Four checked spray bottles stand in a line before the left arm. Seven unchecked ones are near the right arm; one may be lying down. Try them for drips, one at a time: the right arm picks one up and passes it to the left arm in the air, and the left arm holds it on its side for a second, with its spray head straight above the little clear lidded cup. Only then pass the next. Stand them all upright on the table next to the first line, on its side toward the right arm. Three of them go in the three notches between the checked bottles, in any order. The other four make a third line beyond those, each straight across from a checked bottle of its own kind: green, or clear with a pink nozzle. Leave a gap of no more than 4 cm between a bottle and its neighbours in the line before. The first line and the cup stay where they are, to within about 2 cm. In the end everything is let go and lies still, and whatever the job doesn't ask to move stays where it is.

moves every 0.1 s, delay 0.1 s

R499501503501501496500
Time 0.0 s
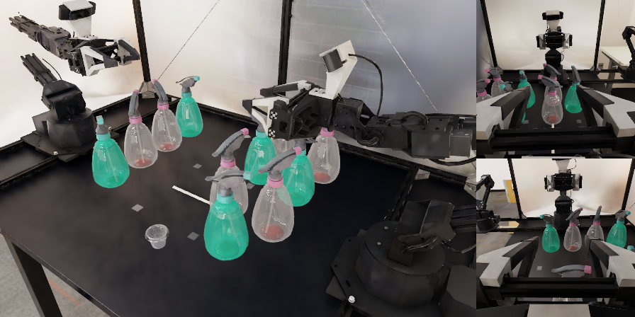C531 R507560401416497554554504584059 L440556448582495443443498418058

R499502505502502492500
R498501509502503486500
R497498514503504482500
R498499516502504480484
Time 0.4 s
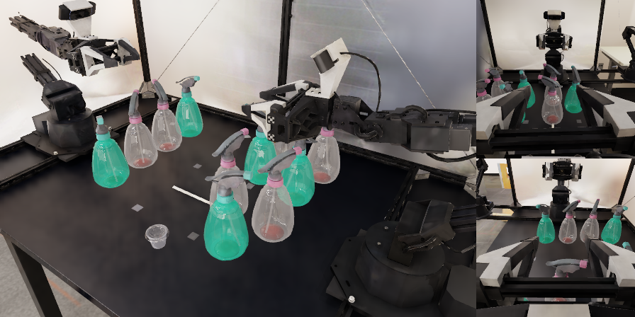C531 R506562403417510555555492583059 L440556448582495443443498418058

R499500517502505479484
R499500517502504479491
R500501517502503478500
R500500516502501477500
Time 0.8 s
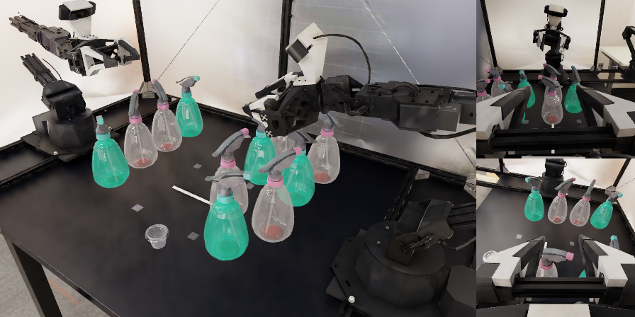C531 R506565408424531558553477582044 L440556448582495443443498418058

R500501515500500477500
R501502514498498479500
R502503514497497480500
R502503514495496481500
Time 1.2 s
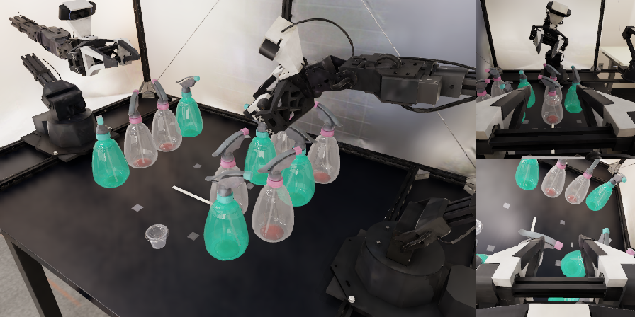C531 R506569412435553554540463584044 L440556448582495443443498418058

R502503513494494482500
R502502511493492483500
R502503510492491484500
R501502509491490486500
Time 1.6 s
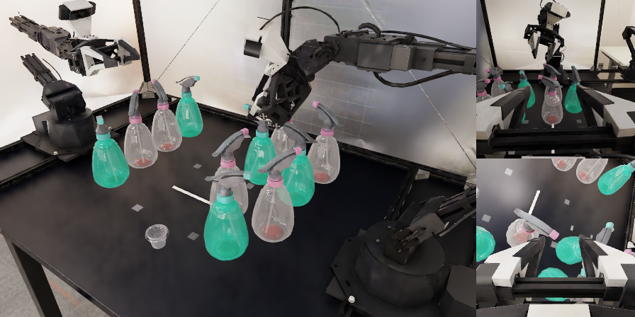C531 R507573415445572542521463590044 L440556448582495443443498418058

R501502509490489487500
R501502508489487489500
R501502507489485491500
R500501506488484494500
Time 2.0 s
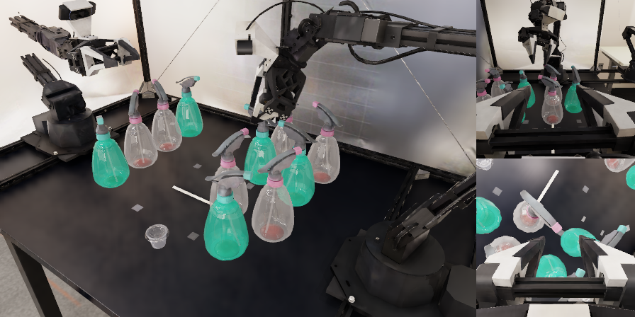C531 R507576417453585523498473596044 L440556448582495443443498418058

R499500505488484496500
R499500505488483498500
R498499504488482500500
R499498504489482503500
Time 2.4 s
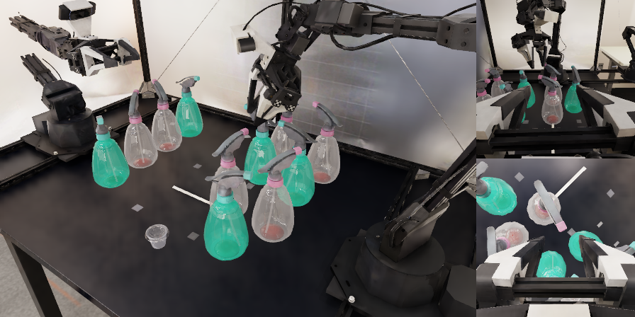C531 R507579418456590498474489596044 L440556448582495443443498418058

R499497504489483505500
R499496504490482507500
R499496505490482508500
R499496505490483510500
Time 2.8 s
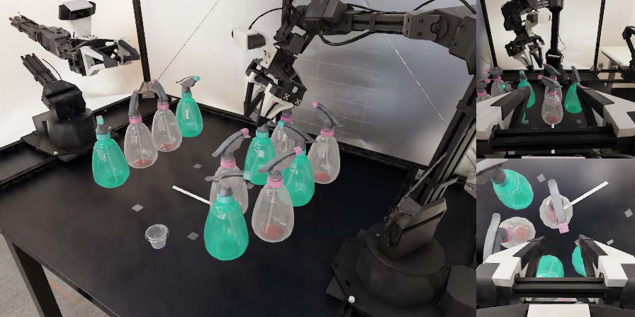C531 R507581419455586475452500588044 L440556448582495443443498418058

R499495505491483511500
R500494504493487510500
R500492503496491509500
R500491502498495506500
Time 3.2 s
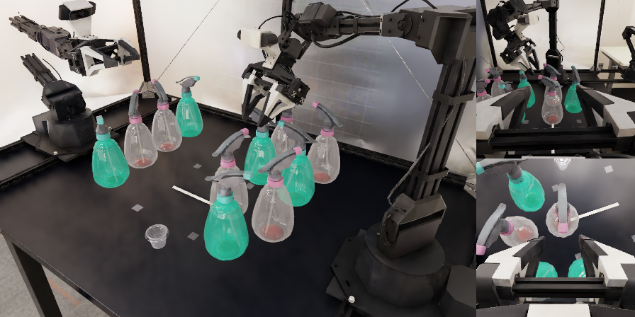C531 R507582420452578459437503578044 L440556448582495443443498418058

R500491501500498503500
R500491501
R500491501
R500491501
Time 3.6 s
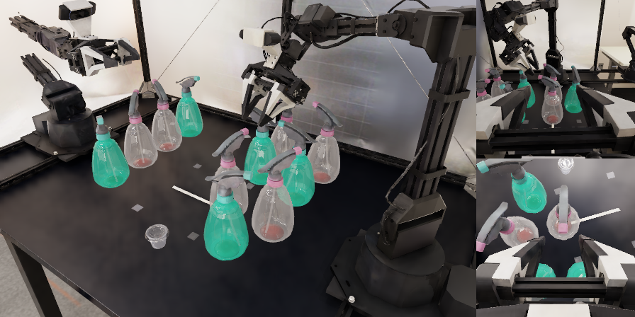C531 R507582420452577457436503577044 L440556448582495443443498418058

R500492501
R500493501
R500494500
R500495500
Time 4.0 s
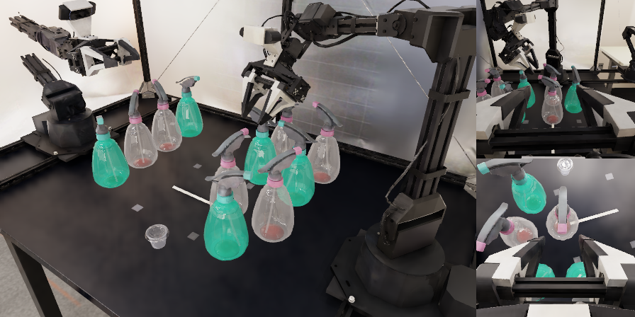C531 R507581421452576457436502577044 L440556448582495443443498418058

R500496499
R500498500
hold
hold
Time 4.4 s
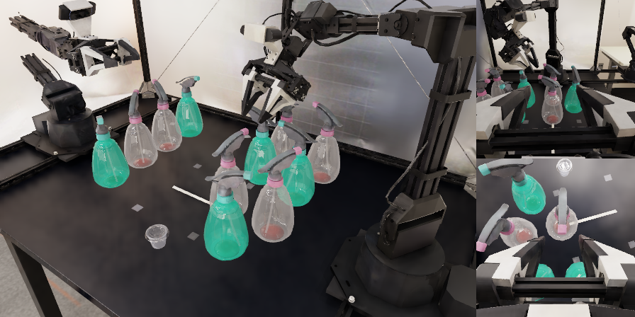C531 R507580421451576458436501577044 L440556448582495443443498418058

hold
R497504498
R495509496
R490517492500501500500
R487524488
R485526485499500500500
R485525485500500500500
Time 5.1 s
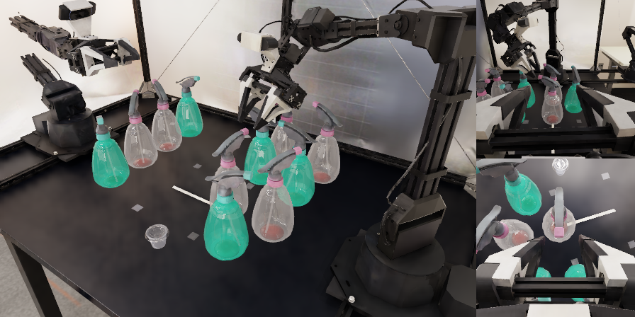C531 R504585419450577460438500578044 L440556448582495443443498418058

R489520488
R492515490
R496509492
R498507493
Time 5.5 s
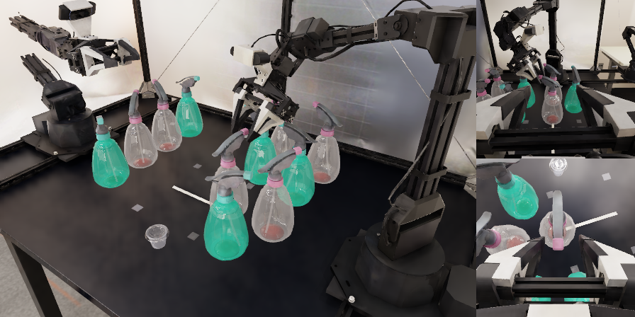C531 R501589418449577462438498579044 L440556448582495443443498418058

R498506493498499499460
R498505494498499499460
R498505494498500499472
R499505494498500499489
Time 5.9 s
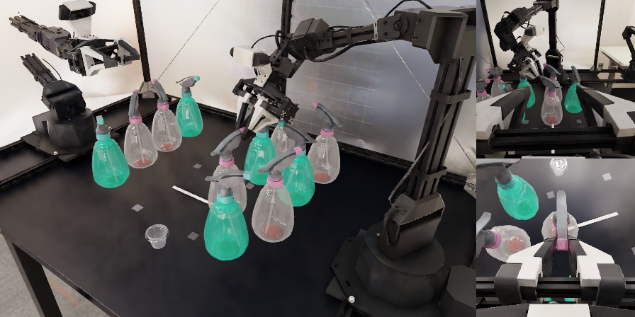C531 R501590417449577461438499579012 L440556448582495443443498418058

R499505495499499499489
R499504496499499499489
R499505496
R499504497
R499504498 L503498496503501501500
R499504497 L506496491505502503500
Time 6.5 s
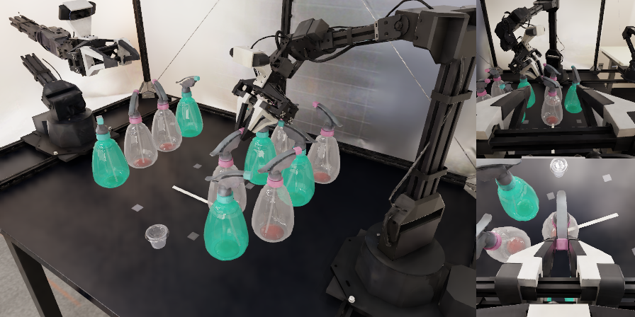C531 R501590417449577461438498579012 L440557447582496443443499418058

R499504497 L509491486508502504500
R500504498 L512487482510503505500
R500499498 L512486480511503505484
R499492497 L512486480512503506484
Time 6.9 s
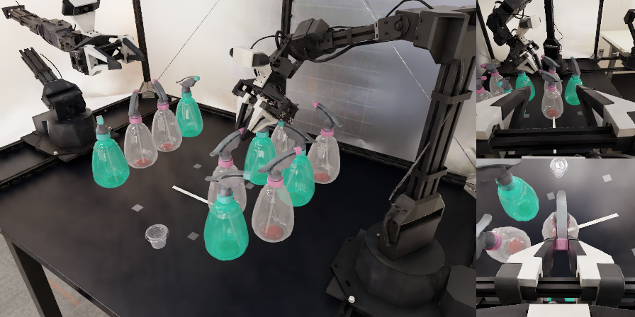C531 R501590417449577461438498579012 L444556442581510442441504419052

R499484498501504499490 L513486482512502505491
R498474501503509500490 L513485483512502505500
R496468505507516501490 L513485485512501504500
R495467506510520502490 L512485486512501504500
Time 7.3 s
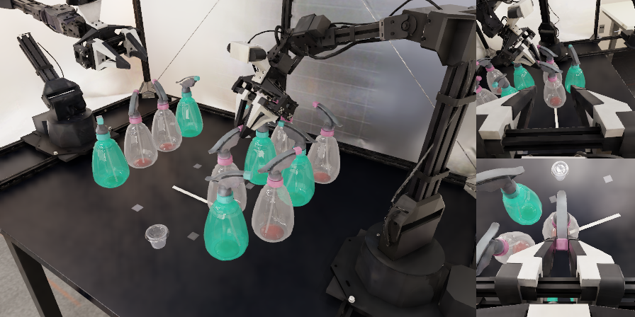C531 R500584415447578466446500584012 L449554437578526443439511422043

R493468505511521502490 L512484487512501504500
R492471504510522502490 L513485489512500504500
R491472505510522502490 L513485490512500504500
R491472505510522502490 L512484491512499504500
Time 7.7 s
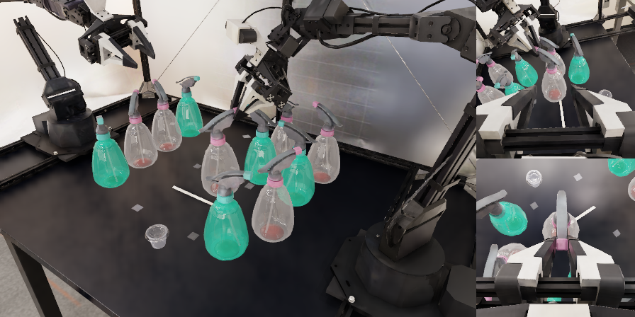C531 R497575416441580490470489595012 L454553433575541448438518424043

R490472506510522501490 L512484492512499503500
R489473507510522501490 L512484493512498503500
R489472507511521501490 L512484495512498504500
R488470508511521502490 L511484496512497504500
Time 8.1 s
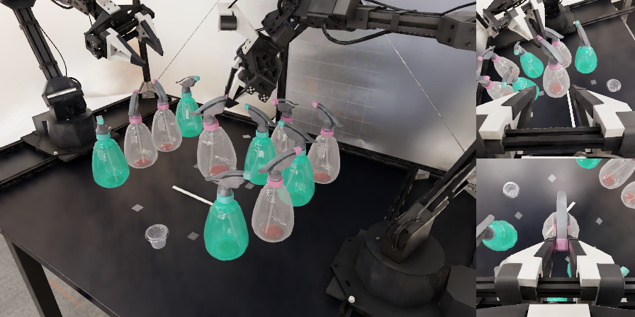C531 R493568416443581513496482598012 L459551431573554458438526426043

R487467509512521503490 L511483497511496503500
R486465510513521503490 L510483497511496503500
R486464510513521502490 L510482499511495503500
R487464509513521502490 L510482501511495503500
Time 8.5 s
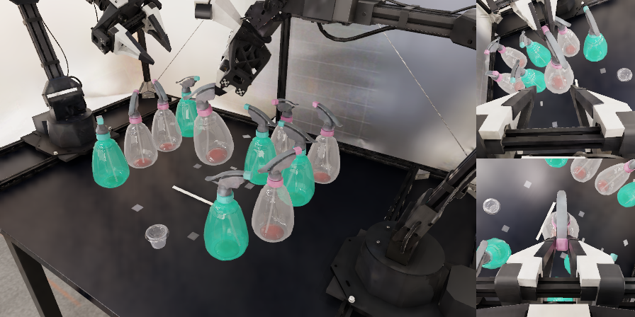C531 R489561416449578535522472593012 L464549430571565471439534428043

R487468509512520501490 L508481501509495502500
R489472510511517501490 L506482502508495501500
R491475510510514501490 L504483501506496500500
R495481511507509501490 L501484501503498499500
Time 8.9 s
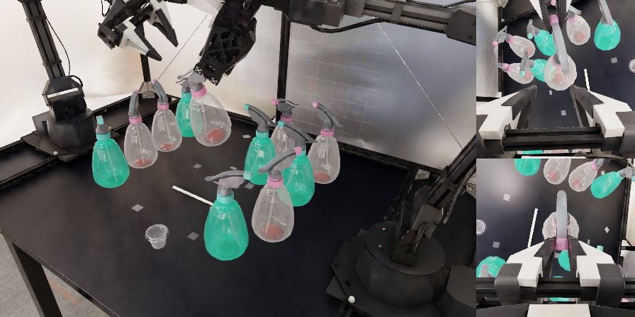C531 R485553417459574553541463584012 L467547430568571483442540429043

R496483509506508501490 L500486501502498499500
R496483509505508502490 L500485501502498499500
R495483508505508502490 L500485502502497499500
R495483507506508502490 L500485501502498499500
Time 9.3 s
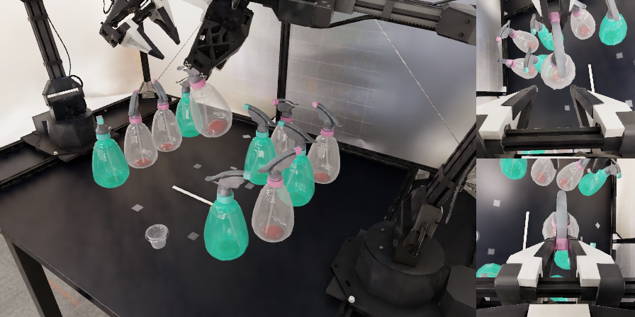C531 R484551417464572559547460578012 L468547430567573489443542430043

R495483507506508502490 L500485502502498499500
R495483507505508501490 L500485502501497499500
R496486507504506501490 L499486502
R498488508503504502490 L499486501
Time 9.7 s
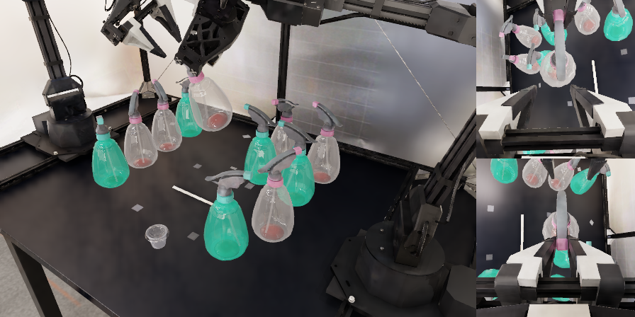C531 R483548417469571564553457573012 L468546430566575493444544430043

R499490508503502502490 L498487501498500497500
R499490508503502502490 L498487501498500497500
R499490507503502502490 L497487501498500497500
R499490507503502503490 L497487501
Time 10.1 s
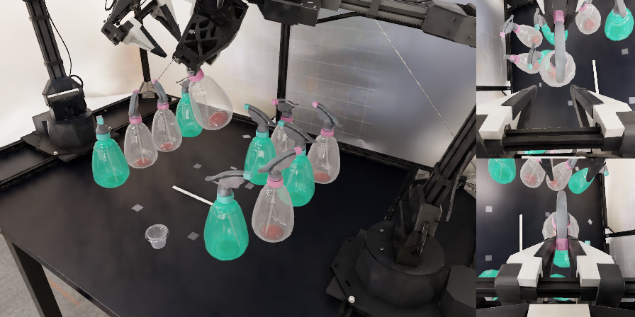C531 R483547418469570565553456572012 L469546430567574494444544430043

R500493505 L497488501
R500496504 L498490502
R500498503 L499494502
R501498502 L499497501
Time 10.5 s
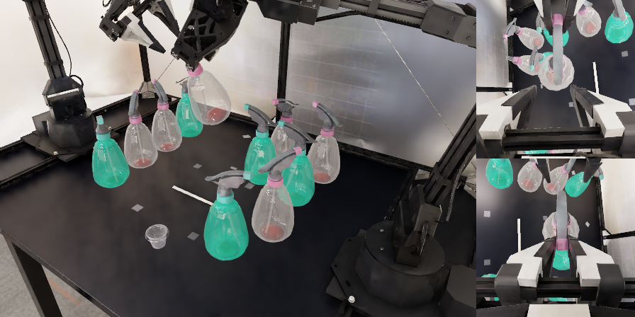C531 R483546418468568566554456571012 L468543430568573492445544429043

L500498500
hold
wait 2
L506503496
L511505492
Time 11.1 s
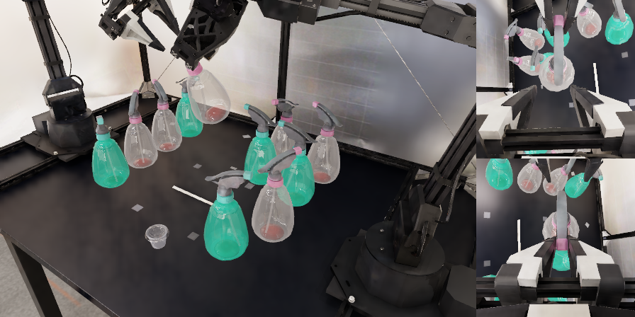C531 R483546419468568566555456571012 L468543430568572492445544429043

L520511485500501500500
L526516480
L523516484
L518512490501500500500
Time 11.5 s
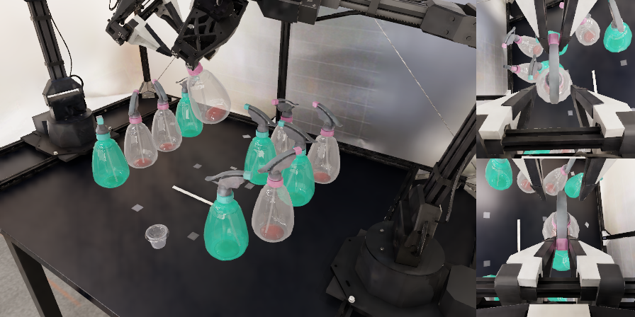C531 R483546419468568566555456571012 L474545425569572491444544429043

L511508496500500500460
L507506499500500500460
L505505501501500500472
L503506500501500501488
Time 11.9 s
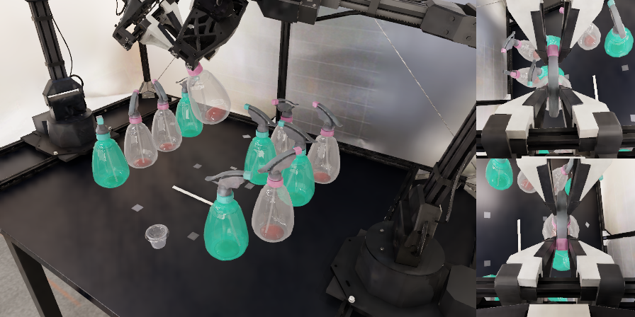C531 R483546419468568566555456571012 L476546424570571490445544429012

L503506500501500501489
L503505500501500501489
R501500500500500499531 L503506500
R501500499500499500531 L503506500
R507497493500499500524 L501503501
R514495486500500500505
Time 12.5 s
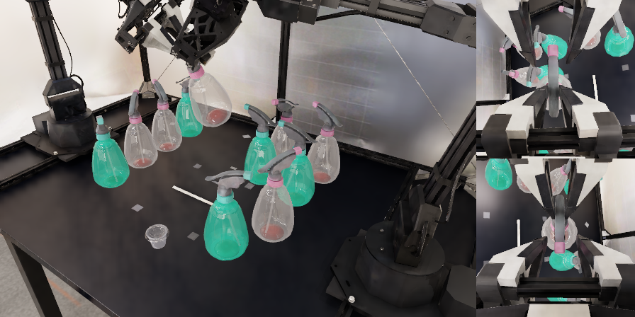C531 R483545419468568566555456571041 L477547423569572491444544430012

R523497476498499500500 L495498499502502497490
R525501467496497500500 L490497496503504494490
R524508465494496501500 L483499489506508488490
R521516466492495502500 L477499482508511484490
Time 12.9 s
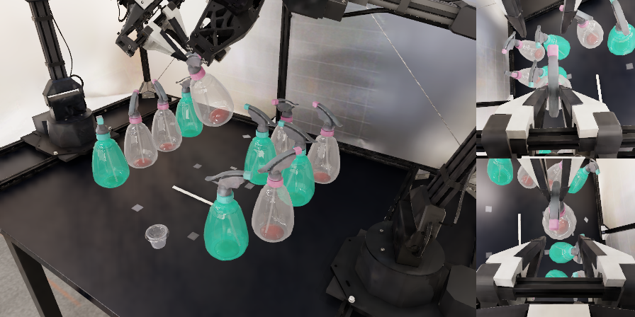C531 R491543411466568565555459572042 L476548423573568492445551434012

R517523468492495502500 L478503478509512482490
R515527470491494502500 L481508477510512482490
R512530470491494502500 L486512478510512482490
R512531471491494502500 L487513478510513481490
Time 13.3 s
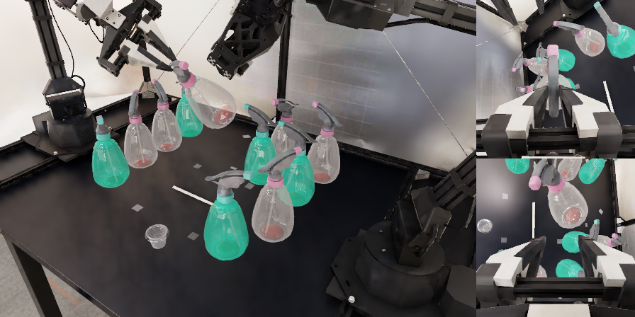C531 R498549402460572557553468578042 L470552414584553488449569449012

R510533471491494502500 L488514479510513481490
R509534472491494502500 L488514479511512481490
R509535472491494502500 L489516478511512481490
R509536472491494502500 L489520477512513482490
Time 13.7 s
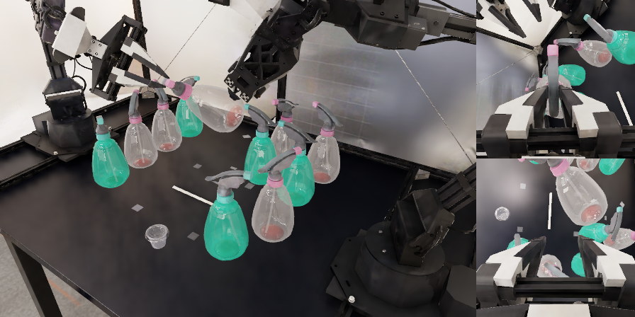C531 R502557394453574548550478583042 L467557407592535481460584464012

R509536473491494502500 L490522476512513482490
R508536473491494501500 L490521476512512482490
R508537473491494501500 L489522476512512482490
R508535474492494501500 L489520478511512483490
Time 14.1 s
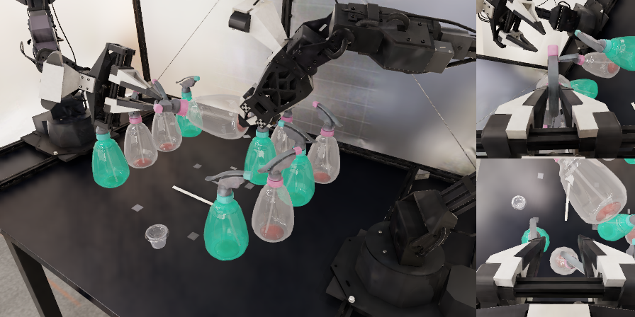C531 R505566386447575539547488588042 L464565399594519471474595481012

R506527480494495500500 L492513485508508487490
R505524483495496499500 L492510488506506489490
R505523484495496499500 L492509490505506490490
R505522484495496499500 L492509490505506491490
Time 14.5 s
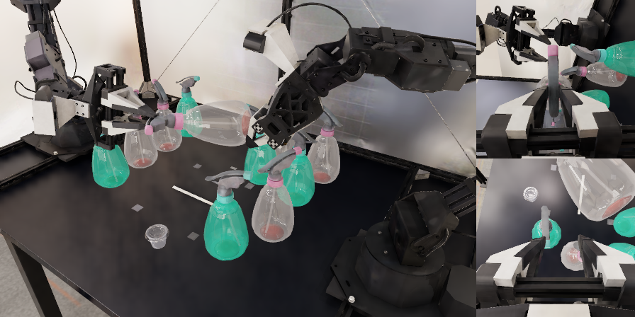C531 R507572381443575533544494590042 L463570394593510464487599492012

R504520485495497499500 L493507491504505493490
R503519487496497498500 L493506493503503494490
R503518488496497497500 L493504494502503495490
R503517489497497497500 L494504495502503495490
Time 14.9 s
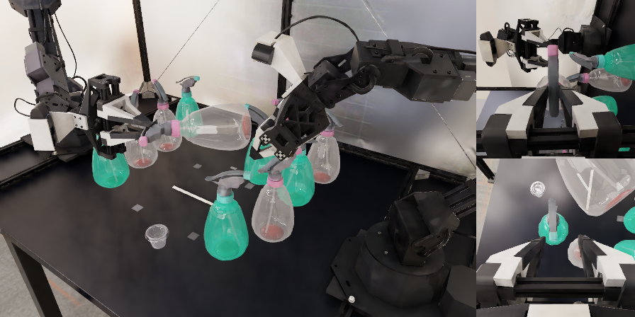C531 R508575379441575529542498591042 L462572391591505459493600498012

R503516489497497498500 L494504495502503495490
R503516489497497498500 L494504496502502495490
R503515491497498498500 L495503497501502496490
R502513493497498497500 L495502499
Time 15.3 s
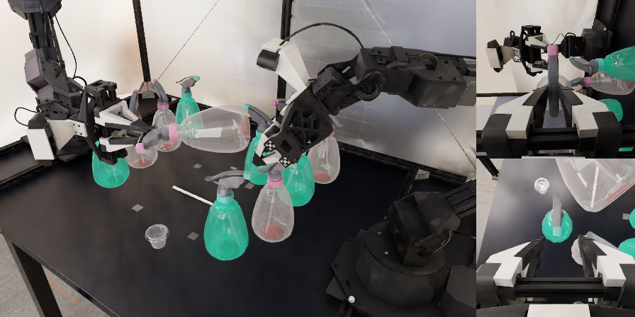C531 R509577377439575527541500591042 L461573389590502457498600501012

R501512494498498496500 L496500501
R501511495499499496500 L496500501
R501511496499499496500 L497499501
R501511496499498496500 L497499501
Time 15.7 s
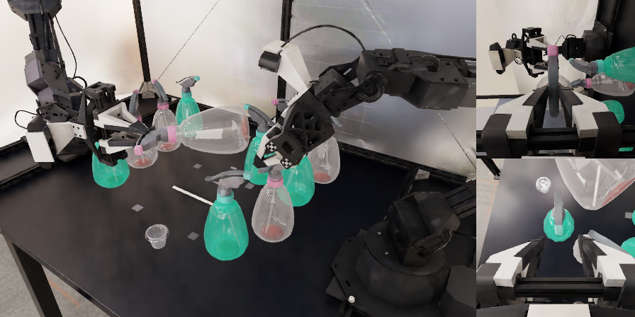C531 R509577376440575526540501591042 L461574389590501456499600501012

R500508497499499497500 L497500501
R500506498 L498499501
R500503499
hold
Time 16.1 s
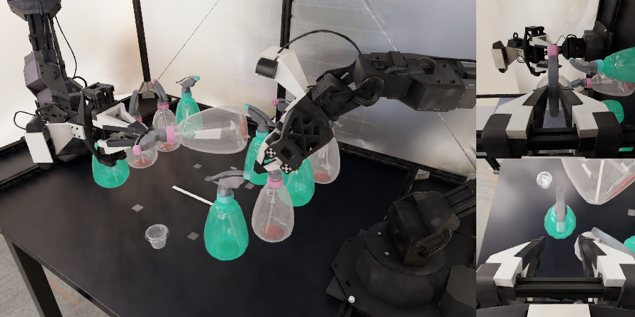C531 R509579375441577525540501592042 L460574389590501456499600501012

hold
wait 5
R497504501
R493509503
R488515506500499501500 L501500507497498503490
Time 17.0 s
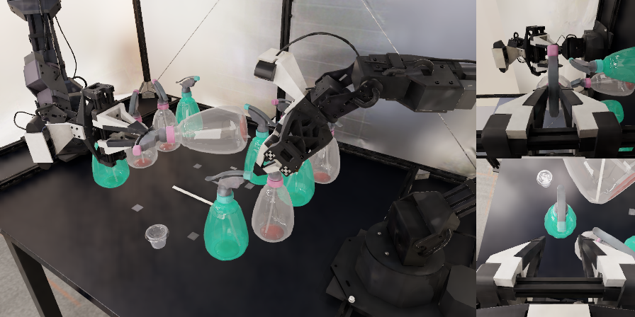C531 R508581375441577524539500592042 L460574389590501456499600501012

R484519509 L503502514495496506490
R483520511 L506503526491493510490
R484520510501500500500 L509504535488491513490
R489514507 L511505542487489515490
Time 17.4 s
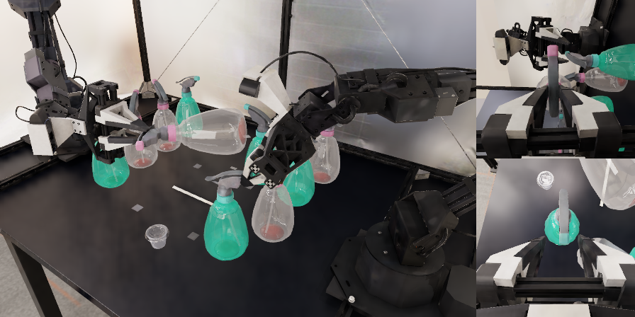C531 R503588377441577524538501592042 L460575396592506461489599490012

R493508506 L512505544487488516490
R497503505 L511505544487489516490
R499501505 L510506544487489516490
R500500504500501501460 L511506544487489516490
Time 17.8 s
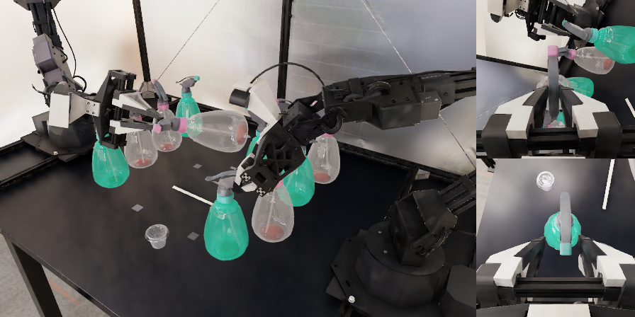C531 R501591378441577524538500593042 L464576410594518472473592472012

R500498504501501501460 L510507544487489517490
R501499503500501501474 L507505529491493511490
R501499503501500501489 L507505529492493511490
R500498503500501501489 L507506532491492513490
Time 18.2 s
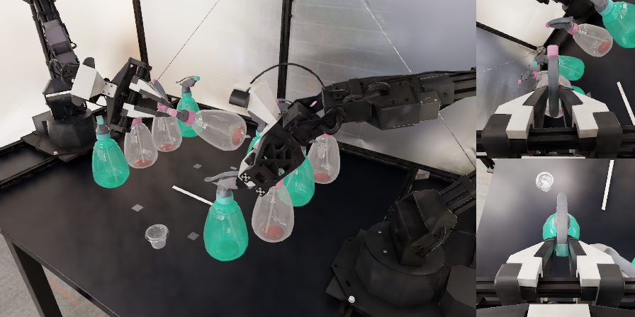C531 R501591378441577524538500593012 L466576422593529478464582456012

R500499502500501500489 L507505526493494510490
L508505530492493510490
L507507533491493513490
L506505526493494510490
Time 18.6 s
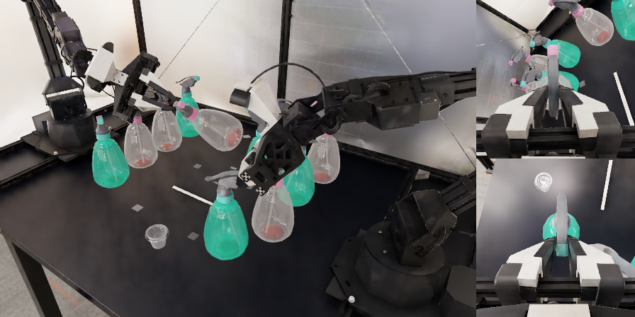C531 R501591379441577524538500592012 L468577433590540482458571444012

L507506529492493511490
L506507531490493513490
L506506526492494510490
R500494500 L507506530491493511490
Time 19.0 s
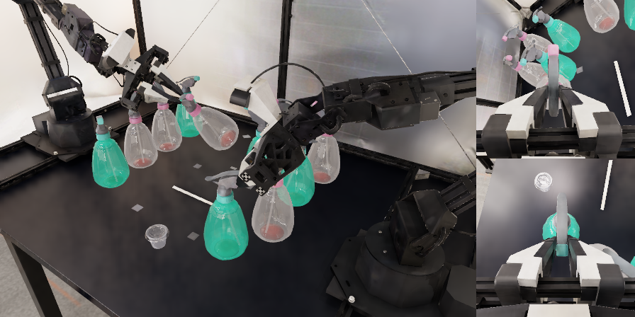C531 R501591379441577524538500592012 L470577445586549486456559432012

R500488500 L506508531490493513490
R499489499 L506505524491494509490
R498486500 L508503525490493509490
R498485499 L507501524489494510490
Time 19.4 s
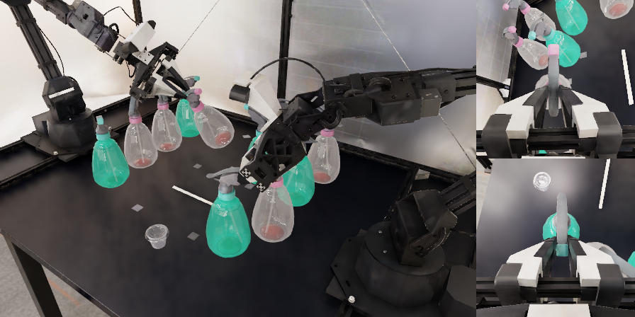C531 R501589379443578525539500592012 L470580454580558487454547425012

R498488499 L510501534487491512490
R498492499 L512498538485489512490
R498495499 L512500538485489512490
R498495499 L513499538485490512490
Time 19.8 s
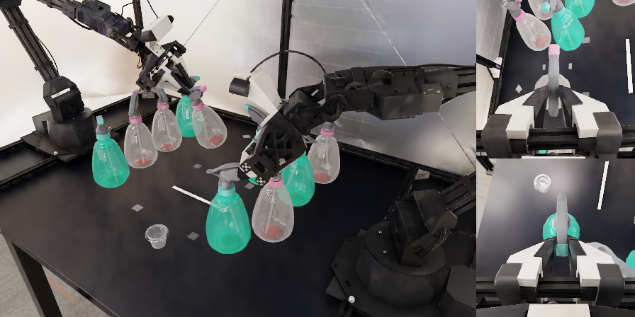C531 R501587379442578525539500592012 L472582468571569487456529415012

R498495499 L511500527488492509490
R498496499 L512503528488492509490
R498497499 L511506530488492510490
R499497499 L511505529491493508490
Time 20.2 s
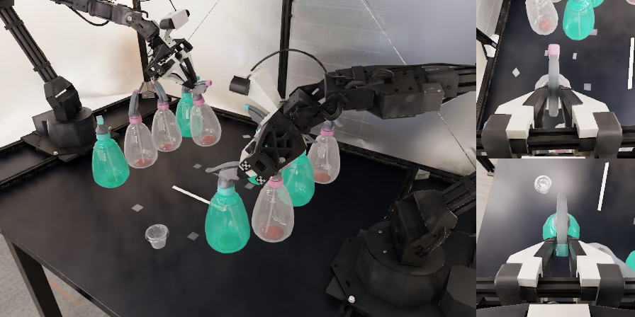C531 R501586379442578525539500592012 L473583479563576483461512409012

R497495501 L511506526492493507490
R495492502502500500490 L510509521492495507490
R491486506503502498490 L510512516495496504490
R489483509505503496490 L509513510497498501490
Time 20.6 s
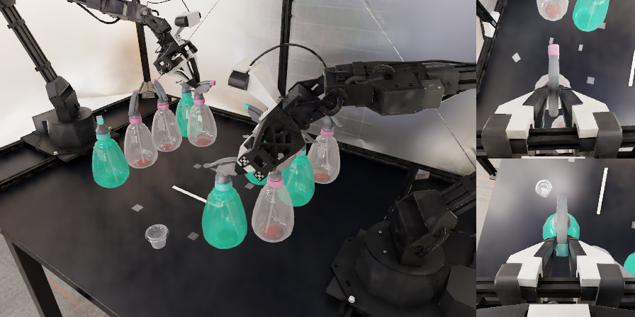C531 R500583380442577527539498592012 L474587487557580481468500405012

R487481511505503496490 L508511504
R487481512505503496490 L506511502
R488481515505503496490 L505509503500499500519
R488481517506503496490 L505507503500499500519
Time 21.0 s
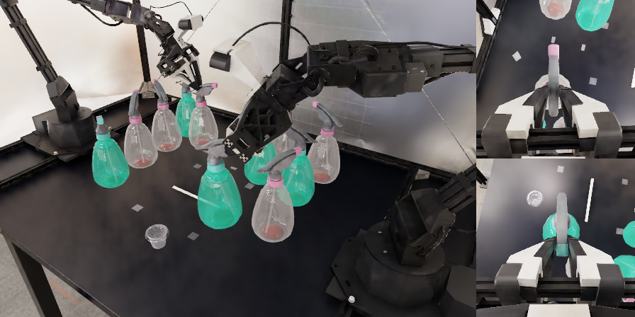C531 R495576384446577533542490590012 L475588487557579480467500405016

R490482519506504496490 L503503503500499500515
R491482522506504496490 L501501504
R492483523506504496490 L494491505501500500500
R492483524506504496490 L487479507
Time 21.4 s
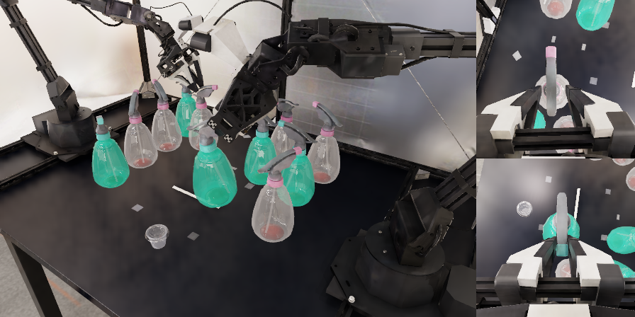C531 R491569391450577540544483588012 L473588487557580480467500406030

R493485522505504496490 L485471498503501498500
R494487520505504497490 L487468489505503496500
R495488518504503498490 L491468482506505495500
R495490516504502498490 L494470474506506495512
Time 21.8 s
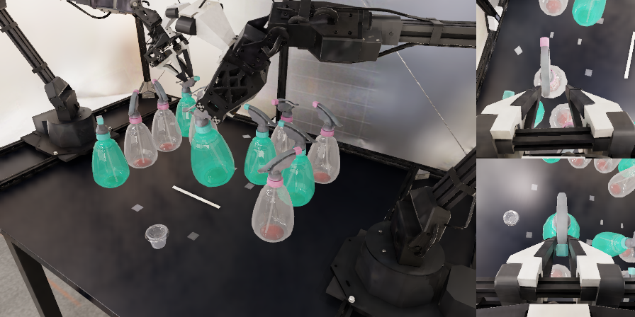C531 R489564397455576546547476585012 L466578485558580483465505406030

R496490517504503497490 L497472470507505495512
R497490516504503497490 L498473466507506494507
R498492512503502498490 L501479475506505495500
R498492513503502498490 L502481475506505495500
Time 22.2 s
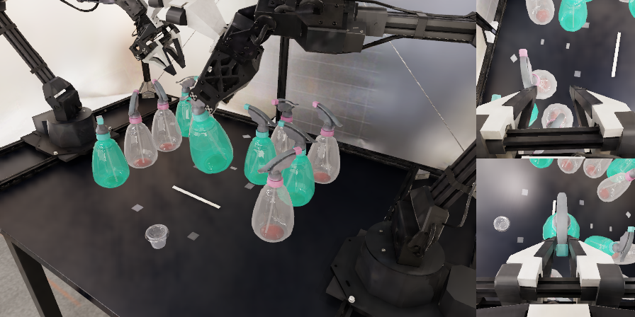C531 R487561402458576550548472583012 L463570474560579485460512409042

R498491515503503498490 L503480472506505495500
R497490516504503498490 L502477462507507494500
R498493512503502498490 L503482470506506495500
R498492513503502498490 L505482471506505495500
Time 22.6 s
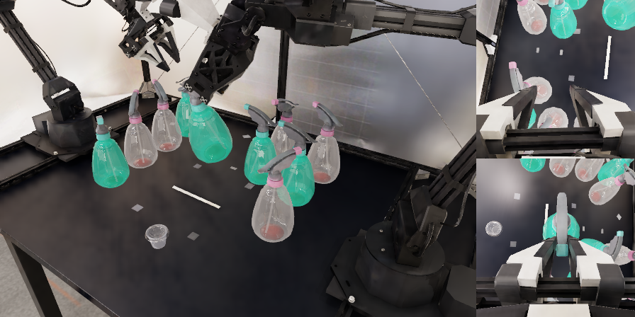C531 R485558406460575553549468581012 L461564464563577487456520412042

R498490514504503498490 L506482469506504495500
R498489516504503498490 L505480460507506495500
R499492513503502499490 L506485468506506496500
R499491513503503499490 L507486469506505497500
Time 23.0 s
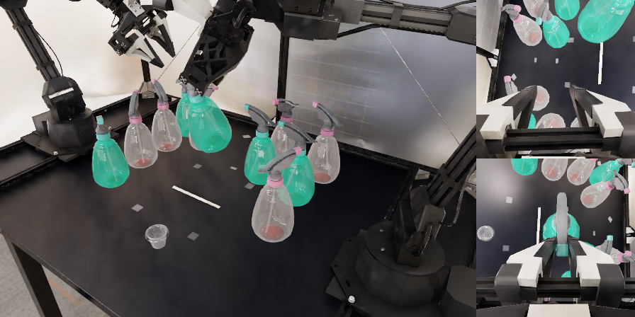C531 R484555410463574556549464579012 L460559453565575489454528416042

R498490514504503498490 L510484467506504496500
R498489515504503497490 L509482460507506496500
R499492512503502498490 L507486467506505497500
R499492511503502499490 L509487472505504497500
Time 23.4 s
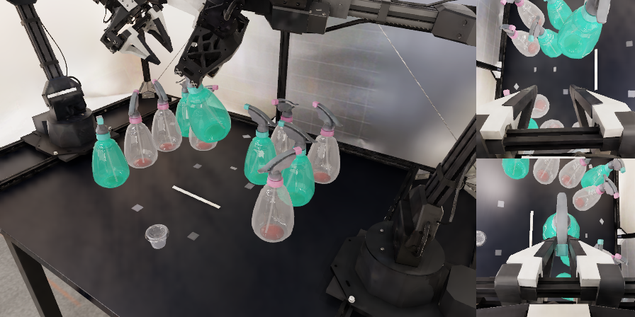C531 R483552414466573560550460577012 L461554443567574491451535420042

R499492510503502499490 L511488475504504497500
R500492510503502499490 L511488476504504497500
R500493509502502499490 L510489478504503497500
R501494508502502499490 L509492481503503497500
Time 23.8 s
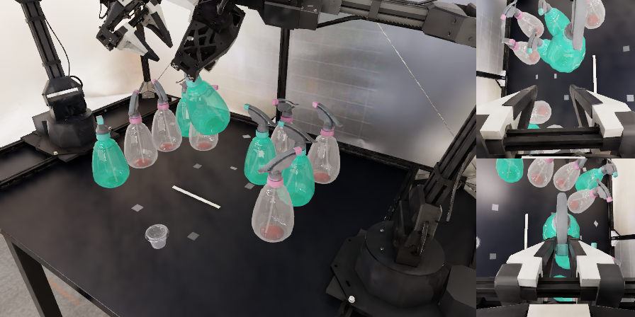C531 R481550416467572562550458576012 L463550438569572493450540423042

R501495507 L508493483502503498500
R501496505 L508494485502502498500
R502495504 L508495487502502498500
R502495505502502500490 L507495488502503498500
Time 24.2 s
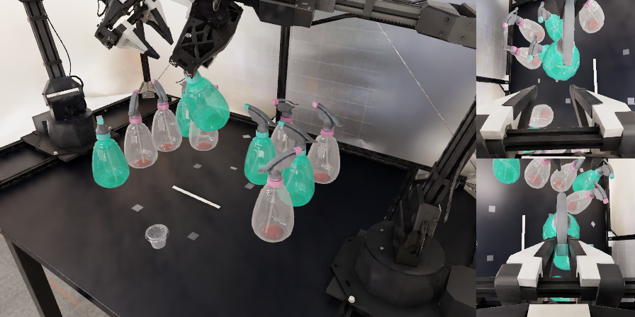C531 R481549418468571562550457575012 L464548434570571493450543425042

R502496505 L508495488502503499500
R501496505 L508495487502503499500
R502496503 L508497489
R503497503 L506498491
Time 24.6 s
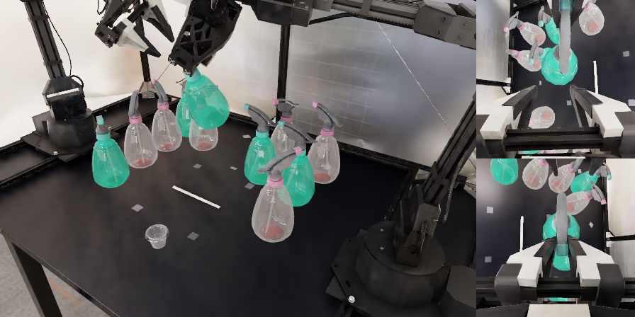C531 R481549418468571563551456574012 L465546432570571494449544426042

R503498503 L505499492
R503498502 L505499493
R502499502 L505500493
R503498502 L505500494
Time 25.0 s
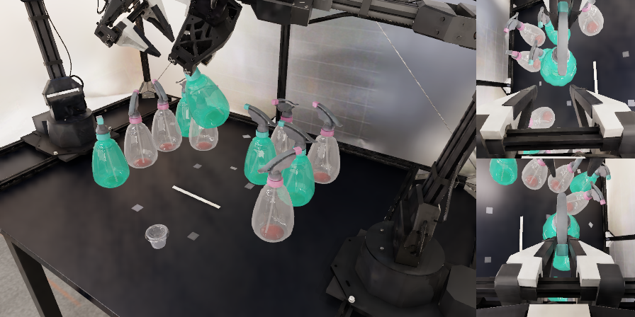C531 R481549419469571564551456574012 L465546432570571494449544426042

R502498501 L504499495
R501498500 L502499496
L501500498
hold
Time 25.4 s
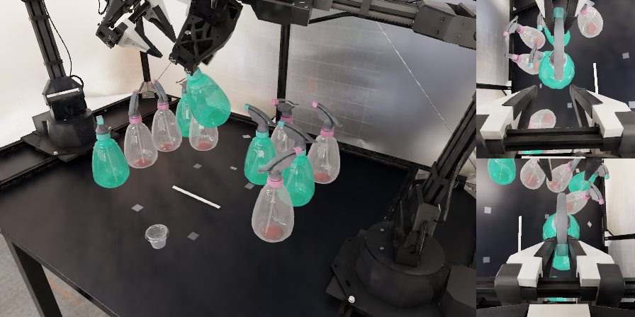C531 R481549419469571564551455574012 L466546431570571493448545427042

hold
hold
L506501495
L513503490
L521507484500500499500
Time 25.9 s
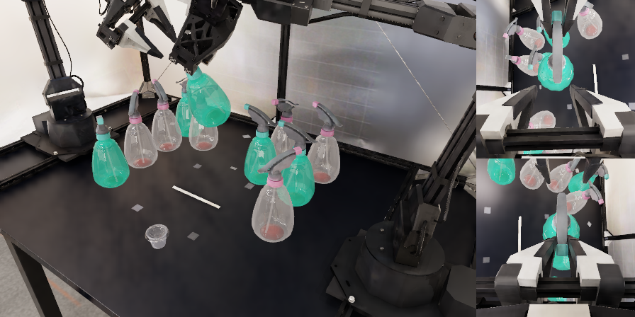C531 R481548419469570564551456574012 L468547429571570493448545428042

L527508481
L523507486
L517503493501498500500
L510500499500498500460
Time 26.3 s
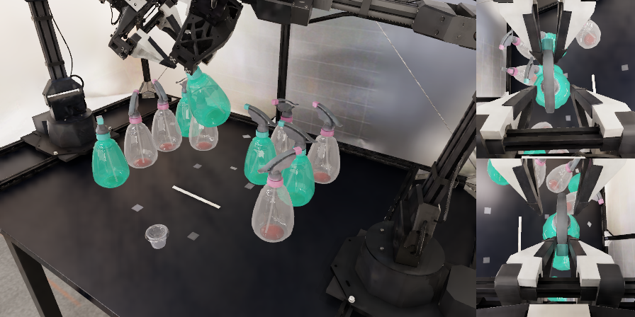C531 R481548419469570564551456574012 L475549422571570492447546428042

L505499503500499500460
L502499505500499500473
L500501502500499500489
L500501502500499500489
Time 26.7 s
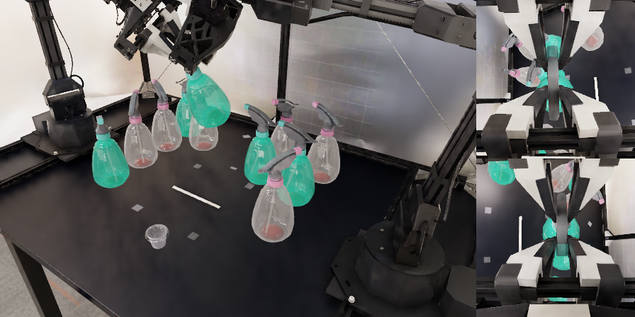C531 R481548419469571564551456574012 L477549422572570493448546428012

L499501502500500500489
R501499500501500500531
R501499499501500500531
R507498492500500500524 L499501502
R513498486499500499505 L499499502
R523500478498496499500 L494498499501501497490
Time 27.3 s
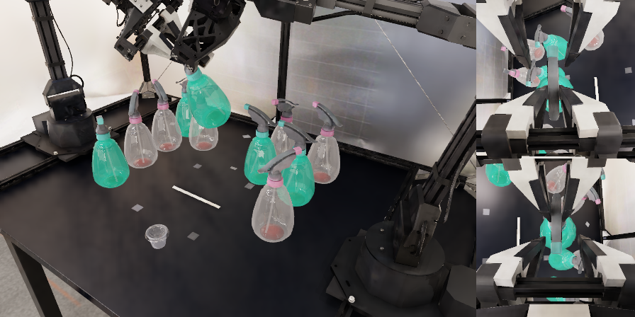C531 R484546418469569565553456572042 L477550422571570493448546428012

R528503472496492498500 L489497496503504494490
R530510474494487498500 L483502487507508489490
R530518478491484498500 L480507481509511485490
R529525484490482499500 L481514477511513484490
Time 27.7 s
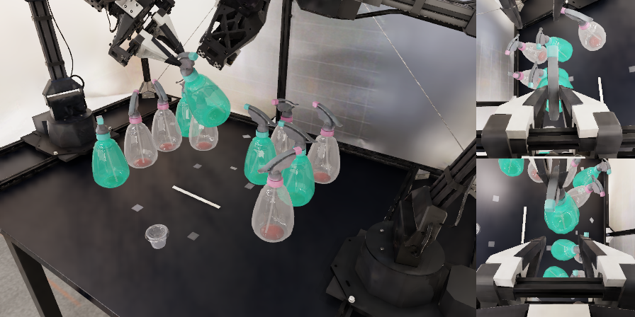C531 R494545409460572556542460581042 L472551419578562493449557435012

R530528489490483500500 L485517477511513483490
R528530490489483500500 L489520478511512483490
R526532490489483500500 L491522478511512482490
R524534491488483500500 L491522477512513482490
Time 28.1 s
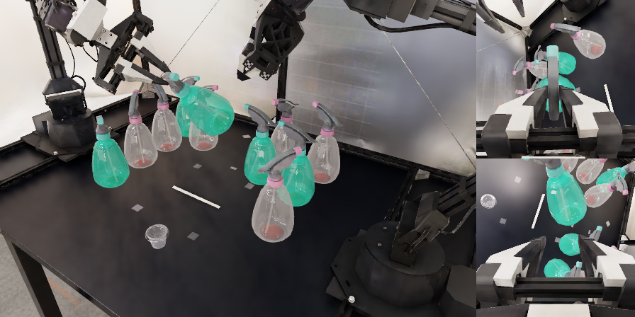C531 R505552406449576540522467592042 L468558412588546488454573450012

R523535491487483501500 L493527477513513483490
R523535492486483501500 L493529477514513483490
R523535492486484501500 L494529477513512483490
R523535491486483501500 L493529477513512483490
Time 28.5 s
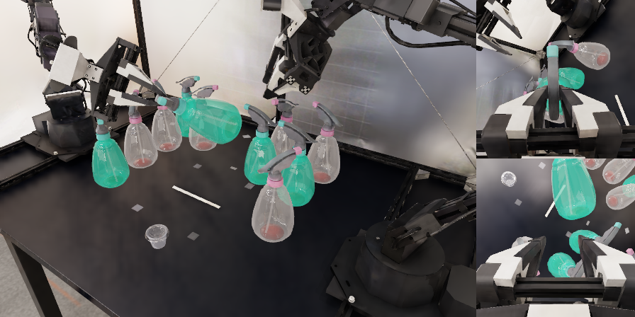C531 R515560405442579521502476597042 L465566404593530479465588467012

R522534490485483502500 L493529476513512483490
R522534491485483502500 L492529477514512482490
R521531491485483502500 L493527479513511483490
R513524492487488502500 L495519486509508488490
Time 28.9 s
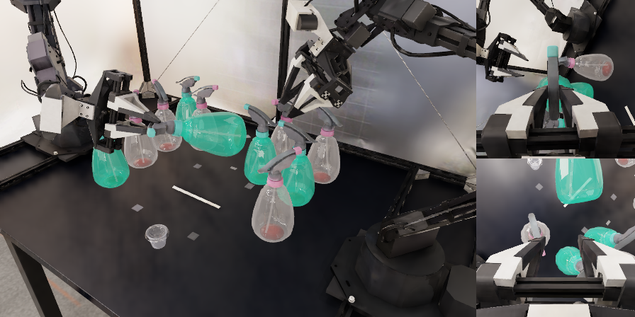C531 R524569403440580500481486597042 L463576396594515469480597485012

R510520492489490503500 L495515488507506490490
R509518492490490503500 L495514489506505491490
R509518493490491502500 L495514490505505491490
R508516494491493502500 L495512492504505493490
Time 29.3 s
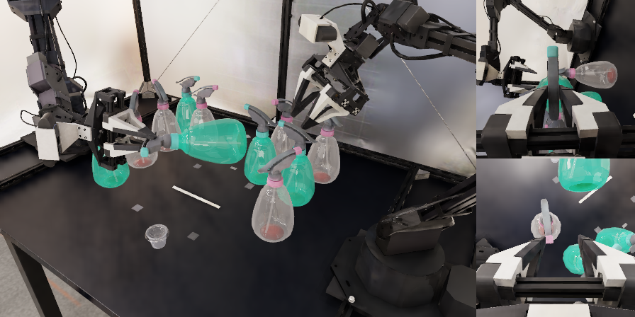C531 R529574402440580489471492595042 L462580392592507462489599493012

R505513494492493503500 L496510494504503494490
R505512494492494502500 L497509495504502495490
R504512494492495502500 L497509495503502495490
R504512494493495502500 L496508495502503495490
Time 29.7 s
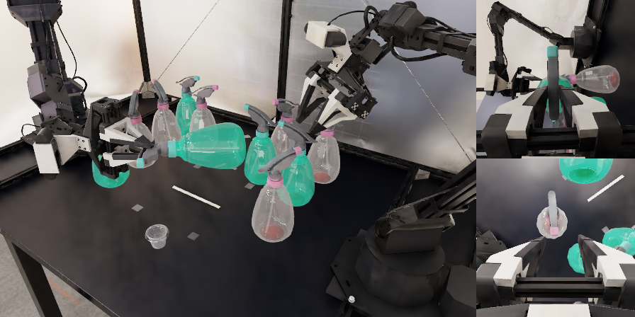C531 R532576401441579482465495594042 L461583390591504459495600498012

R504511494493495502500 L496507495502503496490
R503510494493496503500 L497506497502502497490
R500508495494497503500 L498504499
R498506496495498502500 L499504500
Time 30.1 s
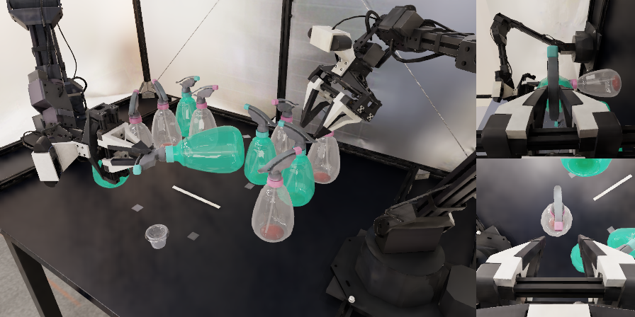C531 R534578401442578479462497592042 L460584389590502456498600500012

R497506495495498502500 L499503501
R497505495495498502500 L499503501
R497505496495498502500 L499502501
R497504497496499502500 L499502501
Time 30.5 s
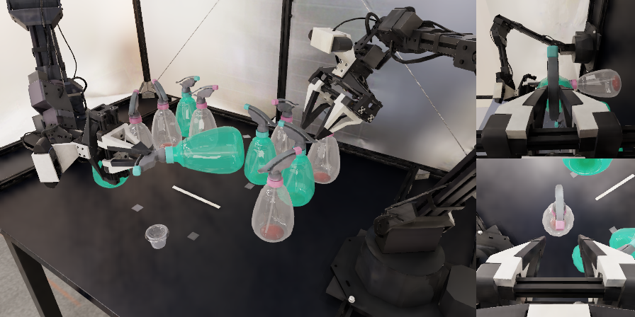C531 R534578401442578476461499592042 L460584389590501456499600500012

R498502497497499502500
R499501498
hold
hold
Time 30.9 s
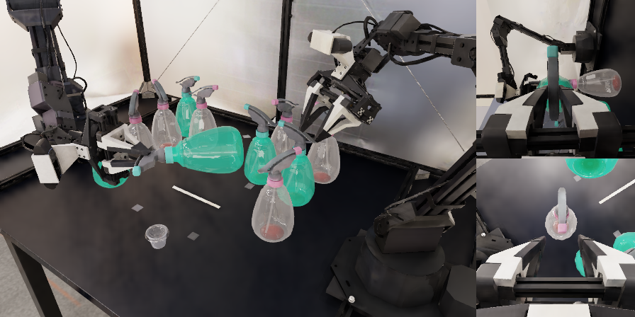C531 R533579400441576474460501592042 L460584389590501456499600500012

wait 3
R497505499
R494509498
R488516496 L502498506498498503490
R483521494 L504497512496497506490
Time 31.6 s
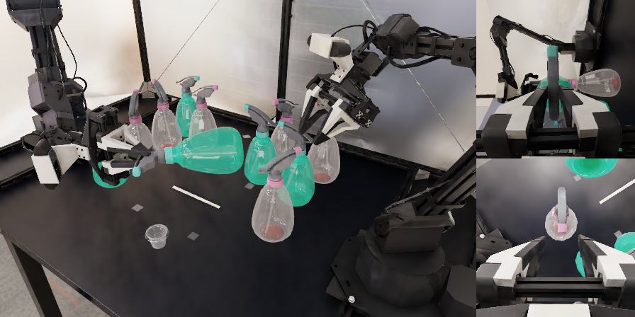C531 R532582399440576474461501592042 L460585389590502457498600500012

R482523493 L507493524492495512490
R483522493501500499500 L510487533489493516490
R488516495 L512484539487491518490
R491510496 L512486541487491518490
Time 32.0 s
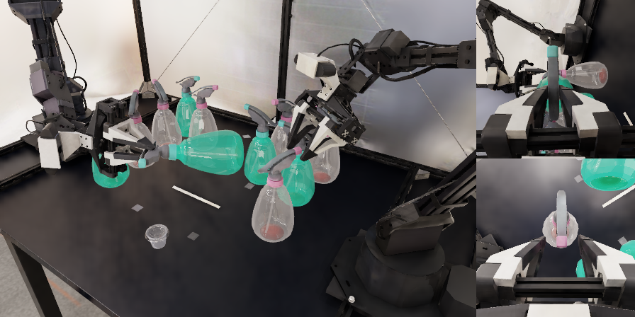C531 R526589397441577475460500592042 L462584398591514462481598490012

R495505498 L510488540487491519490
R497502498 L509489540487492519490
R498500498499500500460 L508490539488492519490
R498500499499500500460 L508491540488492518490
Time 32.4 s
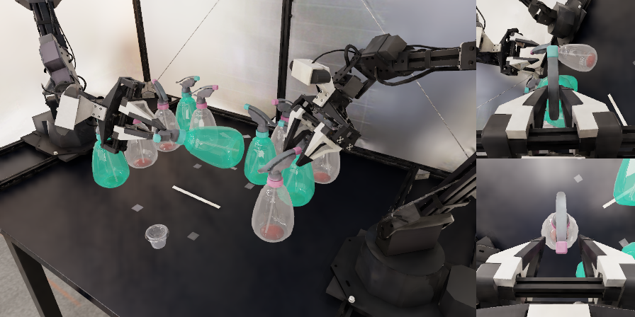C531 R526590397441577475461499592028 L464581411590530468461588473012

R498500499499500500473 L507491539488492518490
R499500499499500500489 L506492539488492519490
R499500499500500500489 L505493539487492519490
R499500499500500500489 L504493537486492518490
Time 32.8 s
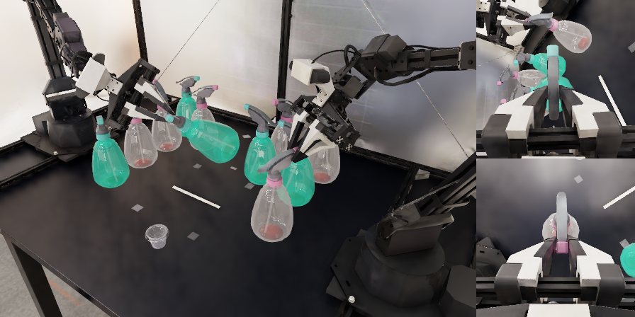C531 R525590397441576475461500592012 L466579425584546472446573458012

L503493534487493517490
L503493531487493516490
R500495500 L503493529486493515490
R500489500 L504490528486493514490
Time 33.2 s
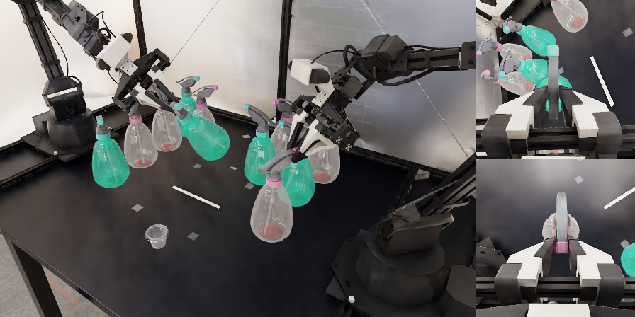C531 R525590397441576474461501592012 L466581438575561473436555446012

R498480502502503499490 L504489529485492514490
R495472505504505499490 L504490531485491514490
R491471508506507500490 L503493533485491515490
R489472509508509500490 L502495534485491516490
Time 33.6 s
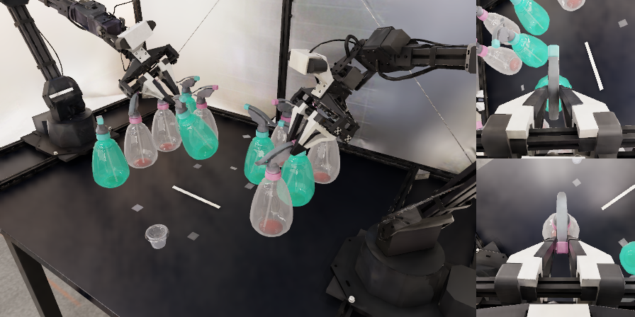C531 R524584397440577478466501594012 L465581450563572471432533435012

R486474511509511500490 L500500533485490516490
R484475512509511499490 L498503532485490515490
R482476513509511499490 L497506525487492512490
R481477514509511500490 L497511520490493511490
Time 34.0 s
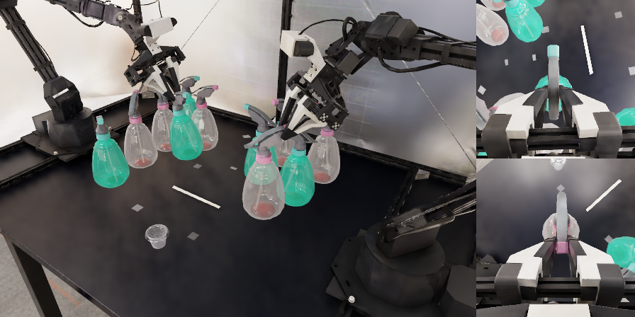C531 R518577399440579492480495598012 L462584461551579465436508424012

R480477515510511500490 L499514511494496506490
R480477515510511500490 L502515505497498502490
R480477515510511500490 L504512502
R479477515510511500490 L505509502
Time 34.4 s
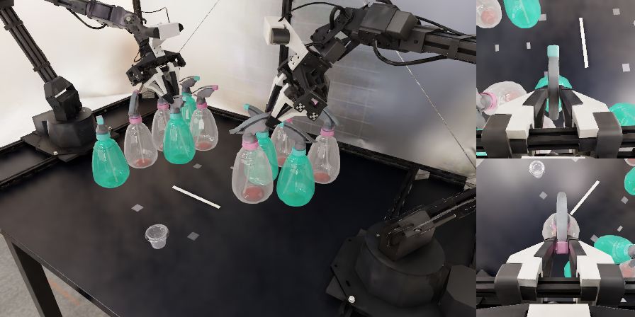C531 R512572402441581506494488599012 L461589463546580462438499422012

R479477516510512500490 L506505503500499499519
R479478516510511500490 L506502503500499499519
R479478517510511500490 L505498504500499498515
R478478517510511500490 L503496505
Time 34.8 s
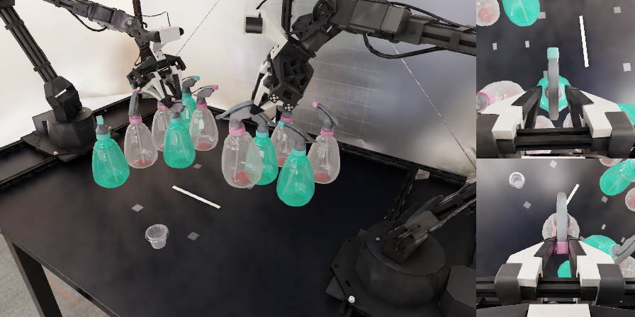C531 R505567406445581520508481598012 L461590463546580462438499422030

R477477517510511500490 L497484509
R477476517510511500490 L491473512
R480477516510510501490 L492463506503499495500
R482479515509509501490 L497456497506498492500
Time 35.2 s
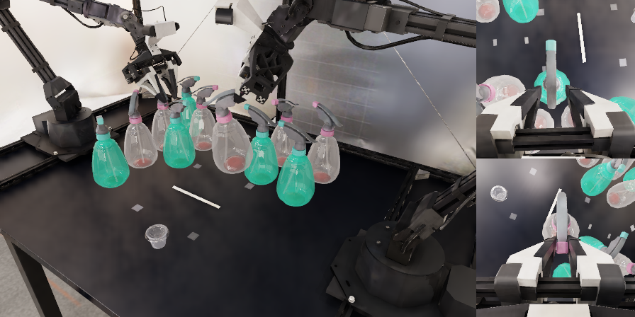C531 R498563410450580533522475594012 L457585466546581464439499421030

R485479514509508501490 L498457489507500491500
R485480512508507501490 L502459480508501490512
R486480512508507501490 L505461476508500490512
R485480512508507501490 L507462471508501489507
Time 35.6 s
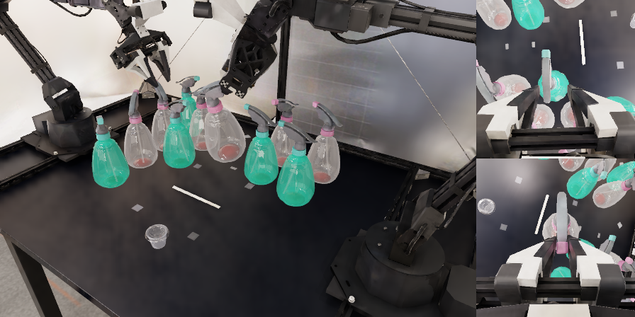C531 R493560413455579542531469590012 L455573460552581472441510420041

R490482510506505501490 L507470478506501491500
R490482509506505501490 L510472477506501492500
R489481511507506501490 L513471474507499492500
R486479511507506501490 L513468467508500491500
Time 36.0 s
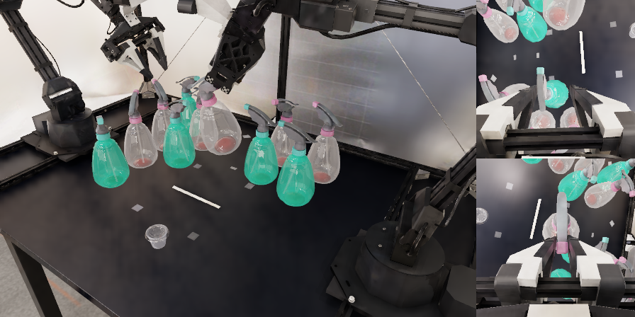C531 R489558415459577549537465586012 L456564452558579479443520420042

R489481509506504502490 L511475474506501492500
R490481510506505502490 L513475474506501492500
R490480511507506502490 L516474474506500492500
R490480509507506501490 L516473471506501492500
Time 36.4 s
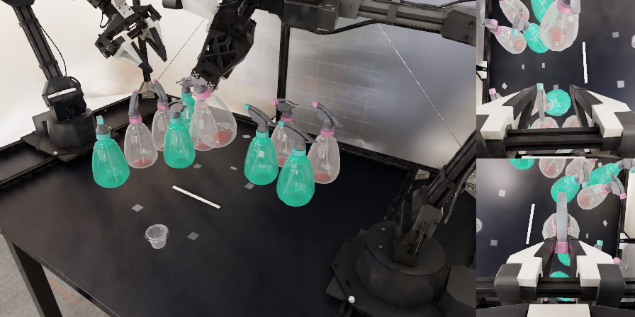C531 R486556417463576554542462582012 L458557443563576486445531422042

R491480508506506502490 L514476474505501493500
R494482507505504502490 L511483484503500494500
R496482507505503502490 L511484487502500495500
R496483507505503502490 L512484488502500495500
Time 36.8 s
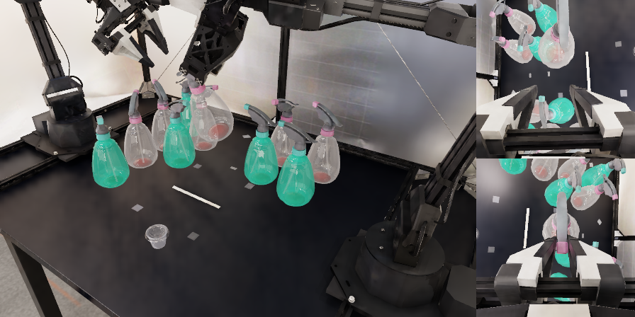C531 R483554418467575558546459579012 L461553437566574490447537424042

R495484507505503502490 L512484487502501495500
R496483506505502502490 L510486488502501496500
R497483506505502503490 L509487490501501496500
R497484506504502503490 L509488491501500496500
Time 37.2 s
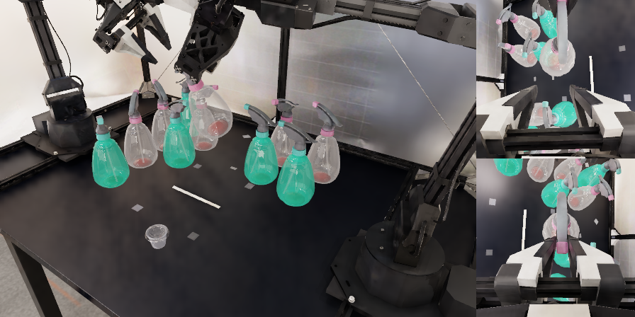C531 R482553418469574560548458577012 L463550434568573493448541425042

R497484506504502503490 L509488491501500496500
R497484505504501502490 L509488490501501496500
R498485505504501502490 L508488492500501496500
R499485505504501503490 L507490494500501497500
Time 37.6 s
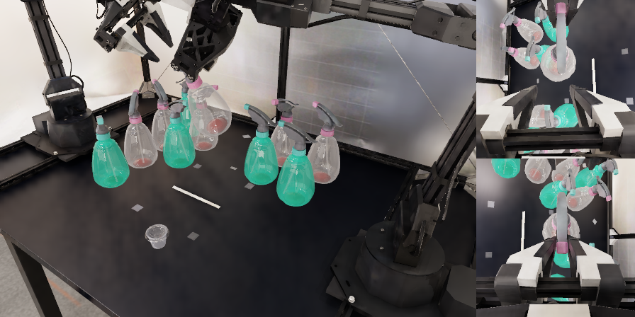C531 R481552419470574561548457576012 L464549432569572495449543426042

R499486505504501503490 L505492495
R500486505504501503490 L505492496499501497500
R499486504504500503490 L505492497499501497500
R500489503503500502490 L504492496499502497500
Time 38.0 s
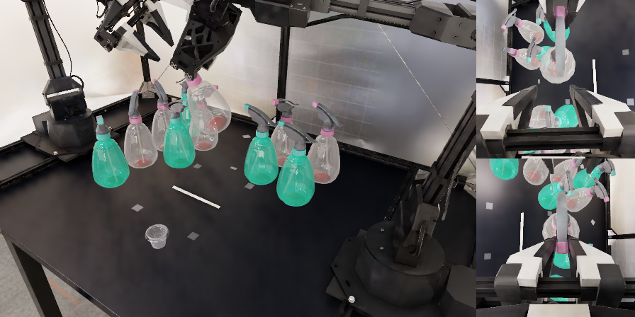C531 R481551419470572562549456575012 L465548432569572495450544426042

R500492502 L505492496499501497500
R501494501 L504495497
R501496500 L502497498
R501498500 L501498499
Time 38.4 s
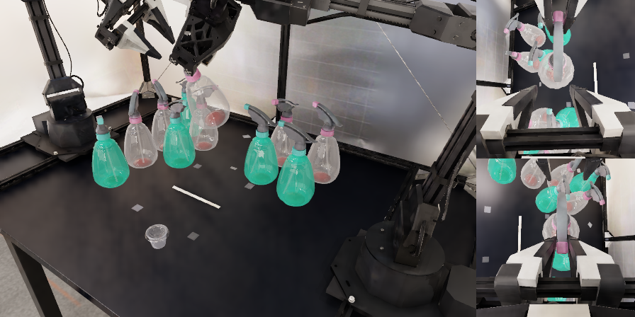C531 R481549420469571563550456574012 L466547431571570494450544426042

hold
hold
hold
hold
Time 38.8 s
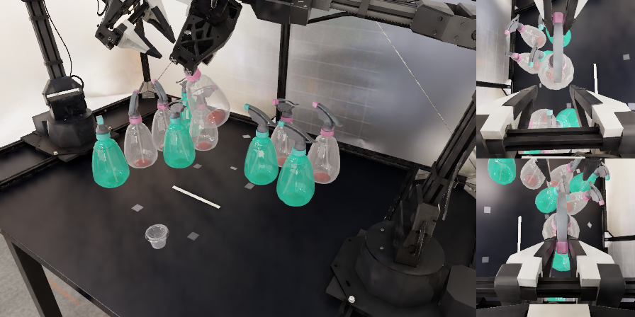C531 R481549420469571563550456574012 L466547431571570494450544426042

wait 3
L506502496
L512504492
L521507487500501499500
L528508483
L525507489
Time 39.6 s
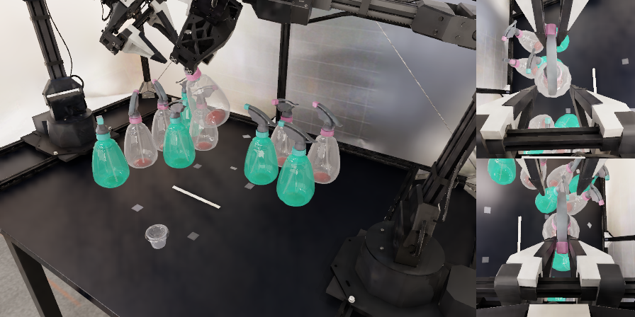C531 R481549420469571563550456574012 L471549426572569493449545427042

L517504494499500500500
L509501499499500500460
L505499501499499500460
L503498503499499500473
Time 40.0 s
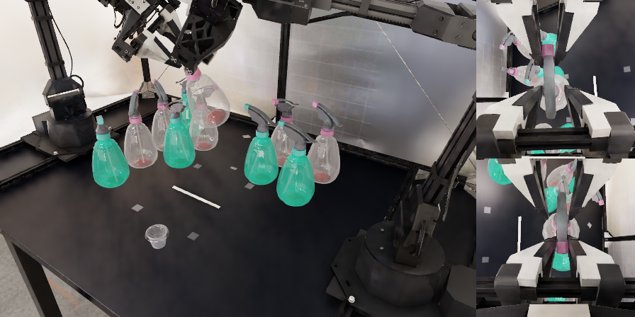C531 R481549420468571563550456575012 L476550424572569493449545427013

L501500502500499500488
L501500502500500500489
L501500502500500500489
R501500500500500500531
R501500500500500500531
R507498494500500500524
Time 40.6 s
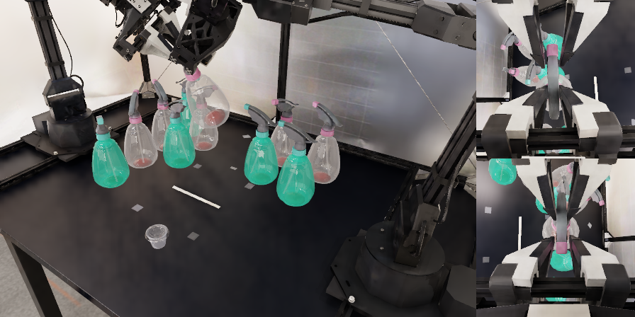C531 R481548420468571563550456574037 L476550424572569492449545427013

R514496487500500500505
R524498482498501500500 L495500498502502497490
R530502478496500500500 L489501494504504494490
R532512488494500501500 L482507486507508489490
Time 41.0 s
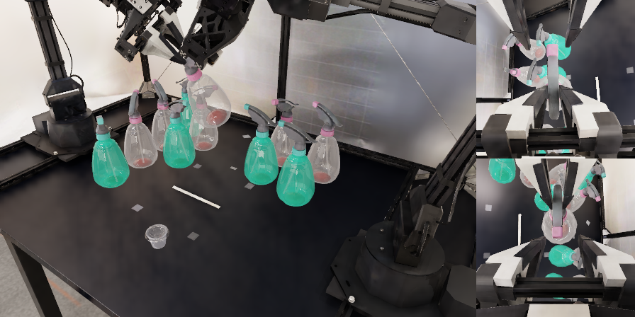C531 R488545415467570563552457574042 L476551424573568494449549429013

R530519497493500502500 L477511479509511485490
R527527508492501502500 L478517476510513483490
R525530514492501502500 L482522477511513483490
R523531517491501502500 L487523479511512483490
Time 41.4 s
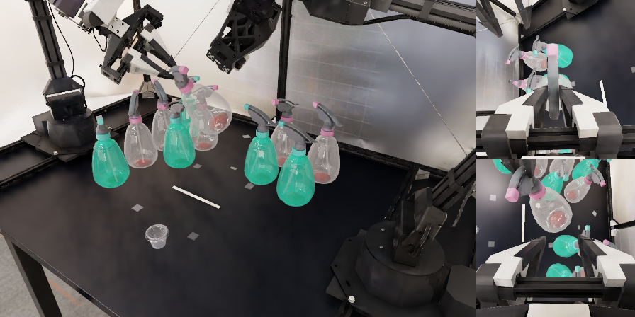C531 R498550416463573558553466577042 L469557416583554490451565442013

R521532518491501502500 L489525479511512482490
R519532519491501503500 L490528477512513482490
R518533519491501503500 L490531477513513483490
R517532519491501504500 L490531477514513483490
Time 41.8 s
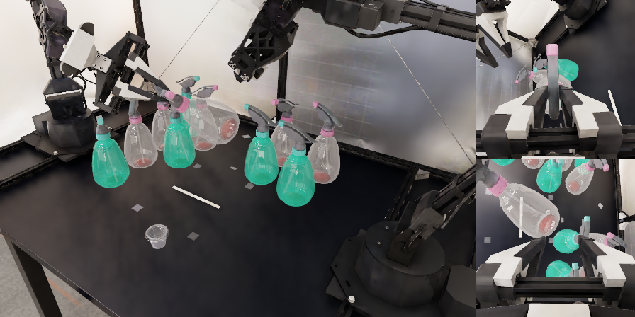C531 R505558423460576552555474579042 L467566408591537484459581458013

R517532519490501504500 L491531477513513483490
R517532520490501504500 L491532477513513483490
R517534520490501504500 L490532477513513483490
R516536520489501504500 L490530477513512482490
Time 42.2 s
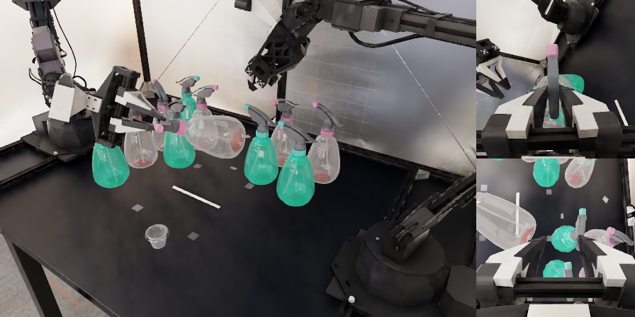C531 R511566430456577546556483581042 L465577400594522474471593476013

R515534518490501504500 L490527479511511483490
R510526512492501503500 L492518485508508488490
R508523509492501503500 L492515488506507490490
R507522508492500502500 L493513490505506490490
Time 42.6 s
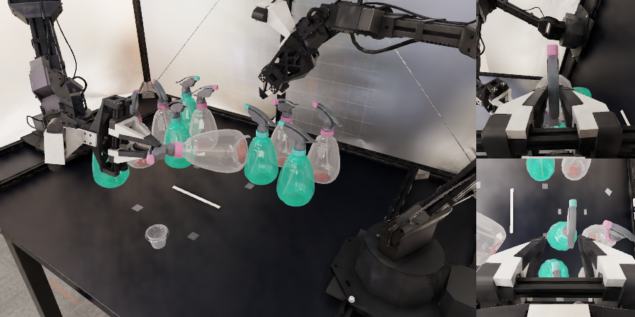C531 R516572435453578542557491581042 L463585394593511466484598490013

R507522507493500502500 L492513491505506491490
R507521506493501502500 L492511492504505493490
R505518504494501502500 L493508494503504494490
R504517503494500501500 L493506495502503495490
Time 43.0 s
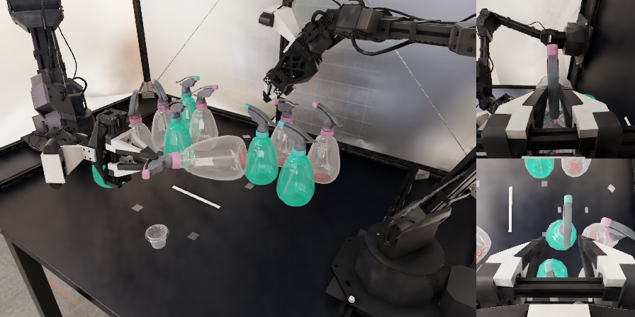C531 R518575438452579539558495581042 L462589391592506461492600497013

R504516503495500501500 L494506496502503495490
R504516502495500501500 L494505497501503495490
R504516502494500501500 L494505496501503495490
R503515502495500501500 L494504498501502496490
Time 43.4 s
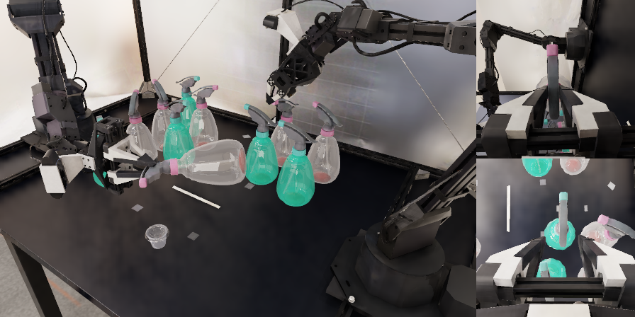C531 R520577440451579537558497581042 L461592389590502457497600500013

R501513500495500501500 L495503500
R500511498496500501500 L495500500
R499511498496500500500 L496499501
R500510498496500500500 L495499501
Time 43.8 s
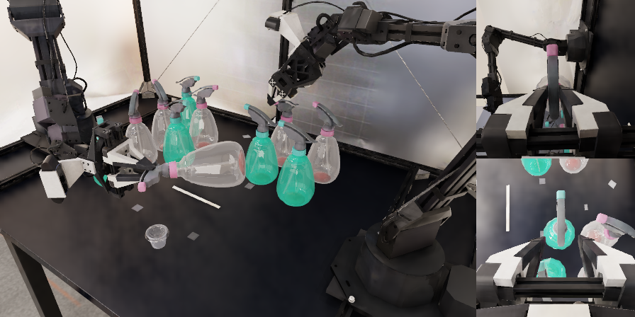C531 R520578440451579537558498581042 L461592389590502457499600501013

R499510498497500500500 L496499501
R499508498 L496499502
R500505499 L497500502
R500502500 L498499501
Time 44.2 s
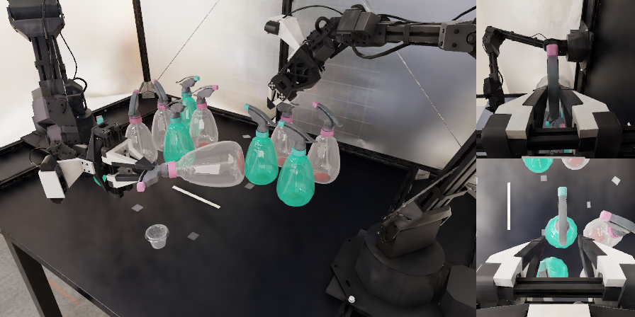C531 R520580440451580535558500581042 L460592389590501457499600501013

hold
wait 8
R498505502
R495509504
R490517507499499500500 L500496504498499504490
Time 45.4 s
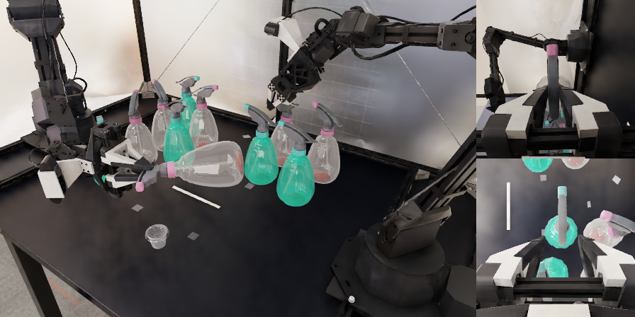C531 R520582441451580535559500581042 L460593389590501457499600501013

R487521510 L499493508497498508490
R484523509500498500500 L499487514494497514490
R484522508 L498484519493497518490
R487516505 L497483522492497521490
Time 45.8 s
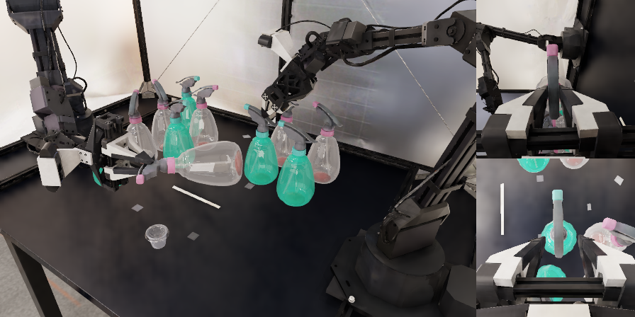C531 R517589445451580535559501581042 L459589393590511458485599494013

R490510502 L498484524492496522490
R494505500 L498487526492495522490
R496502499 L497488527492495522490
R496500498500498500460 L496490527492496522490
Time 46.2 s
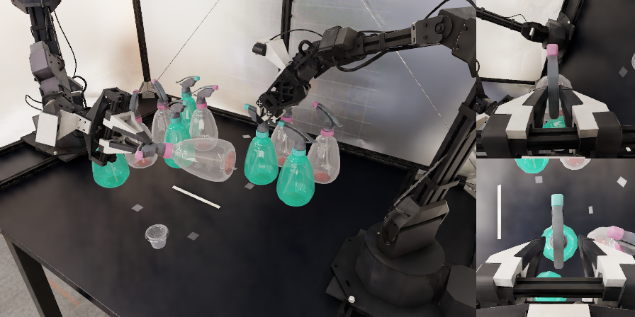C531 R515592446451580535559501581042 L457584401587531461461591484013

R497499498500498500460 L495490526491496522490
R497499498500498500474 L495492526491496522490
R497499498500499500489 L494493526491496523490
R497499498500499500489 L493494525490496522490
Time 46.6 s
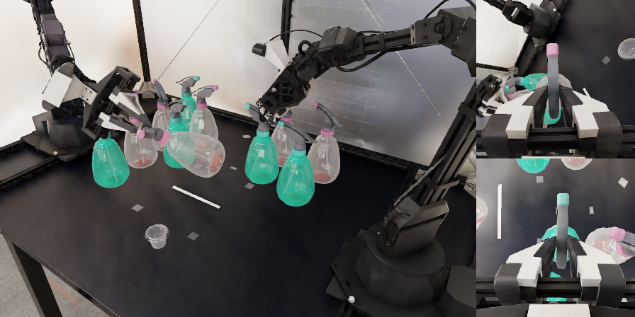C531 R515592446451580534558501582013 L455580411579549462440576474013

R498499499500499500489 L493495523489496521490
R498499499 L494495521489496521490
R498499499 L494497522490496521490
R498493500 L494496522489495521490
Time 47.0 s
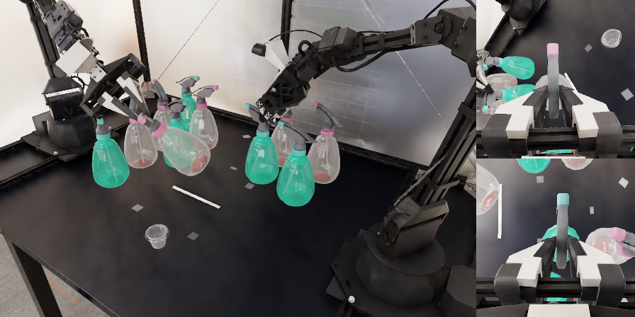C531 R515592446451580534558501582013 L452579421566564460425556465013

R498488499 L494496522488495521490
R499483500 L494498522488495521490
R500477502 L496499523488495521490
R498472501505501499490 L497503521488495521490
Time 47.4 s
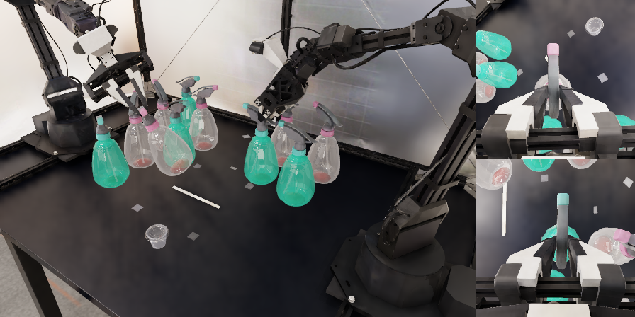C531 R514590444451581531556502583013 L448580432550575457416531457013

R495470498506501498490 L497507521488494521490
R490468495508501497490 L499513517489495519490
R489468494508501497490 L500517515491496517490
R487469493508500497490 L502519508494497511490
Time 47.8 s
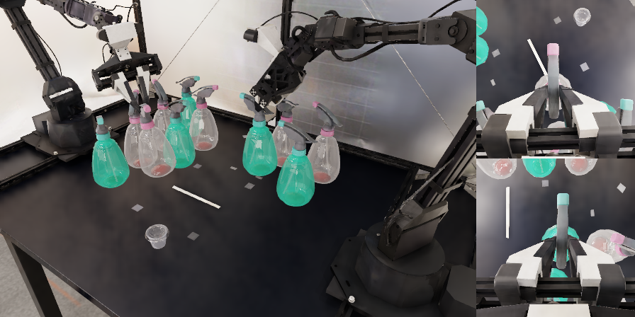C531 R511582442455581536557495582013 L447584440535579450414506450013

R487470492508500497490 L503520502497498506490
R486470491508501497490 L504516498
R486471491508501497490 L506512498
R485472490508500497490 L506508498499500500519
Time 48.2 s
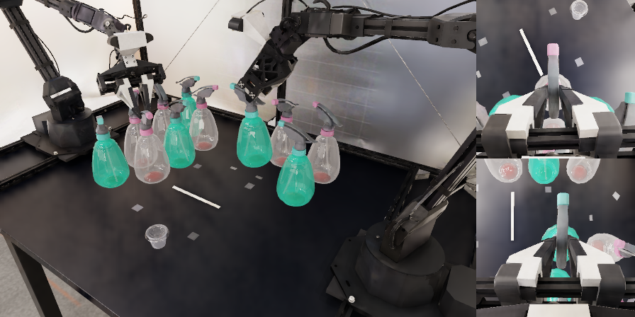C531 R505575437459581541557487582013 L446589441531580449414500448013

R485473491508500498490 L505506498499500500519
R484473490508501498490 L505501500499499500515
R484473490508501497490 L505500502
R484474489508501497490 L501488509500499499500
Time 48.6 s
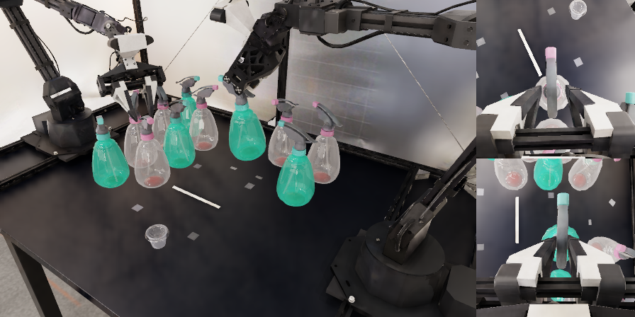C531 R499568433462580546556480580013 L446589441530580448414499449030

R483474490508501497490 L498476514
R485477492507501498490 L503464511502496495500
R486481494506501498490 L510457506504493492500
R489485496505501498490 L511458500505493491500
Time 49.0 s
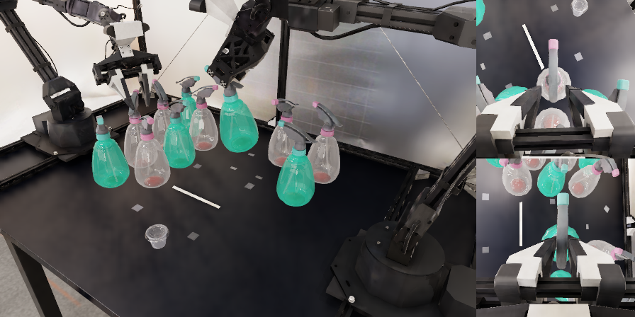C531 R493562428465578551555473579013 L444580446535581453417503444030

R490485496505501498490 L515458492505494489512
R489484497505501498490 L519459486505493489512
R489484496505501499490 L522459482506493488507
R493487499504502500490 L518471486505496491500
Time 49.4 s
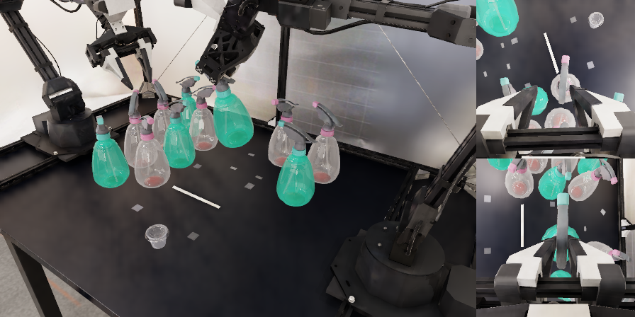C531 R489558424468577554554468578013 L447567443548579462425515436042

R493488499504502499490 L520473484505497491500
R492486499505502499490 L525471482505494491500
R489485496505501499490 L527466476506493490500
R492487498504501499490 L520475480505496492500
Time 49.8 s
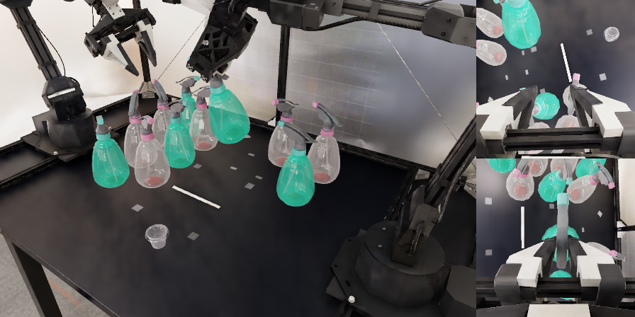C531 R486555422469576557553464577013 L453557439557577472432525431042

R493487499504501499490 L520478481505497492500
R494487500504502500490 L523478482504496492500
R493486499505502500490 L523479480504496493500
R494488500504501500490 L520481481504497493500
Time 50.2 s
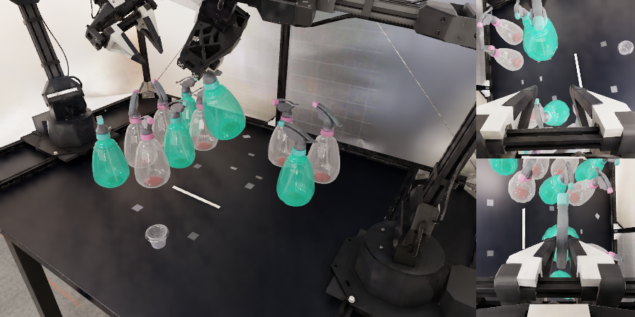C531 R484553420471575559552461576013 L458551435564574480439534429042

R495489501504501500490 L517484484503497494500
R498490503503502501490 L514488487502498496500
R498491503503502501490 L512490488502499496500
R498492503 L511491489501500496500
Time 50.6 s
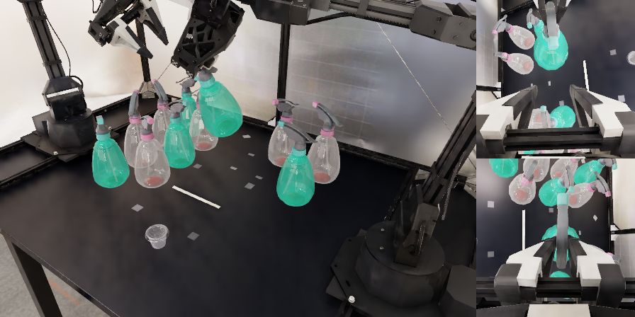C531 R482551419472575560552459575013 L462547432568572486444539427042

R498492504 L511492489501500497500
R499491504502501500490 L511492489501500497500
R499492503 L511492489501500497500
R498492503503501500490 L510492488501500497500
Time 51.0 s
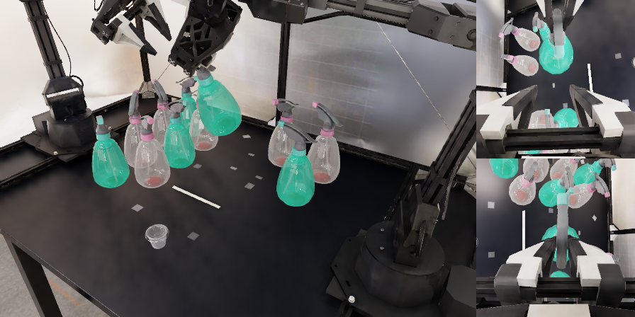C531 R482550418472575561552459575013 L464545431570571488446542427042

R498493503503501501490 L509493490
R499494504503501501490 L506495491
R501494505 L505497492
R501494505 L505497492
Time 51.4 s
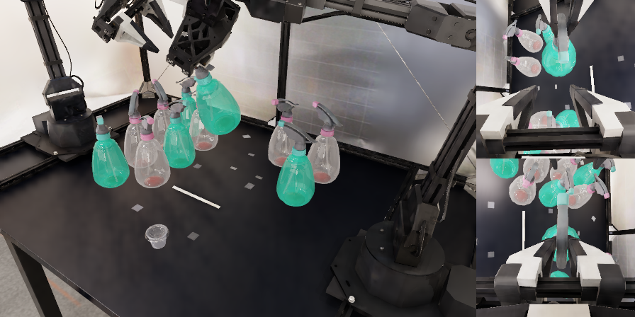C531 R481550418473574561551457575013 L465544430571570490447542427042

R501494505 L505497492
R501495505 L505497492
R500496504 L504498494
R501496503 L502499497
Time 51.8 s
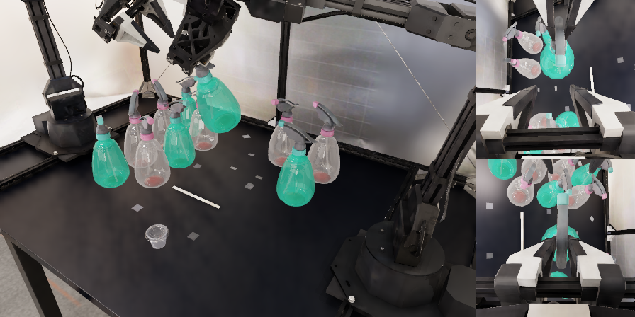C531 R481549418473573562552457574013 L466543429571570489447543427042

R500497502 L501499498
R501499502
hold
hold
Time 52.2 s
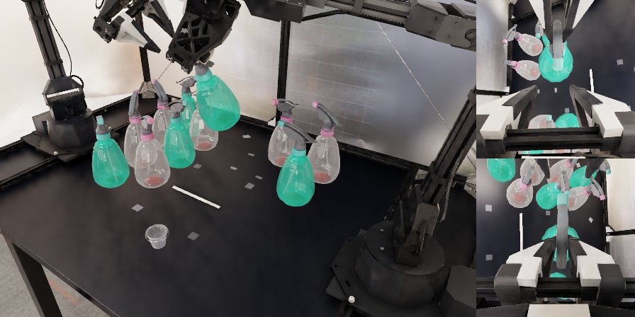C531 R481548419472573563552457573013 L466543428571569489447543427042

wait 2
L506502496
L511504492500500499500
L519506487500501499500
L524507484
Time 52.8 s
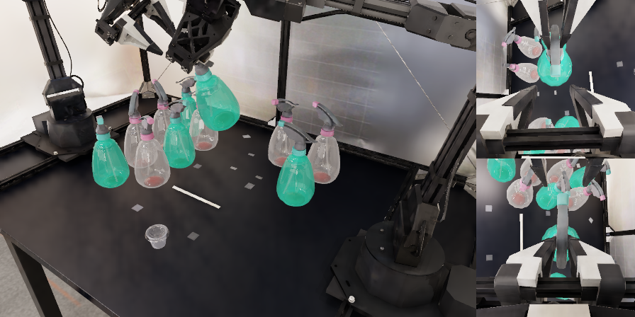C531 R481548419472573563552457573013 L469544425572569488446543428042

L521506488500500499500
L515503495
L508501499499500499460
L505498502499499499460
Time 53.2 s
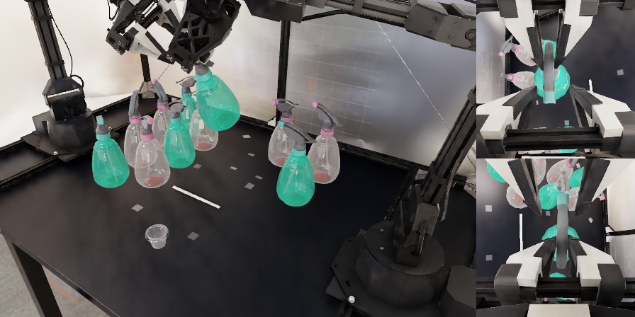C531 R481548419472573563552457573013 L474546421572568487445544429028

L503498504500499500473
L500500502500500501489
L500500501499500501489
L500501502499499500489
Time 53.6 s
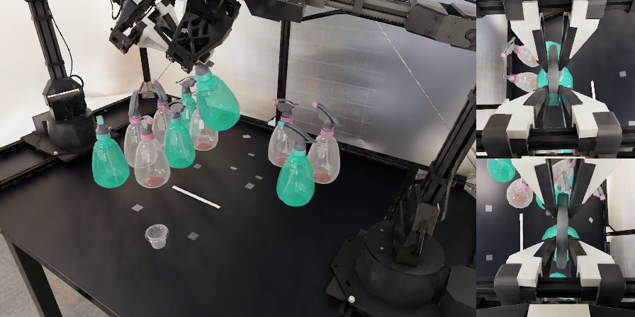C531 R481548419472573563553457573013 L475546421572568487446544428012

R500500500500500500531
R500499499500500500531
R508497493500500500524
R514496486499500500505 L499501502
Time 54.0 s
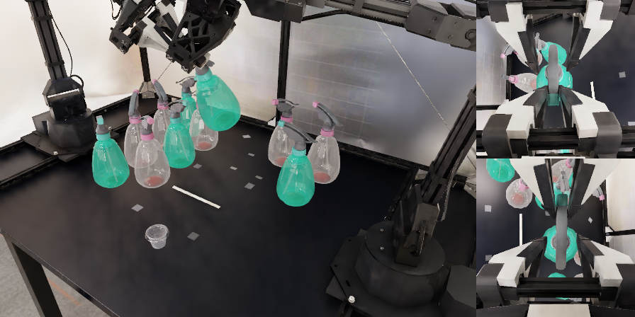C531 R481548419473573563553456573042 L475546421572568487446544428012

R523494479499502501500 L496500502501501499490
R528494474500504502500 L494499502502501498490
R528501483500510503500 L487500501504503494490
R525507493500516504500 L480502498506505490490
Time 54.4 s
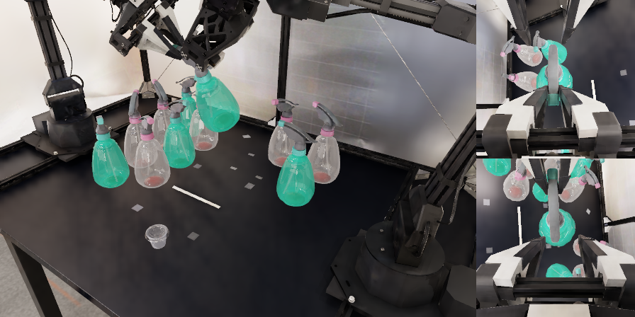C531 R491546413475572565560458569042 L474547422574567489447547430012

R522513505500520504500 L479507492508507488490
R519515511501520504500 L482512489508508488490
R516515514501520505500 L487516487509508488490
R515517517501521504500 L490516487509507488490
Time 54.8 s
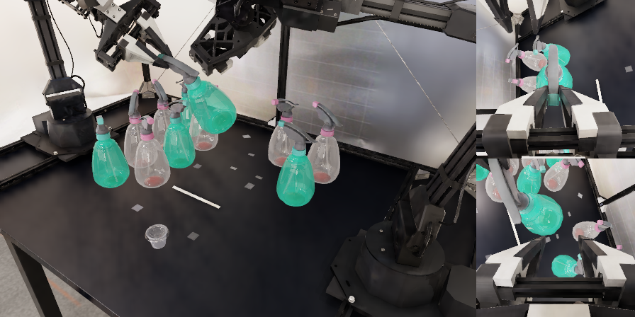C531 R497549416486570570578464551042 L468552418581558488448560439012

R515519520500522503500 L491517486509507488490
R514520520500522503500 L492518485509507488490
R513520521500522503500 L494520485509507488490
R512520521500522503500 L495523484510507488490
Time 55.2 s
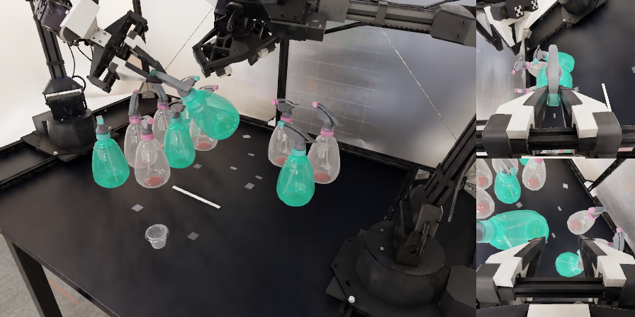C531 R502555423501569573592470527042 L465558414587547486453572448012

R512519521500522503500 L496523483510507488490
R512518520501522504500 L495523483510507488490
R511515521501522505500 L495523483510507488490
R510514521501522505500 L496523483511507488490
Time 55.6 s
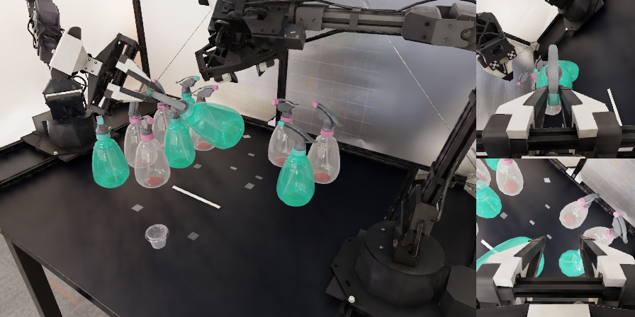C531 R506561430517569570597476500042 L463566408592536483460582459012

R510514522501522505500 L496522483511507488490
R510514521501522505500 L496523484510507488490
R510514521500522505500 L495523484510507488490
R510514520500522505500 L495523484510506488490
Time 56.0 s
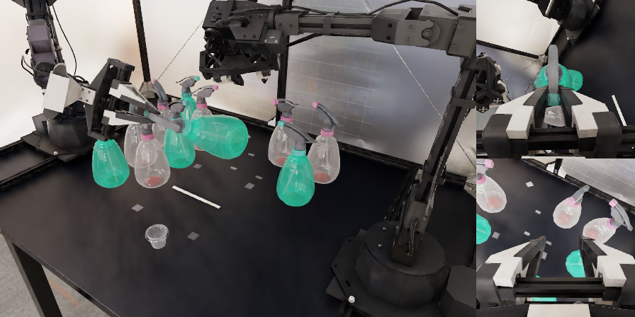C531 R509567438530570565595484474042 L462573402594526479469591472012

R511514520500523505500 L495522484510506488490
R510514520500522506500 L495521484509506487490
R510514520500522506500 L495521485509506487490
R510514519500522506500 L494521485509507487490
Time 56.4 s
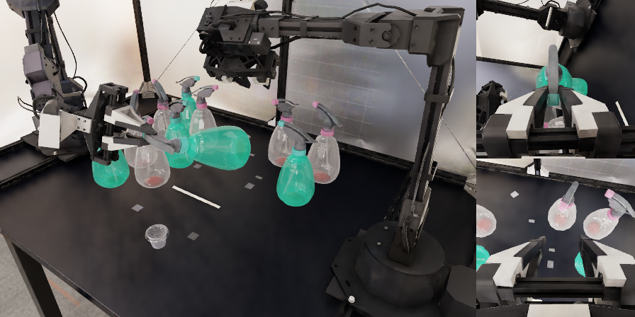C531 R513572446541572556585491448042 L461581397595516474479596483012

R510513517500521505500 L493519486509506488490
R509511515500518505500 L494516488508505490490
R507509512500515503500 L494513491506504491490
R504505506500509502500 L496507495503503494490
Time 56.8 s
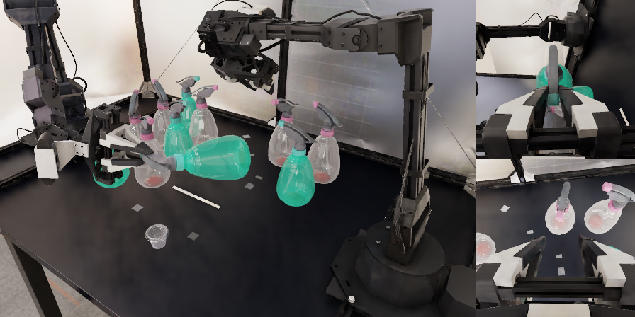C531 R516577452549575546571496430042 L460588392594508468490599494012

R503503504500507502500 L497506497502502495490
R503502504500507502500 L497505496502502495490
R504503505499508502500 L496506496503501495490
R505503505499507502500 L496506496503501495490
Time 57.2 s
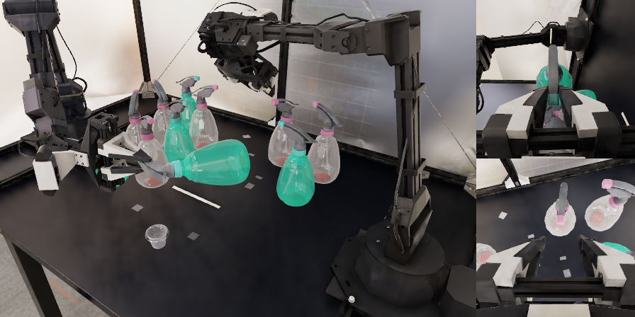C531 R517578454550576542565498424042 L459590391594505466494600497012

R505503505500507502500 L495506496502502495490
R503501503500506501500 L497503497502502496490
R502501502500505501500 L497502498501501497490
R502500501500504501500 L497501500501500497490
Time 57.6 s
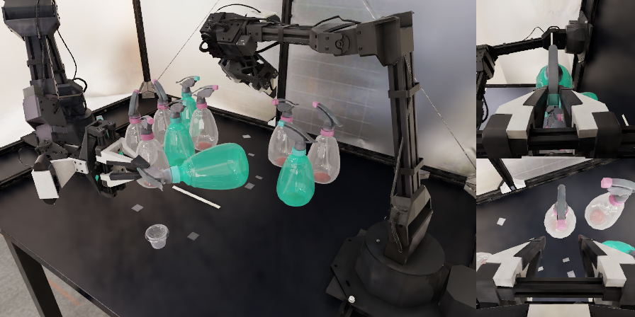C531 R518580455552576538560499420042 L458592389593503464497600500012

L497500500
R501498500 L497500500
R500498499
R500498499 L498499501
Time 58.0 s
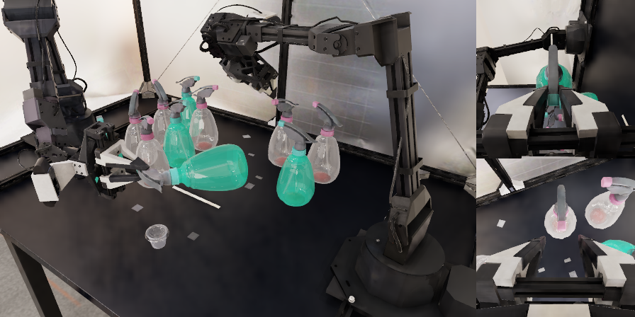C531 R518580456552577538559500419042 L458592389593502464498600501012

R500498499 L498498501
R501498498
R501498499
hold
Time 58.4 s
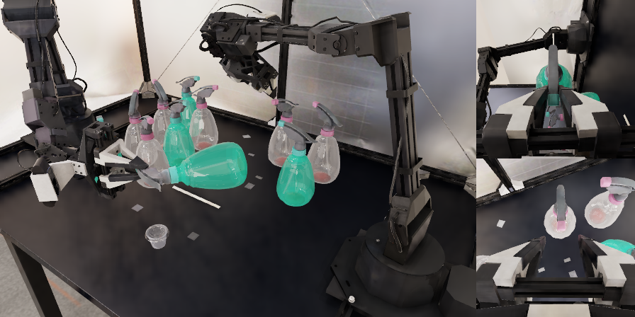C531 R518580456552577537558500419042 L458592389593501464499600501012

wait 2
R502504502
R506508505
R511516508 L495496503502497499490
R516523511 L490492505504494498490
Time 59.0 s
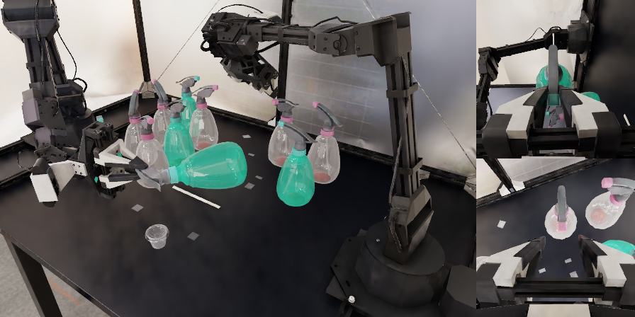C531 R520581457552577538558500419042 L457592390594501465499600501012

R517526511500499499500 L482485511508489496490
R517526511 L478477517510484495490
R513521507 L478468522509481495490
R509515505 L480465524507480495490
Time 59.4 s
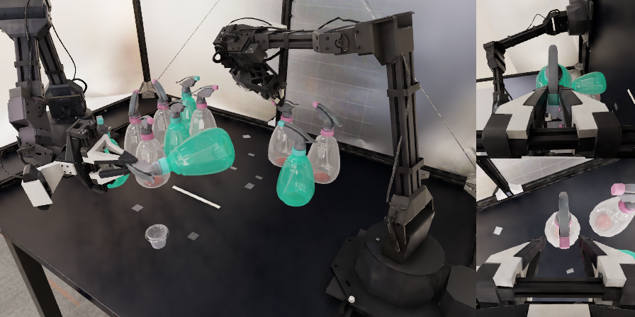C531 R525588461551577538559501419042 L450589395598500481503598517012

R505510501 L484464528506480496490
R503507499 L487464531506479497490
R502505499 L492473521503486498490
R502505499499500499460 L494474521502486499490
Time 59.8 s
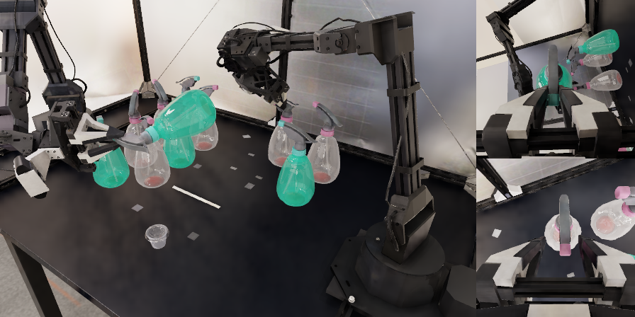C531 R525590462551577538559501419042 L445580405600496503503596529012

R502505499499500499460 L495472526504483499490
R502505499499500499473 L497475521502487499490
R502504499499500499489 L498475523501486500490
R501504499499500500489 L498472527501484501490
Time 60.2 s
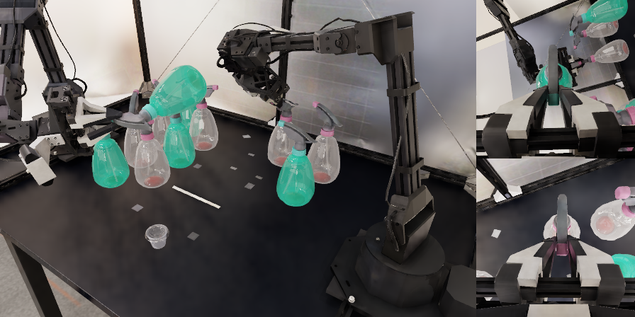C531 R526590462551577538559501419012 L444574412598495520498594535012

R500503499499500500489 L499475524500486501490
R501503499 L502476527500485502490
R501503499 L505474531500483502490
R500503499 L506477528499485502490
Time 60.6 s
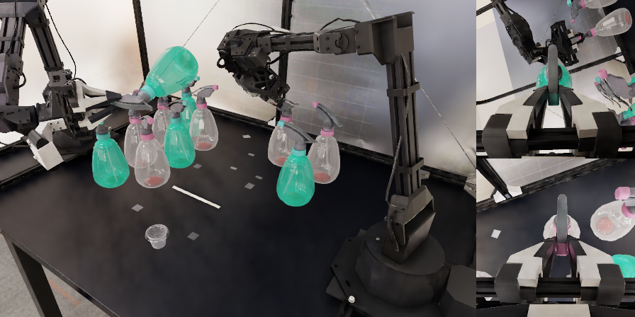C531 R526590462551577539559501419012 L443567422593496537489592537012

R500503499 L507477530498485503490
R500503499 L508476532498484505490
R500502499 L508477528497486504490
R500498499 L510478531496485505490
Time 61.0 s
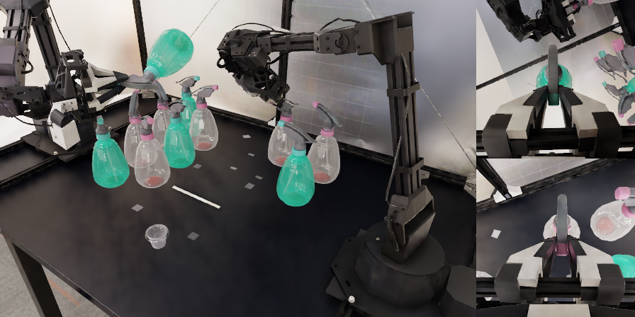C531 R526590462552577539559501419012 L445561432585500553478591535012

R500493499 L511478533495484506490
R500492499 L511480529495486505490
R500489499 L513480531494486506490
R499486501 L514480532493487508490
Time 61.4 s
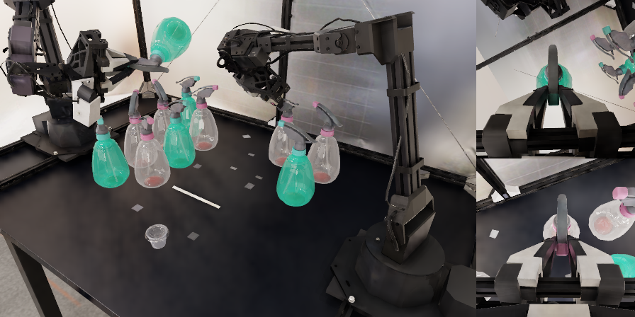C531 R526590461552577537559499419012 L448555442574508567466590527012

R499485502 L513482530492488507490
R498487502 L516483530491489507490
R498489502 L518483532490488509490
R498490502 L517485527491490507490
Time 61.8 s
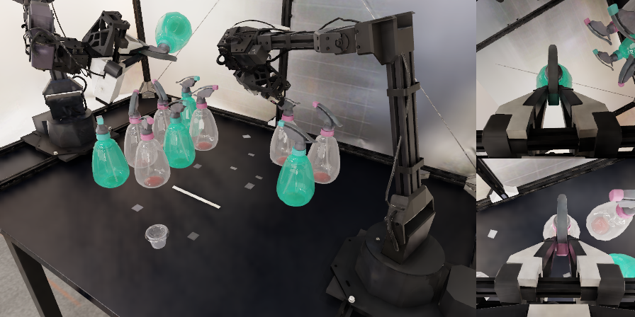C531 R526589461553577536558498419012 L452551452562521576453587514012

R498490502 L518486528489491508490
R498490502 L520486529487492509490
R498491501 L518487525488493507490
R498493501 L520488527487493507490
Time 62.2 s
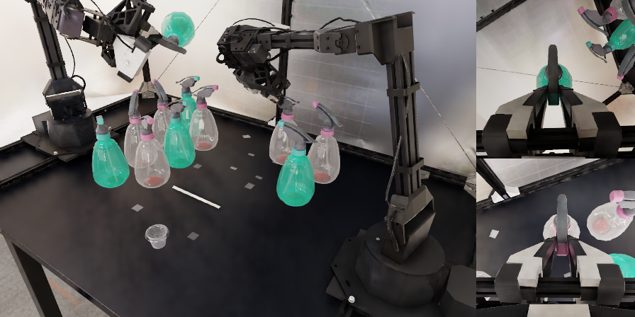C531 R526587462552577537559499419012 L458548462549536579442582498012

R499495500 L523488527485494509490
R500496500 L520489522488496506490
R499495499501498500490 L522491525486496506490
R498494498501496499490 L525493525484497509490
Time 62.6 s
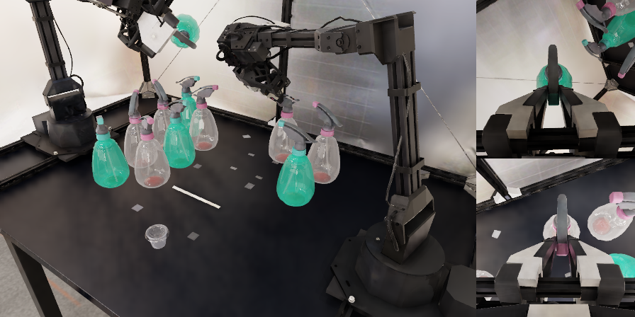C531 R526586462552577537559500419012 L464546470539552576434573484012

R499496498500496499490 L521494520487498506490
R497495494500493498490 L524496522486497506490
R495493490499489496490 L528498520483499507490
R492491487499487495490 L534500525480499508490
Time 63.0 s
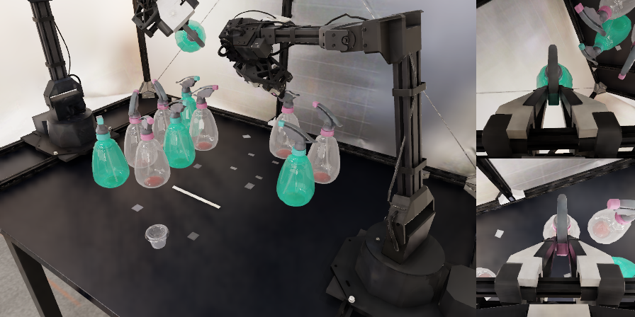C531 R526582461550576542564500423012 L471545478530569566427561469012

R490491487499486495490 L536502528478499508490
R490493487499486495490 L536504524477501507490
R490493487500486495490 L535506522477502505490
R489493487500486495490 L534508519477503504490
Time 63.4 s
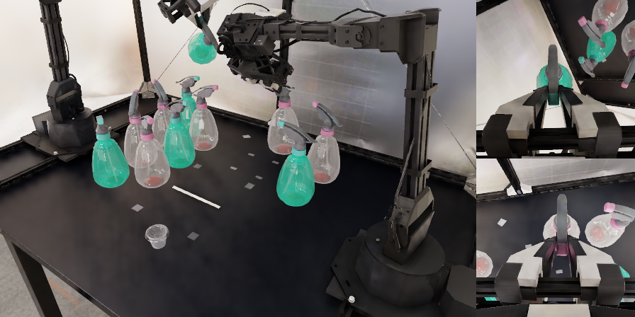C531 R523578457546574549576496435012 L482548487520587546422542455012

R488494487499486495490 L534510519477503503490
R487495487499486495490 L533513516476504502490
R488495487499486495490 L532515515476504501490
R487496487499485495490 L530518511476505499490
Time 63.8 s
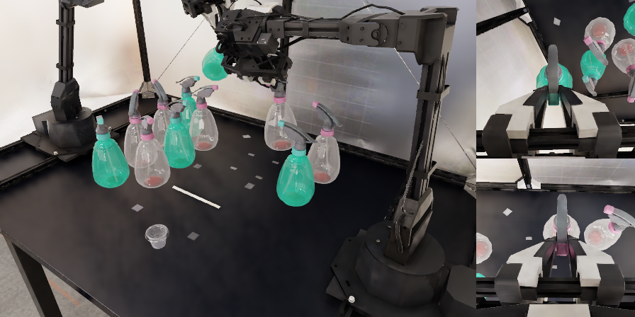C531 R520574453541572556585493448012 L492554493515597520418524448012

R487497487499486495490 L528520509476505497490
R486497487500486495490 L525523506476505495490
R486497487500486494490 L523523503476505494490
R486497487499486494490 L516528501476504494490
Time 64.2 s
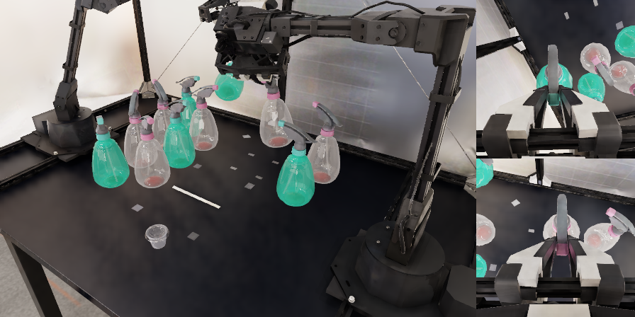C531 R516570450534570563592489463012 L500563496517598491416510447012

R486498487499486494490 L512532498476504493490
R486498487499486495490 L505531495476503491490
R486498487499486495490 L500525493477502488490
R485498487499485495490 L494518492478500486490
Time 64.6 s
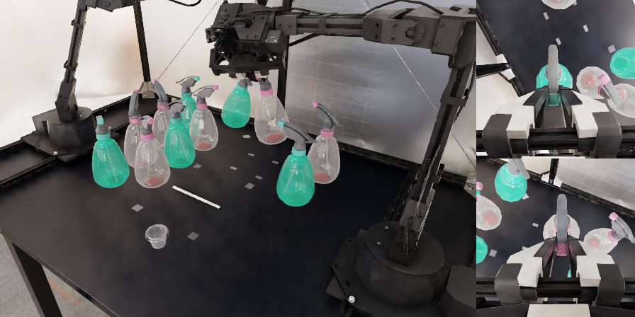C531 R512567446527569568596484478012 L502579494520591464414498449012

R486499487499486495490 L490515491478499485490
R485499487500486495490 L492513493483498487490
R485499487499486494490 L496511497488497489490
R485499488499486494490 L500505498494498492490
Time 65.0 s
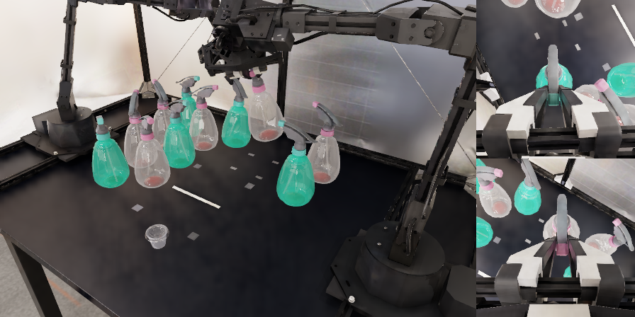C531 R508563442519567571598479494012 L498589492529579446414497449012

R484500487499486495490 L503500500497498494490
R484500487499486495490 L503499501499499496520
R484500487499486495490 L503499501500499497520
R484501487499486495490 L502495503500500497515
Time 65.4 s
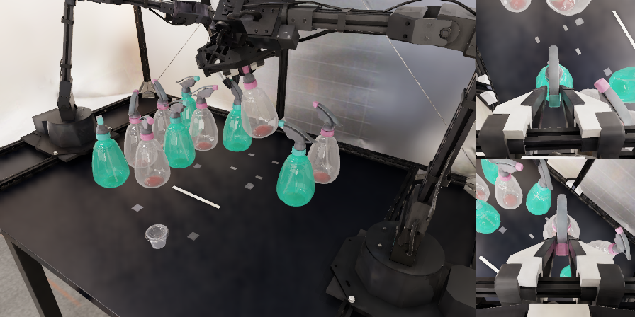C531 R504560438510567574596474510012 L497590492531578445415498448029

R484501487499486495490 L502491504500500497500
R483501487499486495490 L497480510500499496500
R483501486499486495490 L494469516500499496500
R484502487499487495490 L489460508502496493500
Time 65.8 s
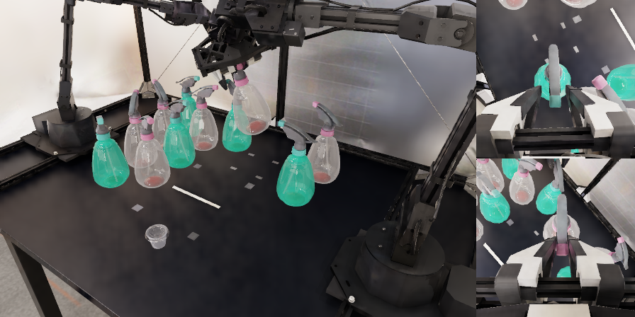C531 R500557434501566575592469525012 L495588493529578445414496449030

R485503488498488495490 L486455498504494491500
R487504490498490496490 L485458488504495491500
R487504491499491497490 L484466478504496491512
R486502491499491498490 L484471472505495492512
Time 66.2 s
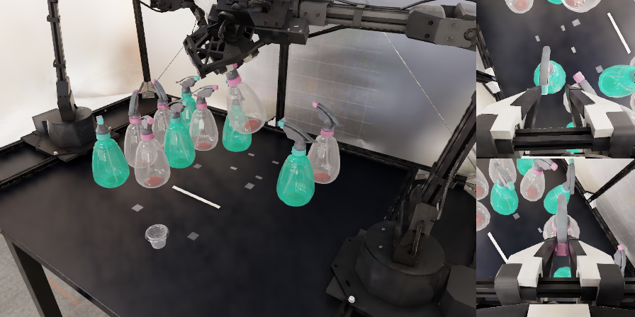C531 R497556431496567575587466536012 L489577491537579451418503443036

R486502491499490497490 L484472469505494491507
R488503493499492498490 L489478476503496492500
R488502493499493498490 L489480477503496493500
R487501492499492498490 L488480474504495493500
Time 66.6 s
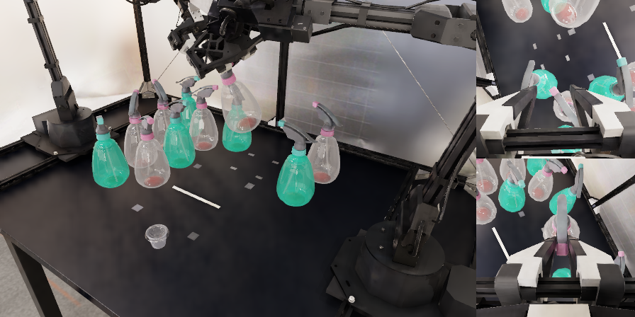C531 R495555429491567574582463544012 L483570482544579457422511439042

R485500491499491497490 L487478467505495492500
R487500493499493499490 L491482474503497493500
R487500493499493499490 L491483475503497493500
R486500492499492499490 L490482474504495493500
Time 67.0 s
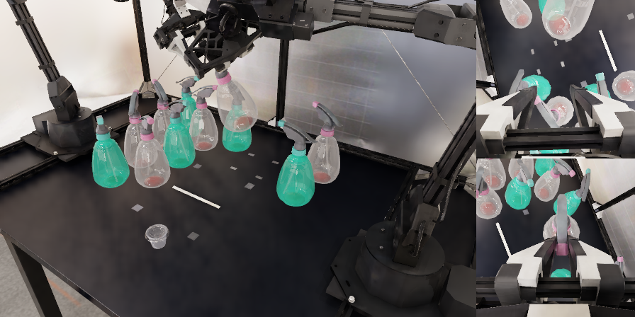C531 R493553427487568573577461550012 L478566472550579464426517435042

R485499491499491498490 L488479466505495492500
R487500493499493499490 L492483472503498493500
R487500493499493499490 L493484473503498493500
R486499492499492498490 L493482473504495493500
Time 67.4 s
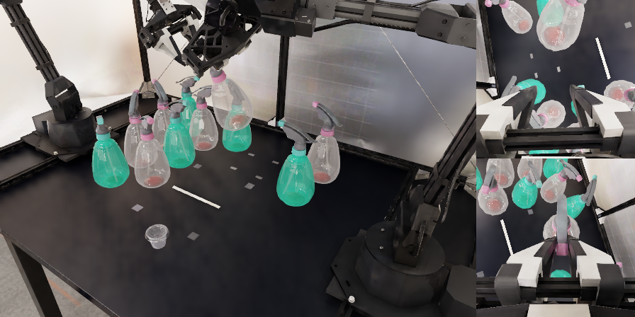C531 R491552426483568571572460556012 L474561462555578471431524432042

R485498491499491498490 L491480466505496492500
R487500493499493499490 L493483471504499493500
R489500494499494499490 L497481477503499492500
R489501494499494499490 L500481482502497493500
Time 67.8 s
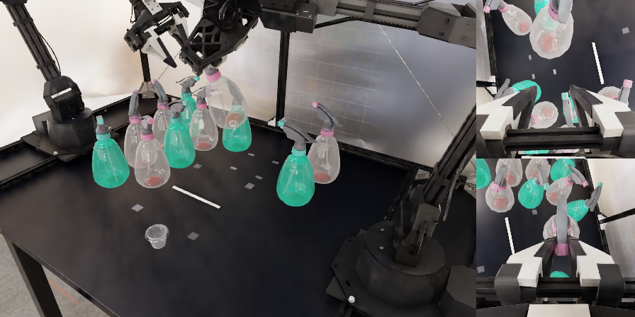C531 R489550424479569570566458562012 L469559452559578479435530430042

R488501494499495499490 L500480481501498493500
R489501495499496500490 L500482481501500494500
R489502494499496500490 L502485485501500495500
R490503495499496499490 L503486488500499496500
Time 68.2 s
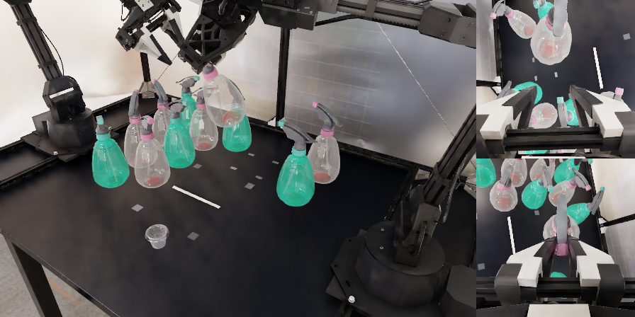C531 R488549423477569569563457565012 L467555447563576482438535429042

R490503495499496500490 L504489488500499497500
R491503495499497500490 L504490489500500496500
R491503496 L503490488500500496500
R491503496499497500490 L503490488500500497500
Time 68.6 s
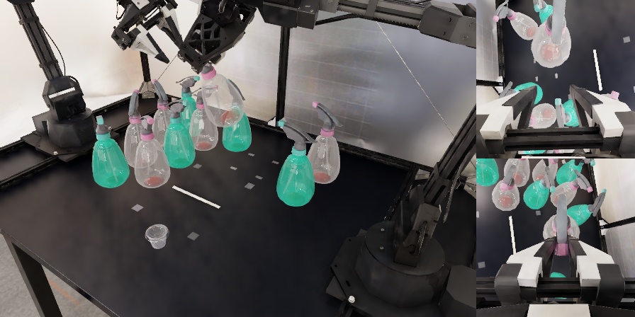C531 R487549422475569568562457566012 L467554445564575485441536428042

R491504496499497499490 L504491490
R492505497 L504492493
R492505498 L505494495
R493505498 L505493495499501497500
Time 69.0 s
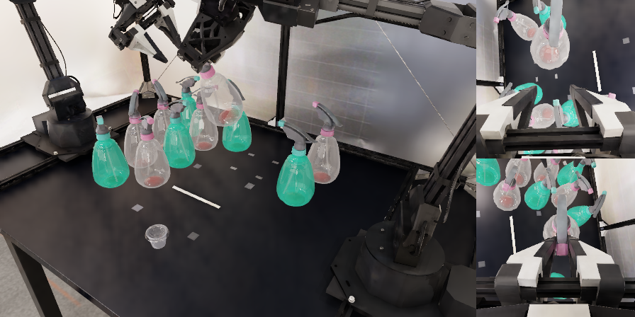C531 R487548422475569568560457567012 L466553443564575486441537428042

R493505498 L506493495499501497500
R493505498 L505493495498501497500
R494505499 L504495496
R496504499 L503496498
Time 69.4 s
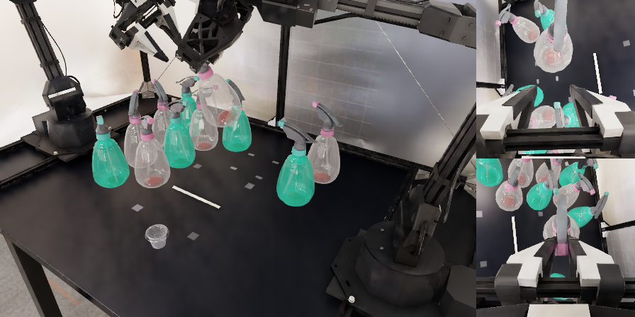C531 R485549421474569567560457568012 L467552442566574485441538428042

R499503500 L502498499
hold
hold
hold
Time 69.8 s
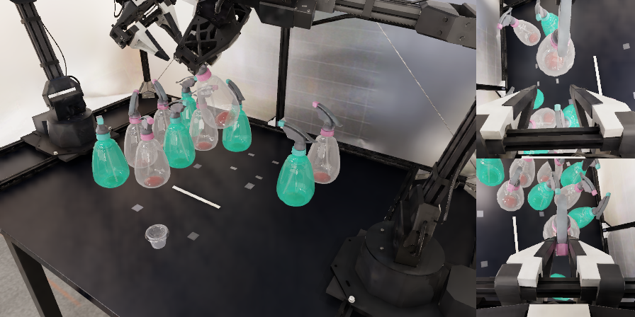C531 R485549421474570567559457568012 L468551442566573484441538428042

hold
R498499498500498500490 L499495491502499499500
R497498498500497499490 L498491484503498498500
R496496497500496499490 L497490479503498498500
R497496497500496499490 L497491482503498498500
R497496497500497499490 L499493487503498498500
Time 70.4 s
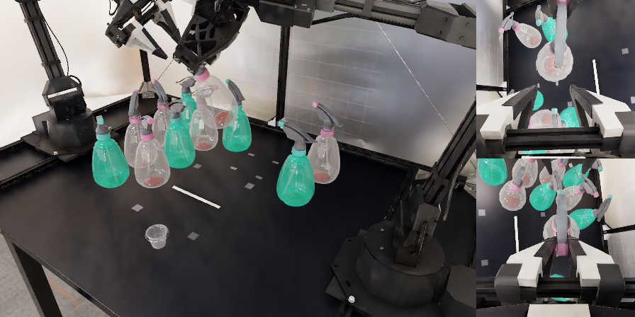C531 R484549421472570566556456570012 L467549436568572488444540427042

R497496497500497500490 L499493491502498498500
R498496498 L499494492
R499497499500498500490 L499496494
R498496498 L500495495502499499500
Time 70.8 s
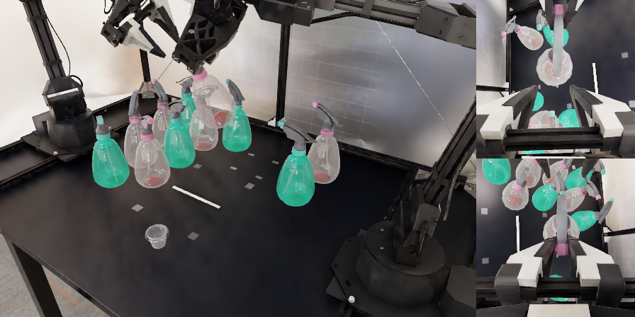C531 R483548420471570565554456572012 L467547433569571490446542427042

R498496498500498500490 L500495494
R499497498 L500495493502499499500
R499498499 L500496496
R500498499 L500497499
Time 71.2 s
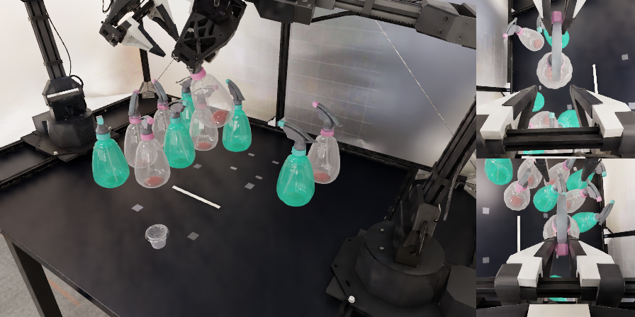C531 R483548420470570564553456573012 L468546431570571492447543427042

L499498501
hold
R500498499
hold
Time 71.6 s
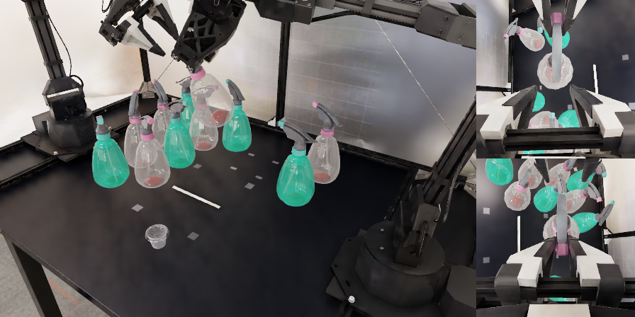C531 R482548419470570564553456573012 L468545431570571492447544427042

hold
hold
L506502496
L513505491500501499500
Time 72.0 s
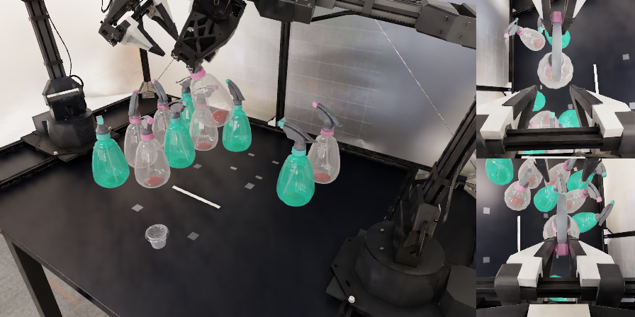C531 R483547419470570564553456573012 L468545430570571492447544427042

L522508485
L529511483500502499500
L525509487
L519506493
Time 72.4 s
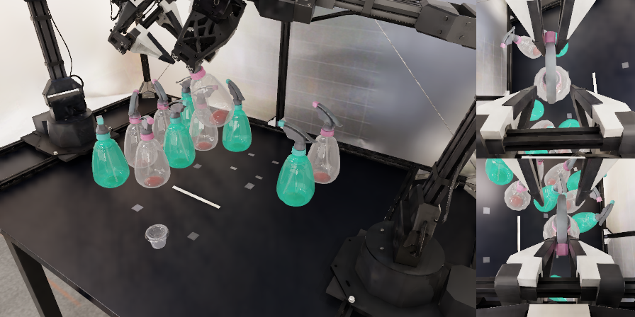C531 R483547419470570564553456573012 L475549424571570491446545428042

L511502497500500499460
L506501500500500499460
L503500502500500499473
R501499502 L502500502500500500488
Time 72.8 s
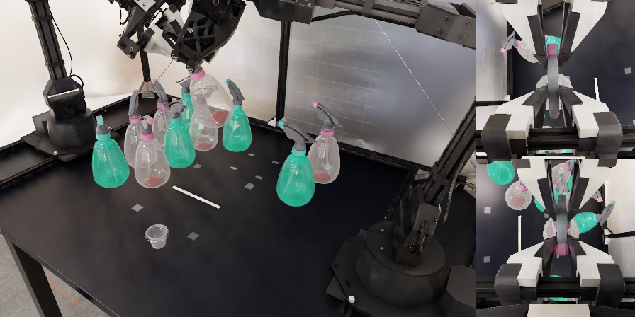C531 R482548419470571564552456573012 L478549423571570491447545428013

L502500502500500500488
L502500501500500500489
R501499501501500500531
R501499500500500500531
R508497494500500500524
R514495487500500500505
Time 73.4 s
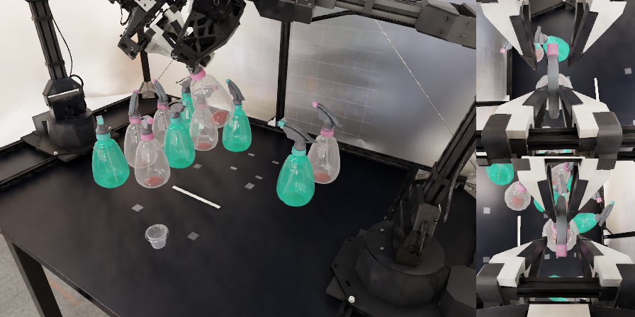C531 R483547419469570564553456573042 L478550424571570491447545428013

R526497482499501500500 L495500497502502497490
R533502479497501500500 L490500495503504494490
R527506484497501500500 L488502494503504495490
R529512493496503501500 L483504490505506492490
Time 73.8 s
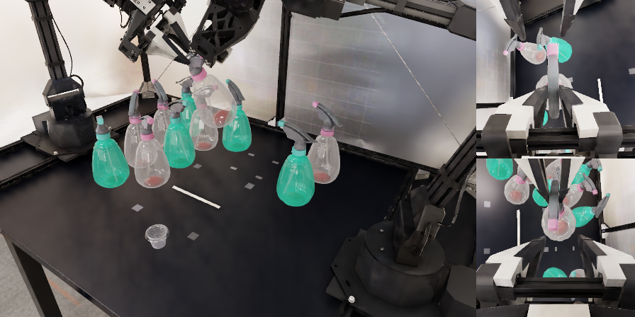C531 R493543414468570564554457573042 L477550422574567491447549431013

R532519499494504502500 L482510487507508489490
R530519502494504502500 L482511486507508489490
R533521508494505502500 L483514485507509489490
R533524510494504502500 L486516486508509487490
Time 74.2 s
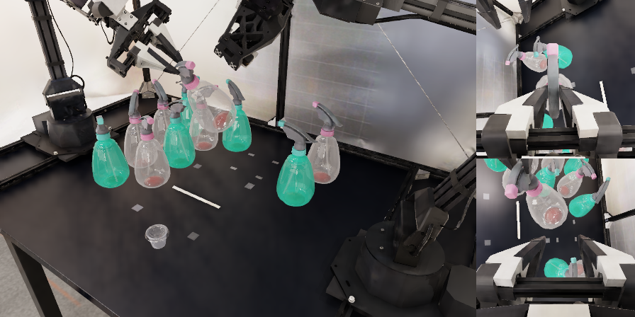C531 R503547414467571562558464573042 L473554417580558490448561440013

R530523510494504502500 L488516487507508488490
R530525511494504502500 L488517485508509488490
R530527512493504502500 L489519486509509488490
R527526512494504502500 L490519487508508489490
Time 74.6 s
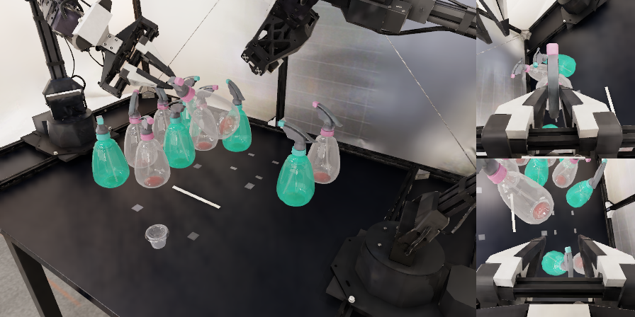C531 R514552418467573560563470572042 L470560412587547486453573450013

R528526513493504502500 L491523486509508489490
R528528513493504503500 L491526484510509488490
R527526513493505503500 L492524485509508489490
R527527514492505503500 L491525485509508488490
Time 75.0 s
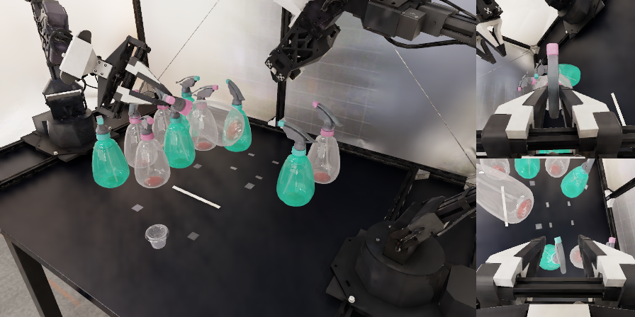C531 R525558423467574558567475570042 L468566407591536481459583461013

R527528514492504503500 L491526484510509487490
R526527513492504503500 L491524487509508489490
R526527513492505504500 L491524486510508489490
R527528514492504505500 L491525485510508487490
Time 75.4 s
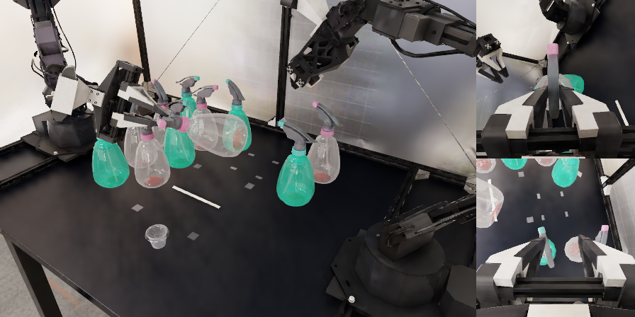C531 R534563428467576556570481568042 L466574401593526475468591473013

R525526513492504505500 L491523487509507488490
R527527514492505505500 L490522487508508488490
R527529514491505506500 L490523486509508487490
R524528513491505506500 L490521488508508488490
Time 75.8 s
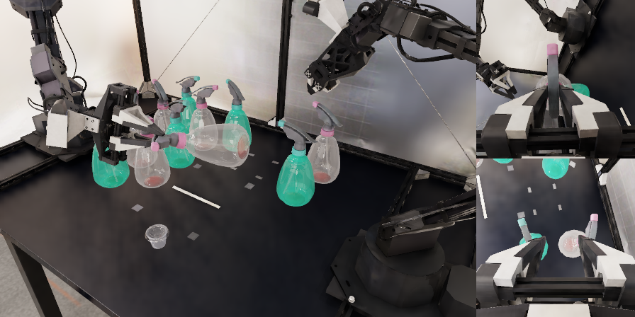C531 R544569433466577554573486566042 L465582396594515469479597485013

R523526511491505506500 L490519489507507489490
R518524508492503505500 L491516491506506490490
R515521506493502505500 L491514491505505491490
R513520505493502504500 L491512494504505493490
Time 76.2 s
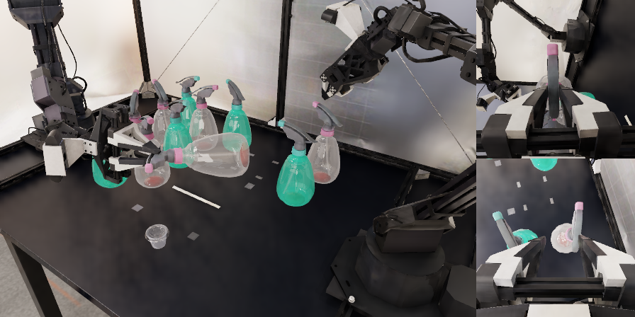C531 R552574437465578552577492564042 L463587392592507463490599494013

R510518504494502504500 L492510496503504494490
R506515502495502504500 L493507498502503496490
R504513501495501504500 L493506499502502497490
R504514501495501504500 L493505499501502497490
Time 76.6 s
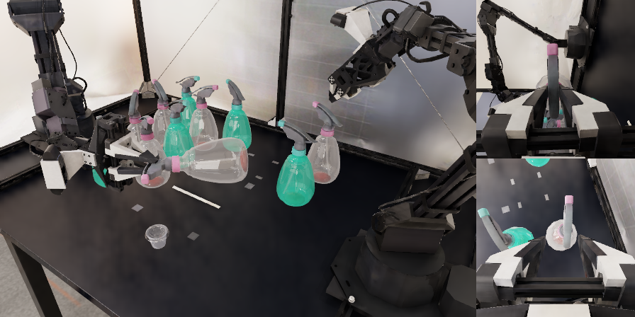C531 R556576439465579550578495562042 L462590390591504459495600498013

R505514501495501504500 L493506499501502497490
R505513502495501504500 L493506499501502497490
R504512501496501503500 L493505499501502496490
R502511501496501503500 L494504500501501497490
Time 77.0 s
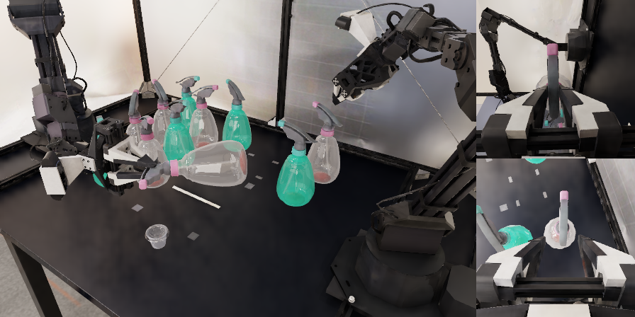C531 R558578440464580549579497562042 L461592388590502457498600500013

R500509500497501503500 L494502501
R498508500497500503500 L495501502
R498508499497500503500 L495500502
R498508499497500503500 L495499503
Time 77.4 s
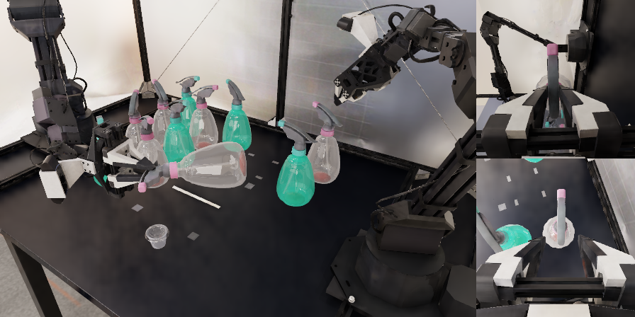C531 R559578440464580549579497562042 L461592388590501457499600501013

R498507499497501503500 L495499503
R498506499497500502500 L496500502
R498505499 L497500501
R499504499 L499499501
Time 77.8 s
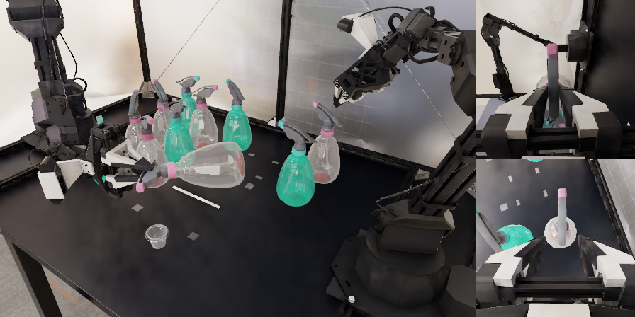C531 R558580440463580547579500562042 L460592389590501457500600501013

hold
L500498501
hold
hold
hold
L500498500
hold
L500498500
L500498499
L500498500
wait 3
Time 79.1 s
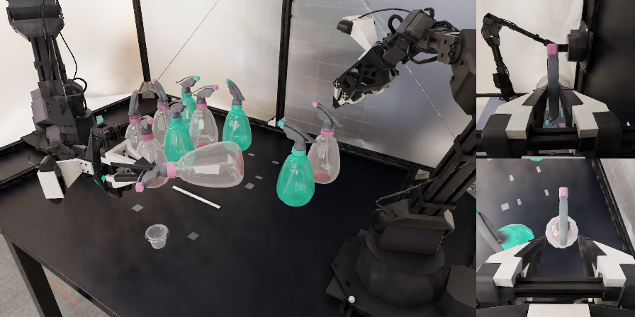C531 R558580440463580547579501562042 L460592389590501457499600501013

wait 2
R498504503
R497509506
R494518510 L500495506498499503490
R490523512 L499491512496498507490
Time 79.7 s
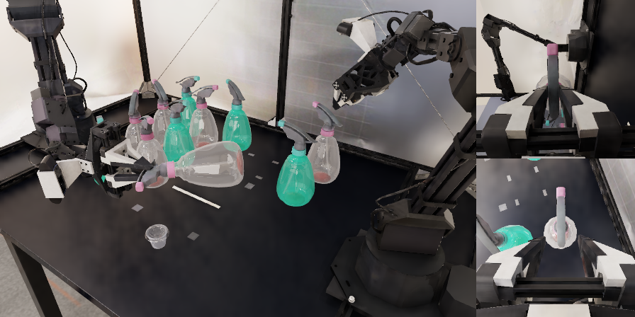C531 R558583442463580547580501560042 L460592389590501457499600500013

R488524513 L498484523492495512490
R488523513501498500500 L499481531491493516490
R492514508 L500487523493495512490
R494509505 L502488524493495512490
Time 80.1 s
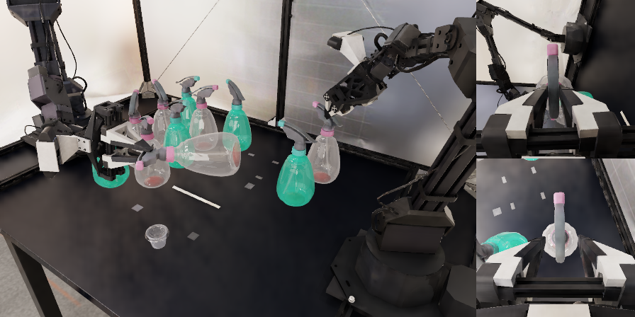C531 R555590446463580547579501561042 L458585397592510461484598489013

R495506503 L505488530493493515490
R496504502 L505490525495494512490
R496502501 L508491527493494513490
R497501499 L509491531492494515490
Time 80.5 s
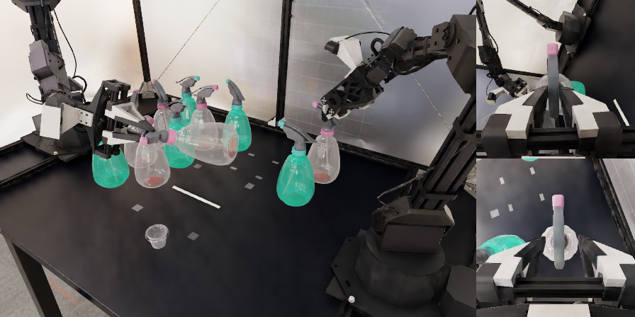C531 R555592447463580547579501561042 L459580405592521465471593479013

R497500499 L508493525494495512490
R497501499500498499460 L510493527494494513490
R497500500500498499460 L511494530493494515490
R498500500500499499473 L510495524494495512490
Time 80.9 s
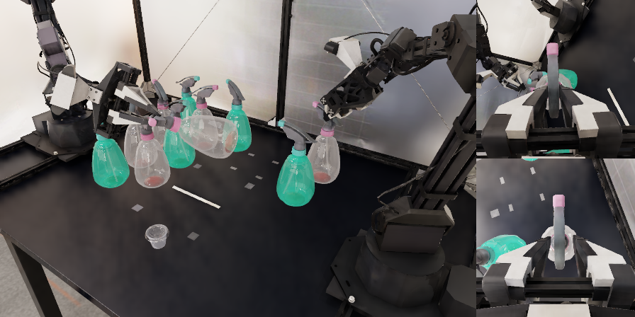C531 R554592447463580547579501561013 L461575415589532469458585468013

R499500500500499500489 L514494526493494513490
R500500500500500500489 L514493527491494515490
R500500500500500500489 L513492519492496511490
L515492521491495512490
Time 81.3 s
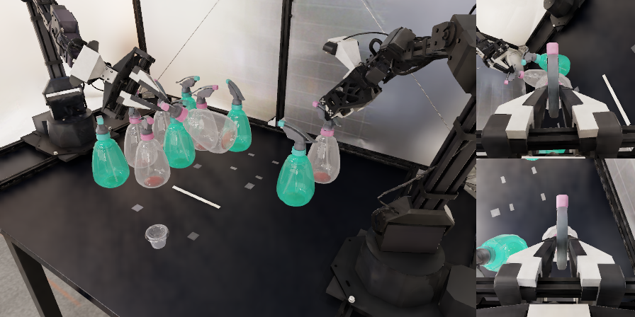C531 R554592447463580547578500562013 L465573426586543473449575458013

L516494523490495514490
L520492528488493515490
L522493529488492515490
R500495500 L522495527487493516490
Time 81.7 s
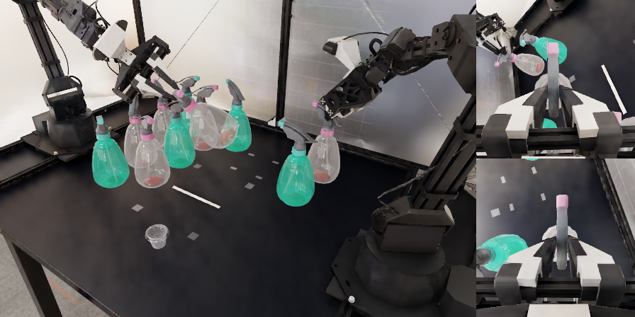C531 R554592447463580547578500562013 L470572436579555474440561448013

R500489500 L523497527486493516490
R494484504501499499490 L525500529486491516490
R487479510503499498490 L527504530486491517490
R488482510504499498490 L520505519490494512490
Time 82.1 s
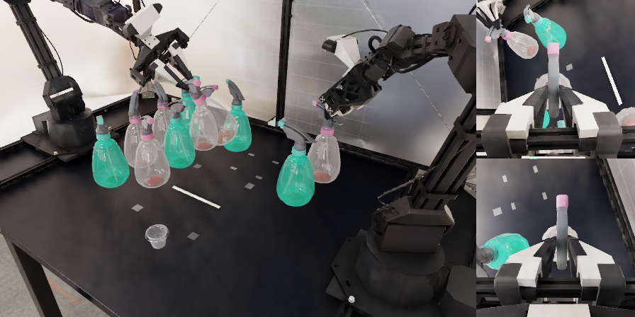C531 R552590447463581546578500562013 L476572448569566472435541436013

R482484510504498498490 L521510519490493512490
R477485512505498497490 L523514520489494514490
R480487510505498497490 L521512518492495511490
R477486507505497497490 L521515521491493511490
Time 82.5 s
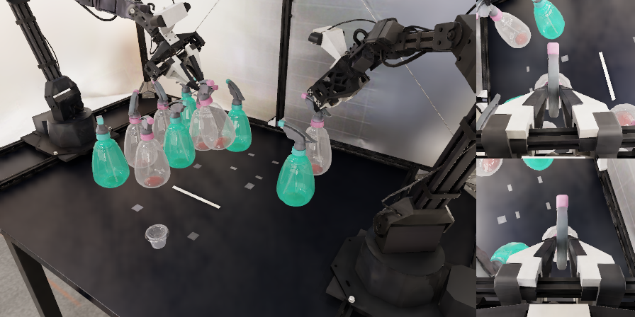C531 R545587449464581547576496565013 L480576456561573469435524428013

R475484506505498497490 L521521520490493514490
R480485505504498498490 L519518516492495511490
R477483502505497497490 L518519516493495509490
R475481501506498497490 L516522513493496509490
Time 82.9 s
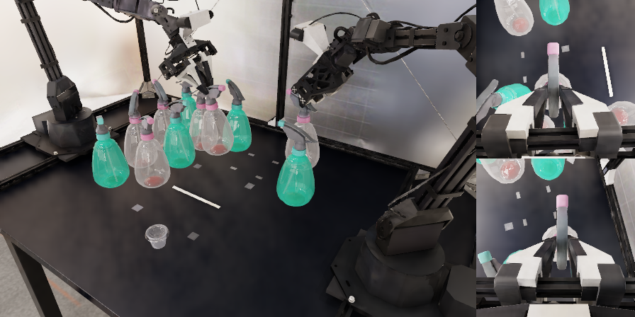C531 R538584450466581548574492567013 L484582461552578466437507422013

R468478497506497496490 L513523509495497507490
R465474495507496496490 L512520507497497503490
R468472494508496496490 L509515503
R470472492508496497490 L507513501
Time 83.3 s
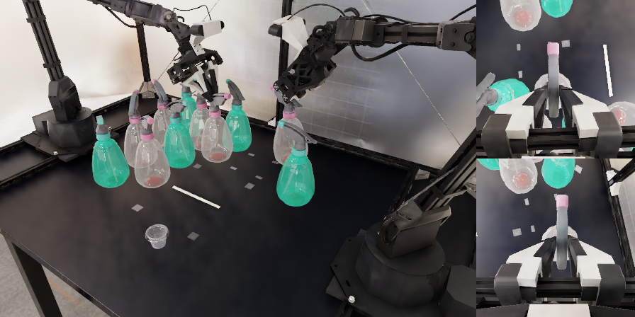C531 R526580447468581550571485569013 L486587463548580464439500421013

R470471490508496497490 L505511501500500500519
R471471489507497497490 L505509501500500500519
R470470487507497496490 L504506502500500500515
R471470487508496497490 L502504503
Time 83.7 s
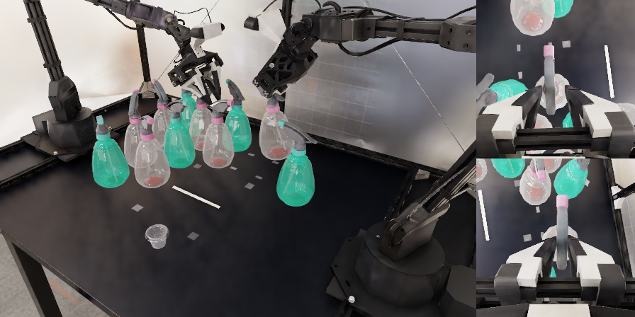C531 R516573442470580552567479571013 L486588463549579463439501421030

R472471486507496497490 L496492508
R473472487507497497490 L490481511
R476473488507497497490 L485470507503499497500
R478478489506498497490 L484467499505498494500
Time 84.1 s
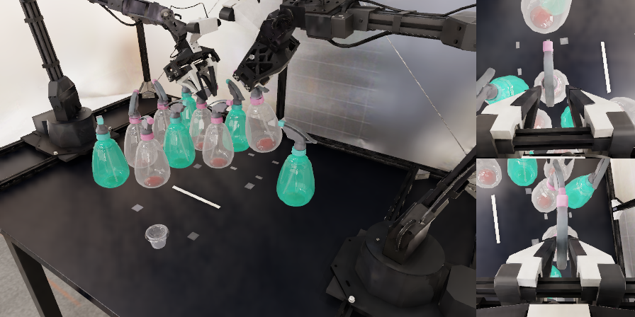C531 R506567436471578556562471573013 L482583466548580465440501420030

R481480491505498498490 L485468492506500493500
R482480492505498499490 L484472483506501493512
R484480493505499499490 L485475479507500493512
R483481492504499499490 L485475475507501493507
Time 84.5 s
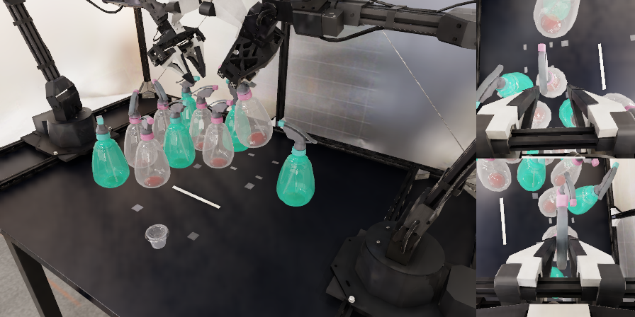C531 R500562432472577557559466573013 L475571461556578471442512419041

R488484495504499499490 L491483481506502495500
R487484494504499499490 L494482481506501494500
R487482494504499499490 L496478477506500493500
R483481491504499499490 L493472469507501491500
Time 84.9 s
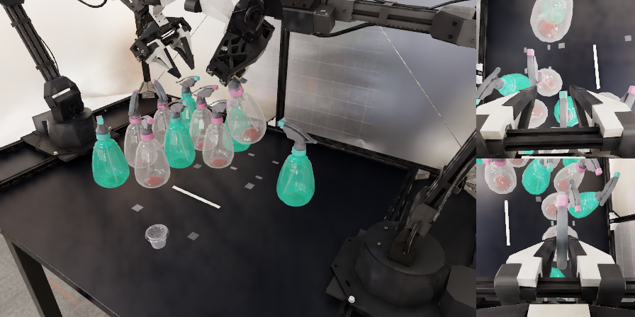C531 R495559429473577559556463574013 L470565454559577477443520420042

R488483494504499500490 L496478475506502493500
R488483494504499500490 L499478474506502493500
R487482494504500500490 L501476474507500492500
R484481492504499500490 L499474467507501492500
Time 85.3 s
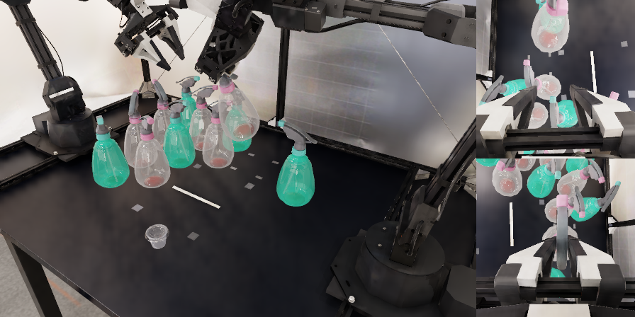C531 R490556426474576560554460574013 L466556446565574482445530422042

R488483494504499500490 L501482471506502494500
R491485496504500500490 L506485476505501495500
R492485497504500501490 L509487480505500496500
R492485497503500501490 L510487480505500496500
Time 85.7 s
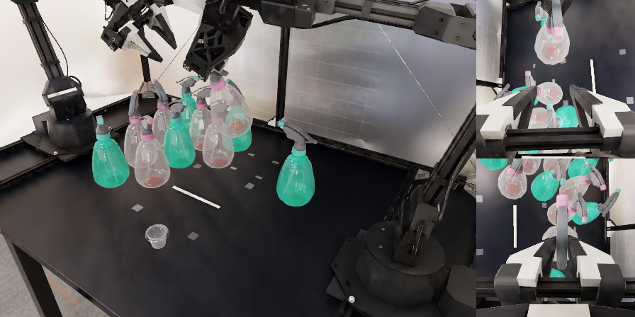C531 R486554423474575561551457574013 L465550439570570486447538424042

R493486498503500501490 L508490481504501496500
R495487499503501501490 L508492483503501497500
R496488499503501501490 L508494485503501497500
R496488499503501502490 L508495487503501498500
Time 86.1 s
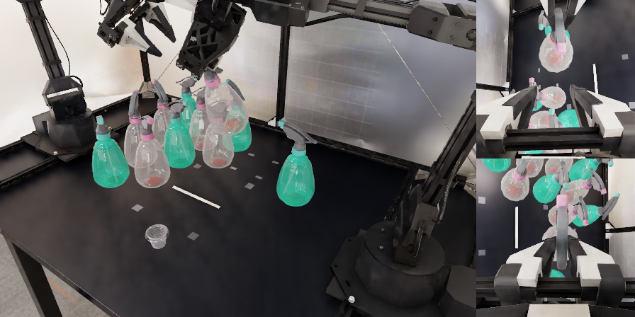C531 R484552421475575561550456574013 L465546435572569489448542426042

R497488500503500502490 L508496487502501498500
R497488500503500502490 L508495487502500498500
R497488500 L508496487
R498488500 L507497488
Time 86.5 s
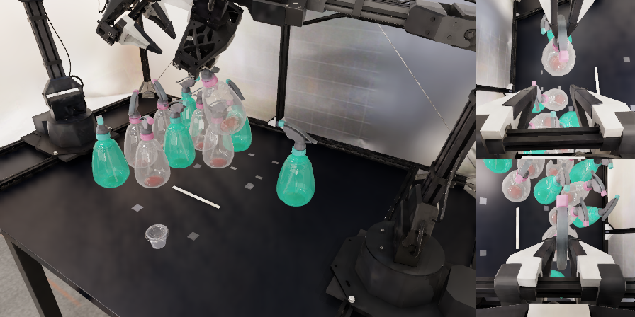C531 R483552421475574562549455574013 L466544432573568490449544426042

R499489501 L506499491
R500490502 L506500492
R501490503 L506501492
R501491503 L506501492
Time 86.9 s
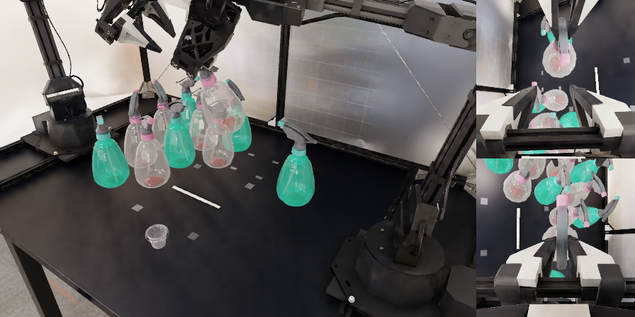C531 R482551420475574562549455574013 L466544432573568491449545426042

R501491503 L506501493
R501492502 L505500494
R500494501 L503500497
R501496501 L502501498
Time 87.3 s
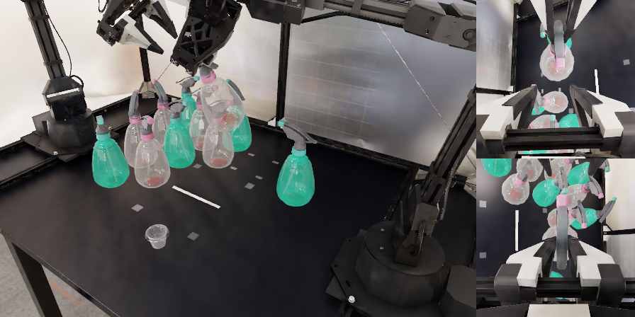C531 R482550421474573563550455573013 L467544430573567491449545427042

R501498500
hold
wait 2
L506502497501500499500
L511504492
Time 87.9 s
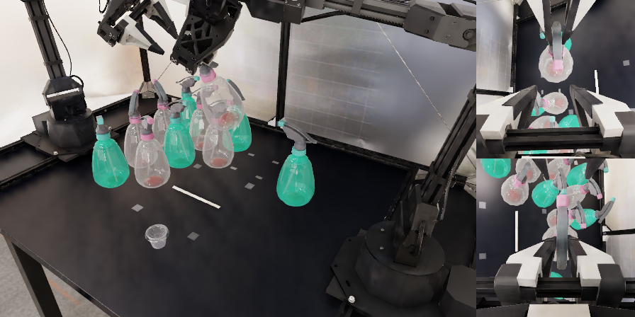C531 R482549421474573563551454573013 L468545430574567490449546427042

L518507486500501499500
L523508483
L520506489
L515505493
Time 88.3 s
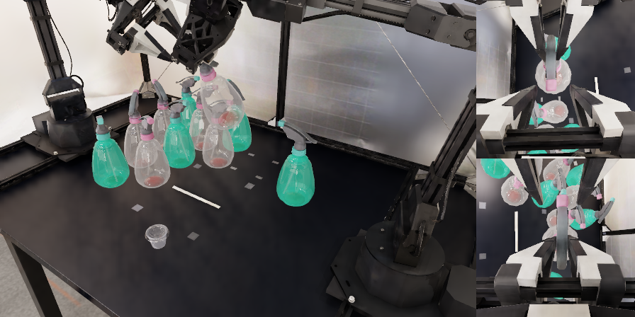C531 R482549421474573563551455573013 L474547424574566490449547428042

L507501498498500500460
L503500500498500500460
L501499502499500500473
L500500501499500500489
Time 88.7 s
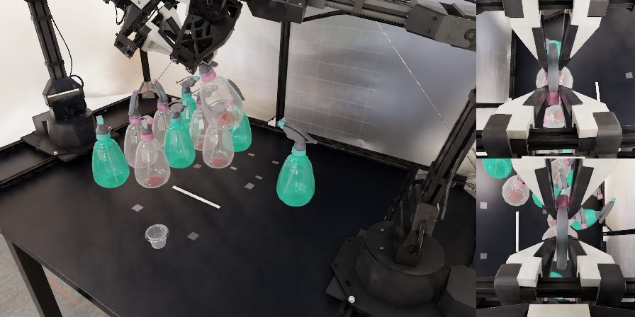C531 R482549420474573563551455573013 L477548423574566489449546427012

L499500501499500500489
L499500501499500500489
R501500501500500499531
R501500500500500499531
R508498494500500499523
R514496487500500499505 L499500502
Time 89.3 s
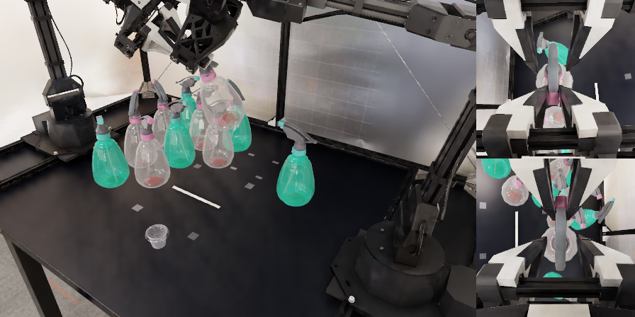C531 R483549421474573564551454573042 L477548423574566489448546427012

R524495479499500500500 L495500502502500499490
R529497473498499501500 L491500503503501497490
R522500480 L492500501502502497490
R525507486495498501500 L485507494505505492490
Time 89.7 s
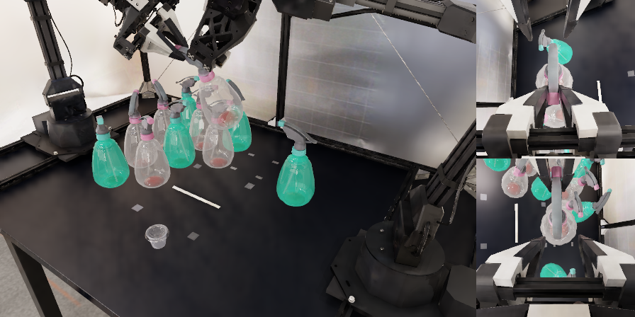C531 R492545414472572564552455573042 L475548424575565490449548429012

R529515489493497502500 L479514489509508487490
R535521494491497503500 L478522481512510484490
R536525500491498504500 L481526476513511483490
R523519501494499502500 L490518483510508489490
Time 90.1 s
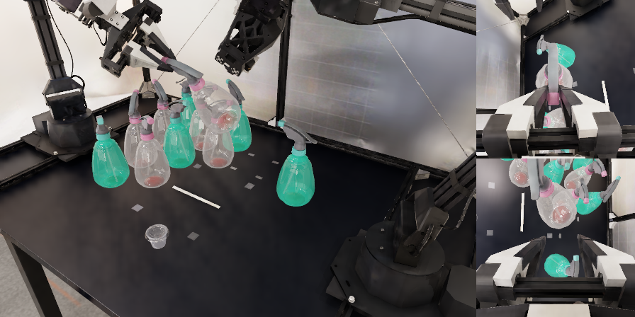C531 R503550411466575556551464578042 L468555419584553489452564440012

R521521502494498502500 L492519482510508489490
R523526502492496503500 L494525480511508487490
R519522504493499502500 L495522483509506490490
R521523506493500503500 L493525479511508489490
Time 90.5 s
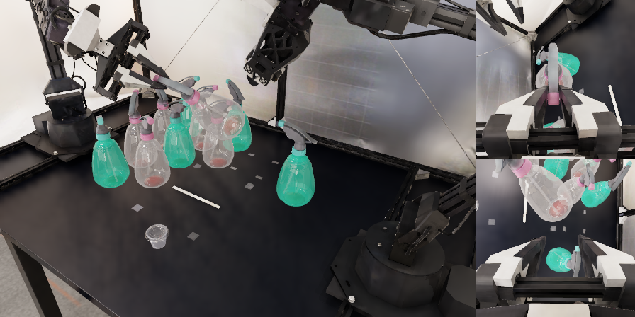C531 R512555413463577552551470581042 L466561414589542486456576451012

R521527504492497503500 L494528478512508486490
R517521505493499502500 L495522482510506490490
R518522506492499503500 L493523480511507489490
R518526504491496503500 L494528478512508487490
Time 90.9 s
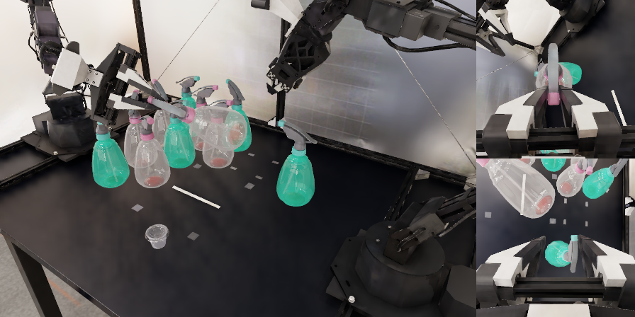C531 R518561414458579546548476585042 L464568408593532483464585462012

R525530508491498504500 L493533474514510484490
R526530508490499505500 L491534472514510483490
R525529507489499506500 L491533474514510483490
R523527506489499506500 L491529476513509484490
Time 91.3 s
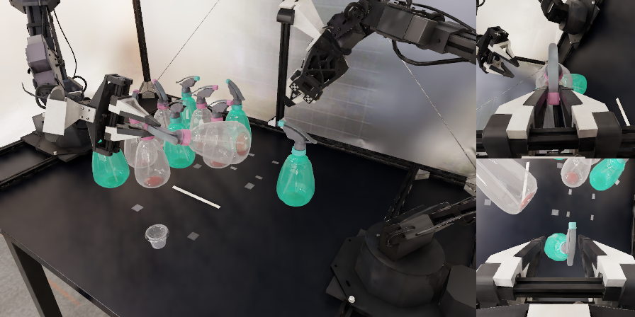C531 R529569417454580539546484588042 L462580399595518475477595480012

R515522504491499505500 L493522482510507487490
R511520502492499505500 L494517486507505489490
R509518500492498505500 L493516488506505491490
R510517502492499504500 L493514489505504492490
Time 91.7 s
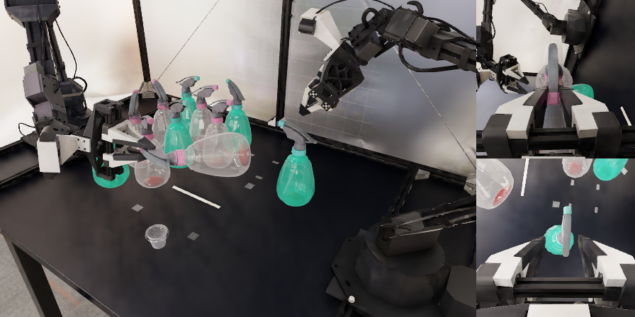C531 R535574418450580534545491589042 L460586394595509469488599492012

R508514502493499504500 L494512491505504493490
R505513501494499504500 L495510493503503494490
R503512500495499503500 L496508495503502495490
R503511500495499503500 L495508495502502496490
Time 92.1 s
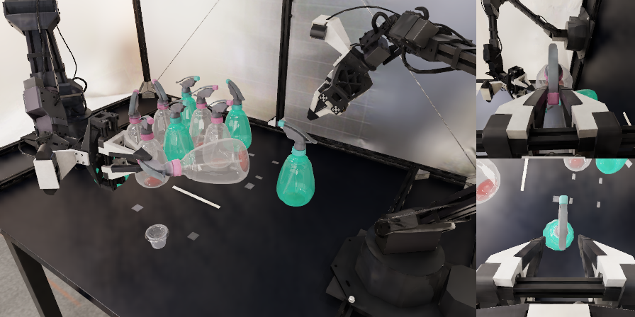C531 R539577419449580531545494589042 L459589391594504466494600497012

R503510500495498503500 L495508495502502496490
R503510501494499504500 L495508495502502496490
R502510500495499503500 L496506497502501496490
R499508500495499503500 L497504498
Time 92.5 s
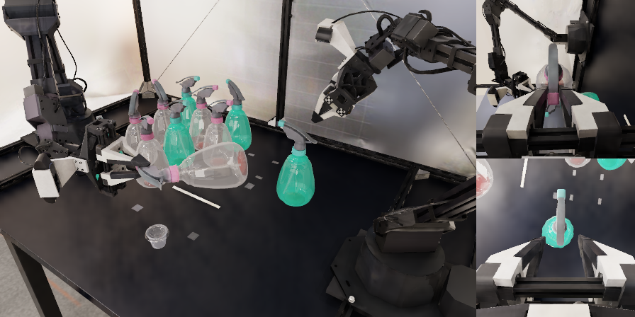C531 R541578420448580529544497590042 L458592389593502464498600500012

R497506499496499503500 L497502499
R496505499496499503500 L497501500
R497505499497499503500 L497501499
R496505499497499503500 L498501500
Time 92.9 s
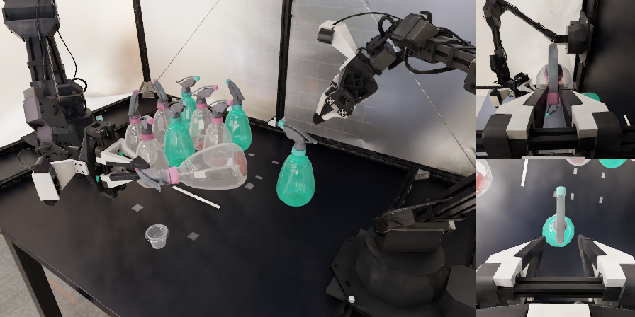C531 R541579420447580528544497590042 L458592389593501464499600501012

R497505499497499502500 L498501500
R497504500
R498502500
hold
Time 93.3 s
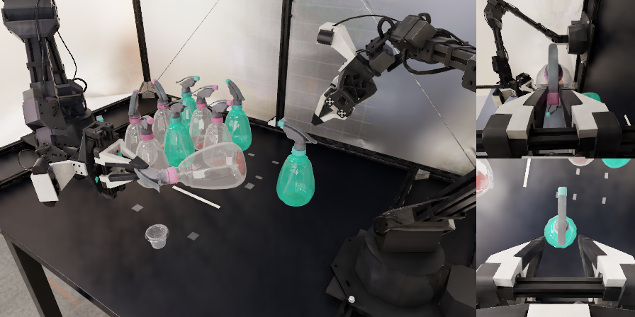C531 R540580420446580526544500590042 L458592389593501464500600501012

hold
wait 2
R497504501
R495510503
R490517506 L502498504497498503490
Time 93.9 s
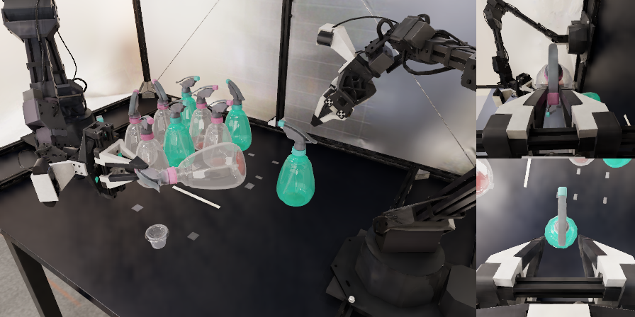C531 R540581420446580526544501590042 L458592389593501464500600501012

R485522507 L503497509495497506490
R483522507 L506492516490495511490
R485521507 L509484523487493514490
R489516505 L510480526485491516490
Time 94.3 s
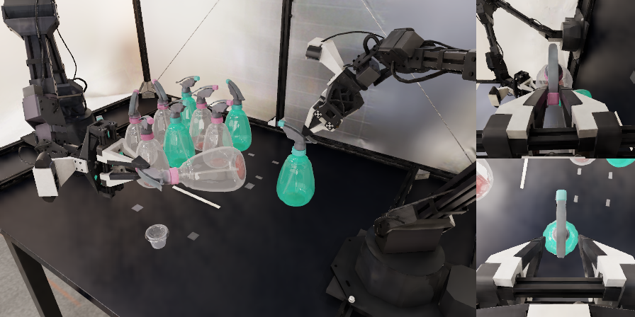C531 R535589423446580526544501590042 L458592393594508467488599492012

R493511504 L511481529484490517490
R495504502 L511483529484490517490
R497501500 L509483528484491516490
R497500499500500500460 L509484528484491516490
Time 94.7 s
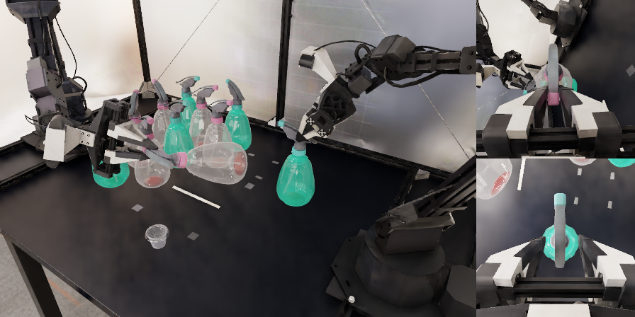C531 R534592424446580526544501590042 L461587402594522475471592473012

R498499499500500500460 L508484529484491517490
R498499500501500499473 L507485529485491517490
R498499500500500499489 L507484529485491516490
R499499500500500500489 L506485527485492516490
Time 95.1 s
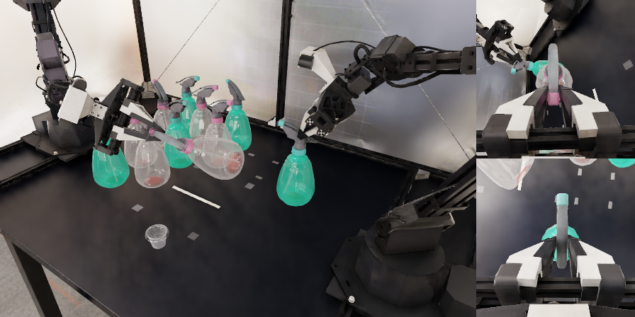C531 R533592424446580526544501590013 L463583412591538480458578454012

R500499500500500500489 L506486527484492516490
L506486527484492516490
L506486527484491516490
R500494500 L506486525483492516490
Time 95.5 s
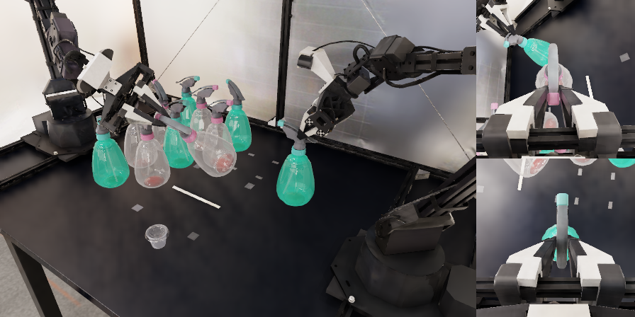C531 R533592424446580526544501590013 L464581422583553483450559437012

R500489500 L506486524482492515490
R499483500 L506488524482492515490
R498478502503500500490 L506490524482491514490
R493475502505500499490 L506494523482491514490
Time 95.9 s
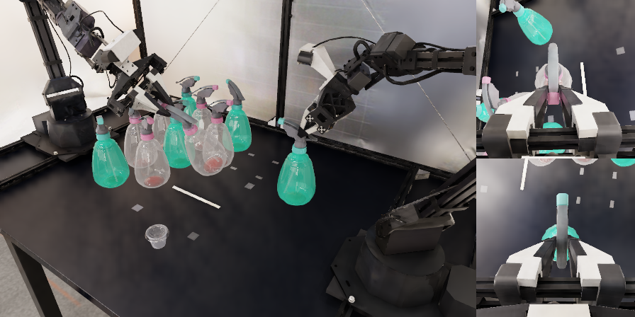C531 R533589423447581525544502590013 L465581433573566481447536423012

R489472501506501498490 L506496522482492514490
R484471501507501497490 L506501521482492514490
R482471501508502496490 L507505519482491514490
R480472501509502497490 L506507513485493510490
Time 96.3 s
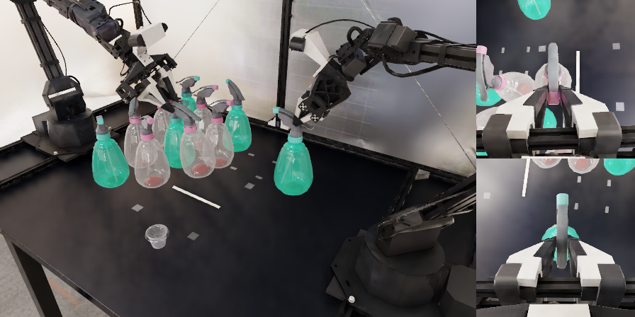C531 R529581422451582529546496588013 L465584442561576476451511413012

R479473501509501497490 L505509509488494507490
R478474502509501497490 L504510503493497503490
R478475502508501497490 L505510500497499500490
R477476501508501497490 L505508499
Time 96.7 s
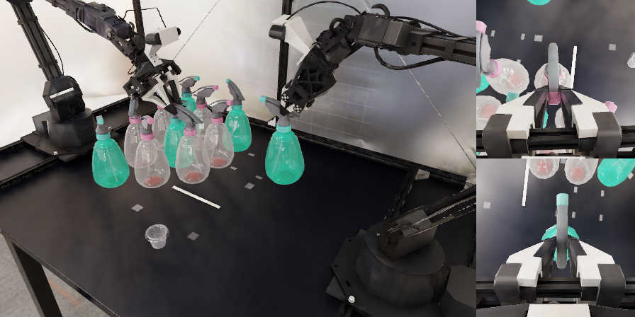C531 R521575421455582536548488587013 L465588444557577472456499410012

R477477502508502497490 L505505499
R475479502508502497490 L505502499499501498520
R474479502509501497490 L505501499499501498520
R474478502509501497490 L504497500499500498515
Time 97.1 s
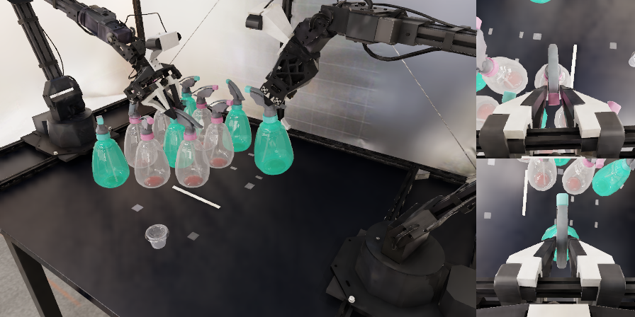C531 R513569420460581542550481585013 L465589444557577471455499411029

R474478501509501496490 L503495502
R475479501508502496490 L495484505500500498500
R475479500508502497490 L488472508500501497500
R478480501507501497490 L488461504503502495500
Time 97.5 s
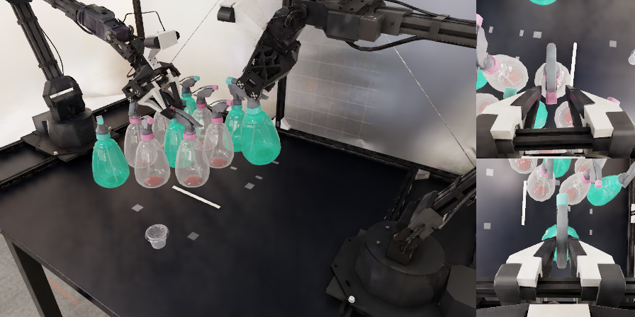C531 R504564419465580549551473582013 L463586446556578472456500410030

R479481502507501498490 L491456498507504493500
R482482502506501498490 L495455492507505491500
R483482502506502499490 L501453486508505490512
R484483502506502499490 L506453482509505490512
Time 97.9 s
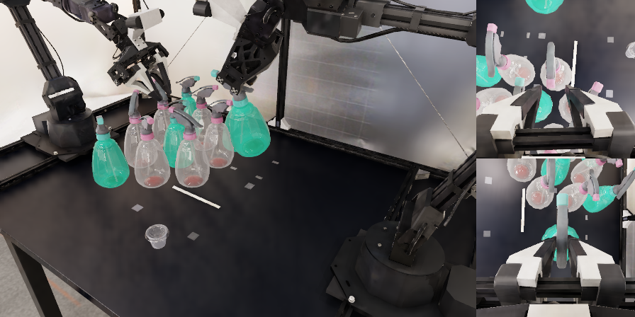C531 R498560418468579553551467579013 L459574445560577478453511412035

R484482501506501499490 L508453478509506490507
R489485502505501499490 L508467483506505492500
R489485502505501500490 L512469482506504493500
R488484503505502500490 L516467478508504492500
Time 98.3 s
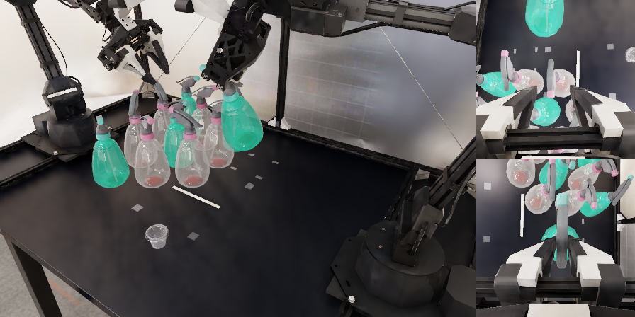C531 R493558418471577557551462577013 L460563440565574483450524417042

R485483502506501499490 L516463474508505491500
R489485502505501500490 L512471478506505493500
R491485502504501500490 L514474482505504494500
R493485503504501500490 L515477485505503494500
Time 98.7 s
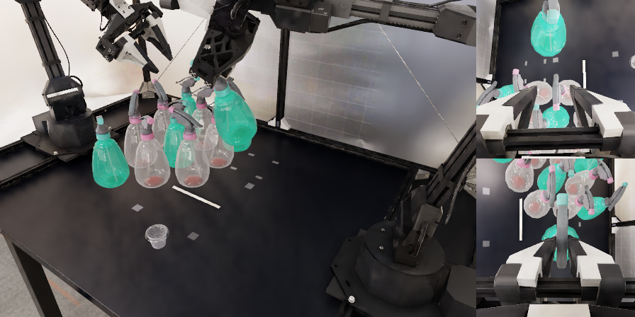C531 R489555418473576559551459576013 L463555434568572487449534421042

R493486502504501500490 L515479485504504494500
R494487502504501501490 L513481486503504495500
R495487502504501502490 L511483488503503496500
R496488503503501501490 L510485490502503496500
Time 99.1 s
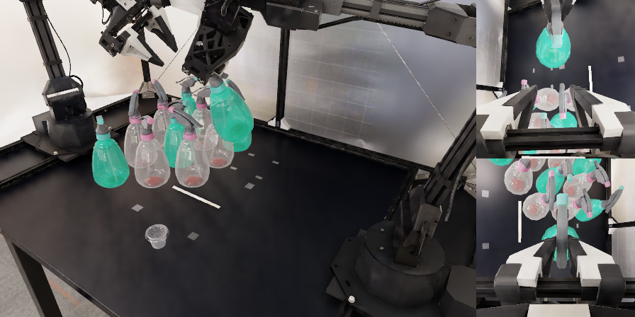C531 R487553417475575561551457574013 L467550431571570489449540424042

R497488503503501501490 L508486490501503496500
R497489502503501501490 L508486490501503496500
R497488503503501502490 L508487490502503496500
R497488502503500502490 L508486490502503496500
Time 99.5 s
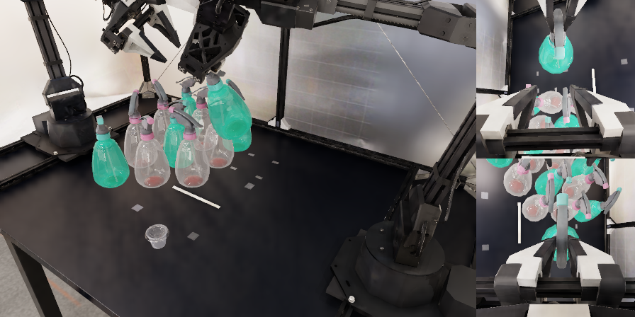C531 R486552417476575562551456574013 L469548429572569490448544426042

R498490503503501502490 L507488492501503497500
R499491503503501501490 L505490494500502497500
R499490503503500501490 L504492495499502498500
R500490502503500502490 L504492495499502498500
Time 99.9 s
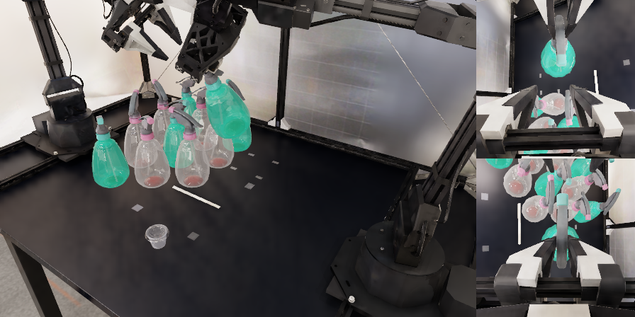C531 R485552417476575562551455574013 L469547429572568491448545427042

R501491503502500502490 L504493495499502498500
R501491503502500502490 L504493495499502498500
R500492503 L503495496
R501493502 L502496498
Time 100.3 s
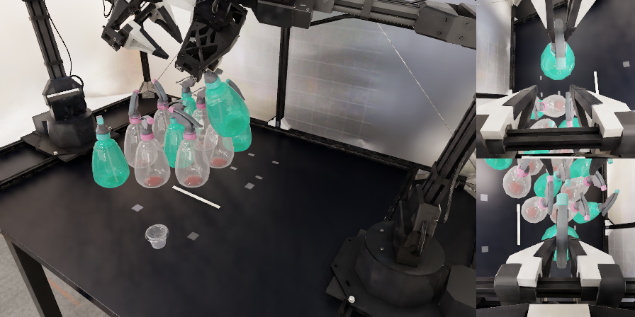C531 R485551417476574563551455573013 L470546428573568490448545428042

R501495502
R502497501
R501498501
R501498501
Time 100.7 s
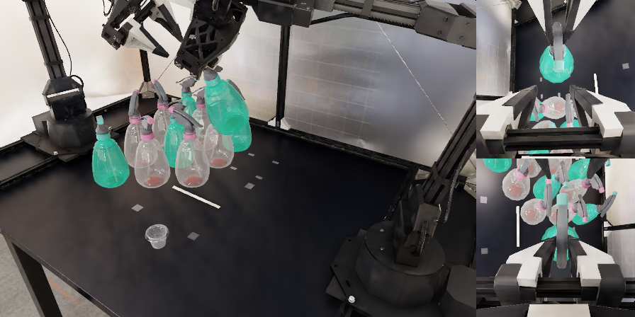C531 R485550418475573563551455573013 L470545427573567489448545428042

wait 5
L506503496
L511504492
L518507487499500499500
L523509485
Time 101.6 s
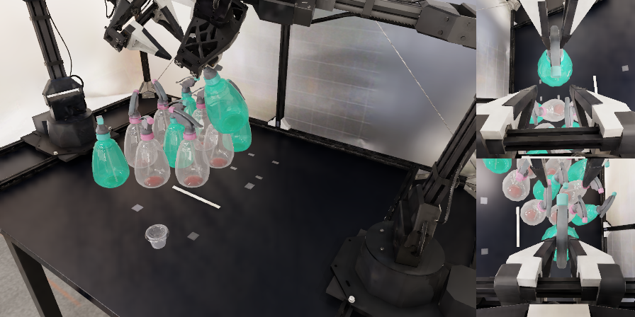C531 R485550418475573563551455573013 L473546424573567488447546428042

L520507488
L514504493
L507500498499499499460
L503499500500499500460
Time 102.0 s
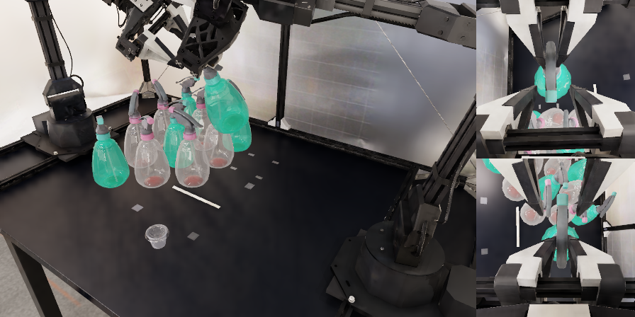C531 R485550418475573563551455573013 L478549420574567488447546429027

L502498502500499500474
L500500501500500500489
L500500501499500500489
L500500500499500500489
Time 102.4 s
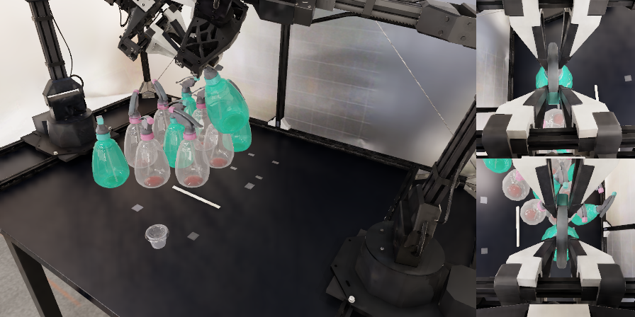C531 R485550418475573563551454573013 L479548421574566488448546428012

R500500499500500500531
R500501498500500500531
R507499492500500500523
R514496486500500500505 L499501502
R521495479499500501500 L495500502502501498490
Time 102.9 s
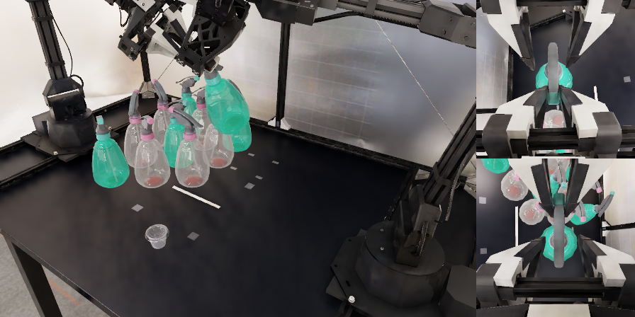C531 R487548417475572564552454572042 L479548421574566488447545428012

R523496473 L491498503503502496490
R518499477496499502500 L483501499506505490490
R512503484494498503500 L475506493509508486490
R508506489492498504500 L475516485512511484490
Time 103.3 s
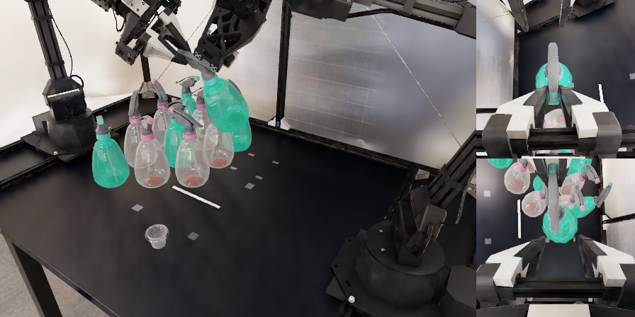C531 R494545410471573562554459574042 L475551421579560489449555434012

R507506491492498505500 L480523481513511483490
R508507493492499505500 L485527480513511482490
R507507493492498505500 L488529480514511482490
R507507493492498504500 L489530478514511482490
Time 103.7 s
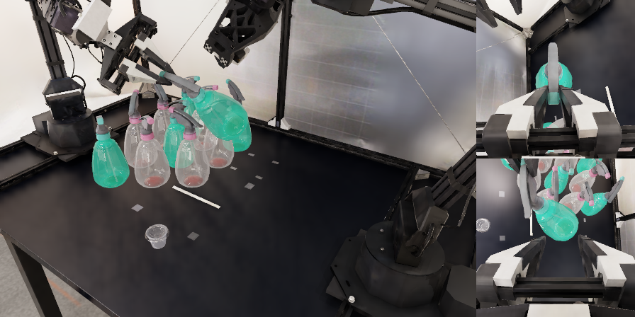C531 R497545407464575555556470577042 L469559414588545486455573449012

R507507494492498504500 L490533476515511482490
R507508493492498504500 L490535475516511482490
R507508494492498505500 L490534475515511482490
R506508494492498505500 L490534475515511482490
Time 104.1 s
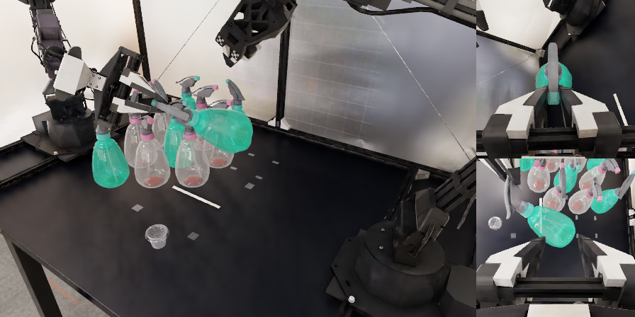C531 R500544405458577548556480580042 L465571405594529480466588467012

R506508494492498505500 L490534476515510482490
R503509495494498502500 L492522484511506488490
R502509495494499502500 L492519485509506488490
R502509496494499502500 L492520485508506487490
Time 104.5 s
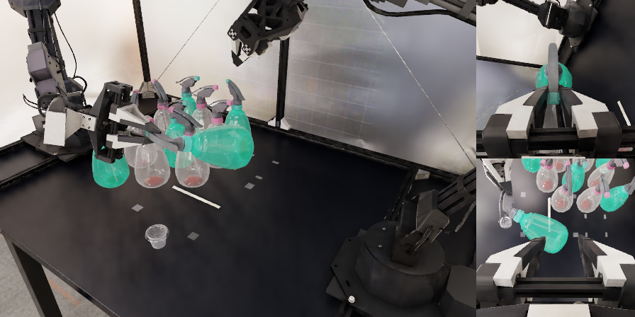C531 R503544404453577543557489582042 L463580398595517474478596482012

R502509496495498502500 L492521486508506488490
R502509497495498502500 L492517487508505490490
R501509497495498501500 L492514490507504491490
R500509497495499501500 L493513492505504492490
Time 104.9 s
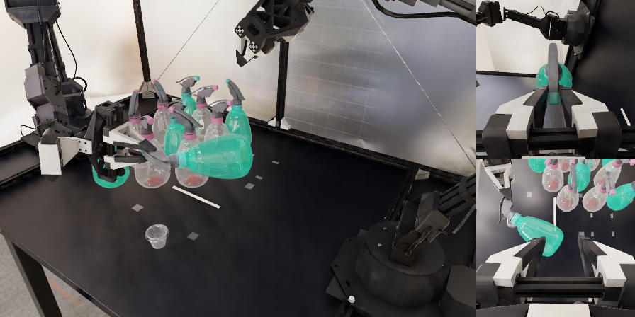C531 R504544403449576540556495583042 L461587393595509469489599493012

R499509497496499500500 L493509493503503493490
R499509497497498500500 L494508495503502495490
R499509498497498500500 L495506495503502495490
R498509498497499499500 L496504497502501496490
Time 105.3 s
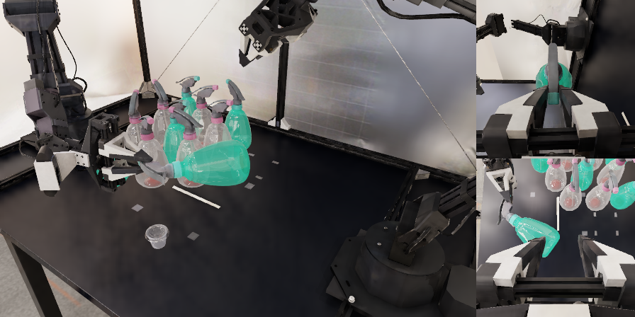C531 R505544403447576538556498583042 L459590391594505466494600497012

R498509498497499499500 L496504498502501496490
R498508497497499499500 L496504497501501496490
R498509498496499499500 L496504497501501496490
R498509499497499499500 L496502498501501497490
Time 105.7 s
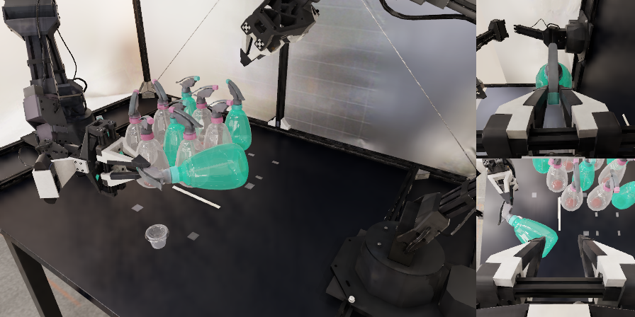C531 R505544402446576537556499583042 L458592389593503464497600500012

R498509499498499499500 L498500500
R497510499498498498500 L498498501
R497507499 L499499501
R498505499 L498499501
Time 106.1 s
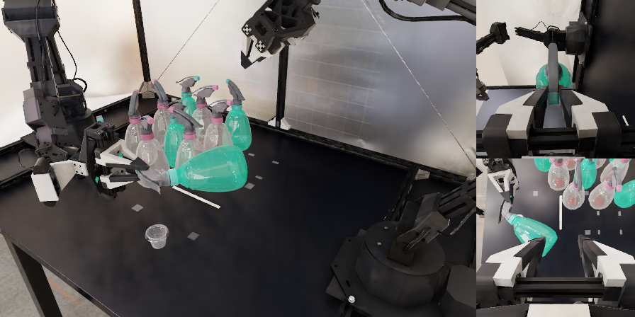C531 R505545402446577535555500584042 L458592389593502463498600501012

R499504500 L499499502
R499502500 L498499501
hold
hold
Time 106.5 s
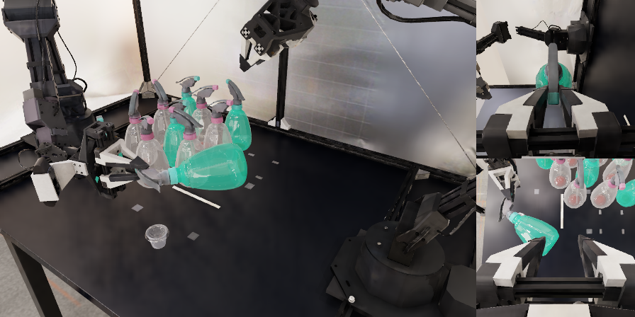C531 R505546402446577535555501584042 L458592389593501464499600500012

hold
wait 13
L498499501497498502490
L496500502494496504490
L490499501489493507490
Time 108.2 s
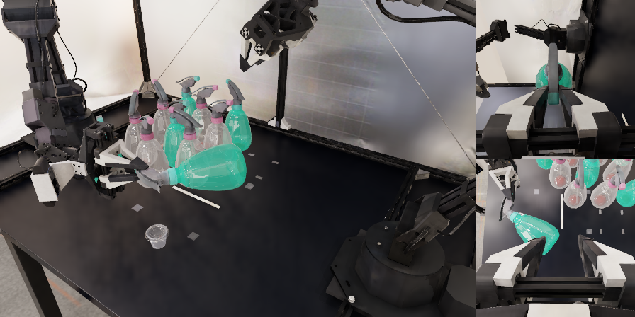C531 R505546402446577535555501584042 L457593390594503466497600498012

L487498501485490510490
L485496500483489511490
L485495501483488511490
L486492502482488511490
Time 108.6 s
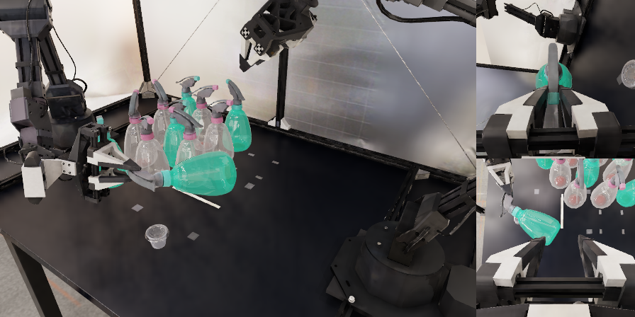C531 R505546402446577535555501584042 L452595391597510477485597480012

L486491503482488511490
L486488504481488511490
L486486504481488511490
L487484505480488511490
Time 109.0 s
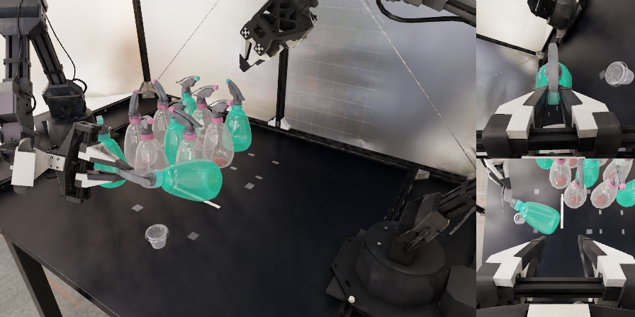C531 R505546402446577535555501584042 L447595393597521489477588459012

L487484506481488512490
L489482507481489512490
L490481508481489511490
L494480510481489511490
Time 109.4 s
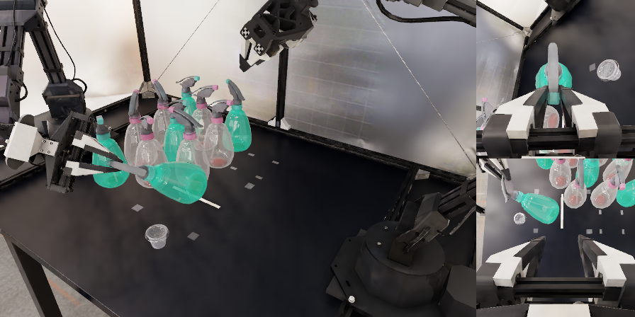C531 R505546402446577535555501584042 L443592397594534499473574439012

L496479510481489511490
L500480511481489511490
L504481513481488511490
L508483515481488512490
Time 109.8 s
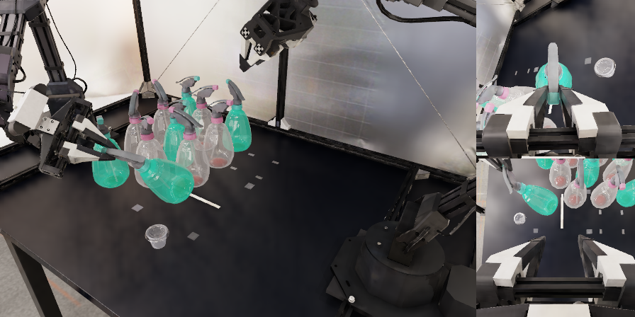C531 R505546402446577535555501584042 L441588401588547504474556422012

L510483515481488511490
L512485515481488511490
L512486514481489511490
L514489515481489511490
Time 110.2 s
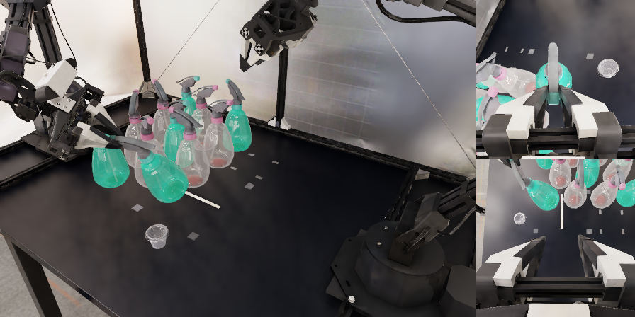C531 R505546402446577535555501584042 L444586408580560506480536409012

L515490515481489511490
L516493517481489511490
L516495517481489511490
L515500516484490509490
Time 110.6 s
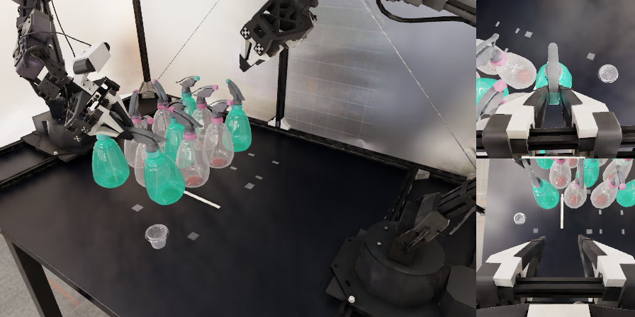C531 R505546402446577535555501584042 L449585414569572503491512401012

L513504515486491508490
L508508509491496504490
L505510504495499501490
L503507500
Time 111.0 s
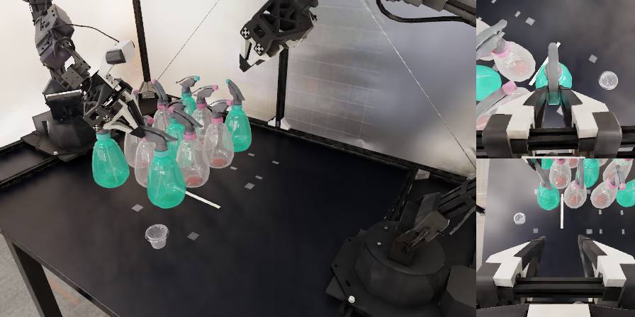C531 R505546402446577535555501584042 L452589419564577500500500400012

L502504499
L502502499500501499520
L502501499501501499520
L503500499501501500515
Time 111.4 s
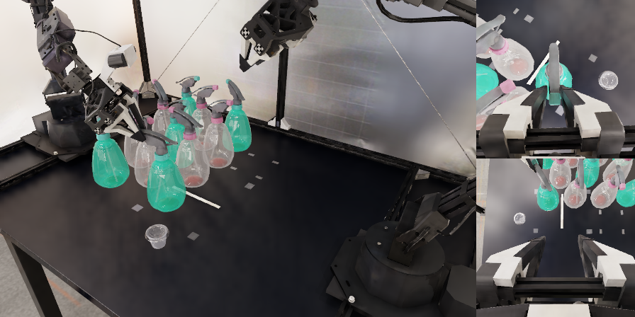C531 R505546402446577535555501584042 L452590419564577499500499400029

L503500499
L502500498
L503499498
L503500499
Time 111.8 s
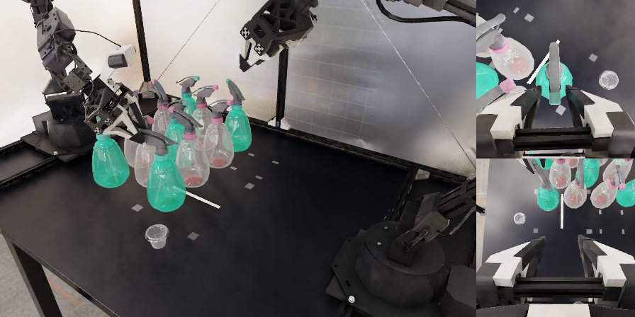C531 R505546402446577535555501584042 L451590419563577499500499400030

L501497498
L498495499
L490484499
L482473499
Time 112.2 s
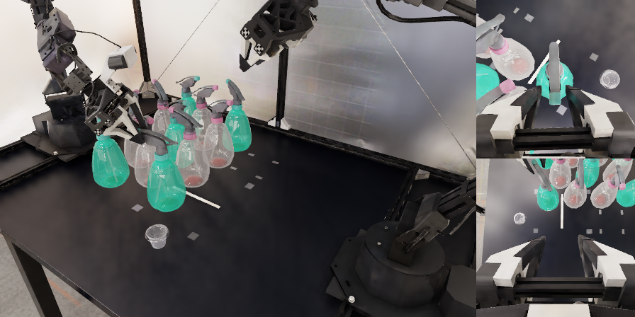C531 R505546402446577535555501584042 L451590419563577501500501400030

L476459498
L474451497
L475446498497501499528
L475445498498501499528
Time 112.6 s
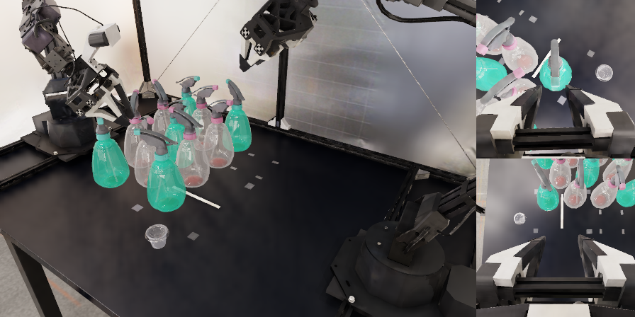C531 R505546402446577535555501584042 L443576419564577501499501400042

L479453499498501499516
L482463499
L489477499
L495487499
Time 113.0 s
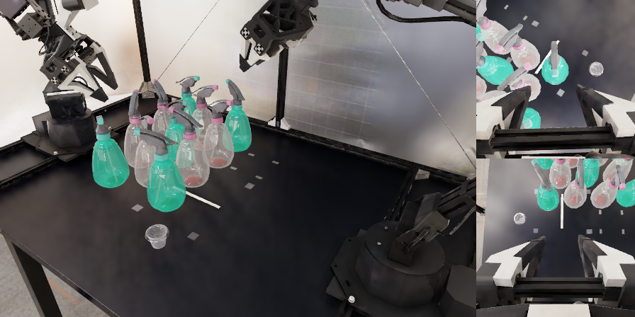C531 R505546402446577535555501584042 L437563419564577500499501400058

L498493499
L498494499
L498495498
L498495499
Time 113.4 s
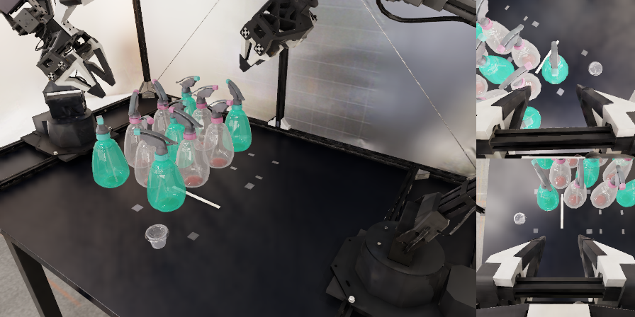C531 R505546402446577535555501584042 L437563419564577500499501400058

L498495499
L498497499
hold
hold
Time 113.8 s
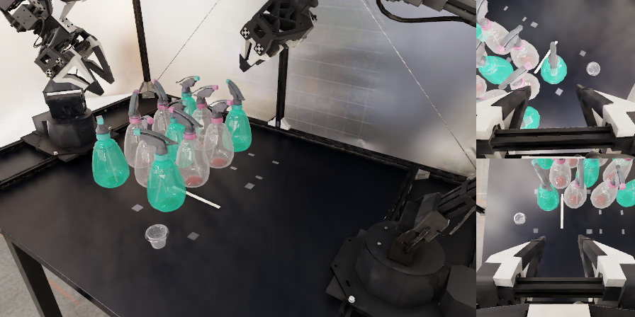C531 R505546402446577535555501584042 L437562419564577499498500400058

hold
hold
hold
hold
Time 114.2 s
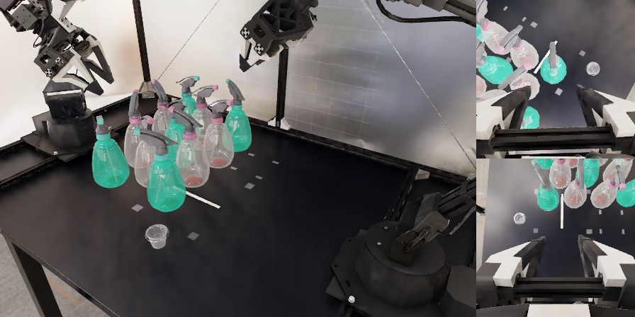C531 R505546402446577535555501584042 L437561419564577499498500400058

hold
hold
hold
hold
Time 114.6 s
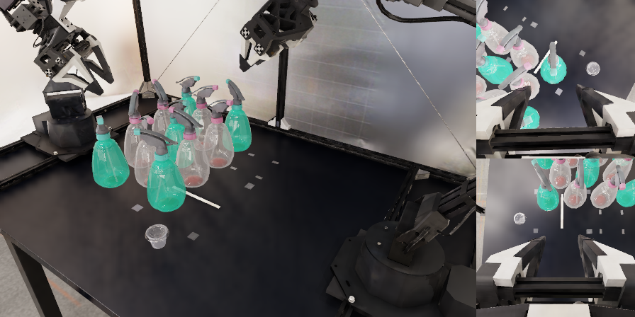C531 R505546402446577535555501584042 L437561419564577499498500400058

hold
hold
hold
hold
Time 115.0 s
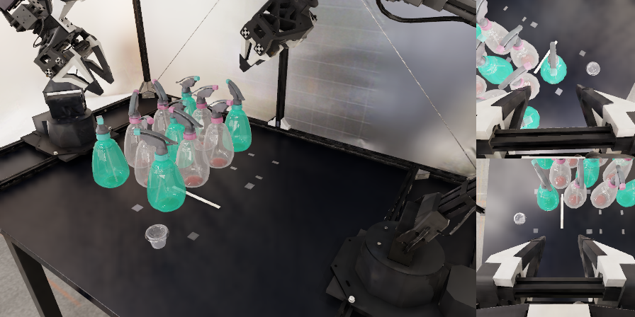C531 R505546402446577535555501584042 L437561419564577499498500400058

done
